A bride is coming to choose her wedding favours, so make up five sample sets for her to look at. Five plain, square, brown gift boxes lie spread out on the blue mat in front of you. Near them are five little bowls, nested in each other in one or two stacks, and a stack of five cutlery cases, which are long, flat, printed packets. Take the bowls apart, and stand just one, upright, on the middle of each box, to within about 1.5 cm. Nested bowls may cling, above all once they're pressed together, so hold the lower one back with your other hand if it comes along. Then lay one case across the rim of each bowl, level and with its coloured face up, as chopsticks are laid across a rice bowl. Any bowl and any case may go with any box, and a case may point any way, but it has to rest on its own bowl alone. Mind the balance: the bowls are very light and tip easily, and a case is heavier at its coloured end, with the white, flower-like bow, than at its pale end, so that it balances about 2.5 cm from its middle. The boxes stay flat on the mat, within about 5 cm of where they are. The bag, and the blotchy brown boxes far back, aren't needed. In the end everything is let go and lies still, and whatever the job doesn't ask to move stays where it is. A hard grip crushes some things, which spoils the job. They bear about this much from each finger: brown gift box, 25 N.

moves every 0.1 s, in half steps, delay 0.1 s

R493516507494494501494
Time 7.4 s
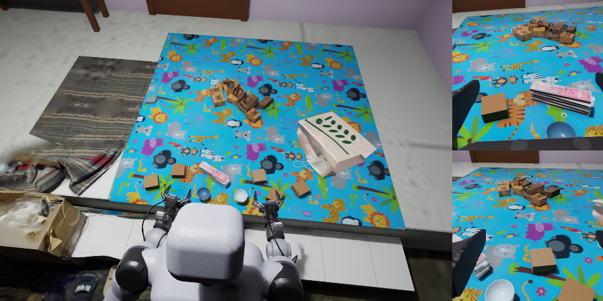C556 R554783384495522597600500505101e562766219 L449790390521527594598497479100e401760235

R487534511490490501494
R484550520484484499495e564510536
R478562524480480498500e573512549
R474562526481478494500
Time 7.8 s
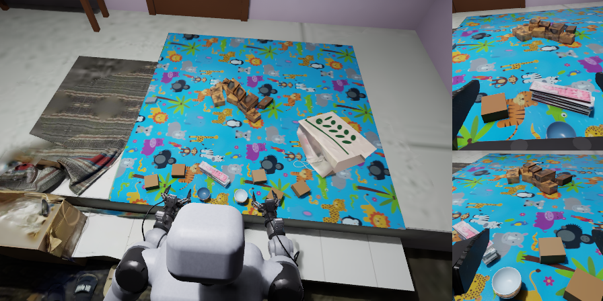C556 R551791386486531594599501514096e568767223 L449790390521527594598497479100e401760235

R474564526482480496500
R476566526480480496500
R476564526479480494500
R476564526481480492500
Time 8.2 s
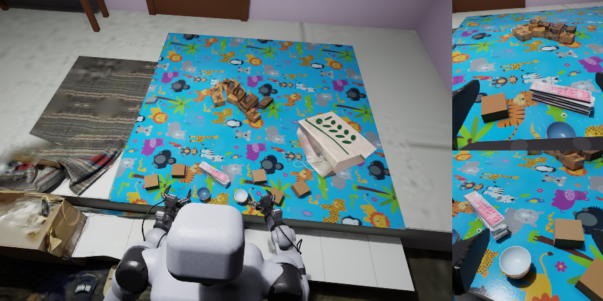C556 R545805390474545585596500529095e579770235 L449790390521527594598497479100e401760235

R474564526481478492500
R476566526481478492500e552504582
R479564528483480492500e548500584
R476568526481480490500
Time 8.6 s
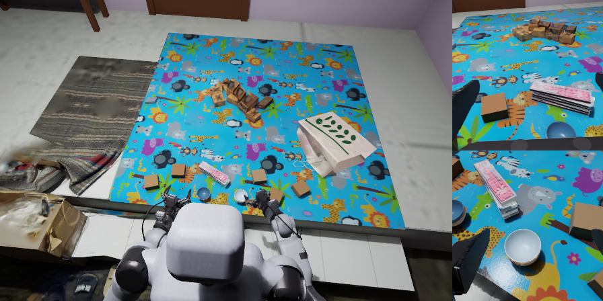C556 R540818395465558574590500543095e588772250 L449790390521527594598497479100e401760235

R474568525481478490500
R479566528483478488500
R481568528483480488500
R480562524485482487500
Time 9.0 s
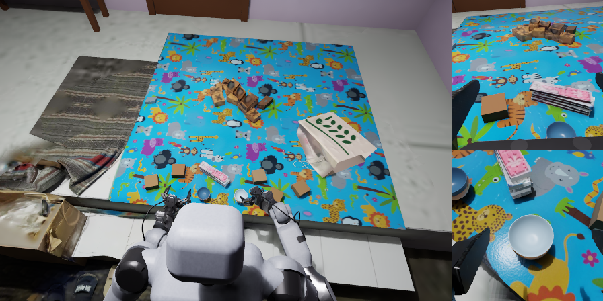C556 R535831399459569559583500556095e593772267 L449790390521527594598497479100e401760235

R484550522487484489500e515488577
R486540517489488491500e514486565
R497524510493494495500
R495522507496494496500
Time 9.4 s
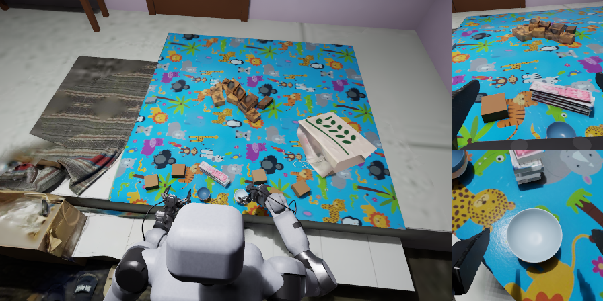C556 R531840403459577549577500564095e595771281 L449790390521527594598497479100e401760235

R493522507496492496500
R493520509495494494500
R495516509496496496500
R493514507496494498500e507490528
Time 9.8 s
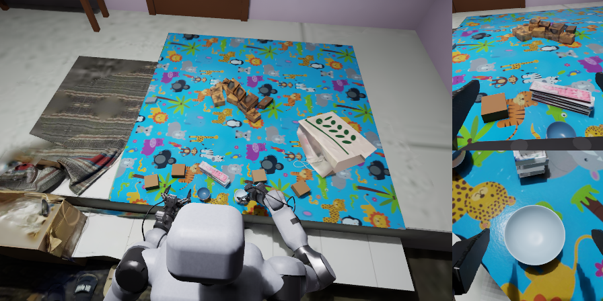C556 R530844404459579545574500567095e595771286 L449790390521527594598497479100e401760235

R497514506498496496500e509488529
R499514506498496496500
R494514505496496496500
R498510504
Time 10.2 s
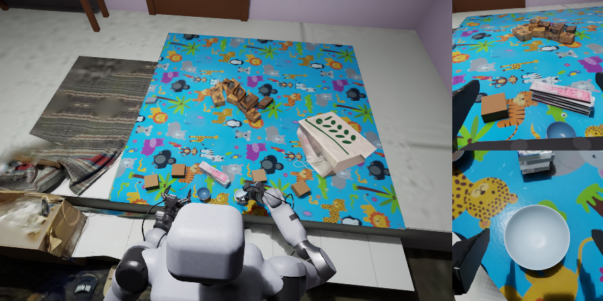C556 R529847405459581542572500570095e596769290 L449790390521527594598497479100e401760235

R496502502
hold
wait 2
R500514500
R500526498
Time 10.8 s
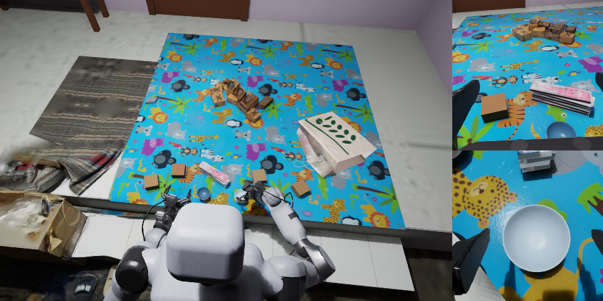C556 R529848405460582541571500570095e595769292 L449790390521527594598497479100e401760235

R502528496
R502518496
R502518496
R500518498e505496506
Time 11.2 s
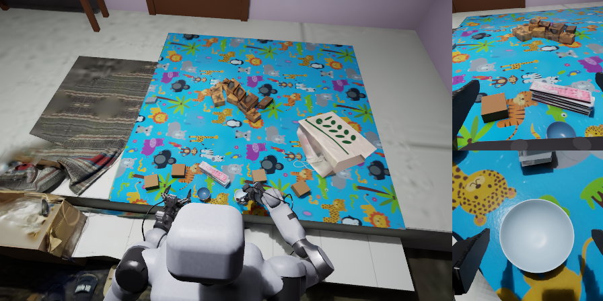C556 R529852405460582541571500570095e595770292 L449790390521527594598497479100e401760235

R500520496e507494507
R502516498
R504514502
R502512502
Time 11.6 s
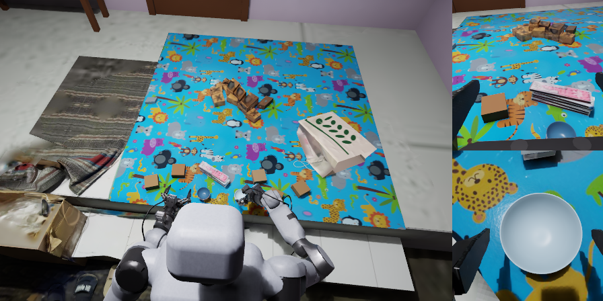C556 R529856404460582541571500570095e595769293 L449790390521527594598497479100e401760235

R500506502
hold
hold
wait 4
R500500500500498500473
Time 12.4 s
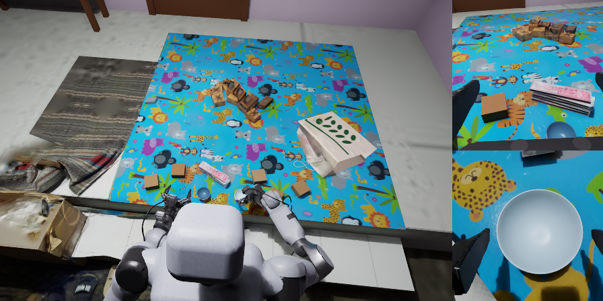C556 R529857405460582541571500570095e595769293 L449790390521527594598497479100e401760235

R500500500500498500473
R500500500500500500480
R502500498500500500491
R502500498500500500491
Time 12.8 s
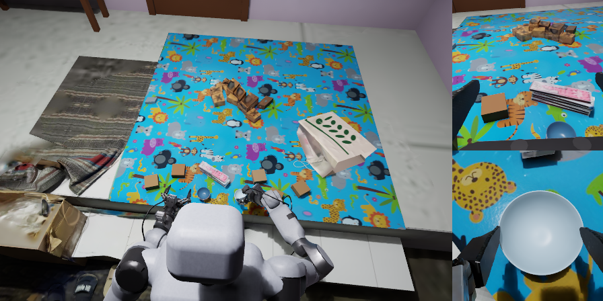C556 R529856405459582541571500570078e595769293 L449790390521527594598497479100e401760235

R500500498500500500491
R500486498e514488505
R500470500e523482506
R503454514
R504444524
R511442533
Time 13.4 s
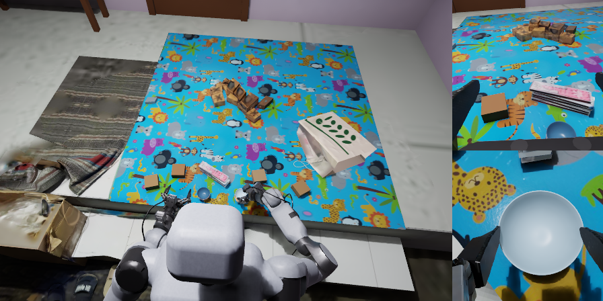C556 R530851405460582540571500570078e598767294 L449790390521527594598497479100e401760235

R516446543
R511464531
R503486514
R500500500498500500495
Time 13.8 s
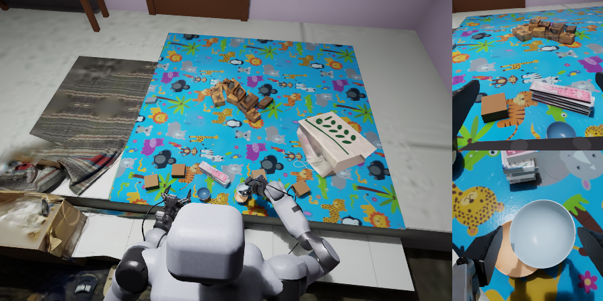C556 R532843411460582541571499570071e599764298 L449790390521527594598497479100e401760235

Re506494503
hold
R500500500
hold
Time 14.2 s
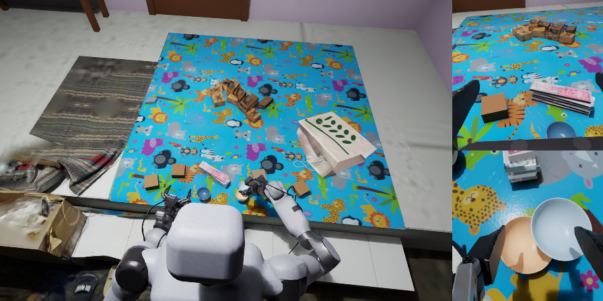C556 R532843411459582540571500571069e600764299 L449790390521527594598497479100e401760235

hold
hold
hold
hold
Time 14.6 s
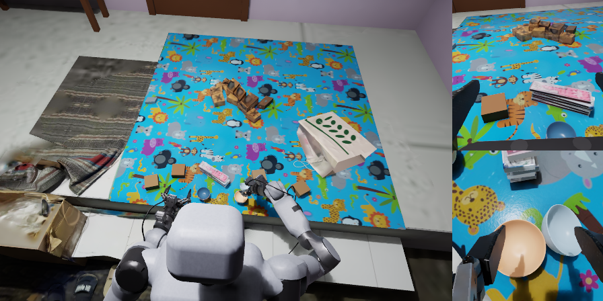C556 R532843411460582540571500570069e600764298 L449790390521527594598497479100e401760235

hold
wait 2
R505500506498514498526
R507500509495530494526
R497500506494534497519
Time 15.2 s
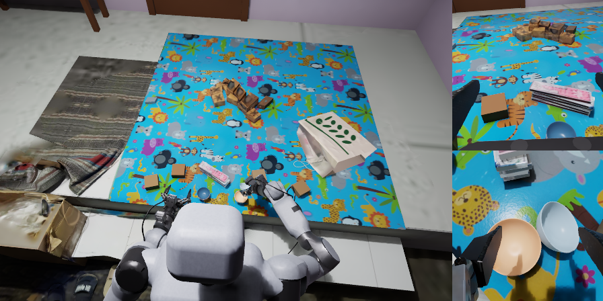C556 R533843412463583543576500564083e600763299 L449790390521527594598497479100e401760235

R506504503491532491505e538430565
R507502507491530491500e515452555
R503498510493530493500
R503498510493532495500
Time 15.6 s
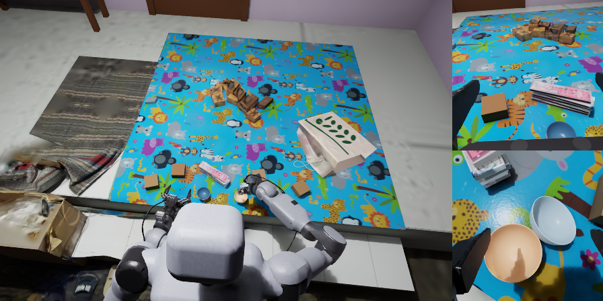C556 R535844414479587545591500542094e605753309 L449790390521527594598497479100e401760235

R497500506492532497500e478504526
R499498510492532499500e474508526
R501498514492532499500
R505502516492534499500
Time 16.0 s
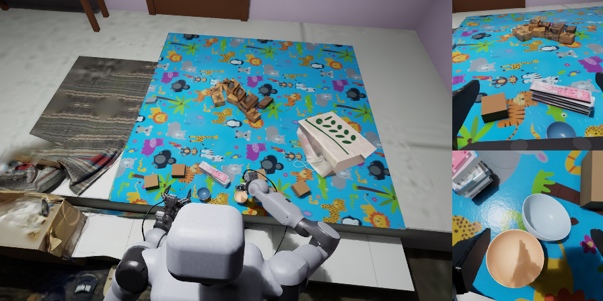C556 R535844415492590543598500519094e601755313 L449790390521527594598497479100e401760235

R503504512492534501500
R503508508490534501500e473500533
R505508510490536501500e476488542
R510504517492534499500
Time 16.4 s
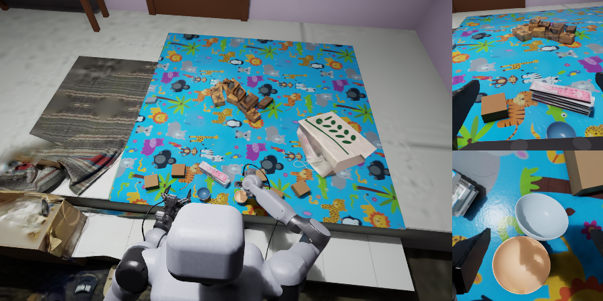C556 R536845416502593538600501494094e593759317 L449790390521527594598497479100e401760235

R507504515492534501500
R507508511492536501500
R507510513492536503500e465498531
R503516514492534505500e467496531
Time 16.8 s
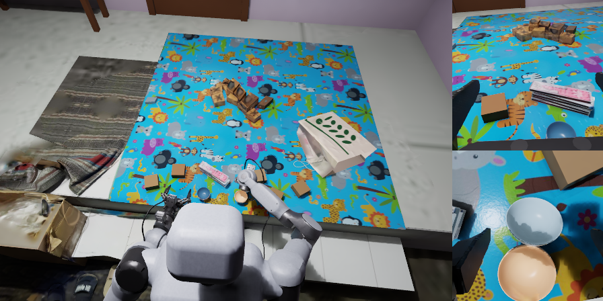C556 R537846418510595530595500469094e586760323 L449790390521527594598497479100e401760235

R513518515492534501500
R507522507494524503500
R503520506496512502500
R504518504498506500500
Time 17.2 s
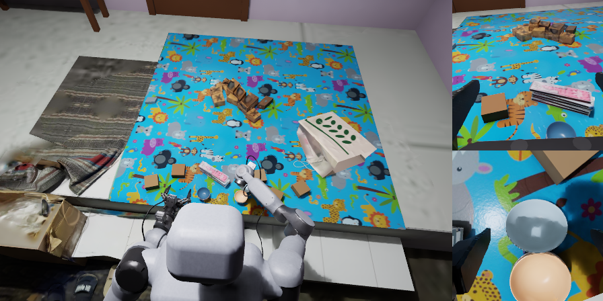C556 R539850420513596524587500451094e580760327 L449790390521527594598497479100e401760235

R498516502
R498516502500504500500
R502518502
R500518500498504500500e495494509
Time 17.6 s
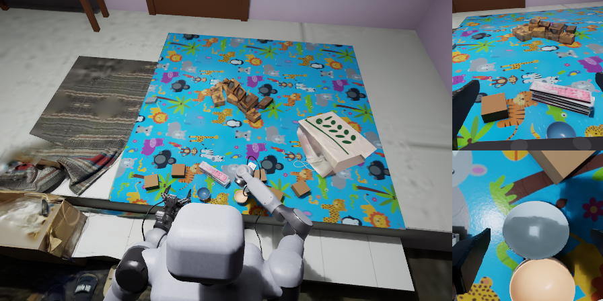C556 R539852421514596523586500448094e578760328 L449790390521527594598497479100e401760235

R502512498e499494508
R502502504
R498498504
hold
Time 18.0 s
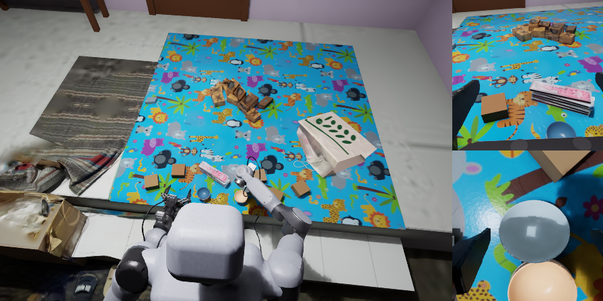C556 R539854420514597522585499447094e578760329 L449790390521527594598497479100e401760235

hold
hold
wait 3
R498512504
R498520504
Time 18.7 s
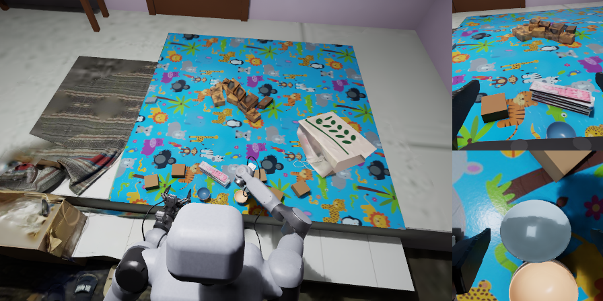C556 R539855421514597522585500447094e577760329 L449790390521527594598497479100e401760235

R500520502
R502516500
R502516498
R502518498
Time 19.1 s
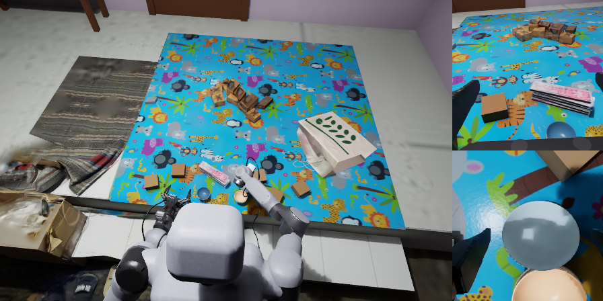C556 R538858422514597522585500447094e576760329 L449790390521527594598497479100e401760235

R502518498
R502520496
R502516496
R504510496
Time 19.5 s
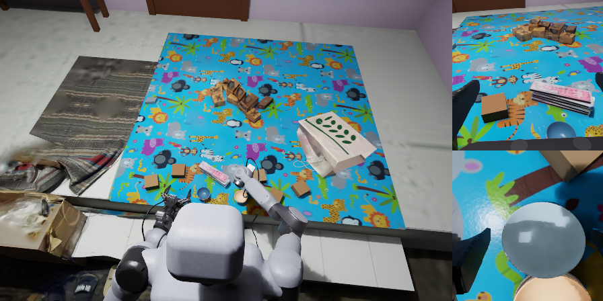C556 R538860422514597522585500447094e574760330 L449790390521527594598497479100e401760235

R502504496
R502502496
R502502496
R500504496
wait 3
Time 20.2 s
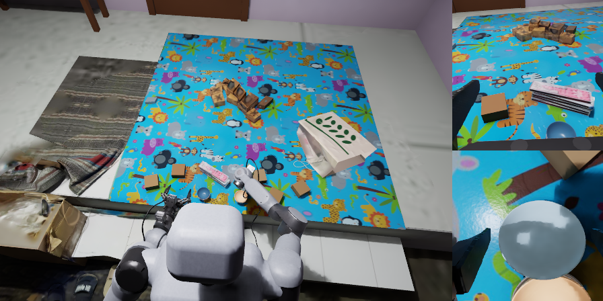C556 R538861421514597522585500447094e574761329 L449790390521527594598497479100e401760235

hold
R500500500500498500474
R500498500500498500474
R500498500500500500481
R500498502500500500490
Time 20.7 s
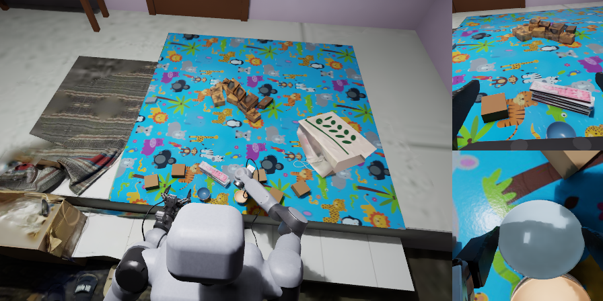C556 R538861421514597522585500447079e574761329 L449790390521527594598497479100e401760235

R500498500500500500490
R500498500500500500490
R500486504504498500490
R503476506506498497490
R505472506515498491490
R501472506525494486490
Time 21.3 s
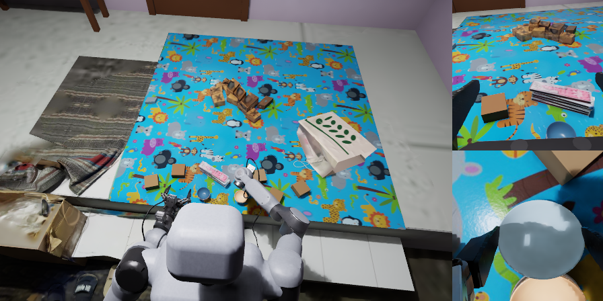C556 R539858423516595526585500448079e576761328 L449790390521527594598497479100e401760235

R496476498527492485490
R496478498527492485490
R496476502527494485490
R498476502529494485490
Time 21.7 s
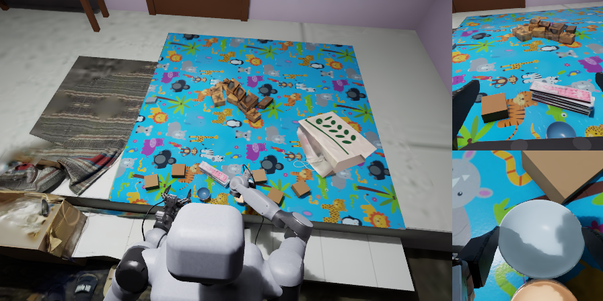C556 R540852425525586545587500451079e581762324 L449790390521527594598497479100e401760235

R500478504529492485490
R500480502527492485490
R500480504527494485490
R500480504527494485490
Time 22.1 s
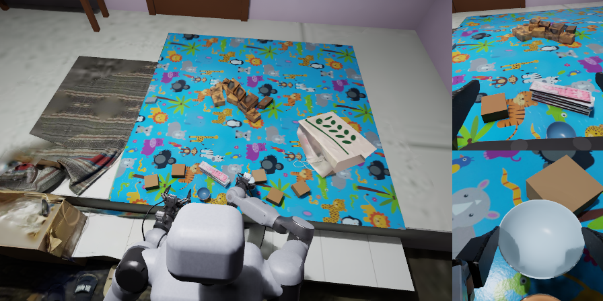C556 R541846427532571563589501455079e582764321 L449790390521527594598497479100e401760235

R502492498515496493490
R499502494
hold
hold
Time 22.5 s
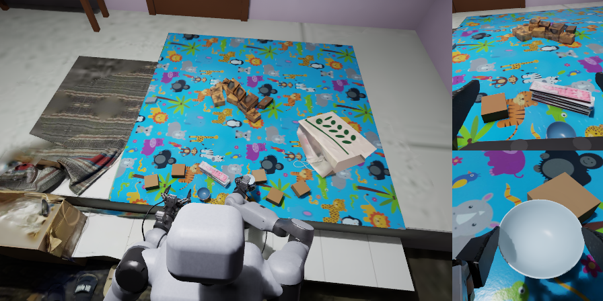C556 R542845427533563570590500457079e583764319 L449790390521527594598497479100e401760235

hold
R505498506500498500490 L507516505496506504494
R509498509500494500490 L513530509493510507494
R517500512500494498490 L518548516487516507495
R519498514500494500490 L524558520482520506500
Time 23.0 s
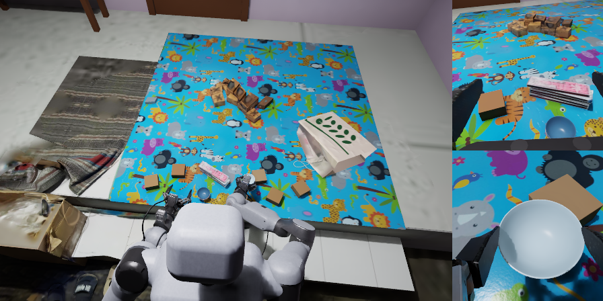C556 R543845428531563571591500459079e584764319 L451794391525532591596499474095e398761239

R520500516500490500490 L520560524483522508500
R528498517500488498490 L522560522483522508500
R528498519500488498490 L520560522483520510500
R526498520500488500490 L522560524483520510500
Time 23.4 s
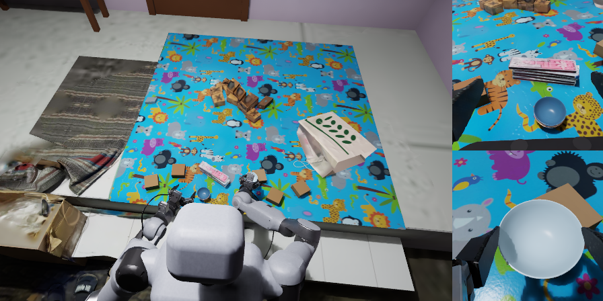C556 R546845431526563574594500467079e589761318 L456806395537545581591499459095e392764250

R528500519500488500490 L524560524483522510500
R530500521498488500490 L522562524483522510500
R530502521498490500490 L522562524483520512500
R530498521500490498490e517492492 L522562524485520511500
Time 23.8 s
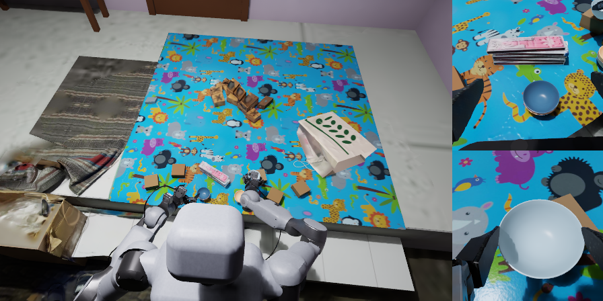C556 R550845435518563575597501476079e594758317 L461818399545557569584499446095e388766265

R530502519500490498490e515494491 L522560524485522511500e480498590
R532504517500490500490 L518564522485520513500e483494594
R532510515500490498490 L520562524485522515500
R532506519500490498490 L524564522485522515500
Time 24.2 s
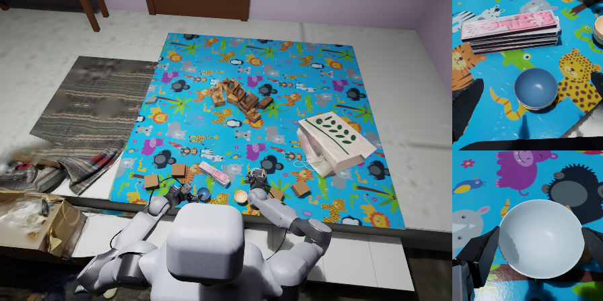C556 R555845439512563577599501484079e597756316 L467830403550568554575499434095e386766282

R526508518500492498490 L518556524489518513500
R525508514500496498490 L516550519489516511500
R517510508500496500490 L511542513491512509500e506492562
R511506505 L505522512497506506500e498488542
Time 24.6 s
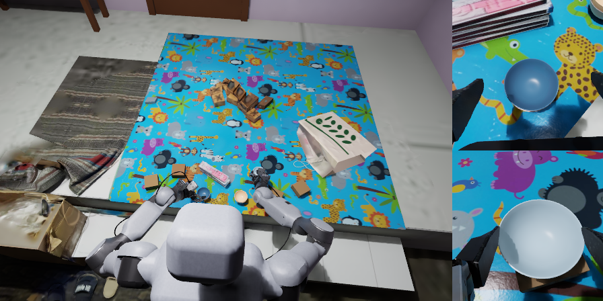C556 R558847442508563577599501490079e598755316 L471841406550576542566499424095e388767296

R510506503 L505520508497506506500
R506506503 L507520507497508506500
R504508504 L505520508496506504500
R502508502 L505518506496506504500
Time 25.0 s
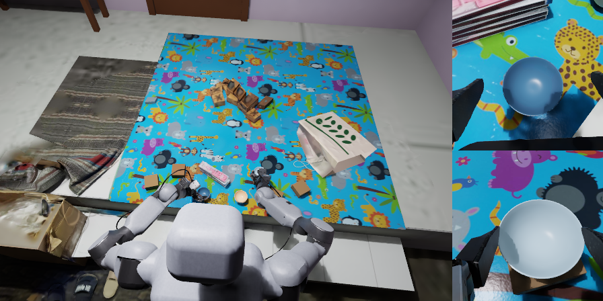C556 R560848442507563577600501490079e598755316 L472845408549579538562499421095e389766304

R500508502 L505516506496506504500
R502508500 L507514507496504504500
R502508500 L505514506496504504500e499488528
R502508500 L504512504e496486526
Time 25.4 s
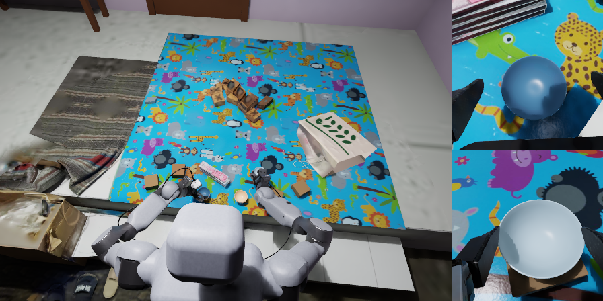C556 R560849443507563578600501490079e598755317 L474848409548581534559499419095e390765308

R500506500 L498508504
R500504498 L496504502
R500504498
hold
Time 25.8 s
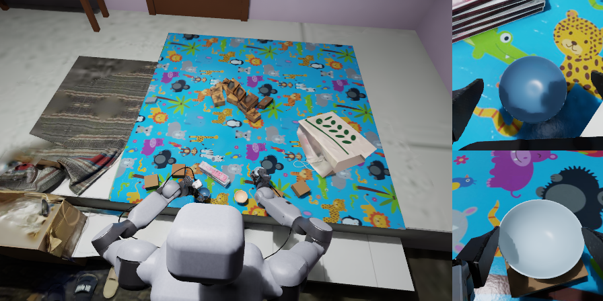C556 R560849443507563578600501490079e597755317 L474849409547582533558499419095e390764310

hold
hold
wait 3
R500500500500498500517 L500512500
R500500500500498500517 L500522500
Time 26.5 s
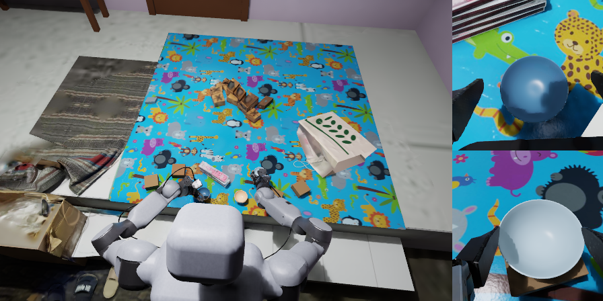C556 R560850442507563577600501490080e597755317 L474849410548582533558499419095e390764310

R504500500500500498513 L500526498
R504498500 L502516498
L500514498
L502514498e499494510
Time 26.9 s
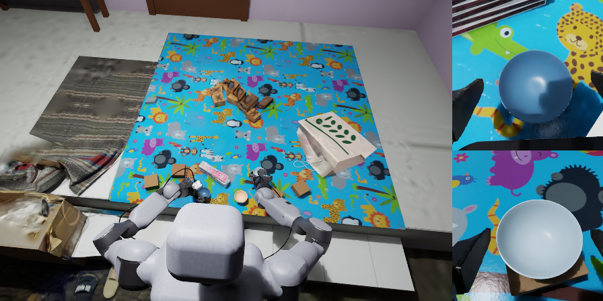C556 R560850442507563577600500491094e597755317 L473853410548582533558499419095e391764311

L502518498e497494512
L500518498
L498516500
L500510500
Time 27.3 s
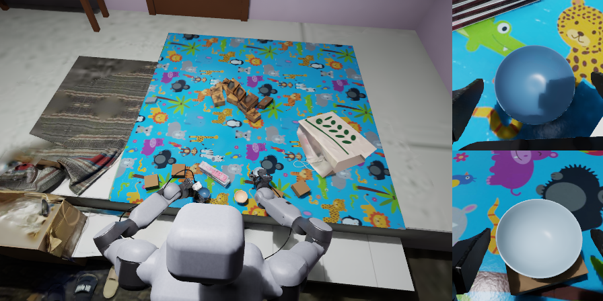C556 R560850442507563577600500491094e597755317 L473856409547582533558499419095e391764312

L502504500
hold
hold
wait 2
L500500500500502500473
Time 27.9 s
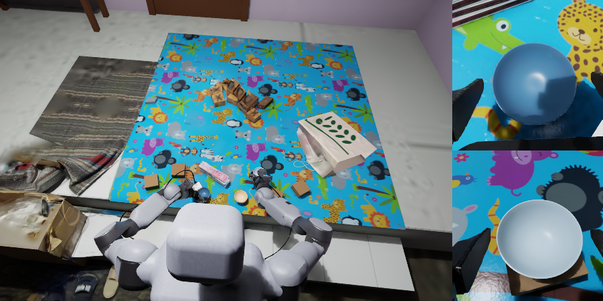C556 R560850442507563577600500491094e597755317 L473857409547582533558499419095e391764312

L500500500500502500473
L498500500500500500480
L498500498500500500491
L500500500500500500491
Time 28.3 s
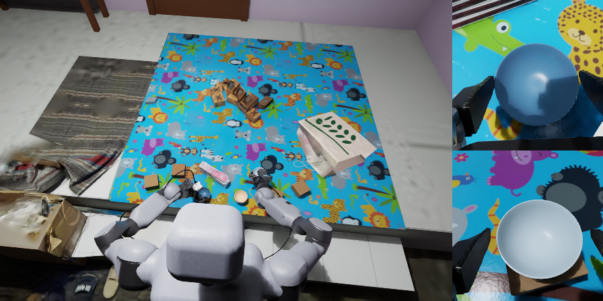C556 R560850442507563577600500491094e598755317 L474857410548582533558499418077e391764313

L500500498500500500491
R500492500 L500484500e487486509
R500484500 L500470500e481480510
R500478502 L497458512
R498478502 L498456516
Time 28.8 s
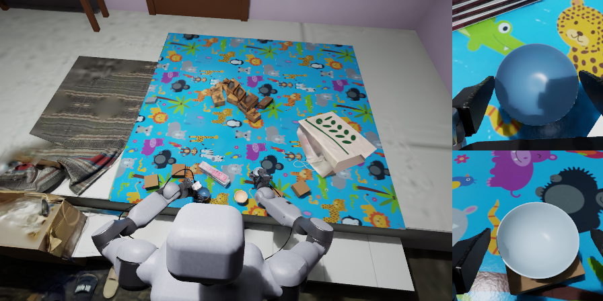C556 R560848442507563577600499491094e598754317 L473854409547582533558499419077e389762313

R498480502 L498462516
R498474500 L492458527
R498466500 L487452537
R498474502 L489464531e490478523
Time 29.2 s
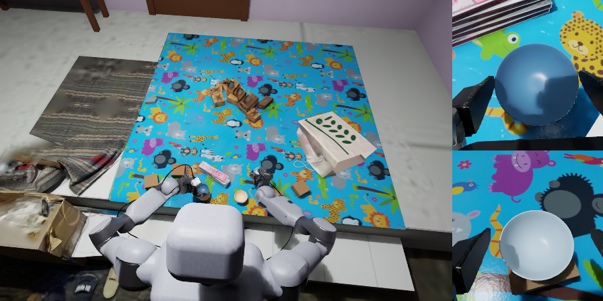C556 R560844442508563577600499491094e600753316 L472847413548582532557499418077e387759315

R496488502 L496484516e493486515
hold
hold
hold
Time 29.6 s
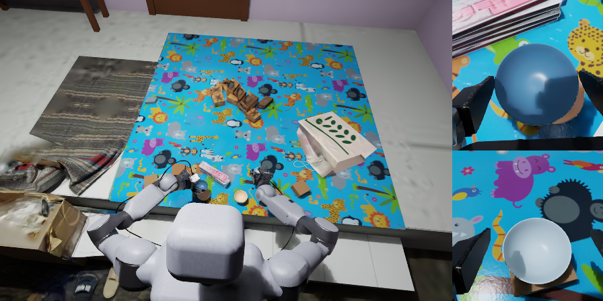C556 R560841442507563578600500491094e602752316 L471843415548582533558499418077e386757318

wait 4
R491502491498492500500 L489498511500496500490
R482506480496486500500 L476498520500494500490
R473508466494478501500 L459498534500490500490
R462508459492472501500 L450498543500488500490
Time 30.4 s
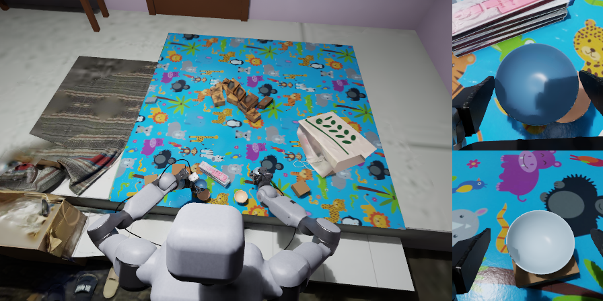C556 R558842439502565576600500498094e604750315 L468843418547582534560499420077e386756318

R462506457490470499500 L444498547500486502490
R462506457492470499500 L444498547500486502490e494482517
R460504458492470497500 L444498547500486500490e494480519
R462510453492470497500 L442500546500488502490
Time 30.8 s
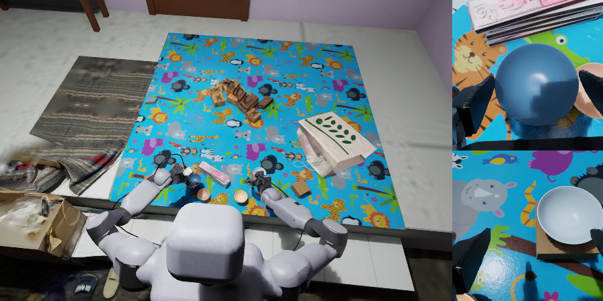C556 R550844430486570570598500518094e609746313 L458843427544582538567499426077e385755320

R460506458492470497500e513490491 L442500544500488502490
R464508455492470497500e509492493 L446498545500488500490
R462506455492470499500 L446498547500486500490
R463510453491470495500 L448498547500486500490
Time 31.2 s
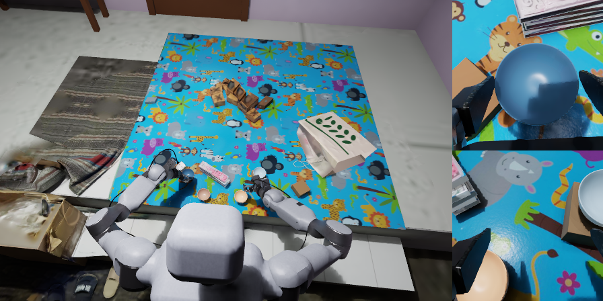C556 R542846421473574561592501539094e611744312 L447843435540582541573499432077e386753323

R464508457493472495500 L448500545500486500490
R464508461494472497500 L450500543500488500490
R479506474496482496500 L466500527500492500490e500486518
R484506481498486496500 L474502525500492500490e499486516
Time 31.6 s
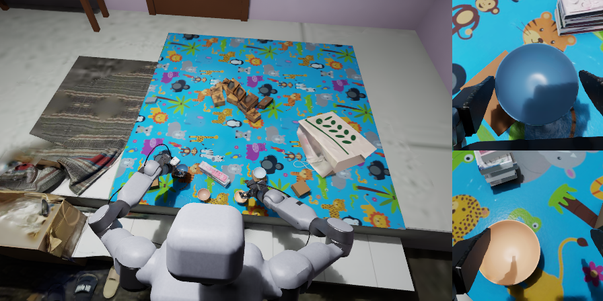C556 R535848412464578551583501556094e612741313 L438843444536582545579499438077e387752326

R480506476496484496500 L474508521
R480508476496484496500 L472508521500494500490
R482504484498486496500 L477506516
R485506487498490498500 L487510511
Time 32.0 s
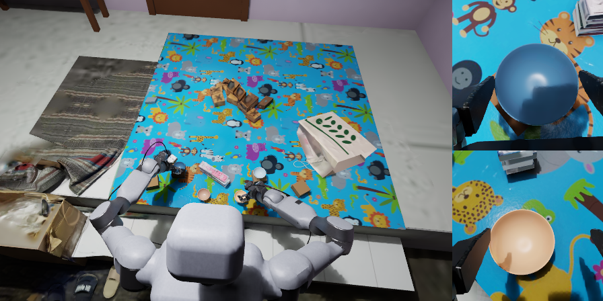C556 R532849408462581545577500564094e612740314 L433844448534582546581499441077e388750329

R489506491500492498500 L493510509500498500490
R491508493500494498500 L494514503
R493510493498494498500 L494514503500498500490
R491510495498494498500 L492514505
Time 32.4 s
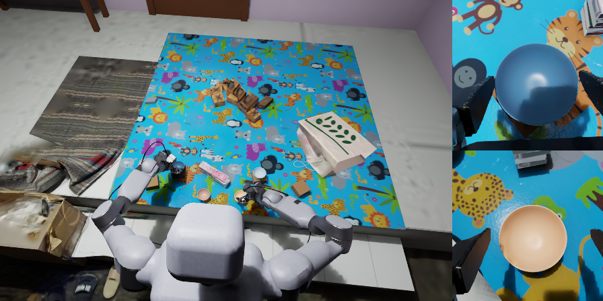C556 R530851405460581542573500568094e611740315 L431846449534582547582499442077e390751330

R496508496500494498500 L494514505
R498504498 L496508502
Le496492504
hold
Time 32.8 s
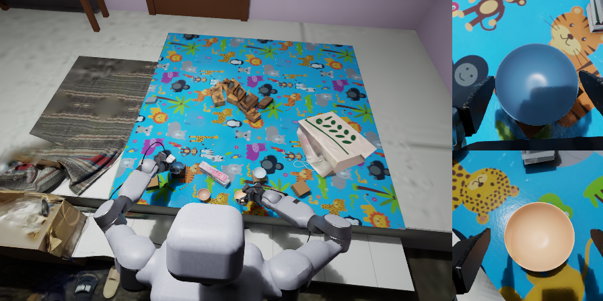C556 R529852404460582540571500570094e611740316 L431848450534582547582498443077e391751331

L496500500
hold
hold
hold
R500512500 L498500500500498500518
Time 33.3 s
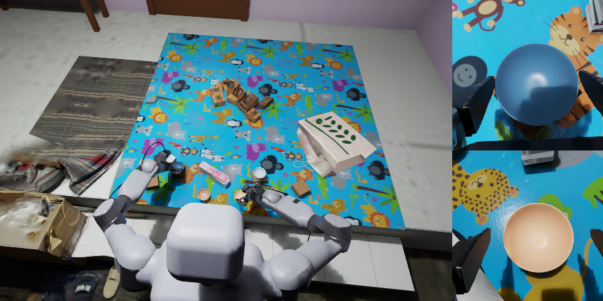C556 R529852404460582541571500570094e611740316 L431848450534582547582499442077e391750332

R500522500 L498500500500498500518
R500526496 L500500498500500500514
R501524494 L504502498500500500505
R502522496 L504502498
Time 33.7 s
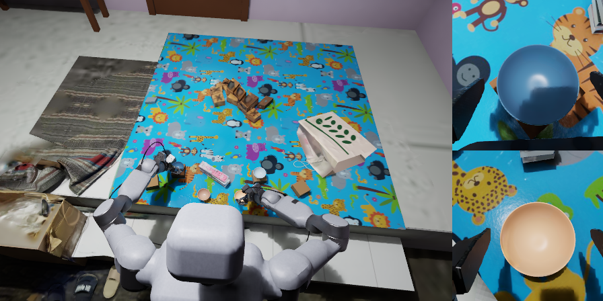C556 R529855405460582541571500571094e609741317 L430848450533582547582499443094e390750332

R502520496
R502520496
R500520496
R502514496
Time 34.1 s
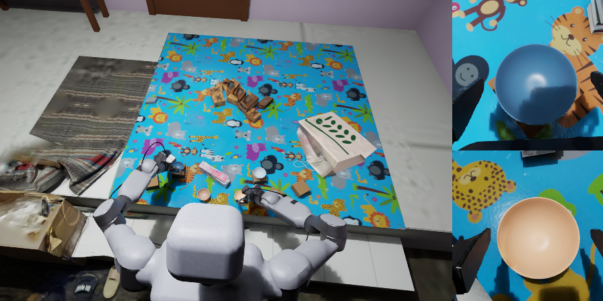C556 R529858405460582541571500570094e608743317 L430848450533582547582499443094e390750332

R501508494
R502504496 Le496492504
R502504496 Le496492504
R502504496
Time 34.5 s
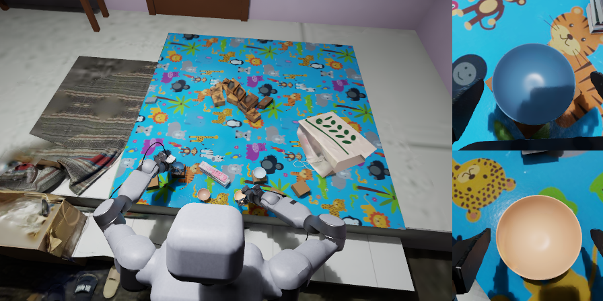C556 R529859405460582541571500571094e608743318 L431848449534582547582498443094e390750332

L498496502
hold
hold
hold
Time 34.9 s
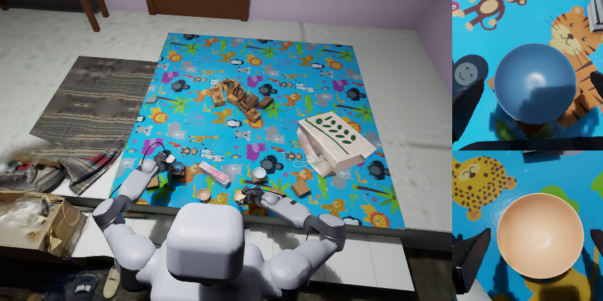C556 R529859405460582541571500571094e608743317 L430848450533582547582499443094e390750332

hold
R500500500500500500474
R500498500500500500474
R500498500500500500481
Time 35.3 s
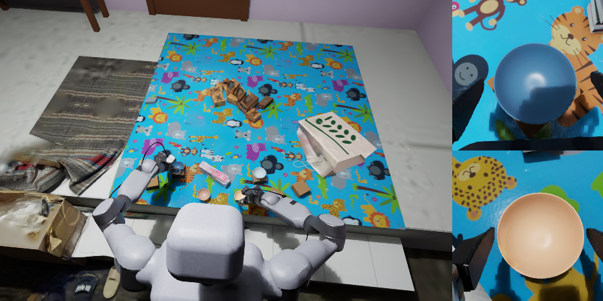C556 R529859405460582541571500571084e608743317 L430848450533582547582499443094e390750332

R500498500500500500490
R500498500500500500490
R500498500500500500490
R500484502 L500492500
R500470502 L500484500
R503456512 L500480500
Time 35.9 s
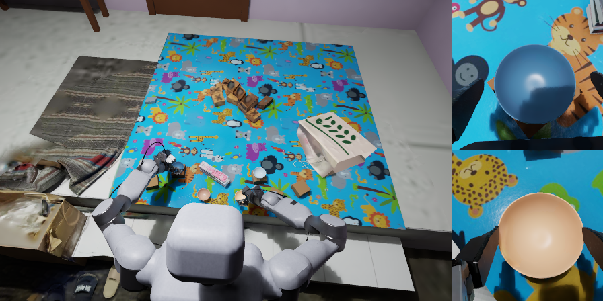C556 R529858404460582540571500571079e608742317 L430847450533582547582499443094e389749332

R505454516 L500478502
R507460515 L500480502e488482503
R516458521 L500472502e484478503
R525452528 L500466500
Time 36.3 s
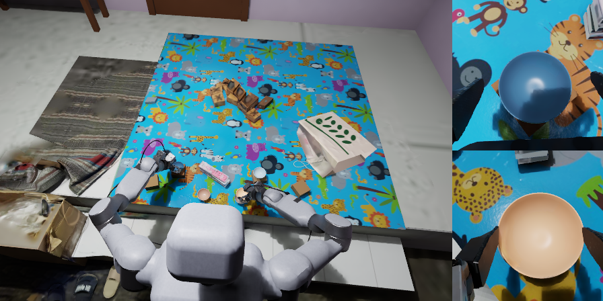C556 R531851406460582540571500571079e611739316 L430843450534581547583499444094e387747332

R519464526 L502478500
R505484514 L504492500
R494498501
R496500498
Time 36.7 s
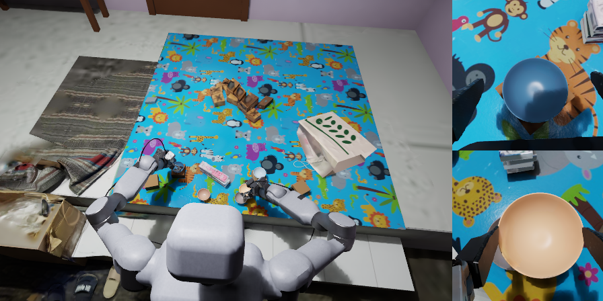C556 R535846410460582541571499570079e613736316 L430839450534581547582499443094e385745331

R496500498
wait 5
R516500502500504500490 L507502491
R533500505500508500490 L513504485500504500500
R559500509500512500490 L524508478500508500500
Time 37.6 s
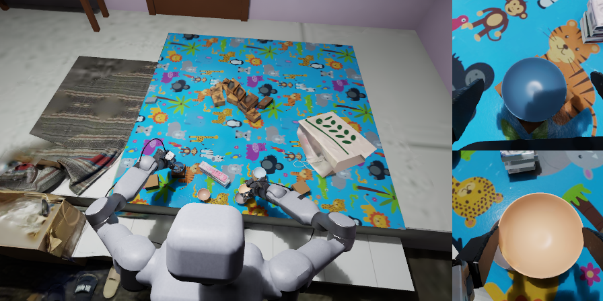C556 R535846409460582541572500570079e613736316 L431839449533582547582499443094e385745331

R571500511500516500490 L528508473500508500500
R580502513500518500490 L535510467500508500500
R575502511502516500490 L535510467500508500500
R577502511502516498490 L537510464500508500500
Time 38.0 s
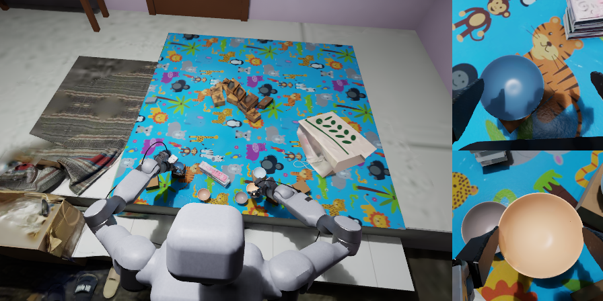C556 R548845411464582545578501562079e616734312 L436840444536582546579499439094e383745329

R577502511500516498490 L535510467500508500500e490492497
R577500511500516498490 L537510464500510500500e492490499
R579500511500516500490 L535510467500510502500
R577500511500516500490e510504475 L537506468500508500500
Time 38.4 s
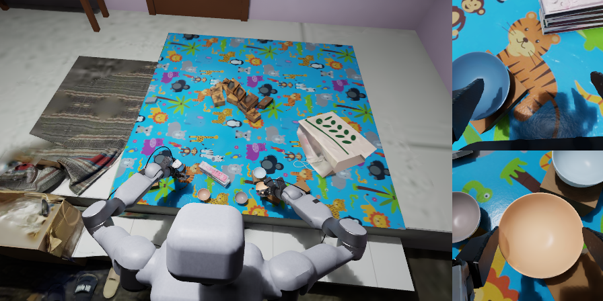C556 R561845413469582548584501554079e619733308 L443842438538582543576499435094e382745327

R579502511500518498490e508506475 L537510464500508500500
R577502511500518498490 L535512465500510500500
R577502509500516498490 L535512465500510500500
R581500510500516498490 L535510465500508500500
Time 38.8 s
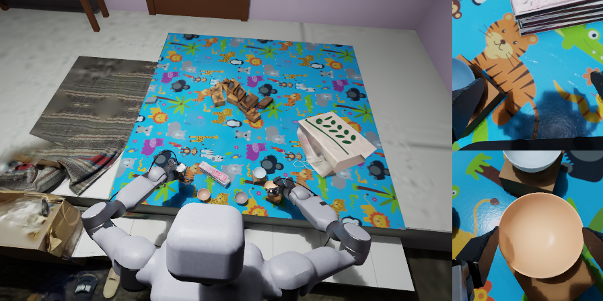C556 R575845415474582551590501544079e621733304 L450844431540582541572499431094e381746326

R581500510500516500490 L535510465500508500500
R579500509500516500490 L537510464500510500500e496494502
R581502509500518498490 L535510465500510500500e498494502
R579502509500518498490 L535508467500508500500
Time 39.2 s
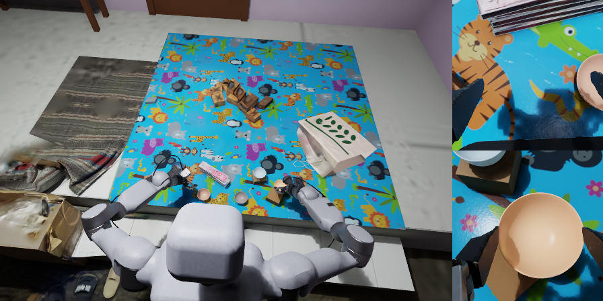C556 R589845417480582554594501534079e622732302 L457846424543582539568499427094e381746325

R579500509502516498490 L535506469500508500500
R581500509502516498490e501510486 L537510464500510500500
R581500509500518498490e499512488 L537512464500508500500
R579502509500518500490 L539512464500508500500
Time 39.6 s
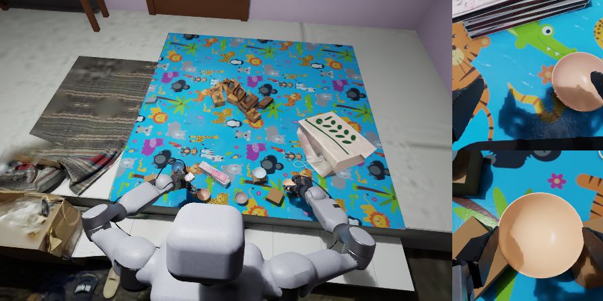C556 R604845419486582556597500523079e622732301 L463847419544582537565499424094e381746325

R573502509500516500490 L537510464500508500500
R551504503500510498490 L524506478500506500500
R541506504500508500490 L520508480500506500500e501494508
R537508505500508500490 L520508482e503494510
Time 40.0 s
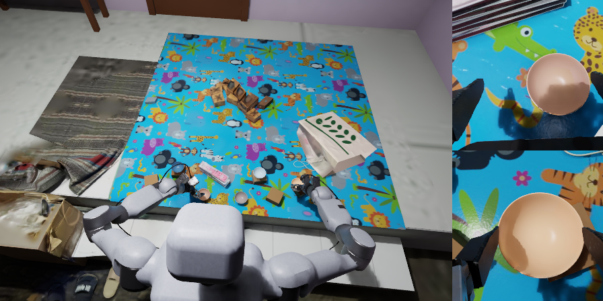C556 R615845420491582557599500515079e622733300 L468849413546582535561499421094e381747324

R543506504500508498490 L520506482500506500500
R534506503500506500490 L517504488
R520502502 L513502493
R514506503 L510502495
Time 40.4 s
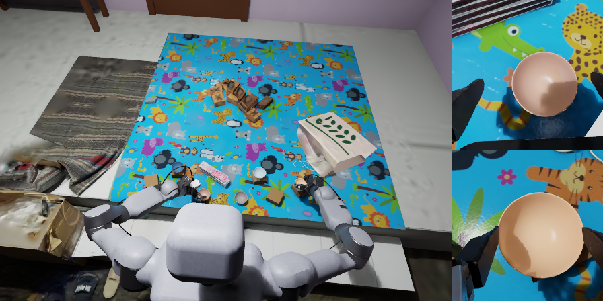C556 R621847421493582557599500511079e621734302 L471850410546582534560499420094e382747325

R512510503500502498490 L510506495
R514514501 L509510493500504500500
R514514499500504498490 L509510491
R514516499 L503510494
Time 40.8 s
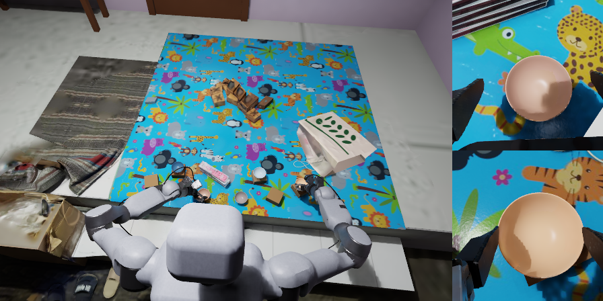C556 R622848422494582557600500510079e620735303 L473851409547582533558499419094e382747325

R512514499 L506508497
R510508499 L504506498e501494508
R510504497 L502504498e501492508
R506502497
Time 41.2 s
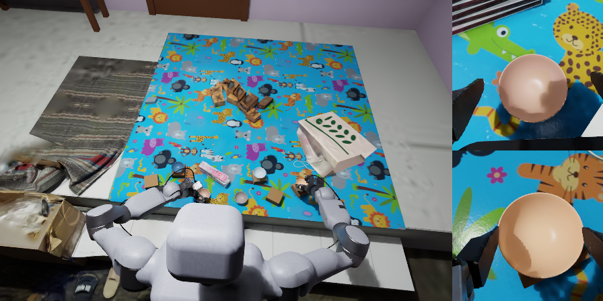C556 R623850422495582557600500509079e619736303 L474852408547582533558499419094e383747326

R504502498 L498500502
R504502498
hold
hold
hold
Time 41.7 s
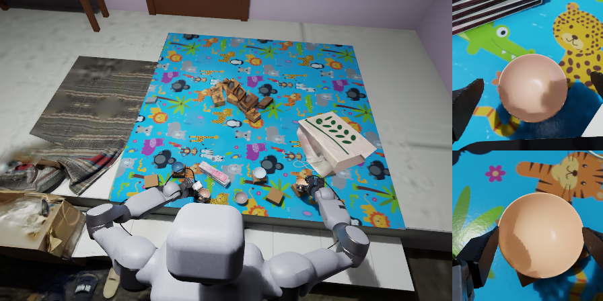C556 R624850422495582557600500508079e619736303 L474852408547582533558499418094e383747326

hold
R502500500500500500517 L498512502
R500500500500500500517 L498522502
R500500500500500500513 L500524498
L501522494
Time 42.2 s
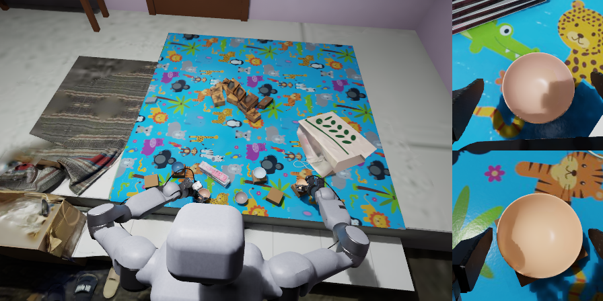C556 R624850422495582557600500508093e619736303 L473854410547582533558500419094e383747327

L501520494
L502518496
L502518496
L502518496
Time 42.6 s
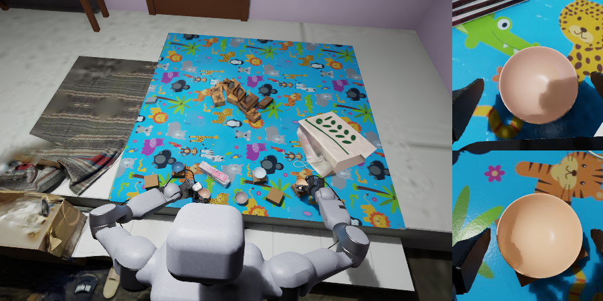C556 R624850422495582557600500508094e619736303 L473858409547582533558500419094e385749327

L501514494
L503508494
L504502496
L504502496
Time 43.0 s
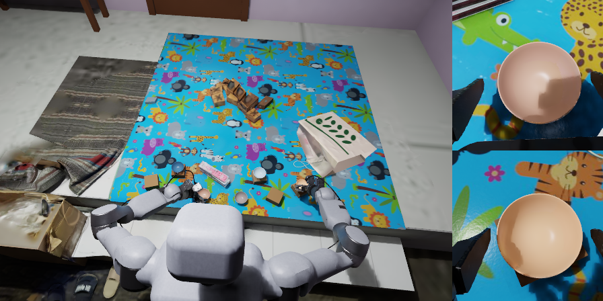C556 R624851422495582557600500508094e619736303 L473859409547582533558500419094e385750327

L504502496
L504502496
L504502496
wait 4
L500500500500500500473
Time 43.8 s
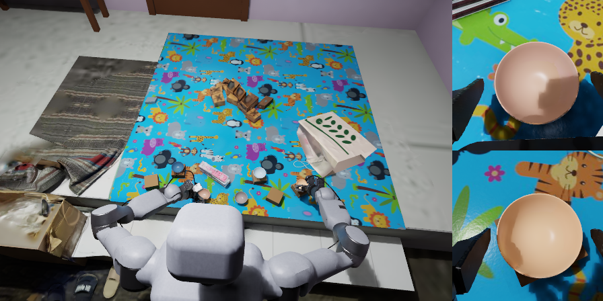C556 R624851422495582557600500508094e619736303 L473860409547582533558499419094e386750327

L500500500500500500473
R500498500 L500498500500500500481
L500498500500500500492
L500498500500500500492
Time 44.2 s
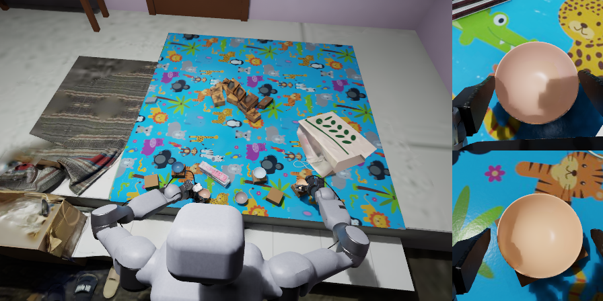C556 R624850422495582557600500509094e619736303 L473860409547582533558499419076e385749327

L500498502500500500492
R502492500 L498484502
R500484500 L498470502
R500478502 L495456513
R499474506 L492454519
R499476506 L492460519
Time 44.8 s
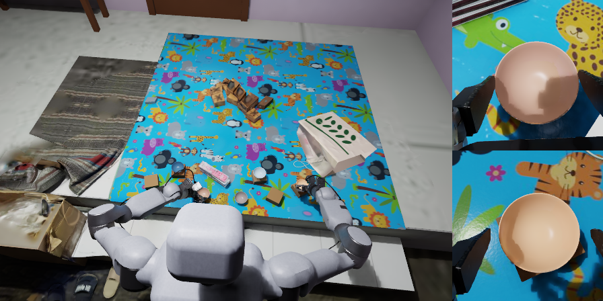C556 R624848421495582557600500509094e621735302 L472855409547582532558499418076e383747327

R498470504 L484458524
R498460504 L477452530
R499470506 L481466528
R497486506 L495486514
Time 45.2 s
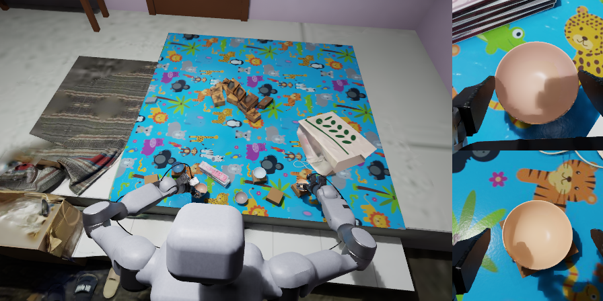C556 R624843421496582557600499509094e622732300 L469847413547582533558499418076e381744327

R496498502
hold
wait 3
R482500500500496502500 L486498503500498500490
R465504495500494502500 L471498507500494500490
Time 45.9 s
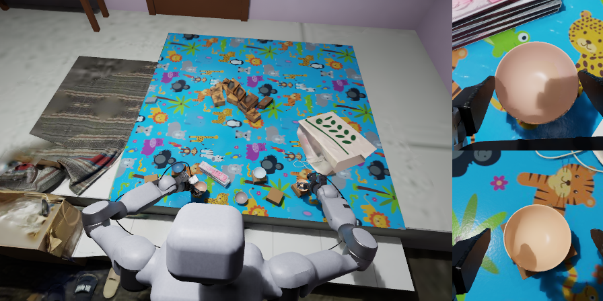C556 R623842421495582557600500509094e623732300 L469846414547582533558499419076e380743327

R445508491500488500500 L449498511500490500490
R434510486500486500500 L441496514502490500490
R430512482500486500500 L435496514502488500490
R430512482500484500500 L435496514500488500490
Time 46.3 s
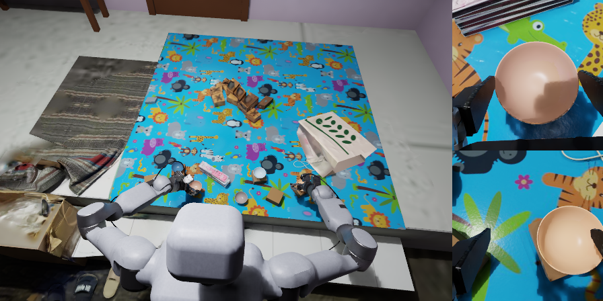C556 R612843420490582557599500516094e623732300 L460846416545582536563499422076e377741325

R428514483500484500500 L433498516500488500490
R430512484500486500500 L433496516500488500490
R426514483498484500500 L433498514500488500490
R424512483498484500500 L433498516502488500490
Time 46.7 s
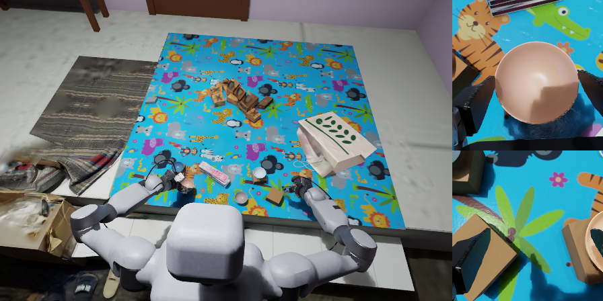C556 R599845417485582556597500526094e622733299 L447845418543582539569499427076e374738321

R426512485500484500500e494518497 L433498514502486502490
R426512485500484500500e492520497 L433498514500486502490
R426512483500486502500 L435496514500488500490
R426510485500486500500 L431496516500488500490
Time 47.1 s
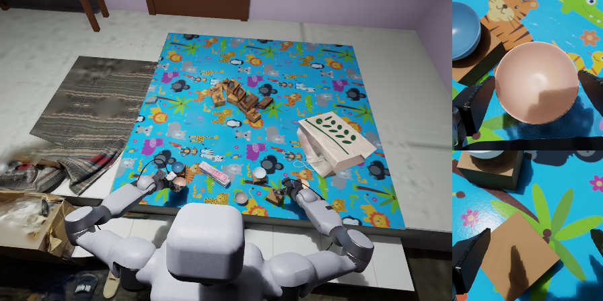C556 R585847415479582554593500536094e621735299 L435845420539582542575499434076e371736318

R428512485500486500500 L429496515500488502490
R426512483498484500500 L433496514502488500490
R430512484498484500500 L435496514502488500490
R428510487500484500500 L431498512500486502490
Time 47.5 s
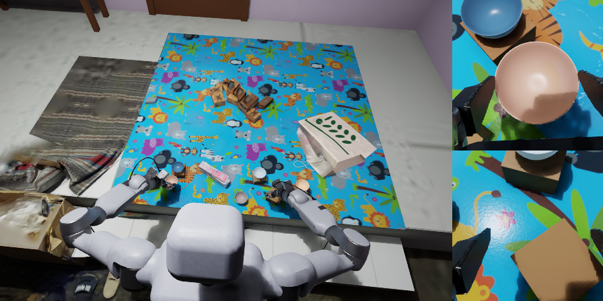C556 R571849412474582551589500545094e620737301 L423844423536582546580499440076e369734316

R428508487500486500500 L431496516500486500490
R428508487500486500500 L431496516500488500490
R428508487500484500500 L429498515500488502490
R428508487500484500500 L429496515502488502490
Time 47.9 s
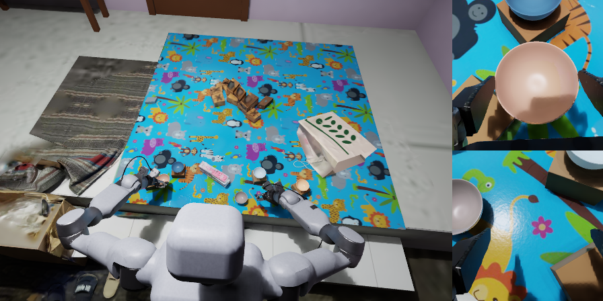C556 R557851409469582548584500554094e617740304 L410844425532582548585499447076e367733315

R428510487500486502500e483522510 L431496514502488500490
R428510487500486502500e481524510 L429500513500486500490
R436510486500486500500 L437504514500488502490
R447508487500488500500 L451506511500492502490
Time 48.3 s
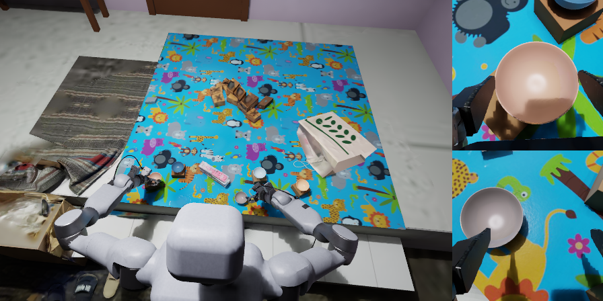C556 R543852407464582545578500562094e614744306 L398844427527582550589499454076e367732314

R455506490500490500500 L463506510502494500490e504512496
R476502496 L479502508e503512494
R480502496500496500500 L486506503
R480504496500496500500 L492510503
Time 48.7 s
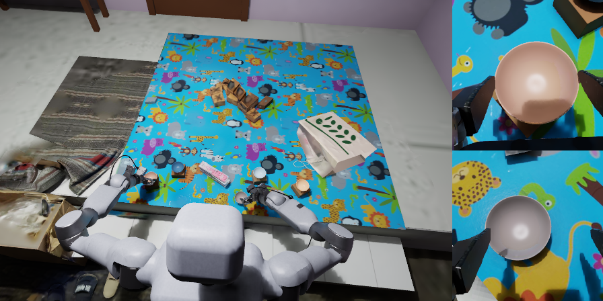C556 R536853405462582543575500567094e611745309 L392845429526582552590499457076e367734313

R476504496500494500500 L492510503500498500490
R482502496 L492510501
R488502497500496500500 L492508501
R486502497 L494508501
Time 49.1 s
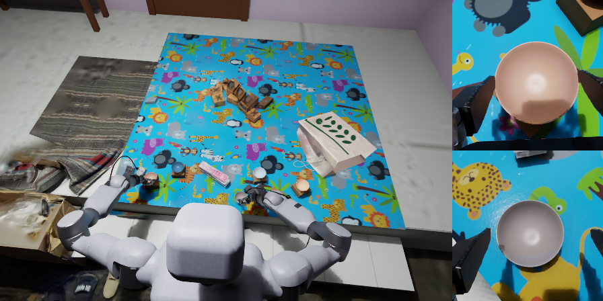C556 R532854404460582542573500569094e610746310 L391847429525582552591499458076e368735314

R484502498500496500500 L494508503
R488502499 L494508501
R494502501 L494504501
L496502500
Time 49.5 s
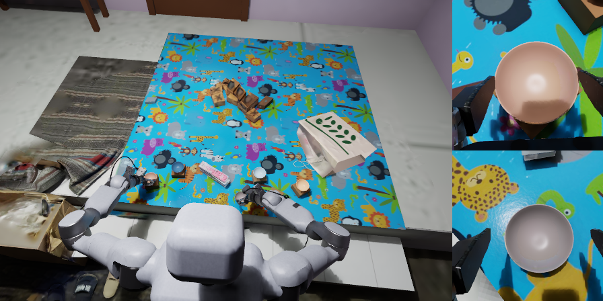C556 R529854404459582541571501570094e610747310 L390848429525582552591499458076e369735314

hold
hold
hold
hold
hold
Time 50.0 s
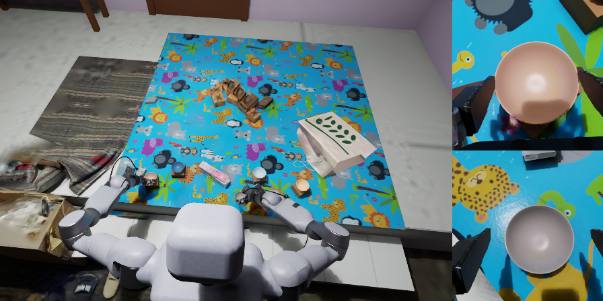C556 R529854404459582541571500570094e609747311 L390848429525582552591499458076e369736314

hold
R500512500 L500500500500498500519
R500522500 L500500500500498500519
R502524498 L502498500500500500515
R501524494 L502498500500500500505
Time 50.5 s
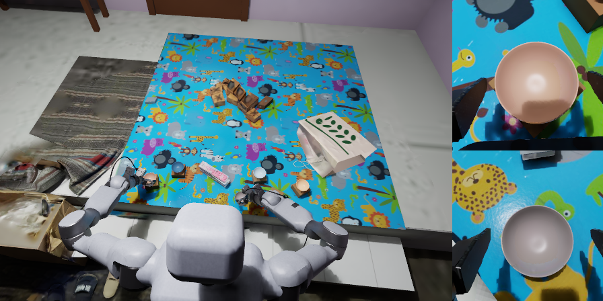C556 R529856405459582541571500570094e608748311 L390848429525582552591499458091e369736314

R502520496
R500518496
R502518496
R502520496
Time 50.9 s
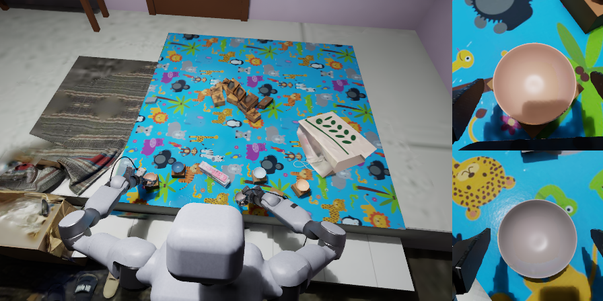C556 R529860405460582541571500570094e607749312 L390848429525582552591499458094e369736314

R500514496
R500506496
R500502496
R500502496
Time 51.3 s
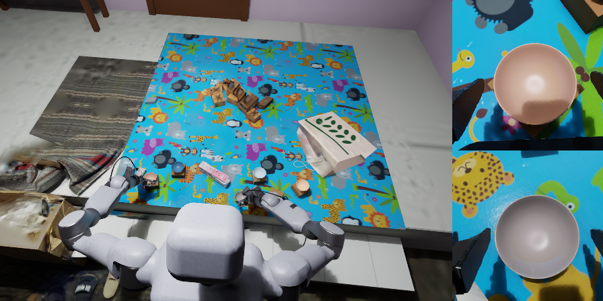C556 R529862404460582541571500570094e606750312 L390848429525582552591499458094e369736314

R500502496
R500502496
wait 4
R500500500500500500474
R500500500500500500474 L500498500
R500500500500500500481
R500500500500500500491
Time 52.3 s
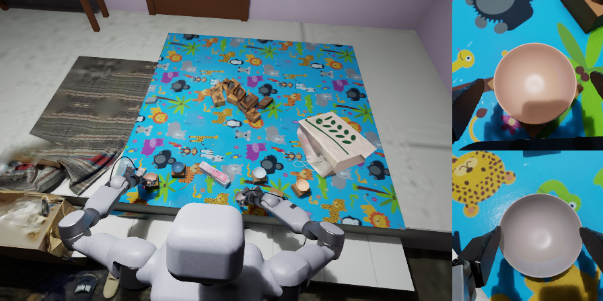C556 R529862404459582541571500570077e606750312 L390848429525582552591499458094e368735314

R500498500500500500491
R500498500500500500492
R500484500 L500492500
R500470500 L500484500
R505456510 L500478502
R508452517 L500478504
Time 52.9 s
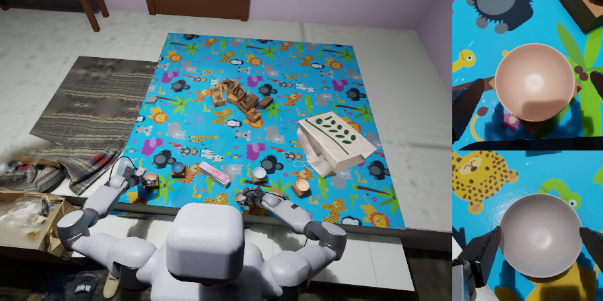C556 R530859403460582540571501570077e608748311 L390846428525582552591499458094e368734313

R510458517 L502478504
R518458522 L500470504
R527452528 L500462504
R521464526 L501472506
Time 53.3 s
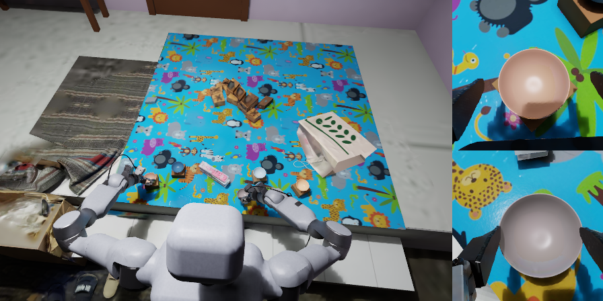C556 R533851406459582540571501570077e611745311 L389842428525582552591499458094e366732312

R505484514 L504488504
R496498500
R496498500
R496498500
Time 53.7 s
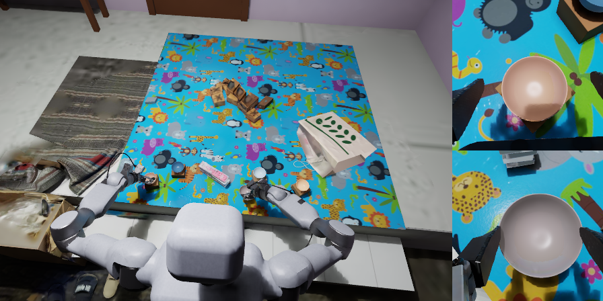C556 R535848409460582541571500570077e612743311 L390839429525582552591499458094e365731312

R496498500
hold
hold
hold
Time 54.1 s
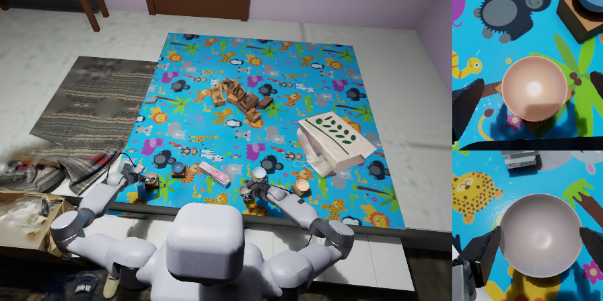C556 R535848408459582541571500570077e612743311 L390839429525582552591499458094e365731312

hold
R516498501
R532498499
R556498501
R572498501
R579496503
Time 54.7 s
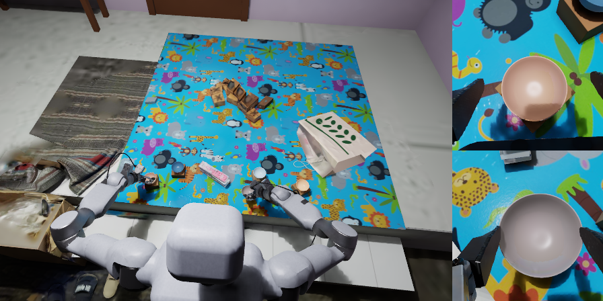C556 R541847408458581540571501571077e614741309 L390839429525582552591499458094e365731312

R579496503
R577496503
R576498501
R578498501
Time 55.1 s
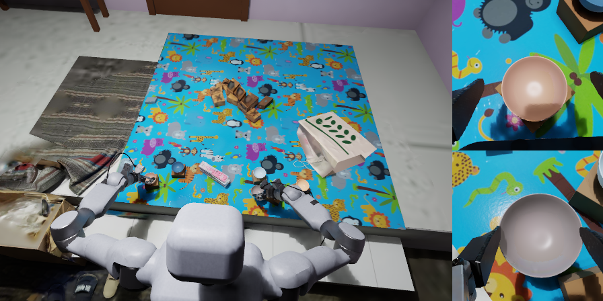C556 R554846408458581540571501571077e618737306 L390839429525582552591499458094e365731312

R576498501
R579498503
R574498501
R552500501
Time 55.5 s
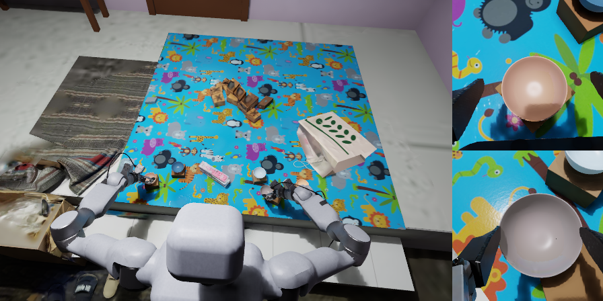C556 R567845408458581540571501571077e620734304 L390839429525582552591499458094e365731312

R542504502
R538506500
R542506500
R534506499
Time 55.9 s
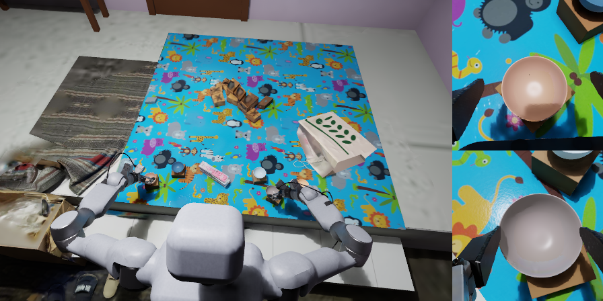C556 R575846408459581541571501570077e621733303 L390839429525582552591499458094e365731312

R526510500e497510494
R518514500e496514496
R514516499
R512516497
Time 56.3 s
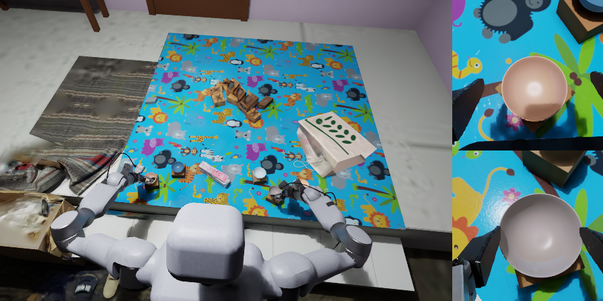C556 R579847408459582541571500570077e621734303 L390839429525582552591499458094e365731312

R514516499
R512516499
R508512497
R506506495
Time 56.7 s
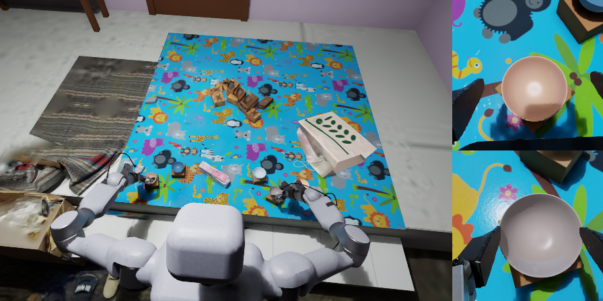C556 R580849408459581541571500570077e620735303 L390839429525582552591499458094e365731312

R506504495
R506504495
R504504498
R504502498
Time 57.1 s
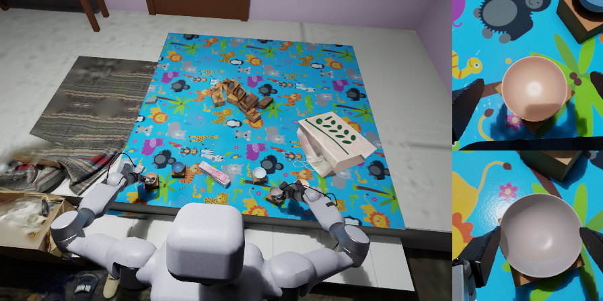C556 R580850408459582541571500570077e620736303 L390839429525582552591499458094e365731312

hold
hold
hold
hold
R500500500500500500519
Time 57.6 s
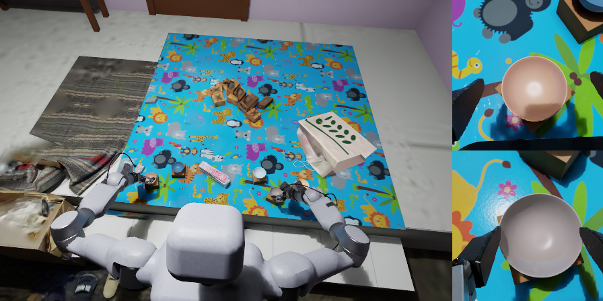C556 R581850408459582541571500570077e620736303 L390839429525582552591499458094e365731312

R500500500500500500519
R500500500500498500514
R500498500
R498484502
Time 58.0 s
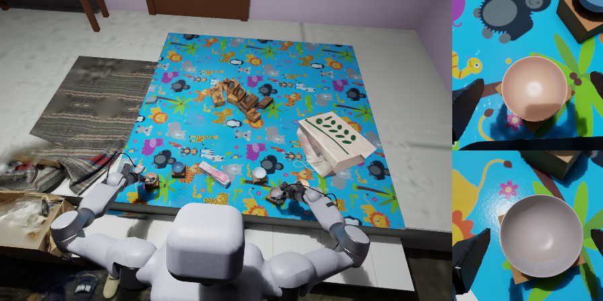C556 R581850407459582541571500571095e620735303 L390839429525582552591499458094e365731312

R494468505
R475462512
R458466520502498502500
R436476524502494504500
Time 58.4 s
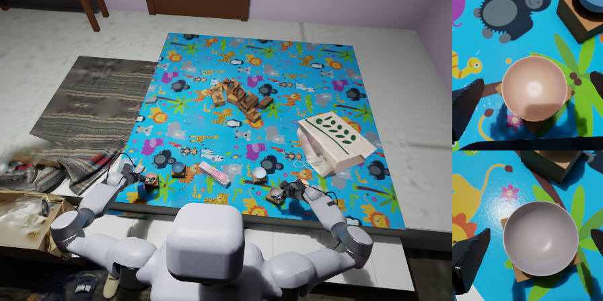C556 R579846408460582540571500571095e621734303 L390839429525582552591499458094e365731312

R430486527502494502500
R424492527502494502500
R424496525502494502500
R426498525502494502500
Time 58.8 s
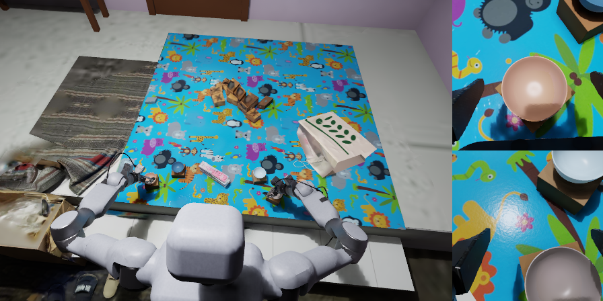C556 R566844412457581540569500573095e618736307 L390839429525582552591499458094e365731312

R428500525502494502500
R428500527502494502500e470528525
R430500527502494502500e470528525
R430500527502496504500
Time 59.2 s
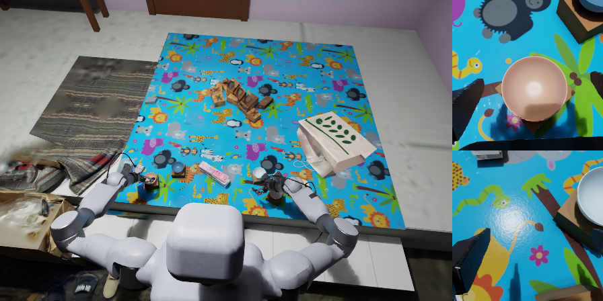C556 R551844417455580539565500576095e613740312 L390839429525582552591499458094e365731312

R434504522502496502500
R434504524502496502500
R432500526502494502500
R432502526
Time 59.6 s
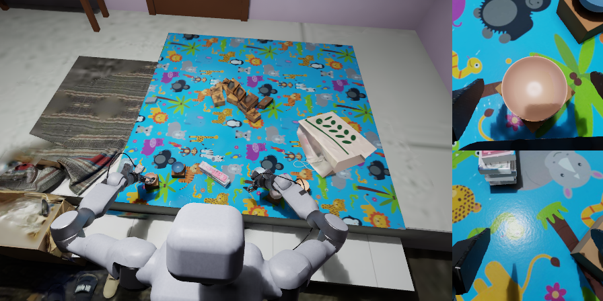C556 R537845422452579539563500578095e606744318 L390839429525582552591499458094e365731312

R434502528500496502500
R434502526500494502500
R436502528502494500500
R434500526502496500500
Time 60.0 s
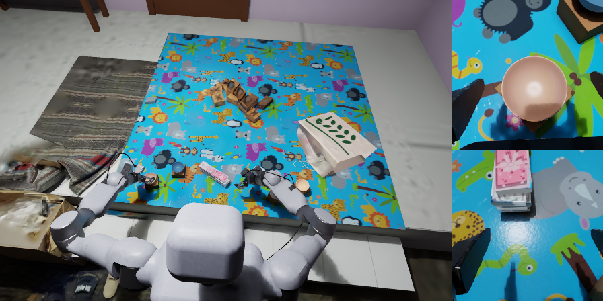C556 R523845427450578537560501580095e598747325 L390839429525582552591499458094e365731312

R432500526502496502500
R440502526502496502500
R452502523502496500500
R461500518
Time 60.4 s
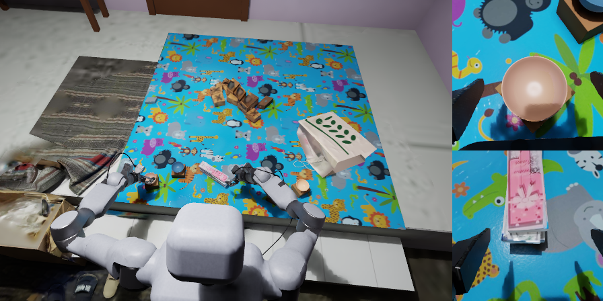C556 R510846431448577537558500582095e590750330 L390839429525582552591499458094e365731312

R479498512e479508508
R483500510500498502500e480508506
R481502508
R478504506
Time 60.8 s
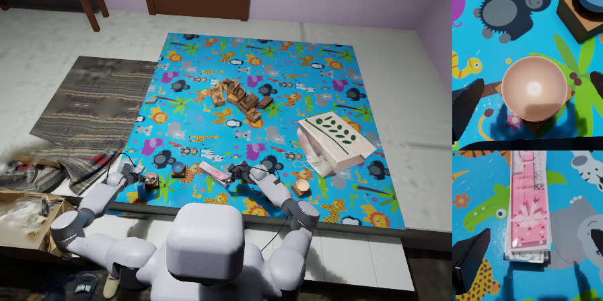C556 R505846433447577536557500582095e585751333 L390839429525582552591499458094e365731312

R480500506
R487500507500498500500
R487500507
R487498509
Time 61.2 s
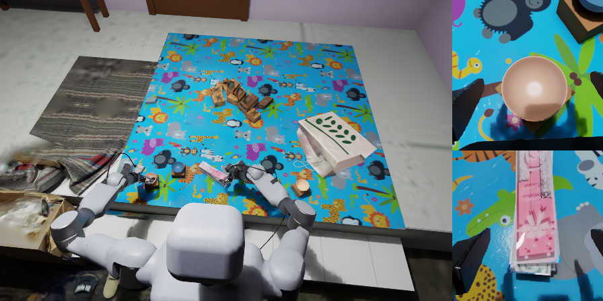C556 R501846434447577536556501583095e582751334 L390839429525582552591499458094e365731312

R485498507
R490498505
R496498504
R502498504
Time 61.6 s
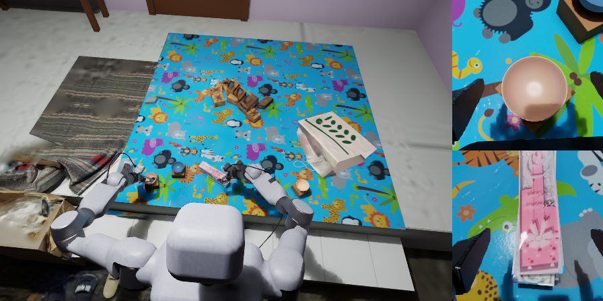C556 R499846435446577535556501583095e580752335 L390839429525582552591499458094e365731312

hold
hold
hold
hold
hold
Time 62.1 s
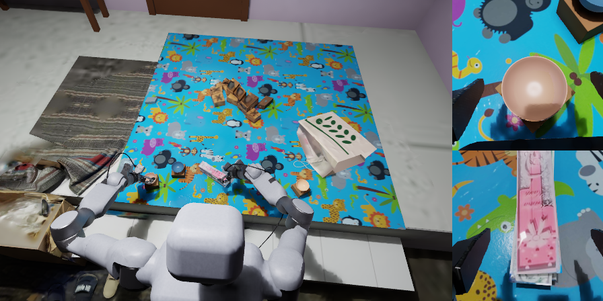C556 R499846435447577536556500583095e580752335 L390839429525582552591499458094e365731312

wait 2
R500512500500498500475
R500520500500498500475
R502524500500500500482
R502522498500502500495
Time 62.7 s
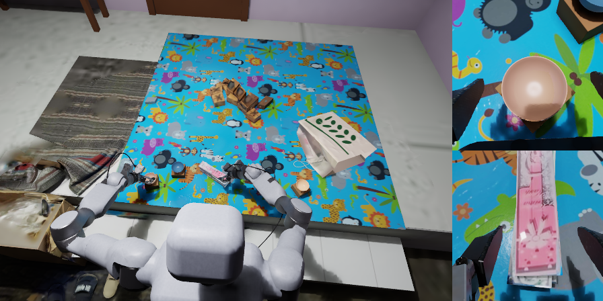C556 R499848436446576536555500583072e578752336 L390839429525582552591499458094e365731312

R501522494
R500520496
R502520498
R502520496
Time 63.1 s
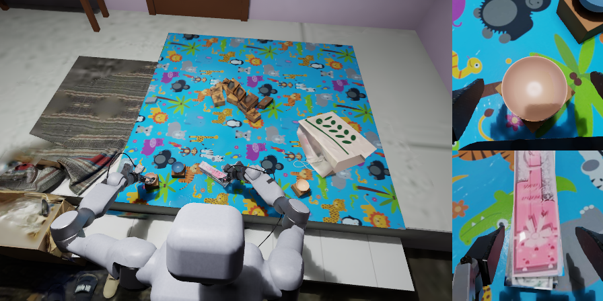C556 R499851436446576536556500583070e577753336 L390839429525582552591499458094e365731312

R501514494
R500508496
R500504498
R500504496
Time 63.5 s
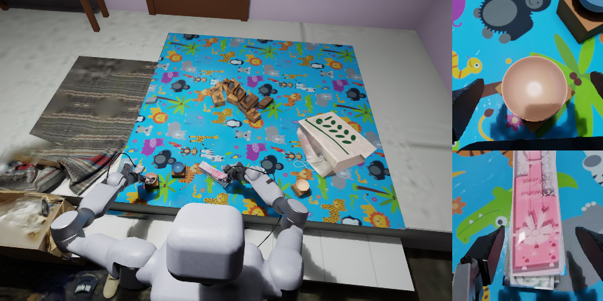C556 R499853436447576536556500583070e576753336 L390839429525582552591499458094e365731312

R500502496
R500502496
hold
hold
hold
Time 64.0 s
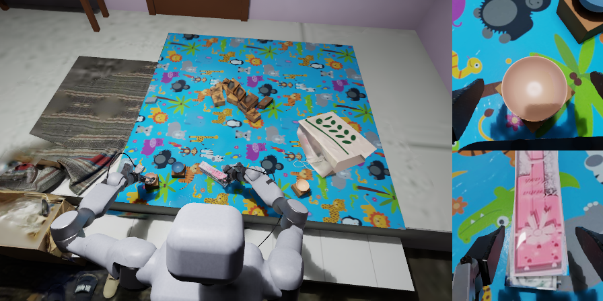C556 R499853435446576536556500583070e576754336 L390839429525582552591499458094e365731312

hold
hold
R500500502500500500467
R500500502500500500467
R502500502500500500477
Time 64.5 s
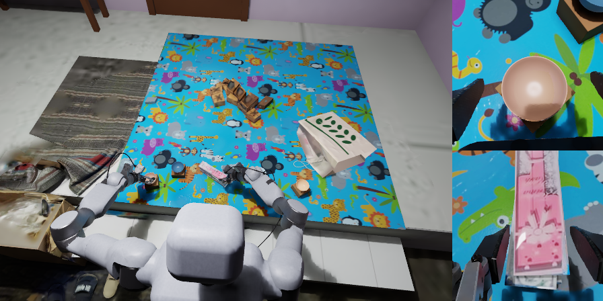C556 R499853435446576536556500583055e576754336 L390839429525582552591499458094e365731312

R500498500500500500489
R500498500500500500490
R498498500500500500490
R500484500
R502470500
R510452501
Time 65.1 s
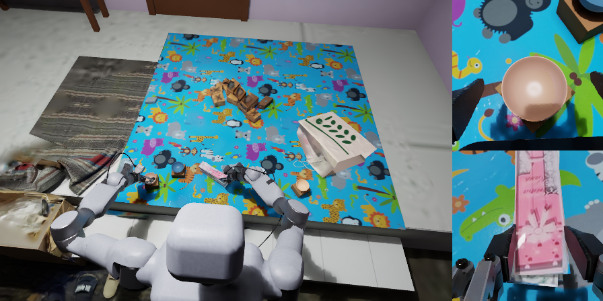C556 R500852434447577535556500583049e577753335 L390839429525582552591499458094e365731312

R516442502
R526442500
R532444497
R520464498
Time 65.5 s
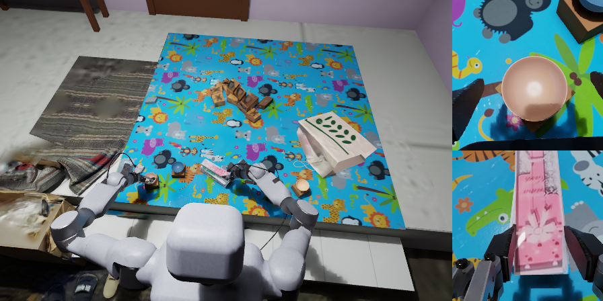C556 R505843434447577535556500583049e585750334 L390839429525582552591499458094e365731312

R502482500
R492494499
R496498500
R496498500
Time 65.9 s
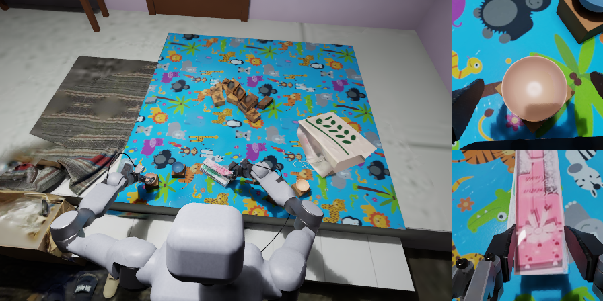C556 R506840434447577536556500583049e588748332 L390839429525582552591499458094e365731312

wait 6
R518500496500502500490
R535500493500506500490
R561502490500510500490
R569504484500512500490
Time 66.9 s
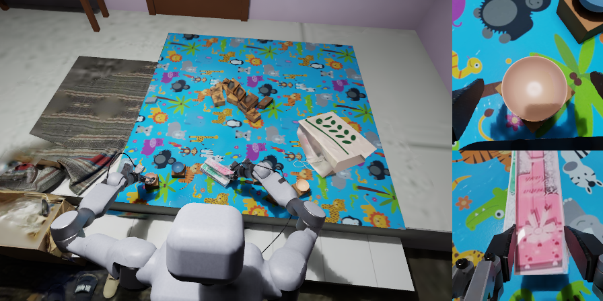C556 R511839433447576537558500582049e591748330 L390839429525582552591499458094e365731312

R571504483500512500490
R567504482500512500490
R567502484500512500490
R569502482498510500490
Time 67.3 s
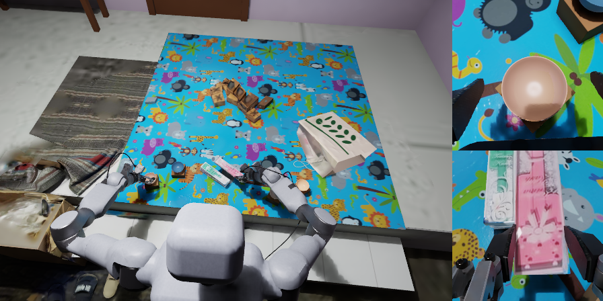C556 R525839431451576542565500576049e599747323 L390839429525582552591499458094e365731312

R571504483498512500490
R571504485500512500490
R569504482500512500490
R569502484500512500490
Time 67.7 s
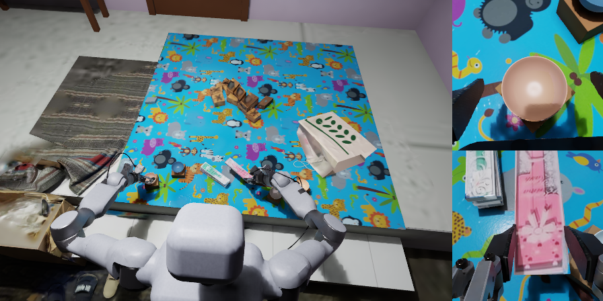C556 R539840428455577545571500570049e606746317 L390839429525582552591499458094e365731312

R569502484500512500490
R571504483500512500490
R571504483500512500490
R571504483500512500490
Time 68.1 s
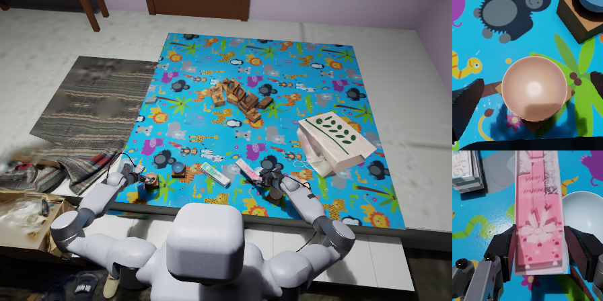C556 R553840426459577549577500564049e612744310 L390839429525582552591499458094e365731312

R571502483500512500490
R571504483500512500490
R573504485500512500490
R573504485500512500490
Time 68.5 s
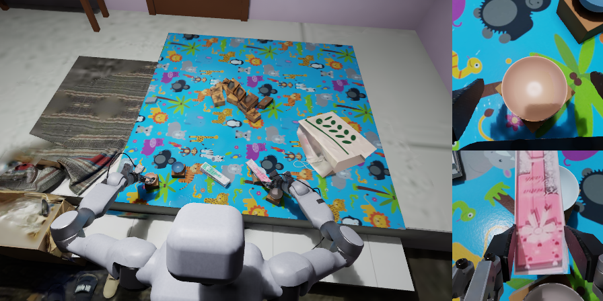C556 R567840423463576553582500557049e616741304 L390839429525582552591499458094e365731312

R575504485500512498490
R577504483500512498490e513498467
R575504483500512500490e511500467
R577506483498514500490
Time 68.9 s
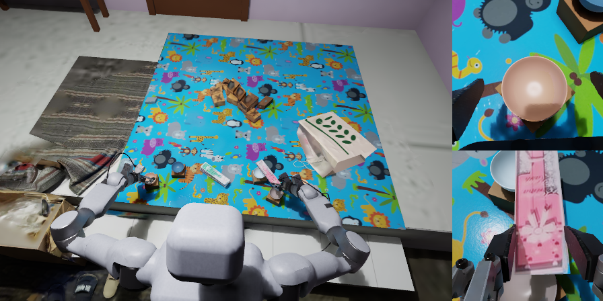C556 R581840420467576556586500551049e619740298 L390839429525582552591499458094e365731312

R579504483498514498490
R577502485500512498490
R577504485500512500490
R579506483500514500490
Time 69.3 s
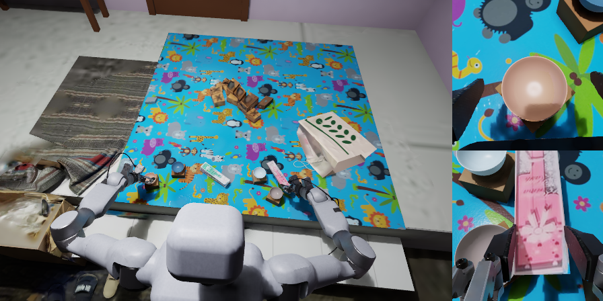C556 R595840418472576558590500543049e622738294 L390839429525582552591499458094e365731312

R579506483500514498490
R579506483500512498490
R577504483500512498490
R575506483498512498490
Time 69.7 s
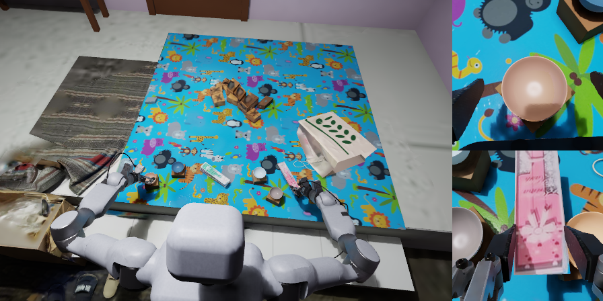C556 R609840415477576561594500535049e623736291 L390839429525582552591499458094e365731312

R549504487498508500490
R541506490500506500490
R539510490500506500490
R543512488500508498490
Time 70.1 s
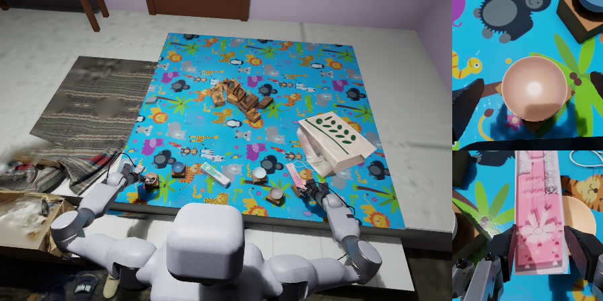C556 R618841414480576561595500530049e624736290 L390839429525582552591499458094e365731312

R533508491500506498490
R523506492
R518510494e496512496
R514514495e494514497
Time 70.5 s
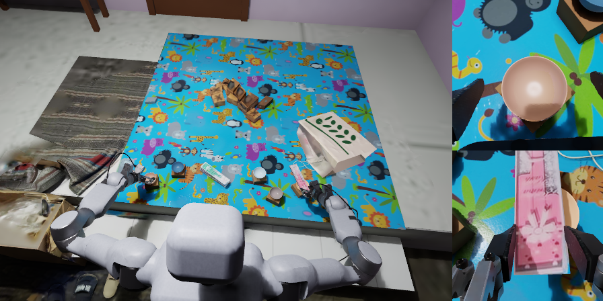C556 R623842413483576562596500527049e624736289 L390839429525582552591499458094e365731312

R512518495500502500490
R512518495
R512516495498502500490
R510514495
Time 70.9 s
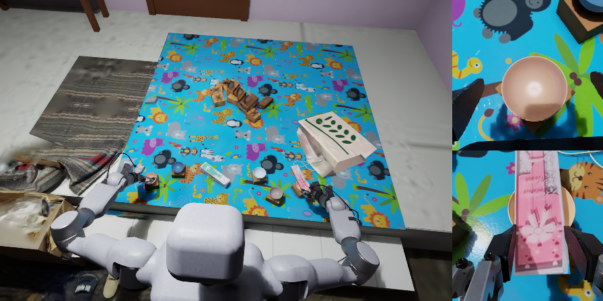C556 R625844412483576562596500526049e622738290 L390839429525582552591499458094e365731312

R508508495
R506504497
R504502498
R504502498
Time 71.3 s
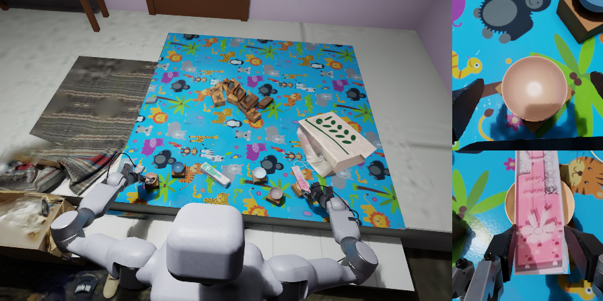C556 R626846412483577562597501526049e622739290 L390839429525582552591499458094e365731312

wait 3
R502500498500500500523 L506498497500504500493
R502500500500500500523 L512498497500506500493
R502500500500500500517 L518496496500508500495
R502500500500502500505 L522494496500510500500
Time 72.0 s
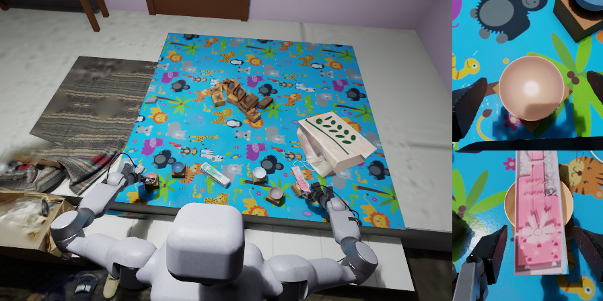C556 R626846412483577562597501526067e622739290 L391839428526582551590499456088e365730312

R496484500 L528492495500512500500
R492468501500500500500 L529492493500514500500
R474464506502496500500 L533492493498516500500
R457470510502494500500 L531492493498516502500
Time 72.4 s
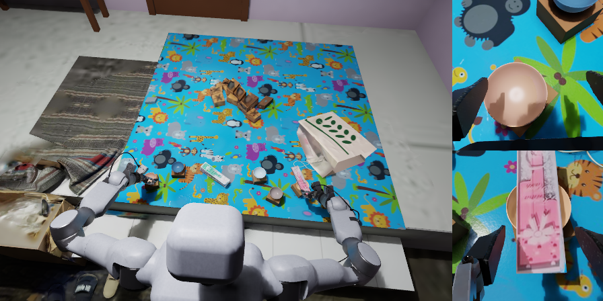C556 R625842412484577562597500526069e623737289 L396838427530582548585499448088e365730312

R435484514500492502500 L532492495500514502500
R427492517500490502500 L535494491500514500500
R423496519500490500500 L535494491500516500500
R419500518500490500500 L535492493500516500500
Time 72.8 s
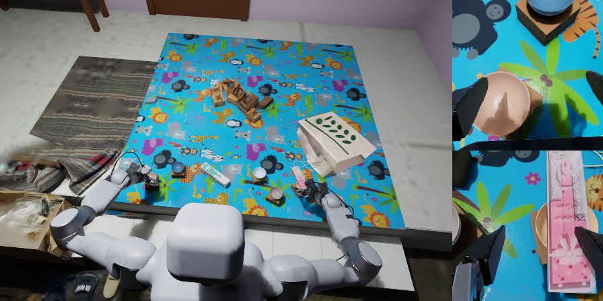C556 R614840414480577561595500531069e623737289 L402837425534583544580500440088e365729313

R419500518500488500500 L536490495500516500500
R421502517500488500500 L535492493500516500500
R423502519502490502500 L535492493500516500500
R423502519502490502500e483526514 L535492493498516500500
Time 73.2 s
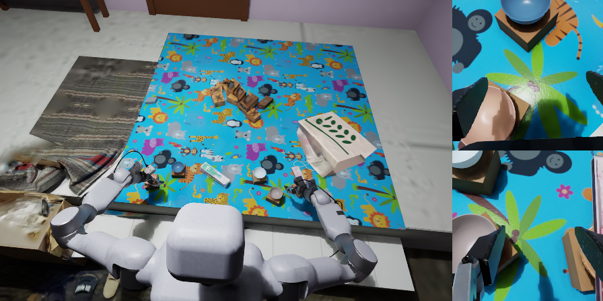C556 R599840417476577559593500538069e621739292 L408835423538583540573500431088e366728315

R423502517500490500500 L538492494500516500500
R423500517500492502500 L536492495500514500500
R425502517500490500500 L535494491498514500500
R425502519500490500500 L535492493500516500500
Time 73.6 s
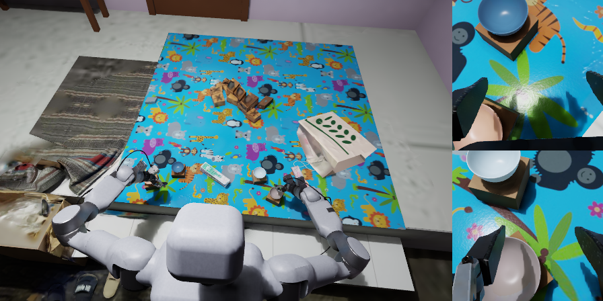C556 R584842420472577557590500544069e618744295 L415834422542584535565499424088e366728317

R423500519502490500500 L533492493500516500500
R425500517502490500500 L533492493500516500500
R423502517500490500500 L535492493500516500500
R425502519500490500500 L535492493500514500500
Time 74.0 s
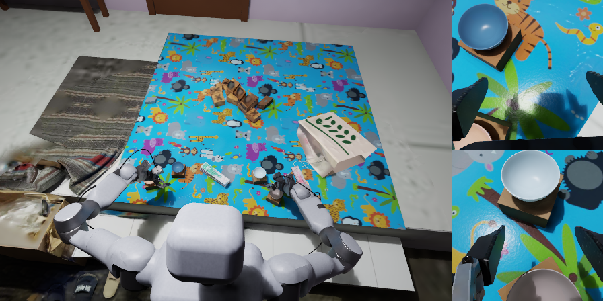C556 R569843423468577555586500550069e614747300 L421833420545584530556499417088e367728319

R425502519500490500500 L535492493500514500500
R431504516500492500500 L535492493500516500500
R429502517500492500500 L535492493500516502500
R429502517500490500500 L535492493500516502500
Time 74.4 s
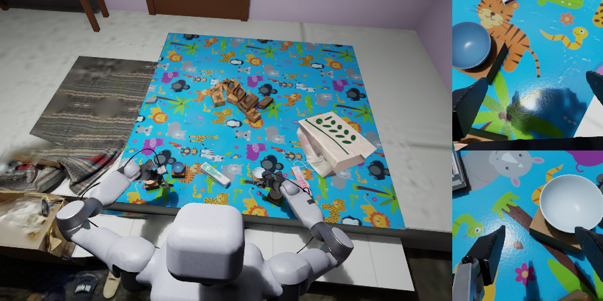C556 R554843426464577553583500556069e609750306 L427831418547585525547499412088e368728321

R429502519500490500500 L537492490500516500500
R431504518500492500500 L535492493500516500500
R429504519500492500500 L533492493500516500500
R429504517500490500500 L535490493500516500500e511510511
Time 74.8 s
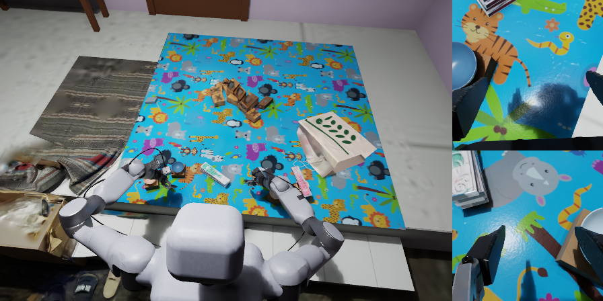C556 R539844430460577551579500562069e603753313 L434830417549585519537499407088e370728323

R431504518500490500500 L533492493500516502500e511512511
R433504518500490500500 L536492495500514500500
R431504516500492500500 L535494491498514500500
R431504518500492498500 L533492493500514500500
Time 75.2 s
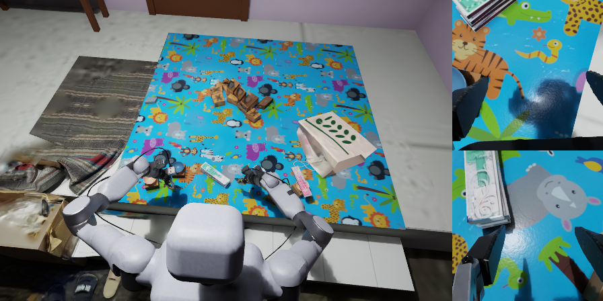C556 R525845433456576547574501567069e595755319 L440829415550586513527499404088e372730326

R429504517500490498500 L533492493500516500500
R431502518500490500500 L533492491500516500500
R433504518500492500500 L534492495500516502500
R437506518502492500500 L528494493500514502500
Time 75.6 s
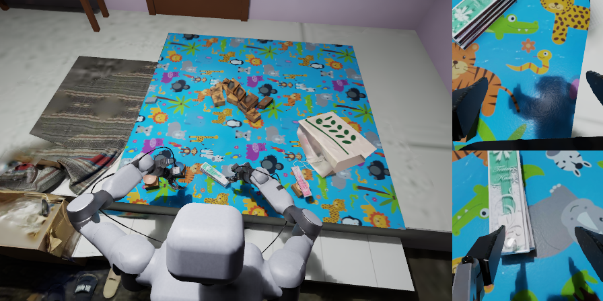C556 R510846436453577544569501572069e587756326 L447827413551586508517499401088e374730329

R459502512 L522494498500510500500
R471504511500496498500 L516496497500508500500
R469504513500496498500 L516496497500508500500
R459502512 L516496497500508500500
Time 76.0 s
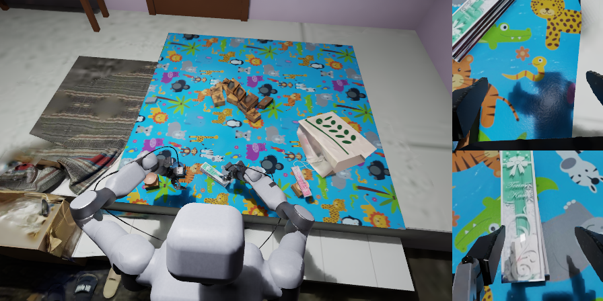C556 R501847438452577543566500575069e580756331 L451826412551586504510499400088e376730331

R471502509500496500500 L514498499502506500500
R483506508e484490518 L512498499502506502500
R489506507 L512498497500506502500
R488508505500498498500 L514496497
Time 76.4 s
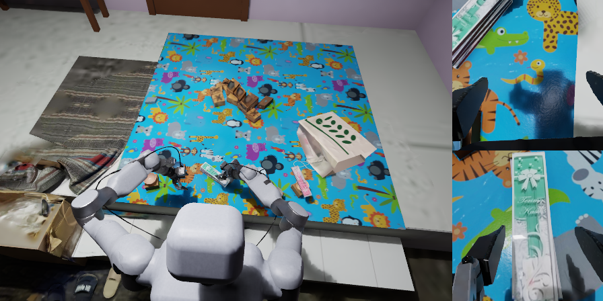C556 R495848439451576541564500577069e575756334 L453826412550586502506500400088e377730333

R486506505 L510498497500504500500
R487504507500498500500 L510500497500506500500
R488506505 L512498497500506500500
R490506505 L508498499
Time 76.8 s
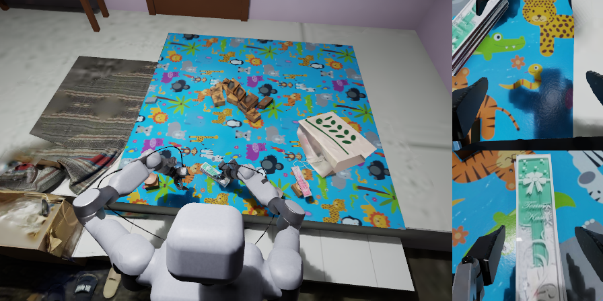C556 R492849439450577540563500577069e572755336 L455825411550586501502499400088e378730334

R496502504
R498500502
hold
hold
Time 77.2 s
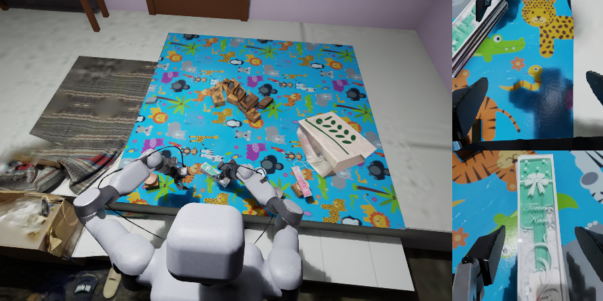C556 R491850440450577540563501577069e570756336 L456825411550586500502499400088e378730334

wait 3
R500510502
R500520502
R500524500
R502522498
R502520496
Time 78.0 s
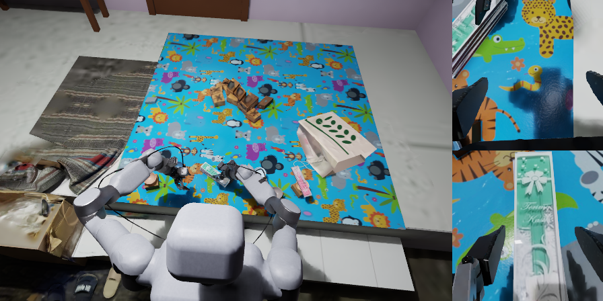C556 R491852441450576541563500577069e568756337 L456825411550586500502499400088e378730334

R500520496
R500520496
R500520496
R502514496
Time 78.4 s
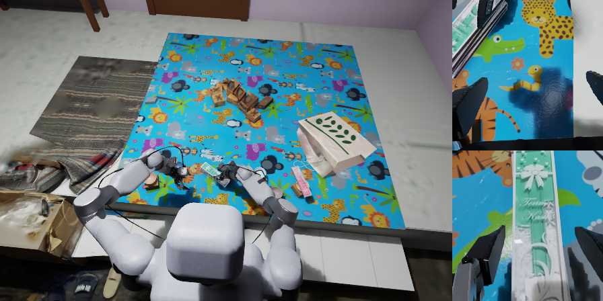C556 R491855441450576541563500577069e566756337 L456825411550586500502499400088e378730334

R499508494
R500504496
R500504496
R498504496
R498504496
R498502496
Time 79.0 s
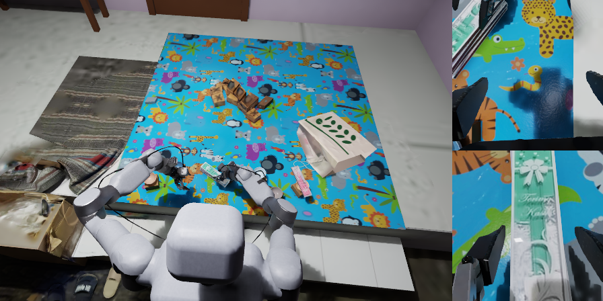C556 R491857441450577541563500577069e565757337 L456825411550586500502499400088e378730334

hold
hold
hold
R500500500500498500468
R500500500500498500467
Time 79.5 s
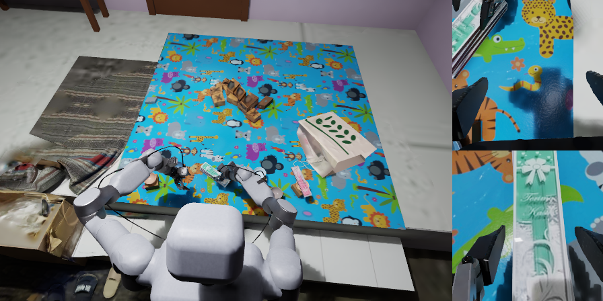C556 R491857440450577540563500578065e565757337 L456825411550586500502499400088e378730334

R502500502500500500477
R500496502500500500490
R500496502500500500490
R500496502500500500490
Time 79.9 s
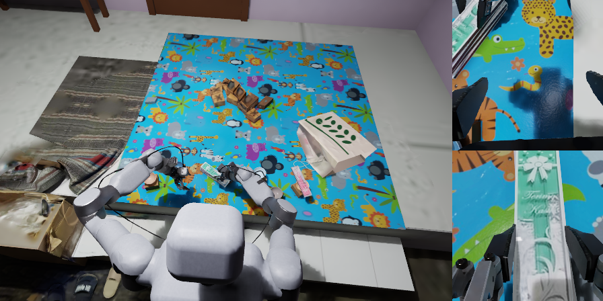C556 R491857440450577540563500578049e565757337 L456825411550586500502499400088e378730334

R500482502
R500468500
R501452492
R502444484
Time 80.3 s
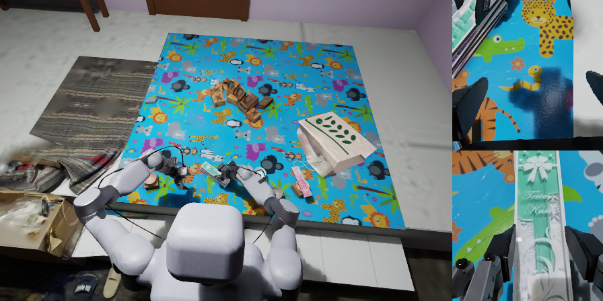C556 R492854439451577540563500578049e568756336 L456825411550586500502499400088e378730334

R503444470
R502450460
R495472468
R491488487
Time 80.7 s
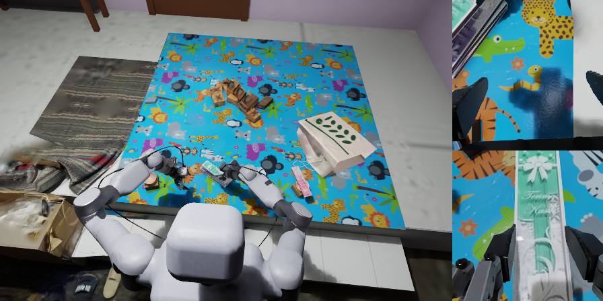C556 R494844435451577540563500578049e579755333 L456825411550586500502499400088e378730334

R493498495
R498502496
R498502496
hold
hold
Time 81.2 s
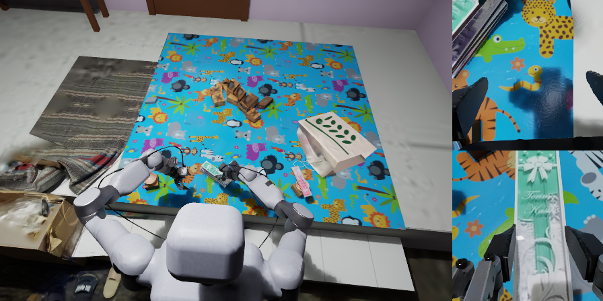C556 R493843434450577540563500578049e580755332 L456825411550586500502499400088e378730334

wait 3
R503496486500488500490 L514502503500502500500
R508492473500476500490 L527504506500504500500
R519490470502470498490 L541506508500506500500
R519488470502468498490 L545510512
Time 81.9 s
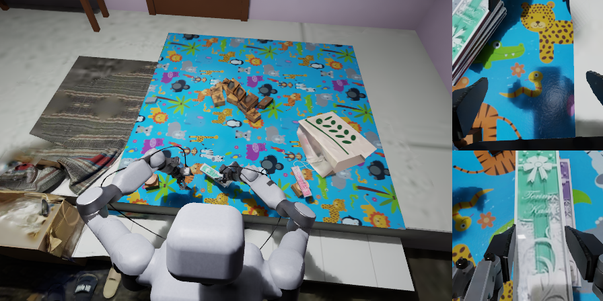C556 R493842429445576534553501585049e582753332 L460825411550586499499499400088e381731336

R519492466502468498490 L551510513500504500500
R521492466502468498490 L551510513500506500500
R523492466502468498490 L550512515
R521492470502468498490 L547514514500504500500
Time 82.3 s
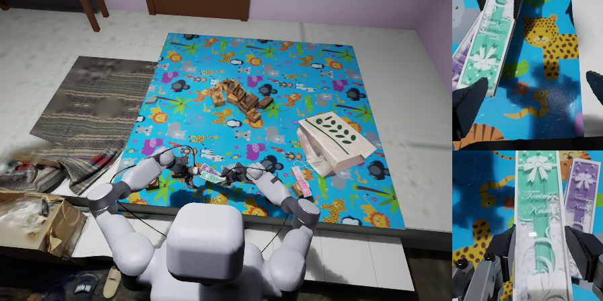C556 R495840420438576520532501595049e586748334 L471827413550586497495499400088e387734342

R517496484500482498490 L527512510
R515498487500484498490 L521514508
R512496479500480500490 L519518508500502500500
R514494483502482498490 L525518506
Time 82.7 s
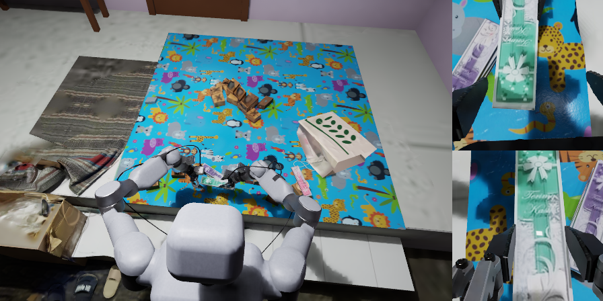C556 R497839415436576510516501599049e587745336 L478830415550586496493499400088e392736345

R511496493502488498490 L513512505
R506498499 L502514504
R506502503 L500518504
L502520500
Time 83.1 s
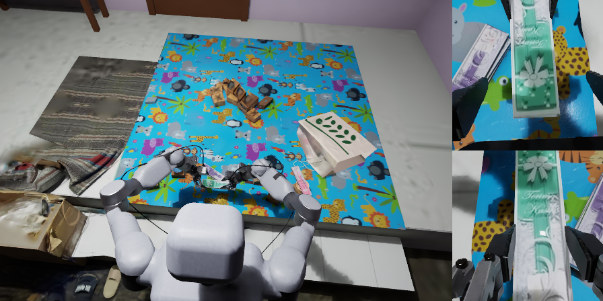C556 R499839413436576506509500600049e587744337 L481832416550586496492499400088e396737347

L502518500
L500518500
L500518502
L500514500
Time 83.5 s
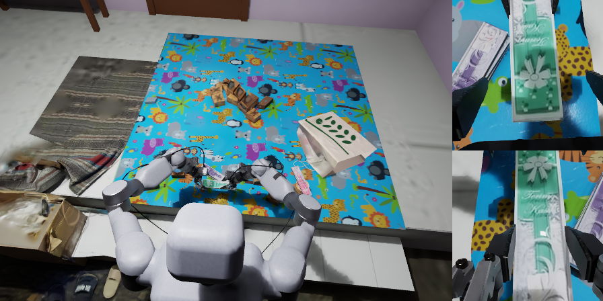C556 R499839413436577506509500600049e586744337 L481835416550586496492499400088e397738347

L498508500
L498504500
L498504500
hold
L498504500
hold
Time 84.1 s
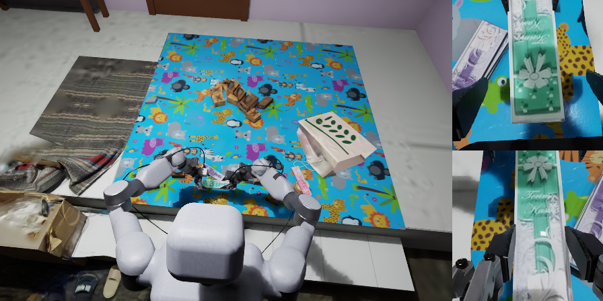C556 R499839413436577506509500600049e586744337 L481836416550586496493499400088e398739347

hold
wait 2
L500500500500502500460
L500500500500502500460
L500500500500500500460
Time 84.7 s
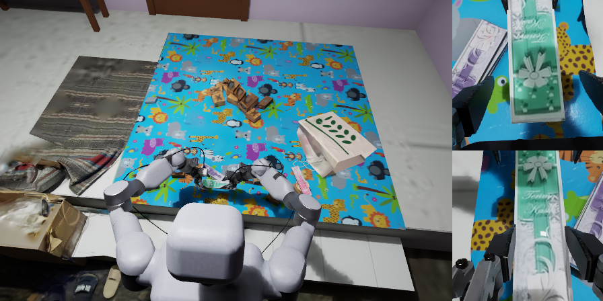C556 R499839413436577506509500600049e586744337 L481837416550586495492499400068e398739347

L500498500500500500478
L500498500500500500489
L500498500500500500489
L500498500500500500489
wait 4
R500498500500502500522
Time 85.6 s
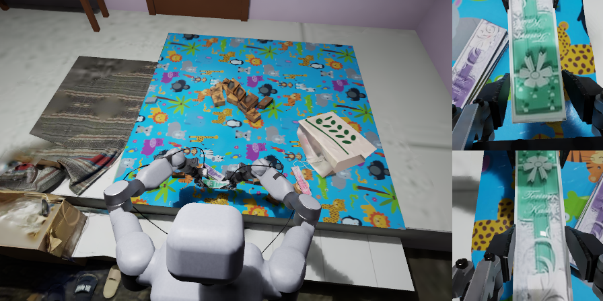C556 R499839413436577505508500600049e586744337 L481837416550586495492499400048e398739347

R500498500500502500522
R500498498500500500518
R500500498500500500506
R500496498
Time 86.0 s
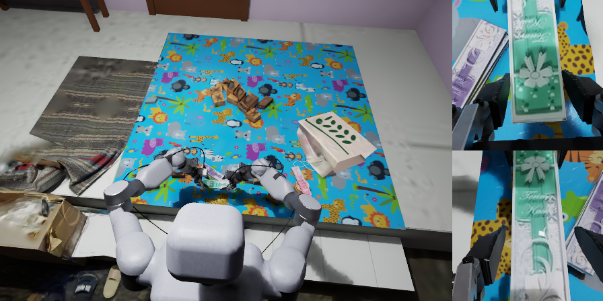C556 R499838413436577506509500600069e587744337 L481837416550586495492499400048e398739347

R500490498 L500498500
R498486500 L482500502500494500490
R498482504 L464502503500486500490
R497482508500504502500 L442504503500478500490
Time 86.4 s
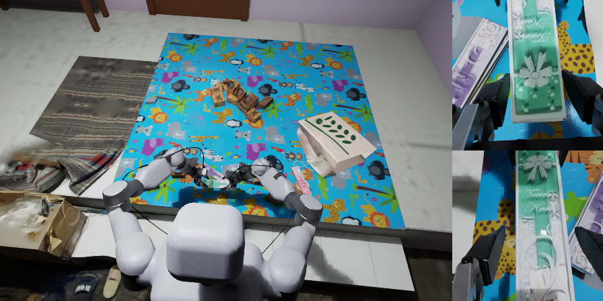C556 R499837413436577506509500600070e588743337 L479836416550586497495500400048e396739346

R497486510500506500500 L434506498500476500490
R495494514500508500500 L430504499500474500490
R494498517500510500500 L432504498498474500490
R492504519500512500500 L432502498498476500490
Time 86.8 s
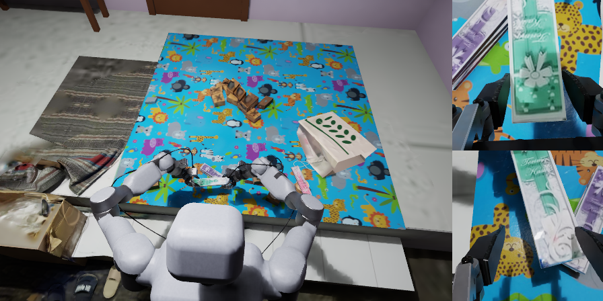C556 R499835416437577509514500599070e588743337 L465837417550587506513500401048e387738339

R492510517500510502500 L432502498500476500490
R489516515498510502500 L430504499500474500490
R496518518498512500500 L431506496500474498490
R496518518498512500500 L432504498500474498490
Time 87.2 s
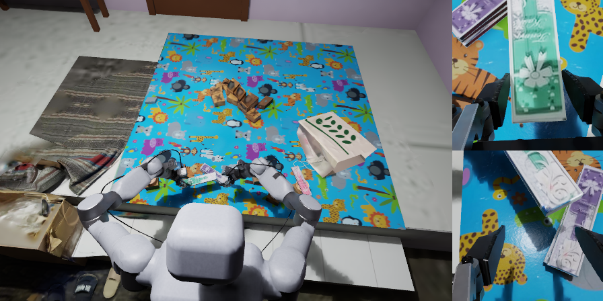C556 R498836420437576514521500598070e586744337 L450837418548586515531500405048e379736331

R494518517500512500500 L428504499498474500490
R494520517500514500500 L430504501500474500490
R493520515498512500500 L430504501500474500490e476500458
R494520517498512500500 L429506497498474500490
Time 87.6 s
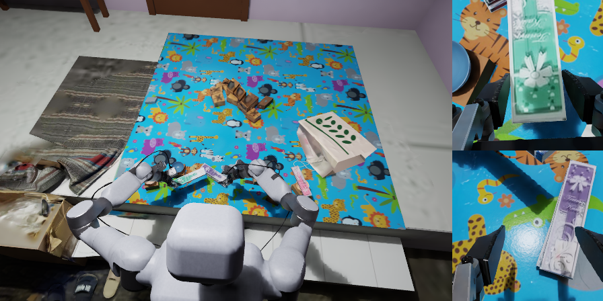C556 R497839424439576520530500595070e584747337 L436837419544586524549500413048e372735323

R494520521500512500500 L430504501500474500490
R496522516500512500500 L428504501500474500490
R496522516498512500500 L428504499500474500490
R496520516498512500500 L428504499500476500490
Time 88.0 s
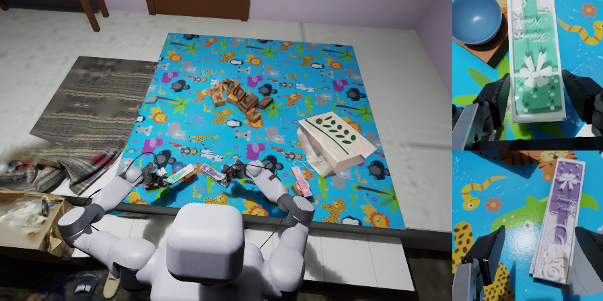C556 R495843429440576525538499593070e580749337 L421838419539586532564500424048e368734316

R494520519498512500500 L428506499498476500490
R496522516498512500500 L426506501498474500490
R496522516500512500500 L422506501500472502490
R496522516500512500500 L422506499500472502490
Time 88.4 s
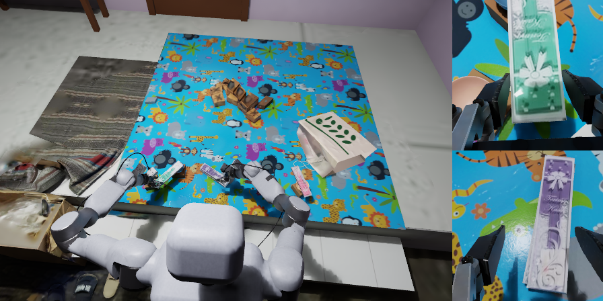C556 R494846433442576529545500589070e576751338 L407838420533586539577499436048e366732311

R495520514498512500500 L429508497498476500490
R497514508498508500500 L454506498498484500490
R499512508498506500500 L458508500500486502490
R499514508500506500500 L462510500500486500490
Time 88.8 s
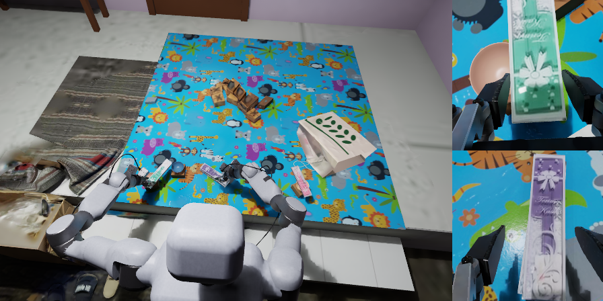C556 R494849436444576533551500586070e573753338 L395839420527586543586499448048e364731308

R497512508500506500500 L460512498498488500490
R496512504498506500500 L466508501500490500490
R498508502 L478504500500494500490
R498508502500504500500 L486510497500496500490
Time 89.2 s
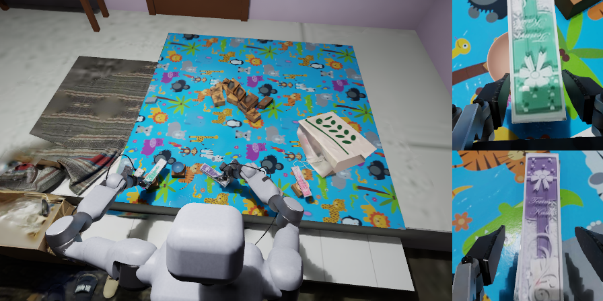C556 R493850438446576535554500584070e571753338 L390840420524586545589499455048e364731307

R500510504 L488514499
R496510502498504500500 L488518499500496500490
R496508504 L492518499
R496508504500504500500 L492518499500496500490
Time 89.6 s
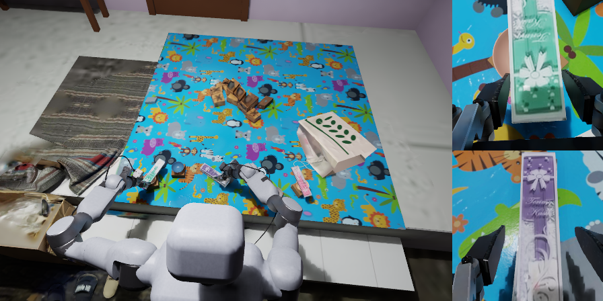C556 R493852439447577536556500583070e569754338 L387842420523586545590499457048e364732307

R499508506500506500500 L490516499e501498508
R498506500 L494510497e501494506
R498506496 L494504499
R500504498 L494500503
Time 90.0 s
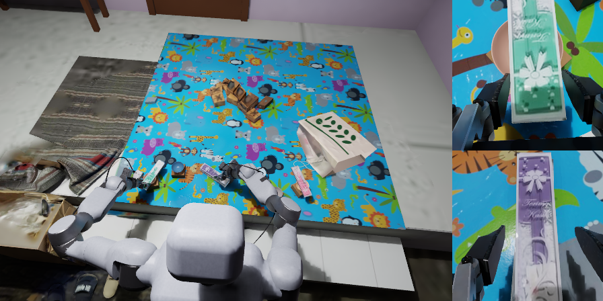C556 R493852440448576537558500582070e568754338 L387845420522586545591499458049e364732308

hold
hold
hold
hold
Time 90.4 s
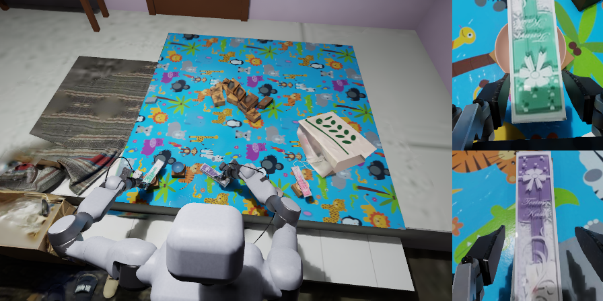C556 R493853440448577537558500582070e568755338 L386845420522586546591499458049e364732308

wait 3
R500512498 L502500500500500500522
R500522498 L500500500500500500522
R502526498 L500500500500500500517
R504522498 L502500500500500500505
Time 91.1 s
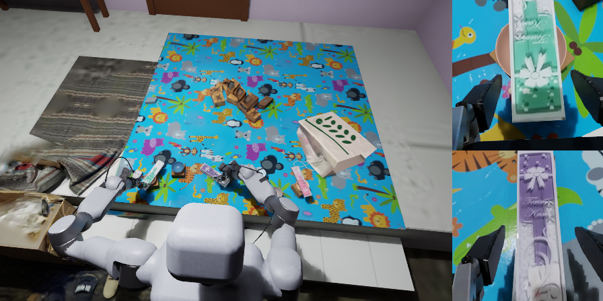C556 R492855440447576537558500581070e566755338 L386845420522586546591499458066e364732308

R504518500
R504518498
R504518498
R504518498
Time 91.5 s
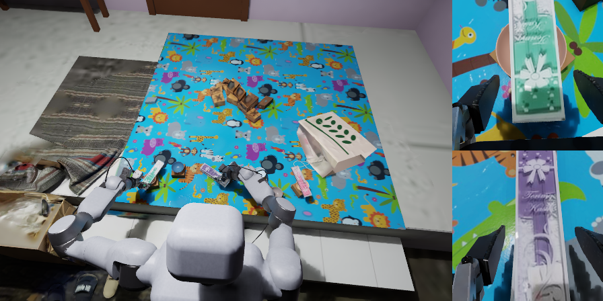C556 R492858440447576538558500581070e563756338 L386845420522586546591499458068e364732308

R502512498
R502506500
hold
hold
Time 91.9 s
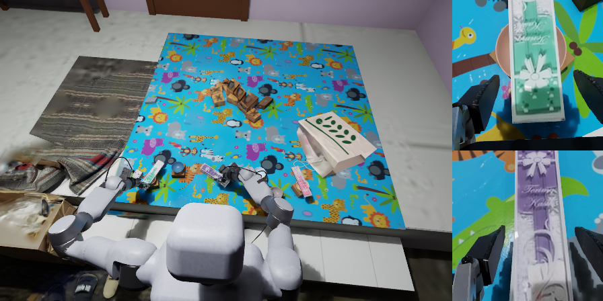C556 R493860440447576537558500581070e561756339 L386845420522586546591499458068e364732308

hold
hold
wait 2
R500498500500500500467
R500498500500500500467
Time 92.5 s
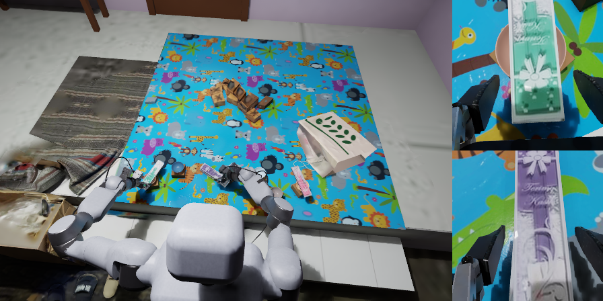C556 R493860439448577537558500581065e561756339 L386845420522586546591499458068e364732308

R500498500500500500476
R502498500500500500489 L498498500
R502498500500500500489 L500498500
R500500500500500500489
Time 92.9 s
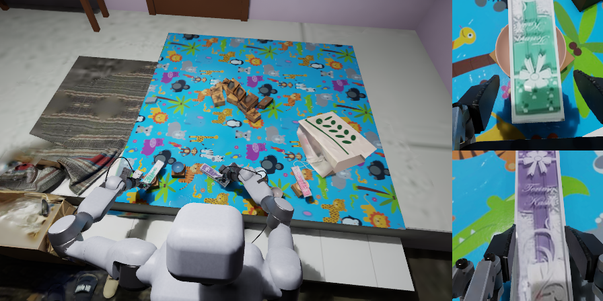C556 R493860439447577537558500581049e562756338 L386845420522586546591499458068e364732308

R500484500 L498492498
R502470500 L498486498
R506456499 L498478500
R508454497 L500476502
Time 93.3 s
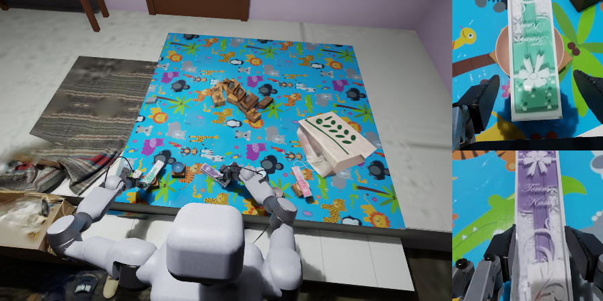C556 R494857439448577537558500581049e566756338 L386843419522586545591499458068e364731307

R506460495 L498478504
R515458489 L498472504
R525452484 L498462502
R519466490 L498472504
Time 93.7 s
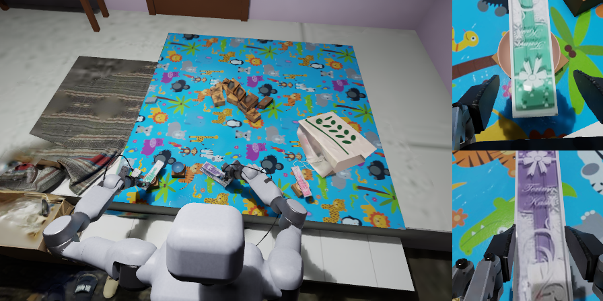C556 R498849437448577537558500581049e575754336 L386839419522587545591499458068e363728306

R500486496 L500488504
R488496497
R494498499
R496498498
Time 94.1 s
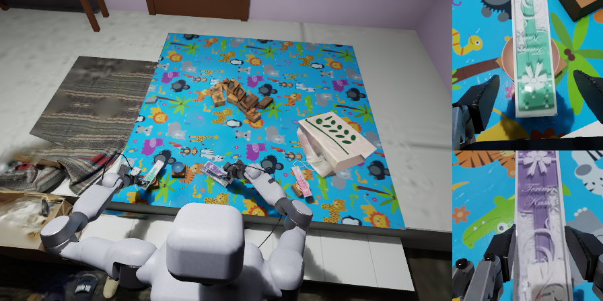C556 R500847436448577537558500582049e579753334 L386836420522586546591499458068e362727306

R496498498
hold
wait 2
R517500492500506500490
R533498485500512500490
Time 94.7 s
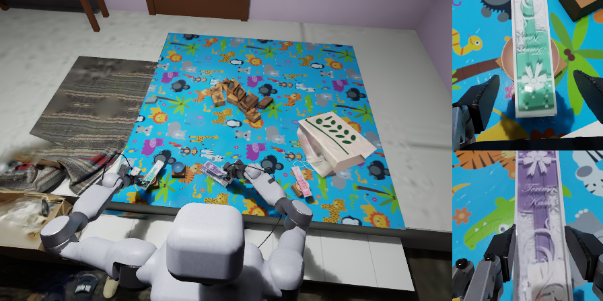C556 R499846436448576538559500581049e580753333 L386836420522586546591499458068e362727306

R552498471500518500490
R555494465500520500490
R555492461500520502490
R553490463500522502490
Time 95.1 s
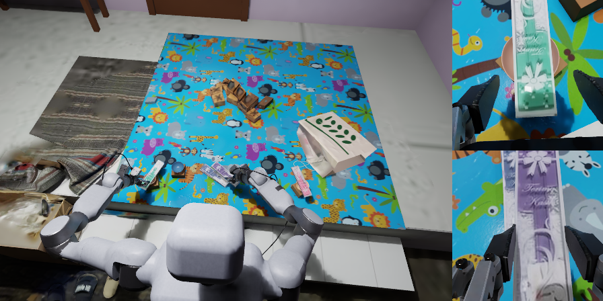C556 R511846432454577545569499572049e590755324 L386836420522586546591499458068e362727306

R557492463500522502490
R555492463500520502490
R559494464500520500490
R557492465500522500490
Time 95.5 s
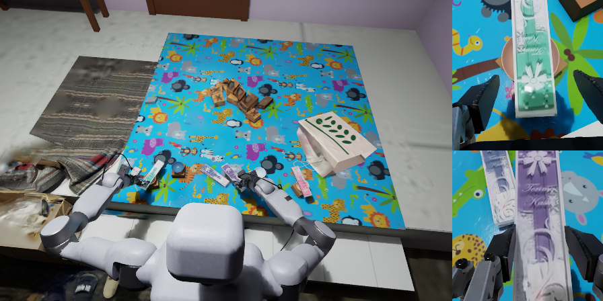C556 R523844425462577552580500560049e599756313 L386836420522586546591499458068e362727306

R557492463500522502490e542486454
R557494463500520502490e540482456
R561496464500520498490
R557494463498522500490
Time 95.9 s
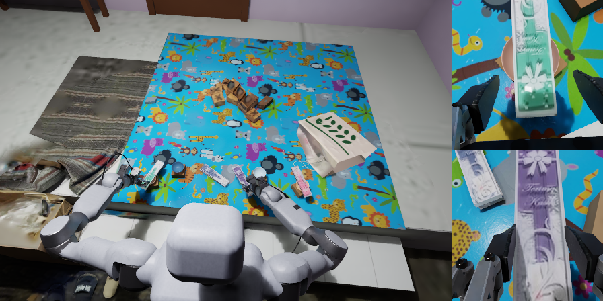C556 R537843419471576557589500546049e607755303 L386836420522586546591499458068e362727306

R557492465500522502490
R561494466500522500490
R561496464500522500490e531478461
R559492464500520500490e529474463
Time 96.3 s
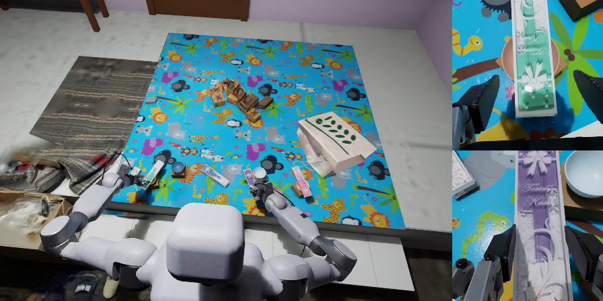C556 R549842412481577561595500530049e612753293 L386836420522586546591499458068e362727306

R561494464500520500490
R559494464500522500490
R561494464500522500490
R561494466500522500490
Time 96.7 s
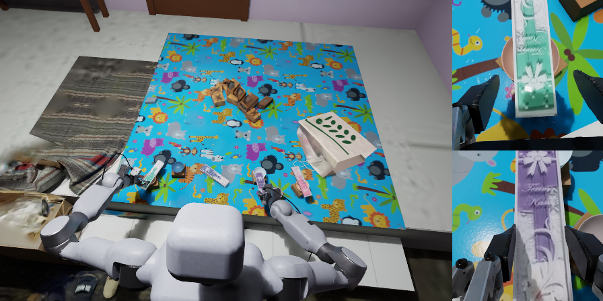C556 R562840405491577564599500514049e617749285 L386836420522586546591499458069e362727306

R563498466500522500490
R555500469500520500490
R536500479500512500490
R527506483500510500490
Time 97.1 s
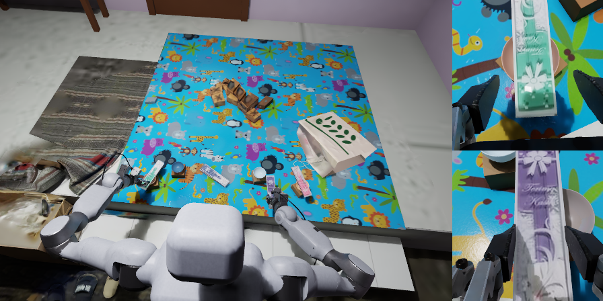C556 R574840399500577564600500500049e620745279 L386836420522586546591499458068e362727306

R529510485500510500490
R529512483500510500490
R523508490500506500490
R514512495
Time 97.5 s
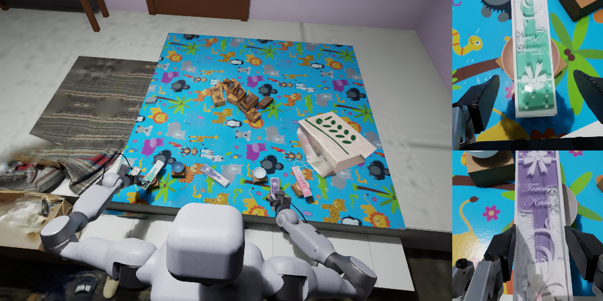C556 R579841397504577564600500493049e621744277 L386836420522586546591499458069e362727306

R510516497
R510518497500502498490
R506520495
R504518496
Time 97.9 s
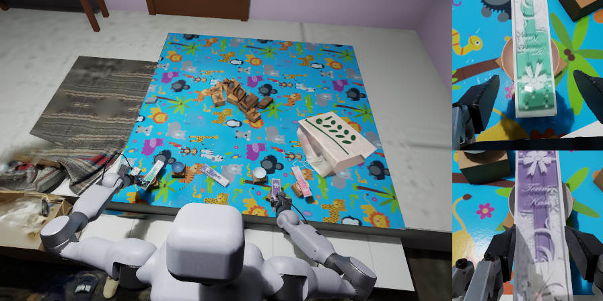C556 R580844396505577564600500492049e620745277 L386836420522586546591499458068e362727306

R506518495500502500490
R504514498
R502508498
hold
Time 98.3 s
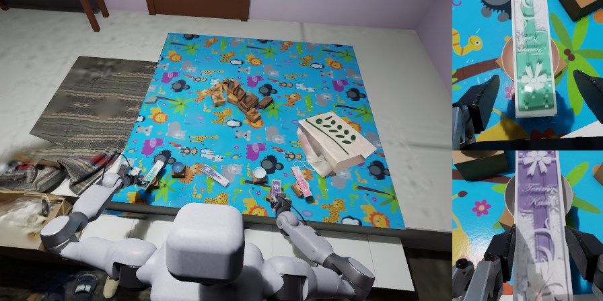C556 R581846396506577564600500491049e620746277 L386836420522586546591499458068e362727306

hold
hold
R502502500500500500522 L510498499500504500519
R502502500500500500522 L518496498500508500519
R500502500500500500518 L528494497500512500513
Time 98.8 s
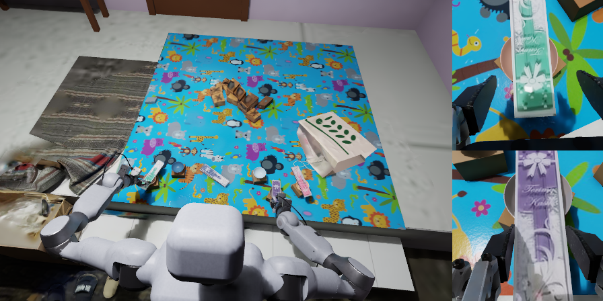C556 R581846396506576564600500491058e620746277 L387836420523586545590499457079e362727306

R500500500500500500506 L534494497500514500500
R498484500 L542494496500518500500
R498466500 L544494496500520500500
R487460507500496500500 L546492496500520500500
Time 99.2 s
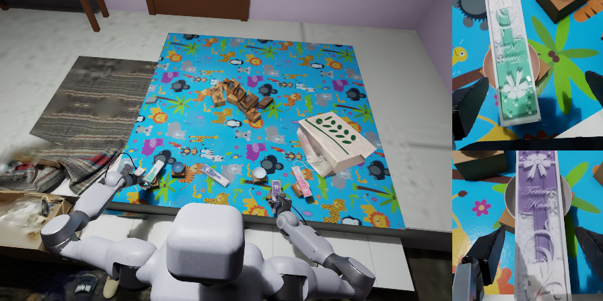C556 R581845395506577564600500491070e620746277 L393835418527587542585499447087e362727307

R475462514502492500500 L546492498500520500500
R456474526502486500500 L548492498500520500500
R445484533502482500500 L548494498502520498500
R435496536502480502500 L548492496502520498500
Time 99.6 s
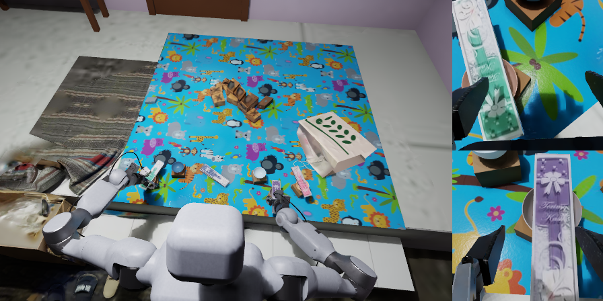C556 R575840398501576564600500498070e620745278 L402833418532587538577499436087e363727309

R437506536502480500500 L544494494500520500500
R439510536502480500500 L546492496500520500500
R437512536502482500500 L546492498500518500500
R441512538502482500500 L546492496500520500500
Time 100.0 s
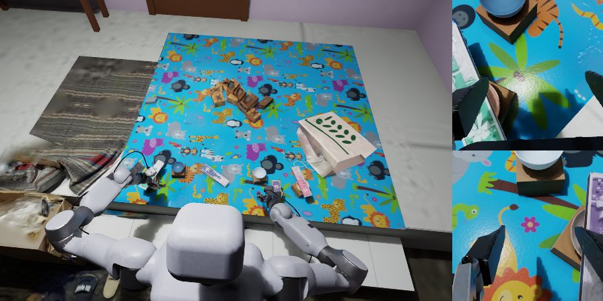C556 R561841405491576565599500513070e616750285 L410832416537587533567499426087e364727311

R439512536502480500500 L548492496500520498500
R443512537502480500500 L546494496500520498500
R441512536502480500500 L544494496502520500500
R441512538502482500500 L542494498502518500500
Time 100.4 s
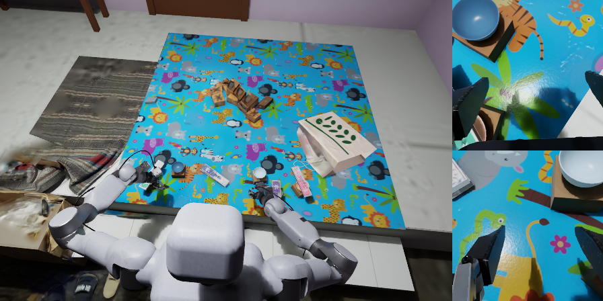C556 R547844411481575564596500528070e611754292 L420831415542586527556499417087e365728314

R441512538500482500500 L544492496500520500500
R441512538500480500500 L546492496500520500500
R443512537502480500500 L544492498500520500500
R445514537502482500500 L544494496500520500500
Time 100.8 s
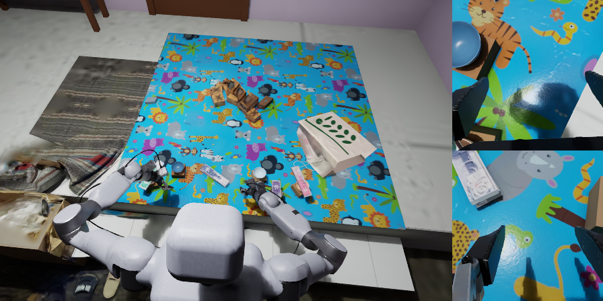C556 R534847418471574561591501542070e605757302 L428829414545587521544499410087e367729318

R443514537502482500500 L542494498500518500500
R443512539502482500500 L540494496500518500500
R443512539502482500500 L540494496500520500500
R443512539502480500500 L540494496500520500500
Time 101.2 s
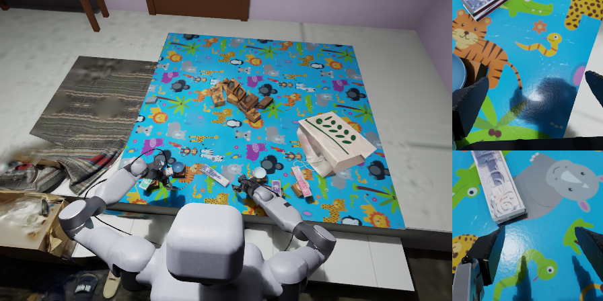C556 R521850424463573557584501554070e598759311 L437828413548587515531499405087e370730322

R445512537502480498500 L540494498500518500500
R447512539502482498500 L540494496500518500500
R443512539502482500500 L542494496500520500500
R451512537502484500500 L538494498502518500500
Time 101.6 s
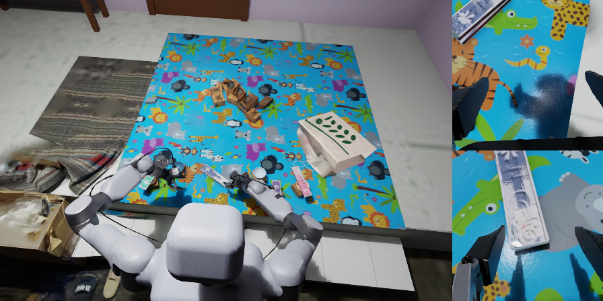C556 R507853430454573551575501566070e588759322 L445827412550586508518499402087e373731327

R463510534502486498500 L532494499502514500500
R473508529502490498500 L524496498500512500500
R488504519 L512498499500508500500
R491504515500496500500 L510500501500506500500
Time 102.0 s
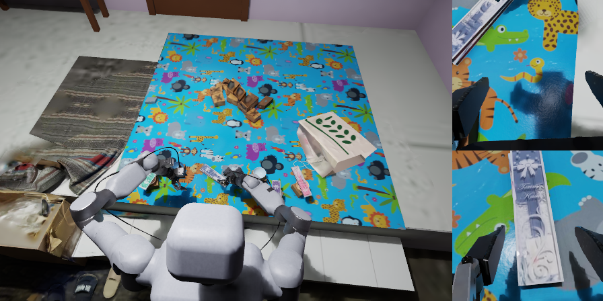C556 R498854435449572547568500573070e578758330 L452826411551586504508499400087e376732331

R487504513500494500500 L510502499
R484500518500494500500 L512500501500506502500
R487500513500496500500 L510498499
R493500515502496500500 L510498501500504500500
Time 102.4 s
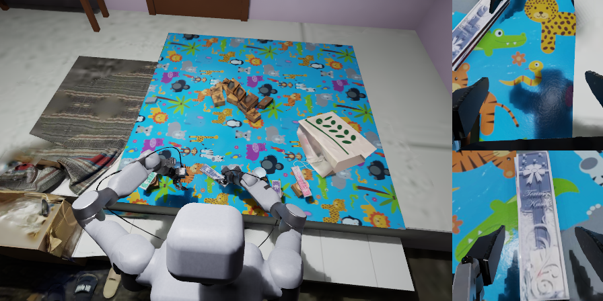C556 R495856437447572545565501576070e574758333 L454826411550586502505499400087e377732332

R491500511 L508500499500504500500
R491500511500496498500 L508500499500506500500
R489500511 L508500499
R495498513 L504500502
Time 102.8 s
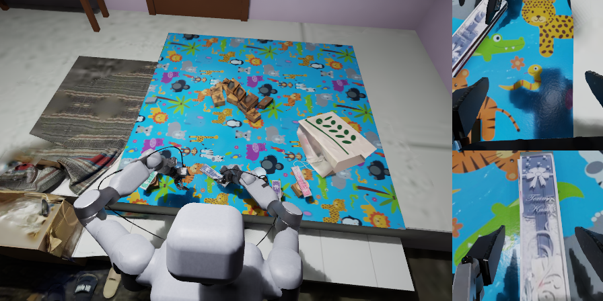C556 R493856438446572543563501578070e570757334 L456825411550586500502499400087e378732333

R501498508
R504498504
R502496504
R500494504
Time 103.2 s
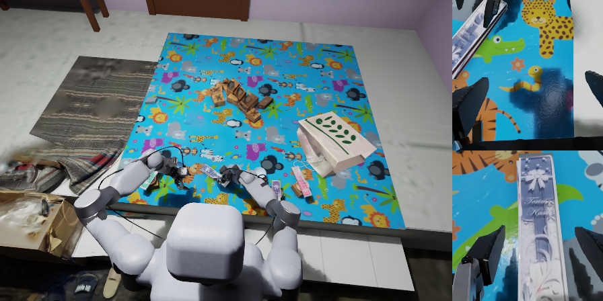C556 R492857439446572543563501578070e569757335 L456825411550586500501500400087e378732333

R500494504
R500496504
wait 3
R500512500
R500522500
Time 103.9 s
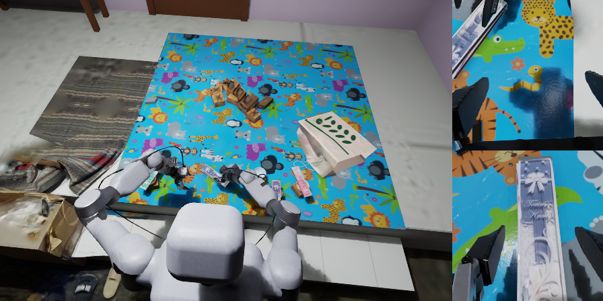C556 R492856439446572543563500578070e568757336 L456825411550586500501500400087e378732334

R500524498
R500524496
R502522496
R500522496
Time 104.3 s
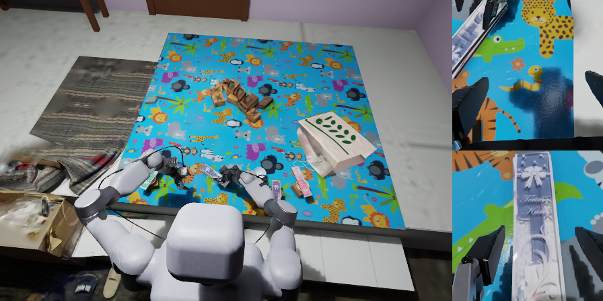C556 R492859440446572544563500578070e565758336 L456825411550586500501500400087e378732334

R498520496
R498520496
R499514494
R499510494
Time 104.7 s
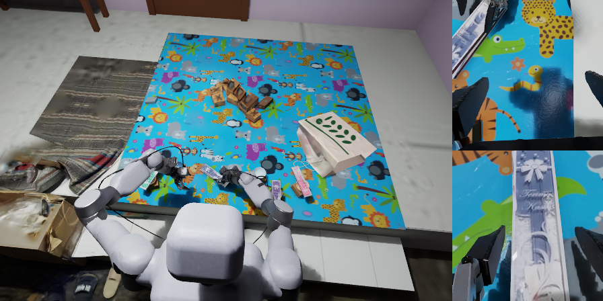C556 R492862440446572544563500578070e562758337 L456825411550586500501500400087e378732334

R500506496
R500504496
R498504496
R496502496
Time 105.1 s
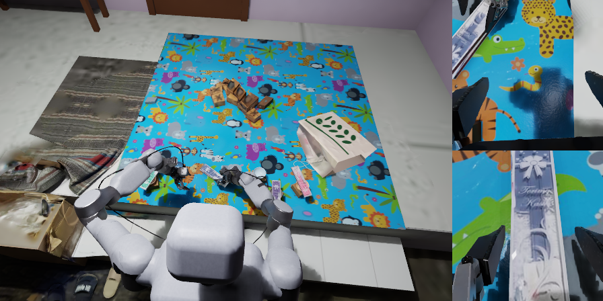C556 R493863440446572544563500578070e562758337 L456825411550586500501500400087e378732334

R496502496
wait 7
R500500500500500500467
R500500500500500500467
R500500500500500500476
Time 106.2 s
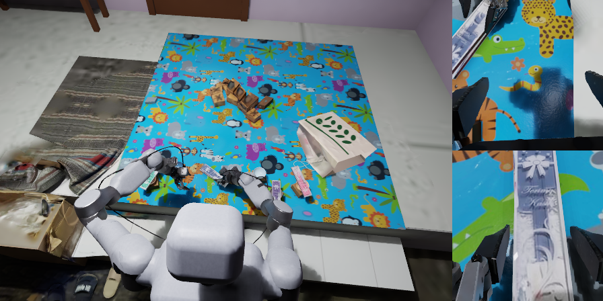C556 R492863440446572543563500578055e561758337 L456825411550586500501500400087e378732334

R502500500500500500490
R502498500500500500490
R502498500500500500490
R502484502
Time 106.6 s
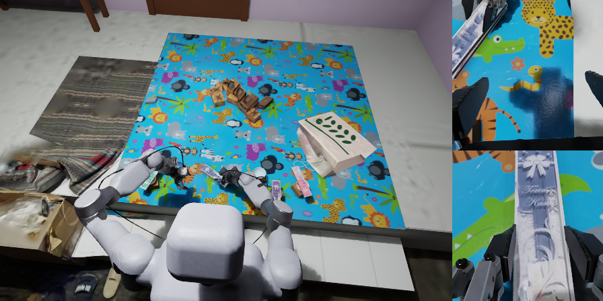C556 R492863439446572543563500578049e562758336 L456825411550586500501500400087e378732334

R504472500
R501454492
R499442484
R499438472
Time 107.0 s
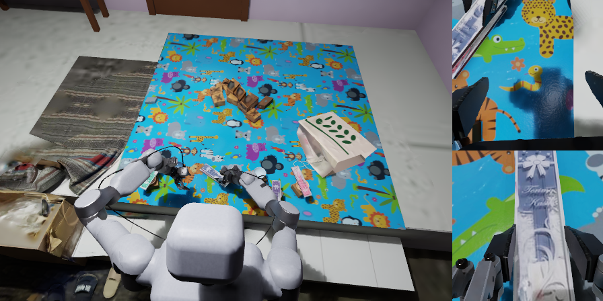C556 R494858438447573543563500577049e569758335 L456825411550586500501500400087e378732334

R498442462
R493464472
R489484489
R492494499
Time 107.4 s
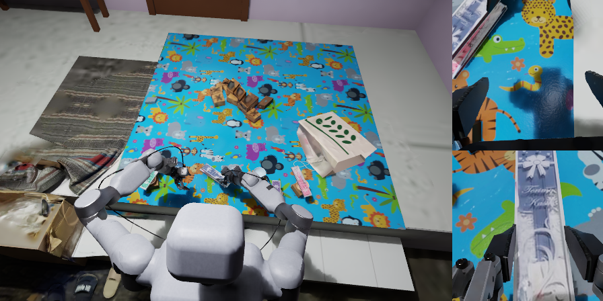C556 R495850433447573543563500578049e580756331 L456825411550586500501500400087e379732334

hold
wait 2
R501490488500488502490 L512502503500502500500
R506484475500478502490 L525504506
R517480472502472498490 L539506508500504500500
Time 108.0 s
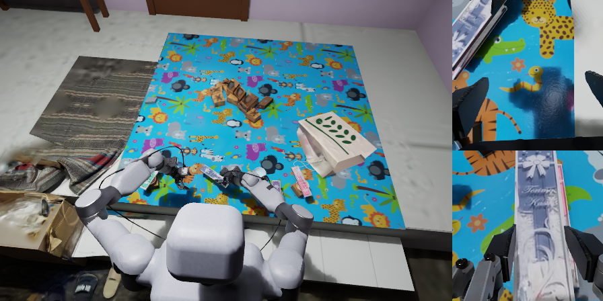C556 R493849430443572540558502581049e581755331 L457826411550586500500499400087e380732335

R517476470502468498490 L545508510500506500500
R513474467502466500490 L549508511500506500500
R517474468502468498490 L549510513500506500500
R521478470502468498490 L547514514
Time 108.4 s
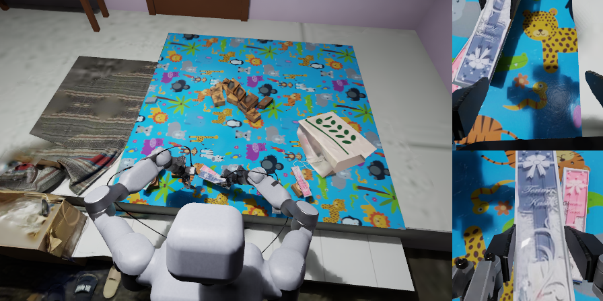C556 R495844422435571525538501593049e585750333 L467827413550586498496499400087e385735339

R517476470502468498490 L547514512500504500500
R517488486502482498490 L527510508
R515490487502484498490 L521512508500502500500
R514490479500480498490 L519516508500502500500
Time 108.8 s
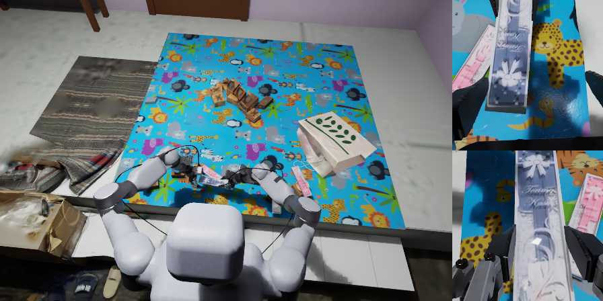C556 R497840416431571513519500598049e587746335 L475830415550586496494499400087e392737344

R514486483500482498490 L525516506
R512490497502490498490 L514510505
R506496501 L506512503
R506500501 L502514502500502500500
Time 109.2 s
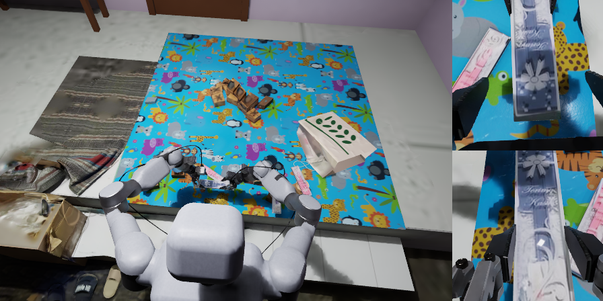C556 R498838413431572506509500600049e587744337 L478832416550586496493499400087e395738346

R504502502 L502518500
R504500502 L502518498
L502518498
L504518500
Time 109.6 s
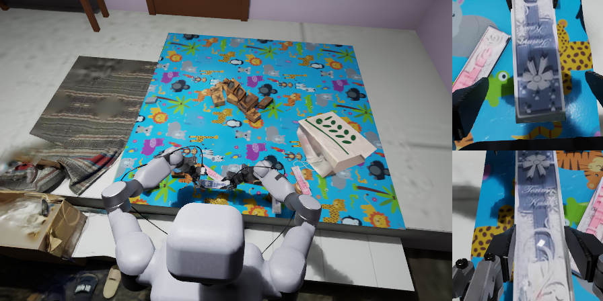C556 R498838413431572506509500600049e587744337 L479835416550587495492499400087e397739346

L502512500
L502506498
hold
hold
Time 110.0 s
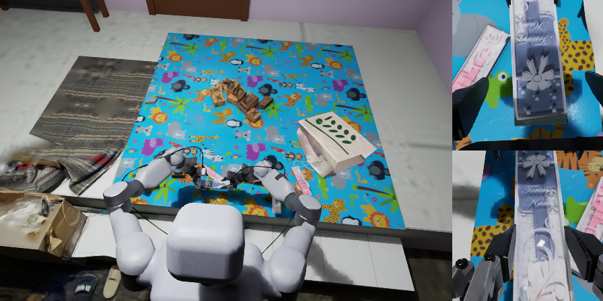C556 R499838413431572506509500600049e587744337 L479836417550587495492499400087e398740347

hold
L500502498500500500460
L500502498500502500460
L500500500502502500460
L500500500500500500479
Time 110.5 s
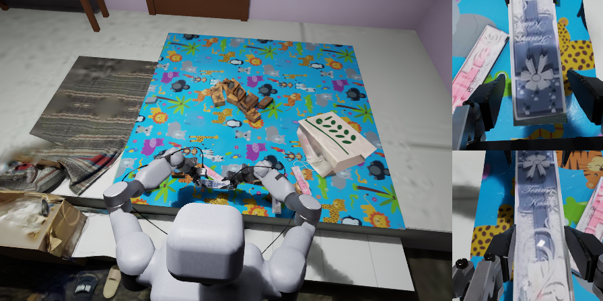C556 R499838413431572507509500600049e587744337 L479837416550587495492499400053e398740346

L500500500500500500489
L500500500500500500489
L500500500500500500489
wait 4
R500500500500500502522
R500500500500500502522 L500498500
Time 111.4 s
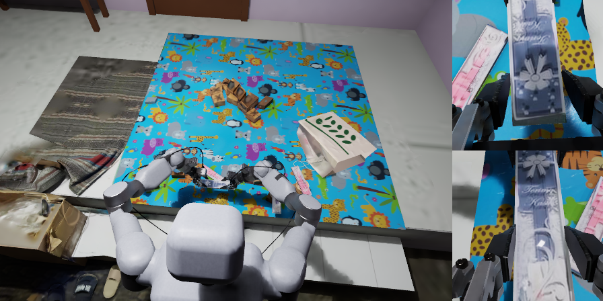C556 R499838413431572506509500600050e587744337 L479837416550587495492499400048e398740346

R500502502500500500518
R502502502500500500506
R502486500
R504470500
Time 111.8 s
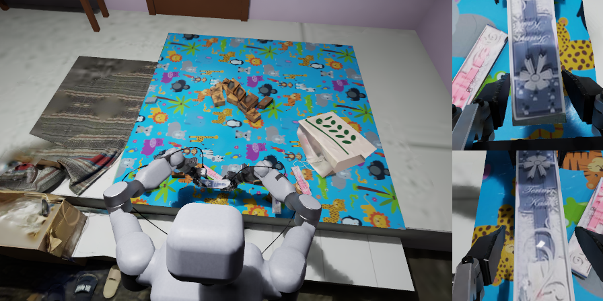C556 R499838413431572506509500600069e588743337 L479837416550587495492499400048e398740346

R518462498500504500500 L489500507500492500490
R532460497500508500500 L475502512500482500490
R547470492500510500500 L461502516500476500490
R553476489502510502500 L457502516500472498490
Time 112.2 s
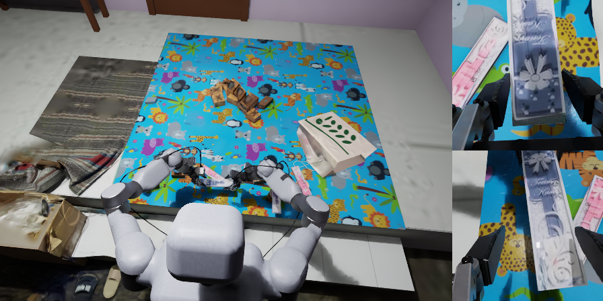C556 R504832412431572508513501599069e595741333 L476837418550587500500499400048e395740344

R559482486502510502500 L456502520500470498490
R563490482500512500500 L456502520500470500490
R563492484500512500500 L458502520500470500490
R561490482500512502500 L457500518500470498490
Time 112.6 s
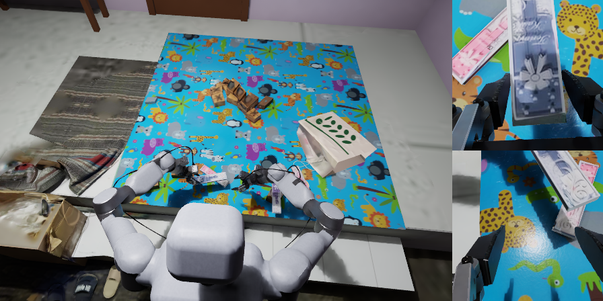C556 R517829410432572515521500598069e605738325 L466838423549587511522500403048e389741339

R563492484500512500500 L455502518500470498490
R563492484500512500500 L454502520500468500490
R563492484500512502500e532496453 L456502520500468500490
R565492484500512500500e532496451 L456502520500470498490
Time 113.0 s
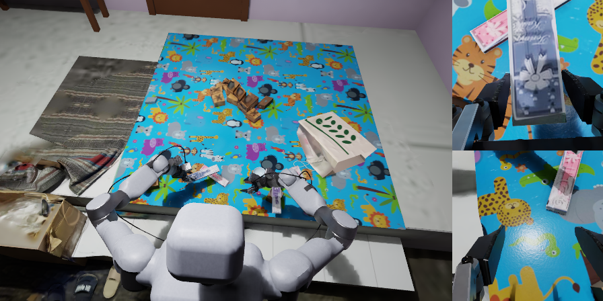C556 R531827407434572521530500595069e613735317 L456838427545587522544500410048e385742333

R565494484500512500500 L456502520500470498490
R563492486500512500500 L454502520500470500490
R563492484500512500500 L455502518500470500490
R563492484500512500500 L456502520500470500490
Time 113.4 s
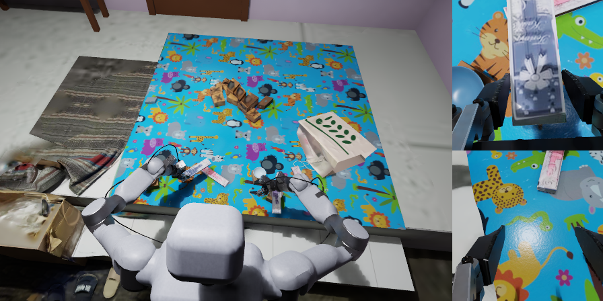C556 R544826404436572527539500592069e619733307 L446839432539587531563500422048e382744329

R565492484500512502500 L454502520500470498490
R565492486500512500500 L456500520500468498490
R567494486500512500500 L452504521500468500490e493498493
R563492486500512500500 L456506520500470500490e494496497
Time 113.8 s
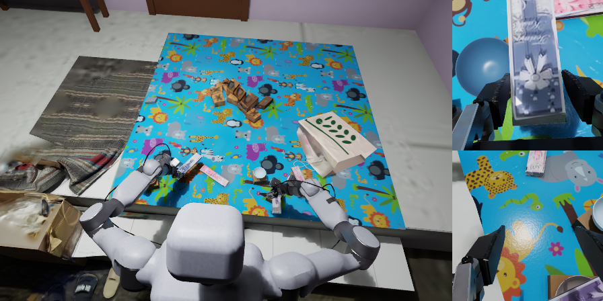C556 R558824401438572532546500589069e624729300 L436839436531587539579499439048e381746325

R539498490500506500500 L471506513500484502490
R533496493502506500500 L479506510500486500490
R535494493500508502500 L477510510500484498490
R545496490500508500500 L475512510500484498490e499492506
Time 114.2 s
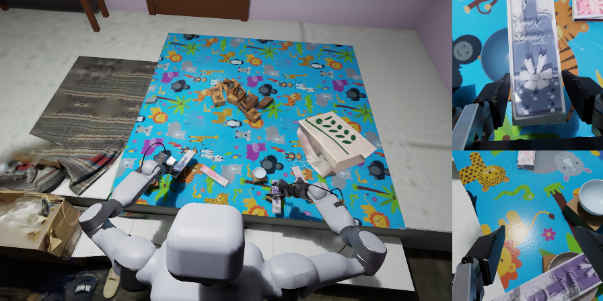C556 R566823399440572536552500586069e626726295 L430840439525586544587500450048e381745325

R526498496 L485508507500490500490e495482511
R520498496500504500500 L488508505
R520498496 L494510505500498500490
R524498496500504500500e502502484 L494512503
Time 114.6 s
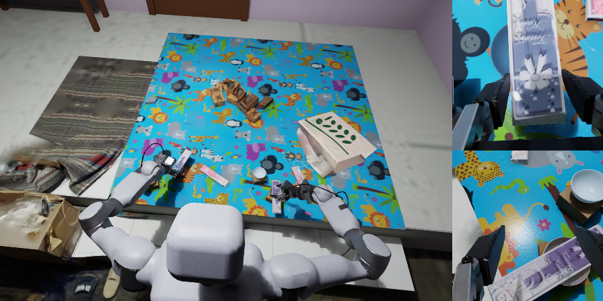C556 R572823398441572538554500584069e627724292 L428842440523587545590499456048e380744326

R520498496e503504486 L498510502500496500490
R518500496500504500500 L496510502e497484512
R520500496 L498510502e495480514
R518500496500504500500 L490508505
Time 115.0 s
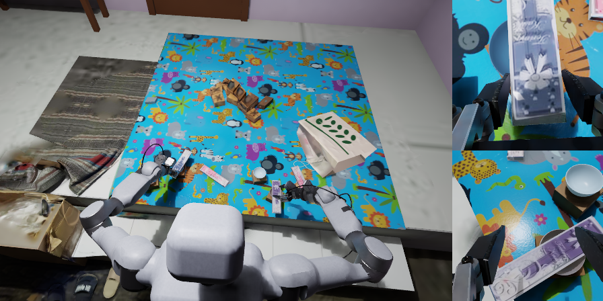C556 R575822397442572539556500583069e628724290 L428844440522587545591498458048e381744327

R516498499 L490506505502498500490
R510500499 L496504502
R504500502 Le499492506
Le499492506
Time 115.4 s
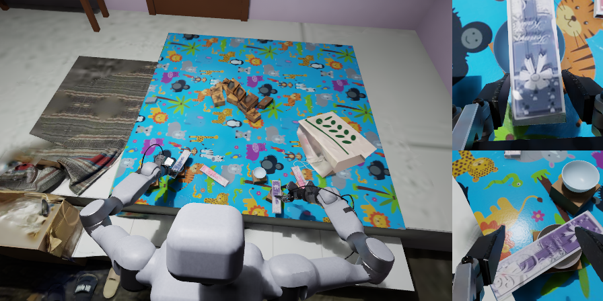C556 R578822397443572540557500582069e628724289 L427845440522586545591499458048e380742328

L496498502
hold
hold
hold
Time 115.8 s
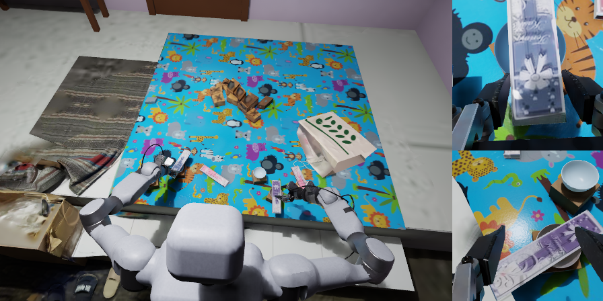C556 R578822397443572540557500582069e628724289 L427845440522586546591499458048e380742328

hold
hold
hold
hold
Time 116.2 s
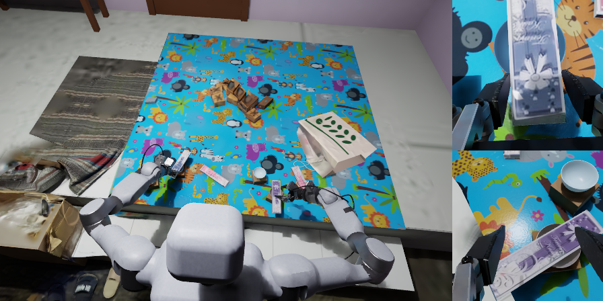C556 R578822397443572540557500582069e628724289 L426845440522586546591499458048e380742328

hold
R485506507 L500500500500500500522
R467514515 L500500500500500500522
R448522523 L500500500500500500517
R440526526 L500500500500500500505
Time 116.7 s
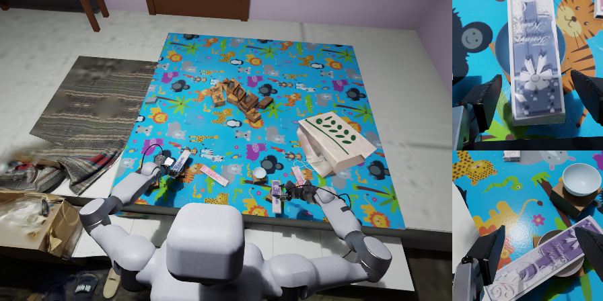C556 R574824399443571540558500582069e627726291 L426845440522586546591499458066e380741329

R438526528500500498500 L500492500e495478511
R440526530 L500486500e491472513
R439524532 L500480498
R439526532 L506476495
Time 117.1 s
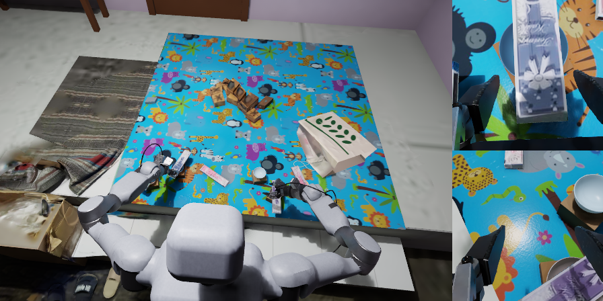C556 R561829405443572540558500581069e623732297 L426843440522586546591499459069e379738329

R443526531 L505474487
R443526531500500498500 L505472486502502500500
R443526531 L504472480504502498500e477470488
R441524532500500498500e465540529 L506476475e475468486
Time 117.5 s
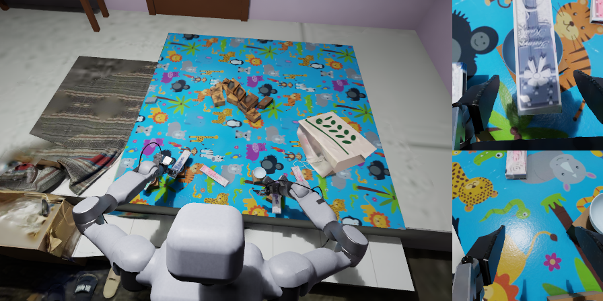C556 R549835411443572540558501582069e617739305 L425838439522586547591499459069e376735327

R443526531e461540530 L503480470502506500500
R441526532 L507476471504506498500
R442530529500502498500 L505478469504504498500
R443530531 L505482465504504498500
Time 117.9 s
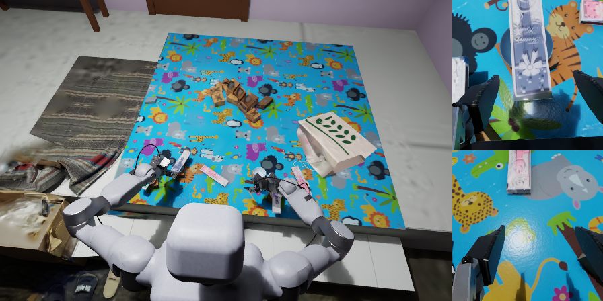C556 R536840417444572540558500581070e610746311 L425833434524584548590500457069e371730324

R441526532 L507482465504504496500
R445526533 L505482465504504498500
R447526533500502498500 L505482465506504497500e480472478
R445528533 L507482465506504495500e480470478
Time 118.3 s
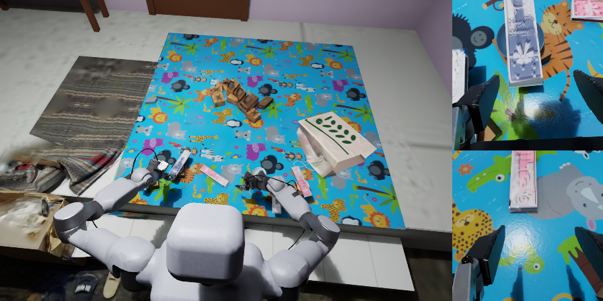C556 R524846423444573540559501581070e600751318 L424829428526582551589500455069e366726318

R443526531 L502484462
R445528533500500496500 L503482466504504498500
R447528535 L507480465506504497500
R445526535 L504486461504504498500
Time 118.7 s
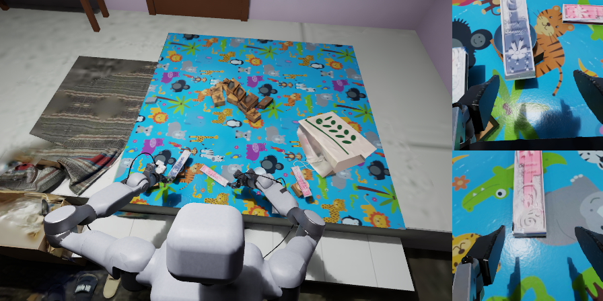C556 R511851429445573540559501581070e589755325 L424825422528579554589500454069e362721313

R453524533 L507486463
R462520528 L503488470502504498500
R472516523e451510517 L506490475
R487510515e471508509 L504498484
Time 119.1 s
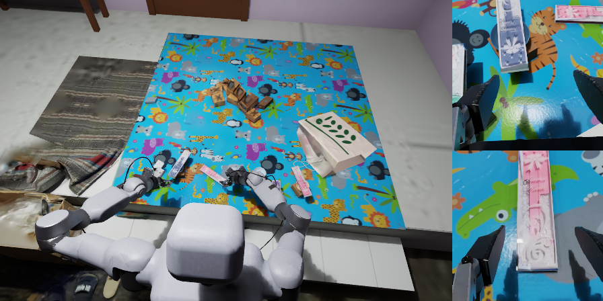C556 R501856434445574540559500581070e577757331 L424822416530578555588500452069e360717308

R487508511 L507498485500502498500
R487512509 L505496486
R483508510 L502496484502502498500
R487504511 L505498487
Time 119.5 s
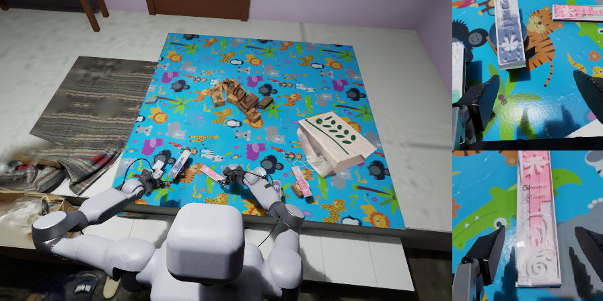C556 R497858436445574540559500581070e572759333 L424821414531577556588499452069e359716306

R493504513 L503500486
R491504509 L505498489
R489504509500500498500 L505498489
R489504509 L505498489
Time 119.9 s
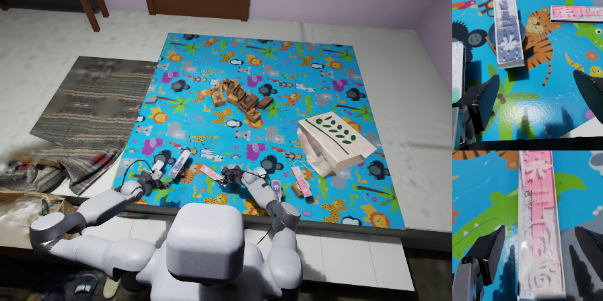C556 R495859437445574540559501580070e568759334 L423820413532577556587499452069e358715305

R493500509 L505500491500502500500
R500500504 L505502493
R504498504 L504502496
R502498504 L504502496
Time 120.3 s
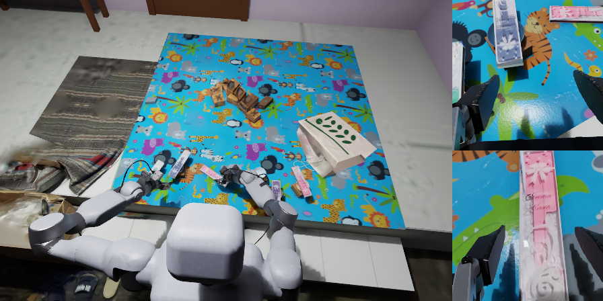C556 R493860438446574540560501580070e565759335 L424820412532576556587499451069e358714305

R502498504 L504502496
R502498504 L504502496
hold
hold
hold
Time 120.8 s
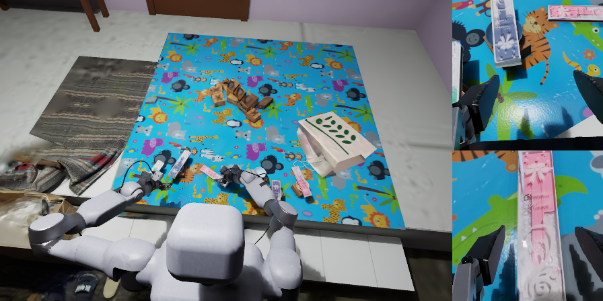C556 R493859438446574540559500580070e565758335 L424820412532577556587499451069e358714305

hold
R500512500
R498520500
R500524498
R502522498
R504520500
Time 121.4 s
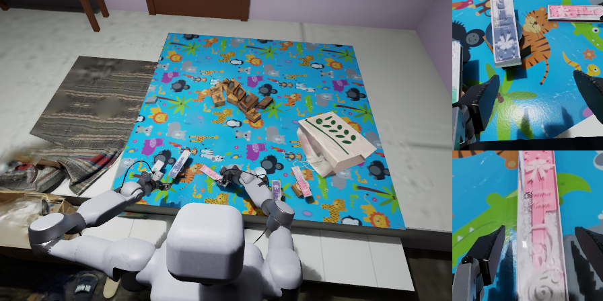C556 R493862439446574540559500581070e562759336 L424820412532577556587499451069e358714304

R502520498
R502518500
R502516500
R504510500
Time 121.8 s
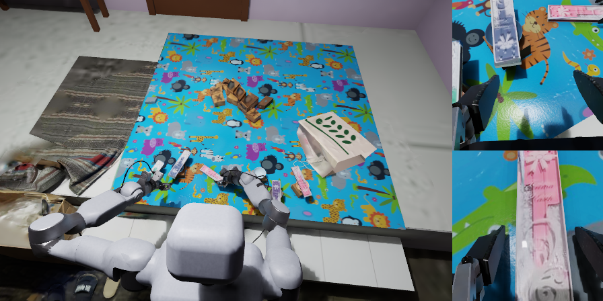C556 R493866438446574540559500581070e558759337 L424820412532577556587499451069e358714304

R504504500
hold
hold
R500500500500500500467
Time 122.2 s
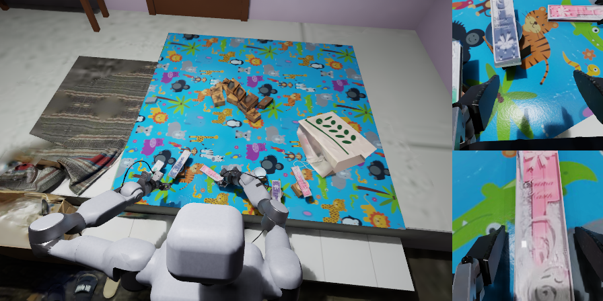C556 R493866438446574540559500581070e556759337 L424820412532577556587499451069e358714304

R500500500500500500467
R500500500500500500477
R500500500500500500490
R500500500500500500490
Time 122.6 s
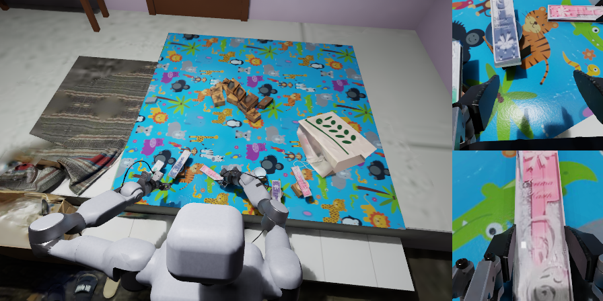C556 R493866438446574540559500581049e557759337 L424820412532577556587499451069e358714304

R500498500500500500490
R500484500
R502470500
R506456497
R510446495
R520444494
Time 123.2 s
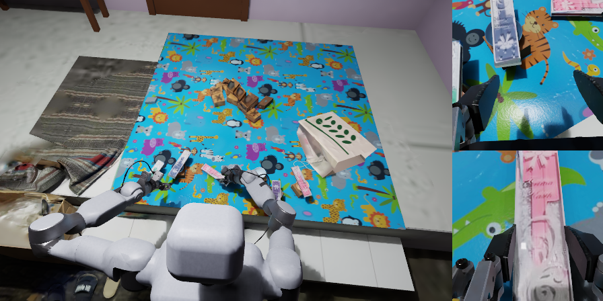C556 R496861438447575540559499580049e565758336 L424820412532577556587499451069e358714304

R527448491
R514468495
R500486498
R490494497
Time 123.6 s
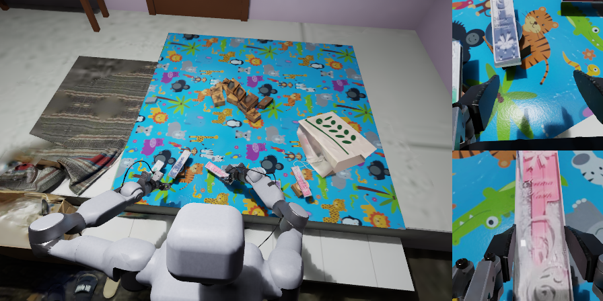C556 R501853437447574540559499580049e576757333 L424820412532577556587499451069e358714304

R494498499
R496498498
hold
hold
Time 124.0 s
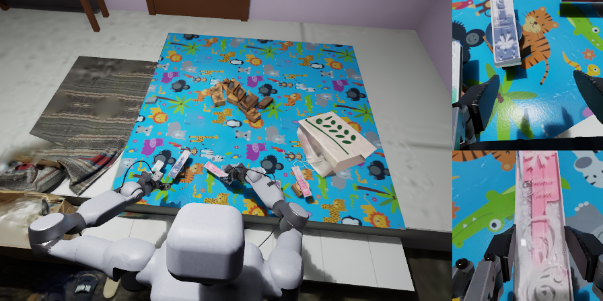C556 R500853437446574540559500581049e576757333 L424820412532577556587499451069e358714304

hold
hold
R516496497500510500490
R532492495500518500490
R547488488500524500490
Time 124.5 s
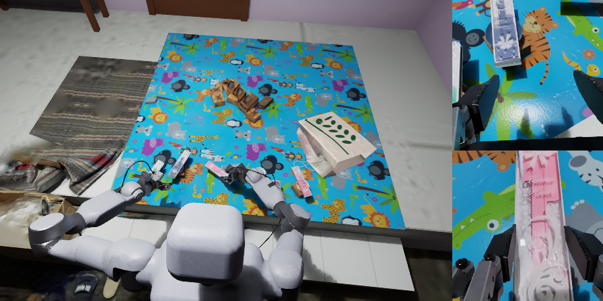C556 R503852437448574543563499577049e578757331 L424820412532577556587499451069e358714304

R553482485500528502490
R555480483500530502490
R557480485500530502490
R553478483500530502490
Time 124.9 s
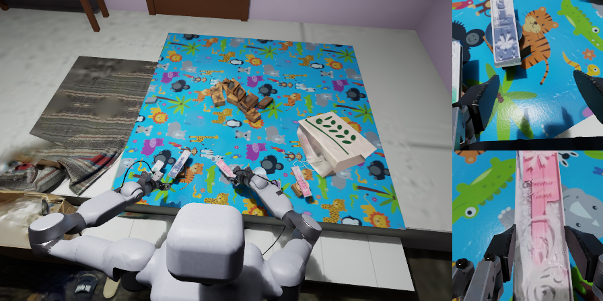C556 R516850435459575553579499562049e588760320 L424820412532577556587499451069e358714304

R557478485500530502490
R555480485500530502490
R559480486500532502490
R559480484500532502490
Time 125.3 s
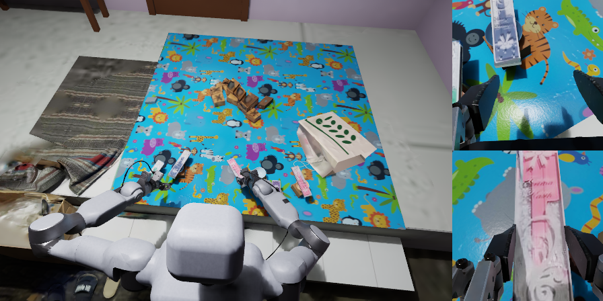C556 R529846433472575561591500542049e594763310 L424820412532577556587499451069e358714304

R559480484502530500490e523502464
R559482486502530500490e521498470
R559482486500530500490
R557484487500530502490
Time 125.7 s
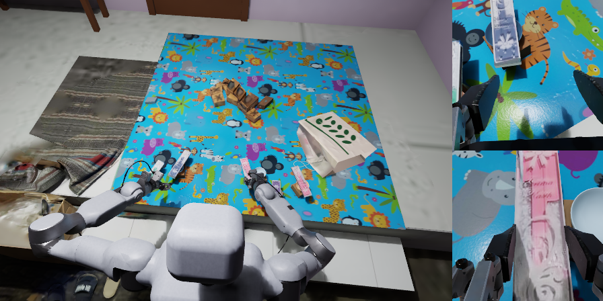C556 R543843430488574566598499519049e597764303 L424820412532577556587499451069e358714304

R555486489500528502490
R535492493500518500490
R528498493502514500490e512492499
R529502493502516502490e514488501
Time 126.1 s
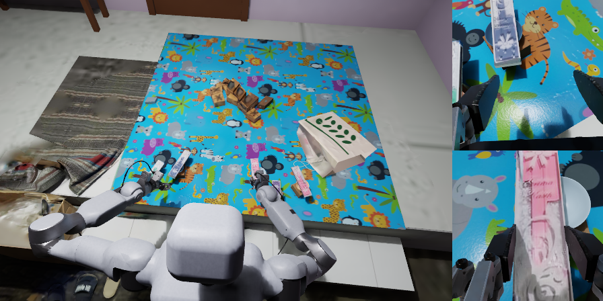C556 R553841428499574567600500502049e597766298 L424820412532577556587499451069e358714304

R532504495500514498490
R514498501500508500490
R504506502
R502514500500502500490
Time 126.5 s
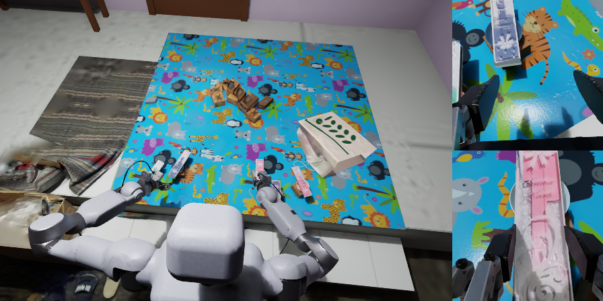C556 R558842427504574567600500494049e599765298 L424820412532577556587499451069e358714304

R504518498
R504518498500502500490e503494508
R506518499e505492510
R508516501500502498490
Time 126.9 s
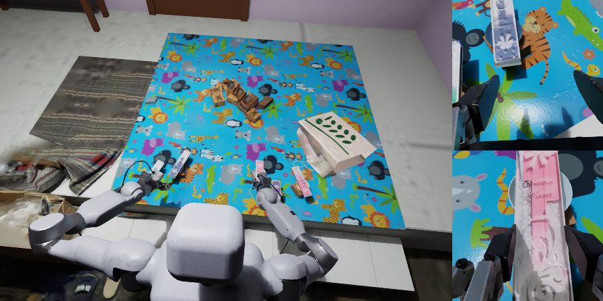C556 R558845427504575567600501492049e599765298 L424820412532577556587499451069e358714304

R506508503
R502504502
hold
hold
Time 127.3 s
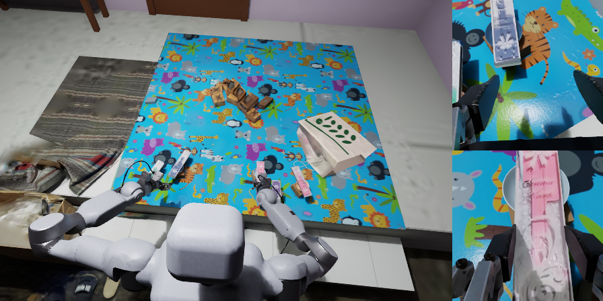C556 R559846427506575566600500491049e599765299 L424820412532577556587499451069e358714304

hold
R500500502502500500522
R500498502502500500522
R500500500500500500517
R500500500500500500506
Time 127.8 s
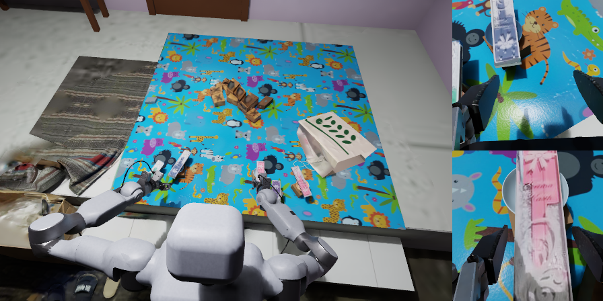C556 R559846427506574567600500491067e599765299 L424820412532577556587499451069e358714304

R500486498
R500472496
R503460486502496500500
R505456471502492500500e544468478
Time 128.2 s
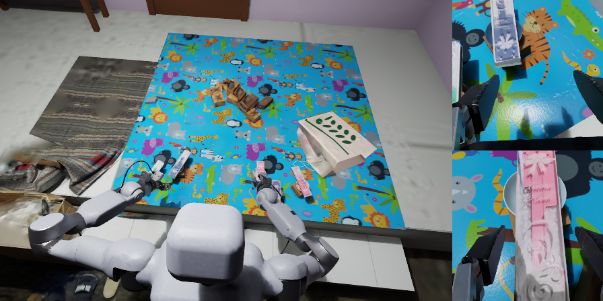C556 R559843426506574567600500492069e601763298 L424820412532577556587499451069e358714304

R510462455502488500500e555458467
R507464449504486502500
R507472441504484502500
R508476437504484500500
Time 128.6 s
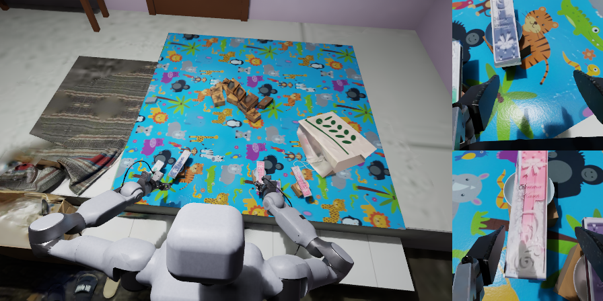C556 R562835418500573569600500500069e610756291 L424820412532577556587499451069e358714304

R510476437504484500500
R508478435502482502500
R510478437502482502500
R512478437504484500500
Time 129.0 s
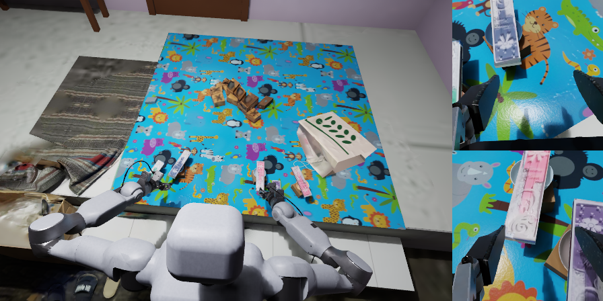C556 R565831406492571570599500512069e620745281 L424820412532577556587499451069e358714304

R510478437504484500500
R508480435502484502500
R509480441502484502500
R507486449502486500500
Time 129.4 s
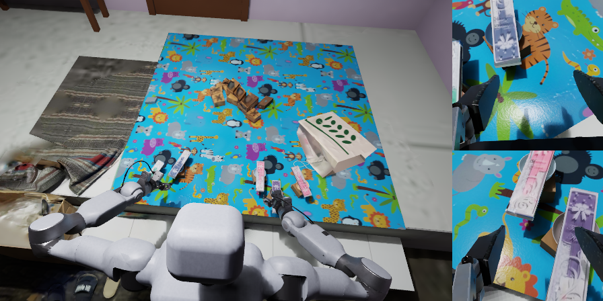C556 R567826394483569571597500523069e627732274 L424820412532577556587499451069e358714304

R506488457502490500500
R500494474
R500496480500496500500
R500492480502494502500
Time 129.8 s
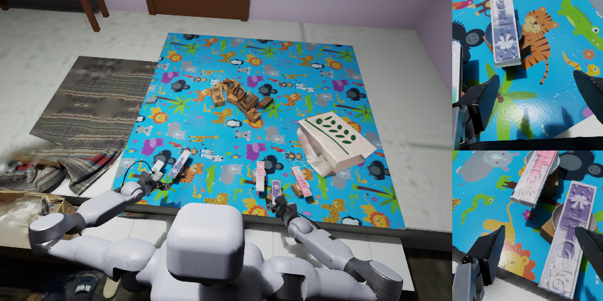C556 R569824387479568570596500528070e630723271 L424820412532577556587499451069e358714304

R504494478502494500500
R502496480
R498494482500496500500
R499494484500494502500
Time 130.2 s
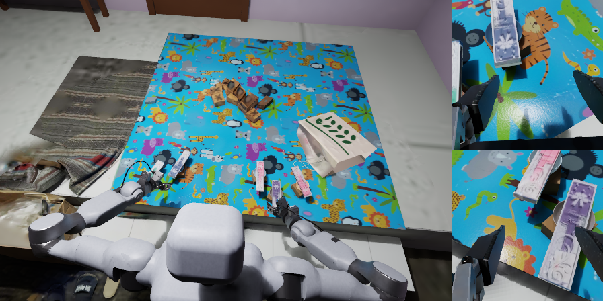C556 R570823384477567571595500531070e631719269 L424820412532577556587499451069e358714304

R501496484
R503498488
R499498492
R498498496
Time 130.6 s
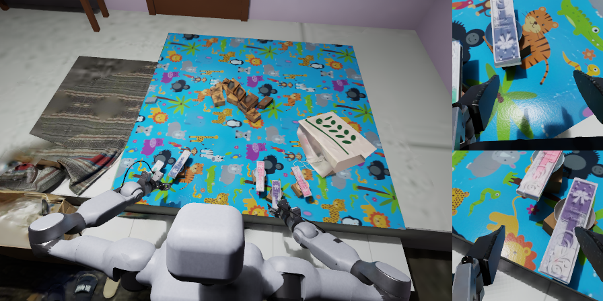C556 R570822382475567570594500533070e631716269 L424820412532577556587499451069e358714304

hold
hold
hold
hold
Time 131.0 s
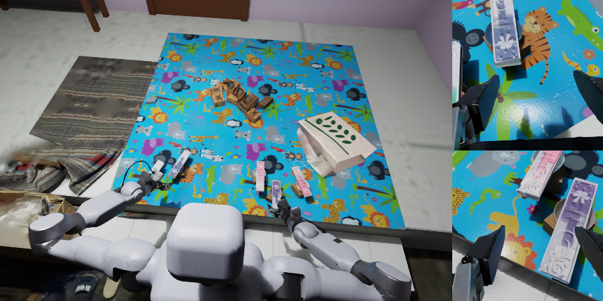C556 R570822382475567570594500533070e631716269 L424820412532577556587499451069e358714304

hold
hold
hold
hold
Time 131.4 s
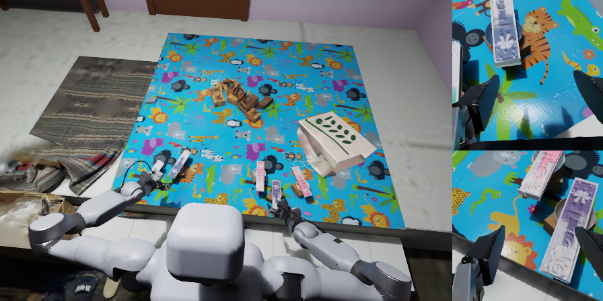C556 R570822381475567570594500533070e631716269 L424820412532577556587499451069e358714304

hold
hold
hold
hold
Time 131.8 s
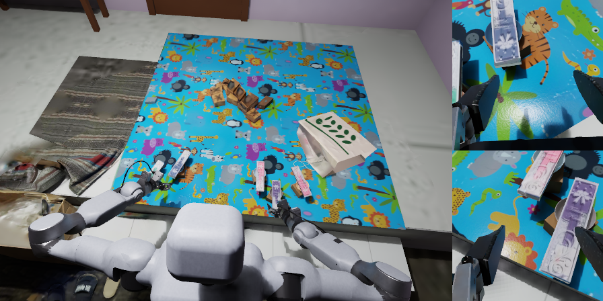C556 R570822381475567570594500533070e631716269 L424820412532577556587499451069e358714304

done
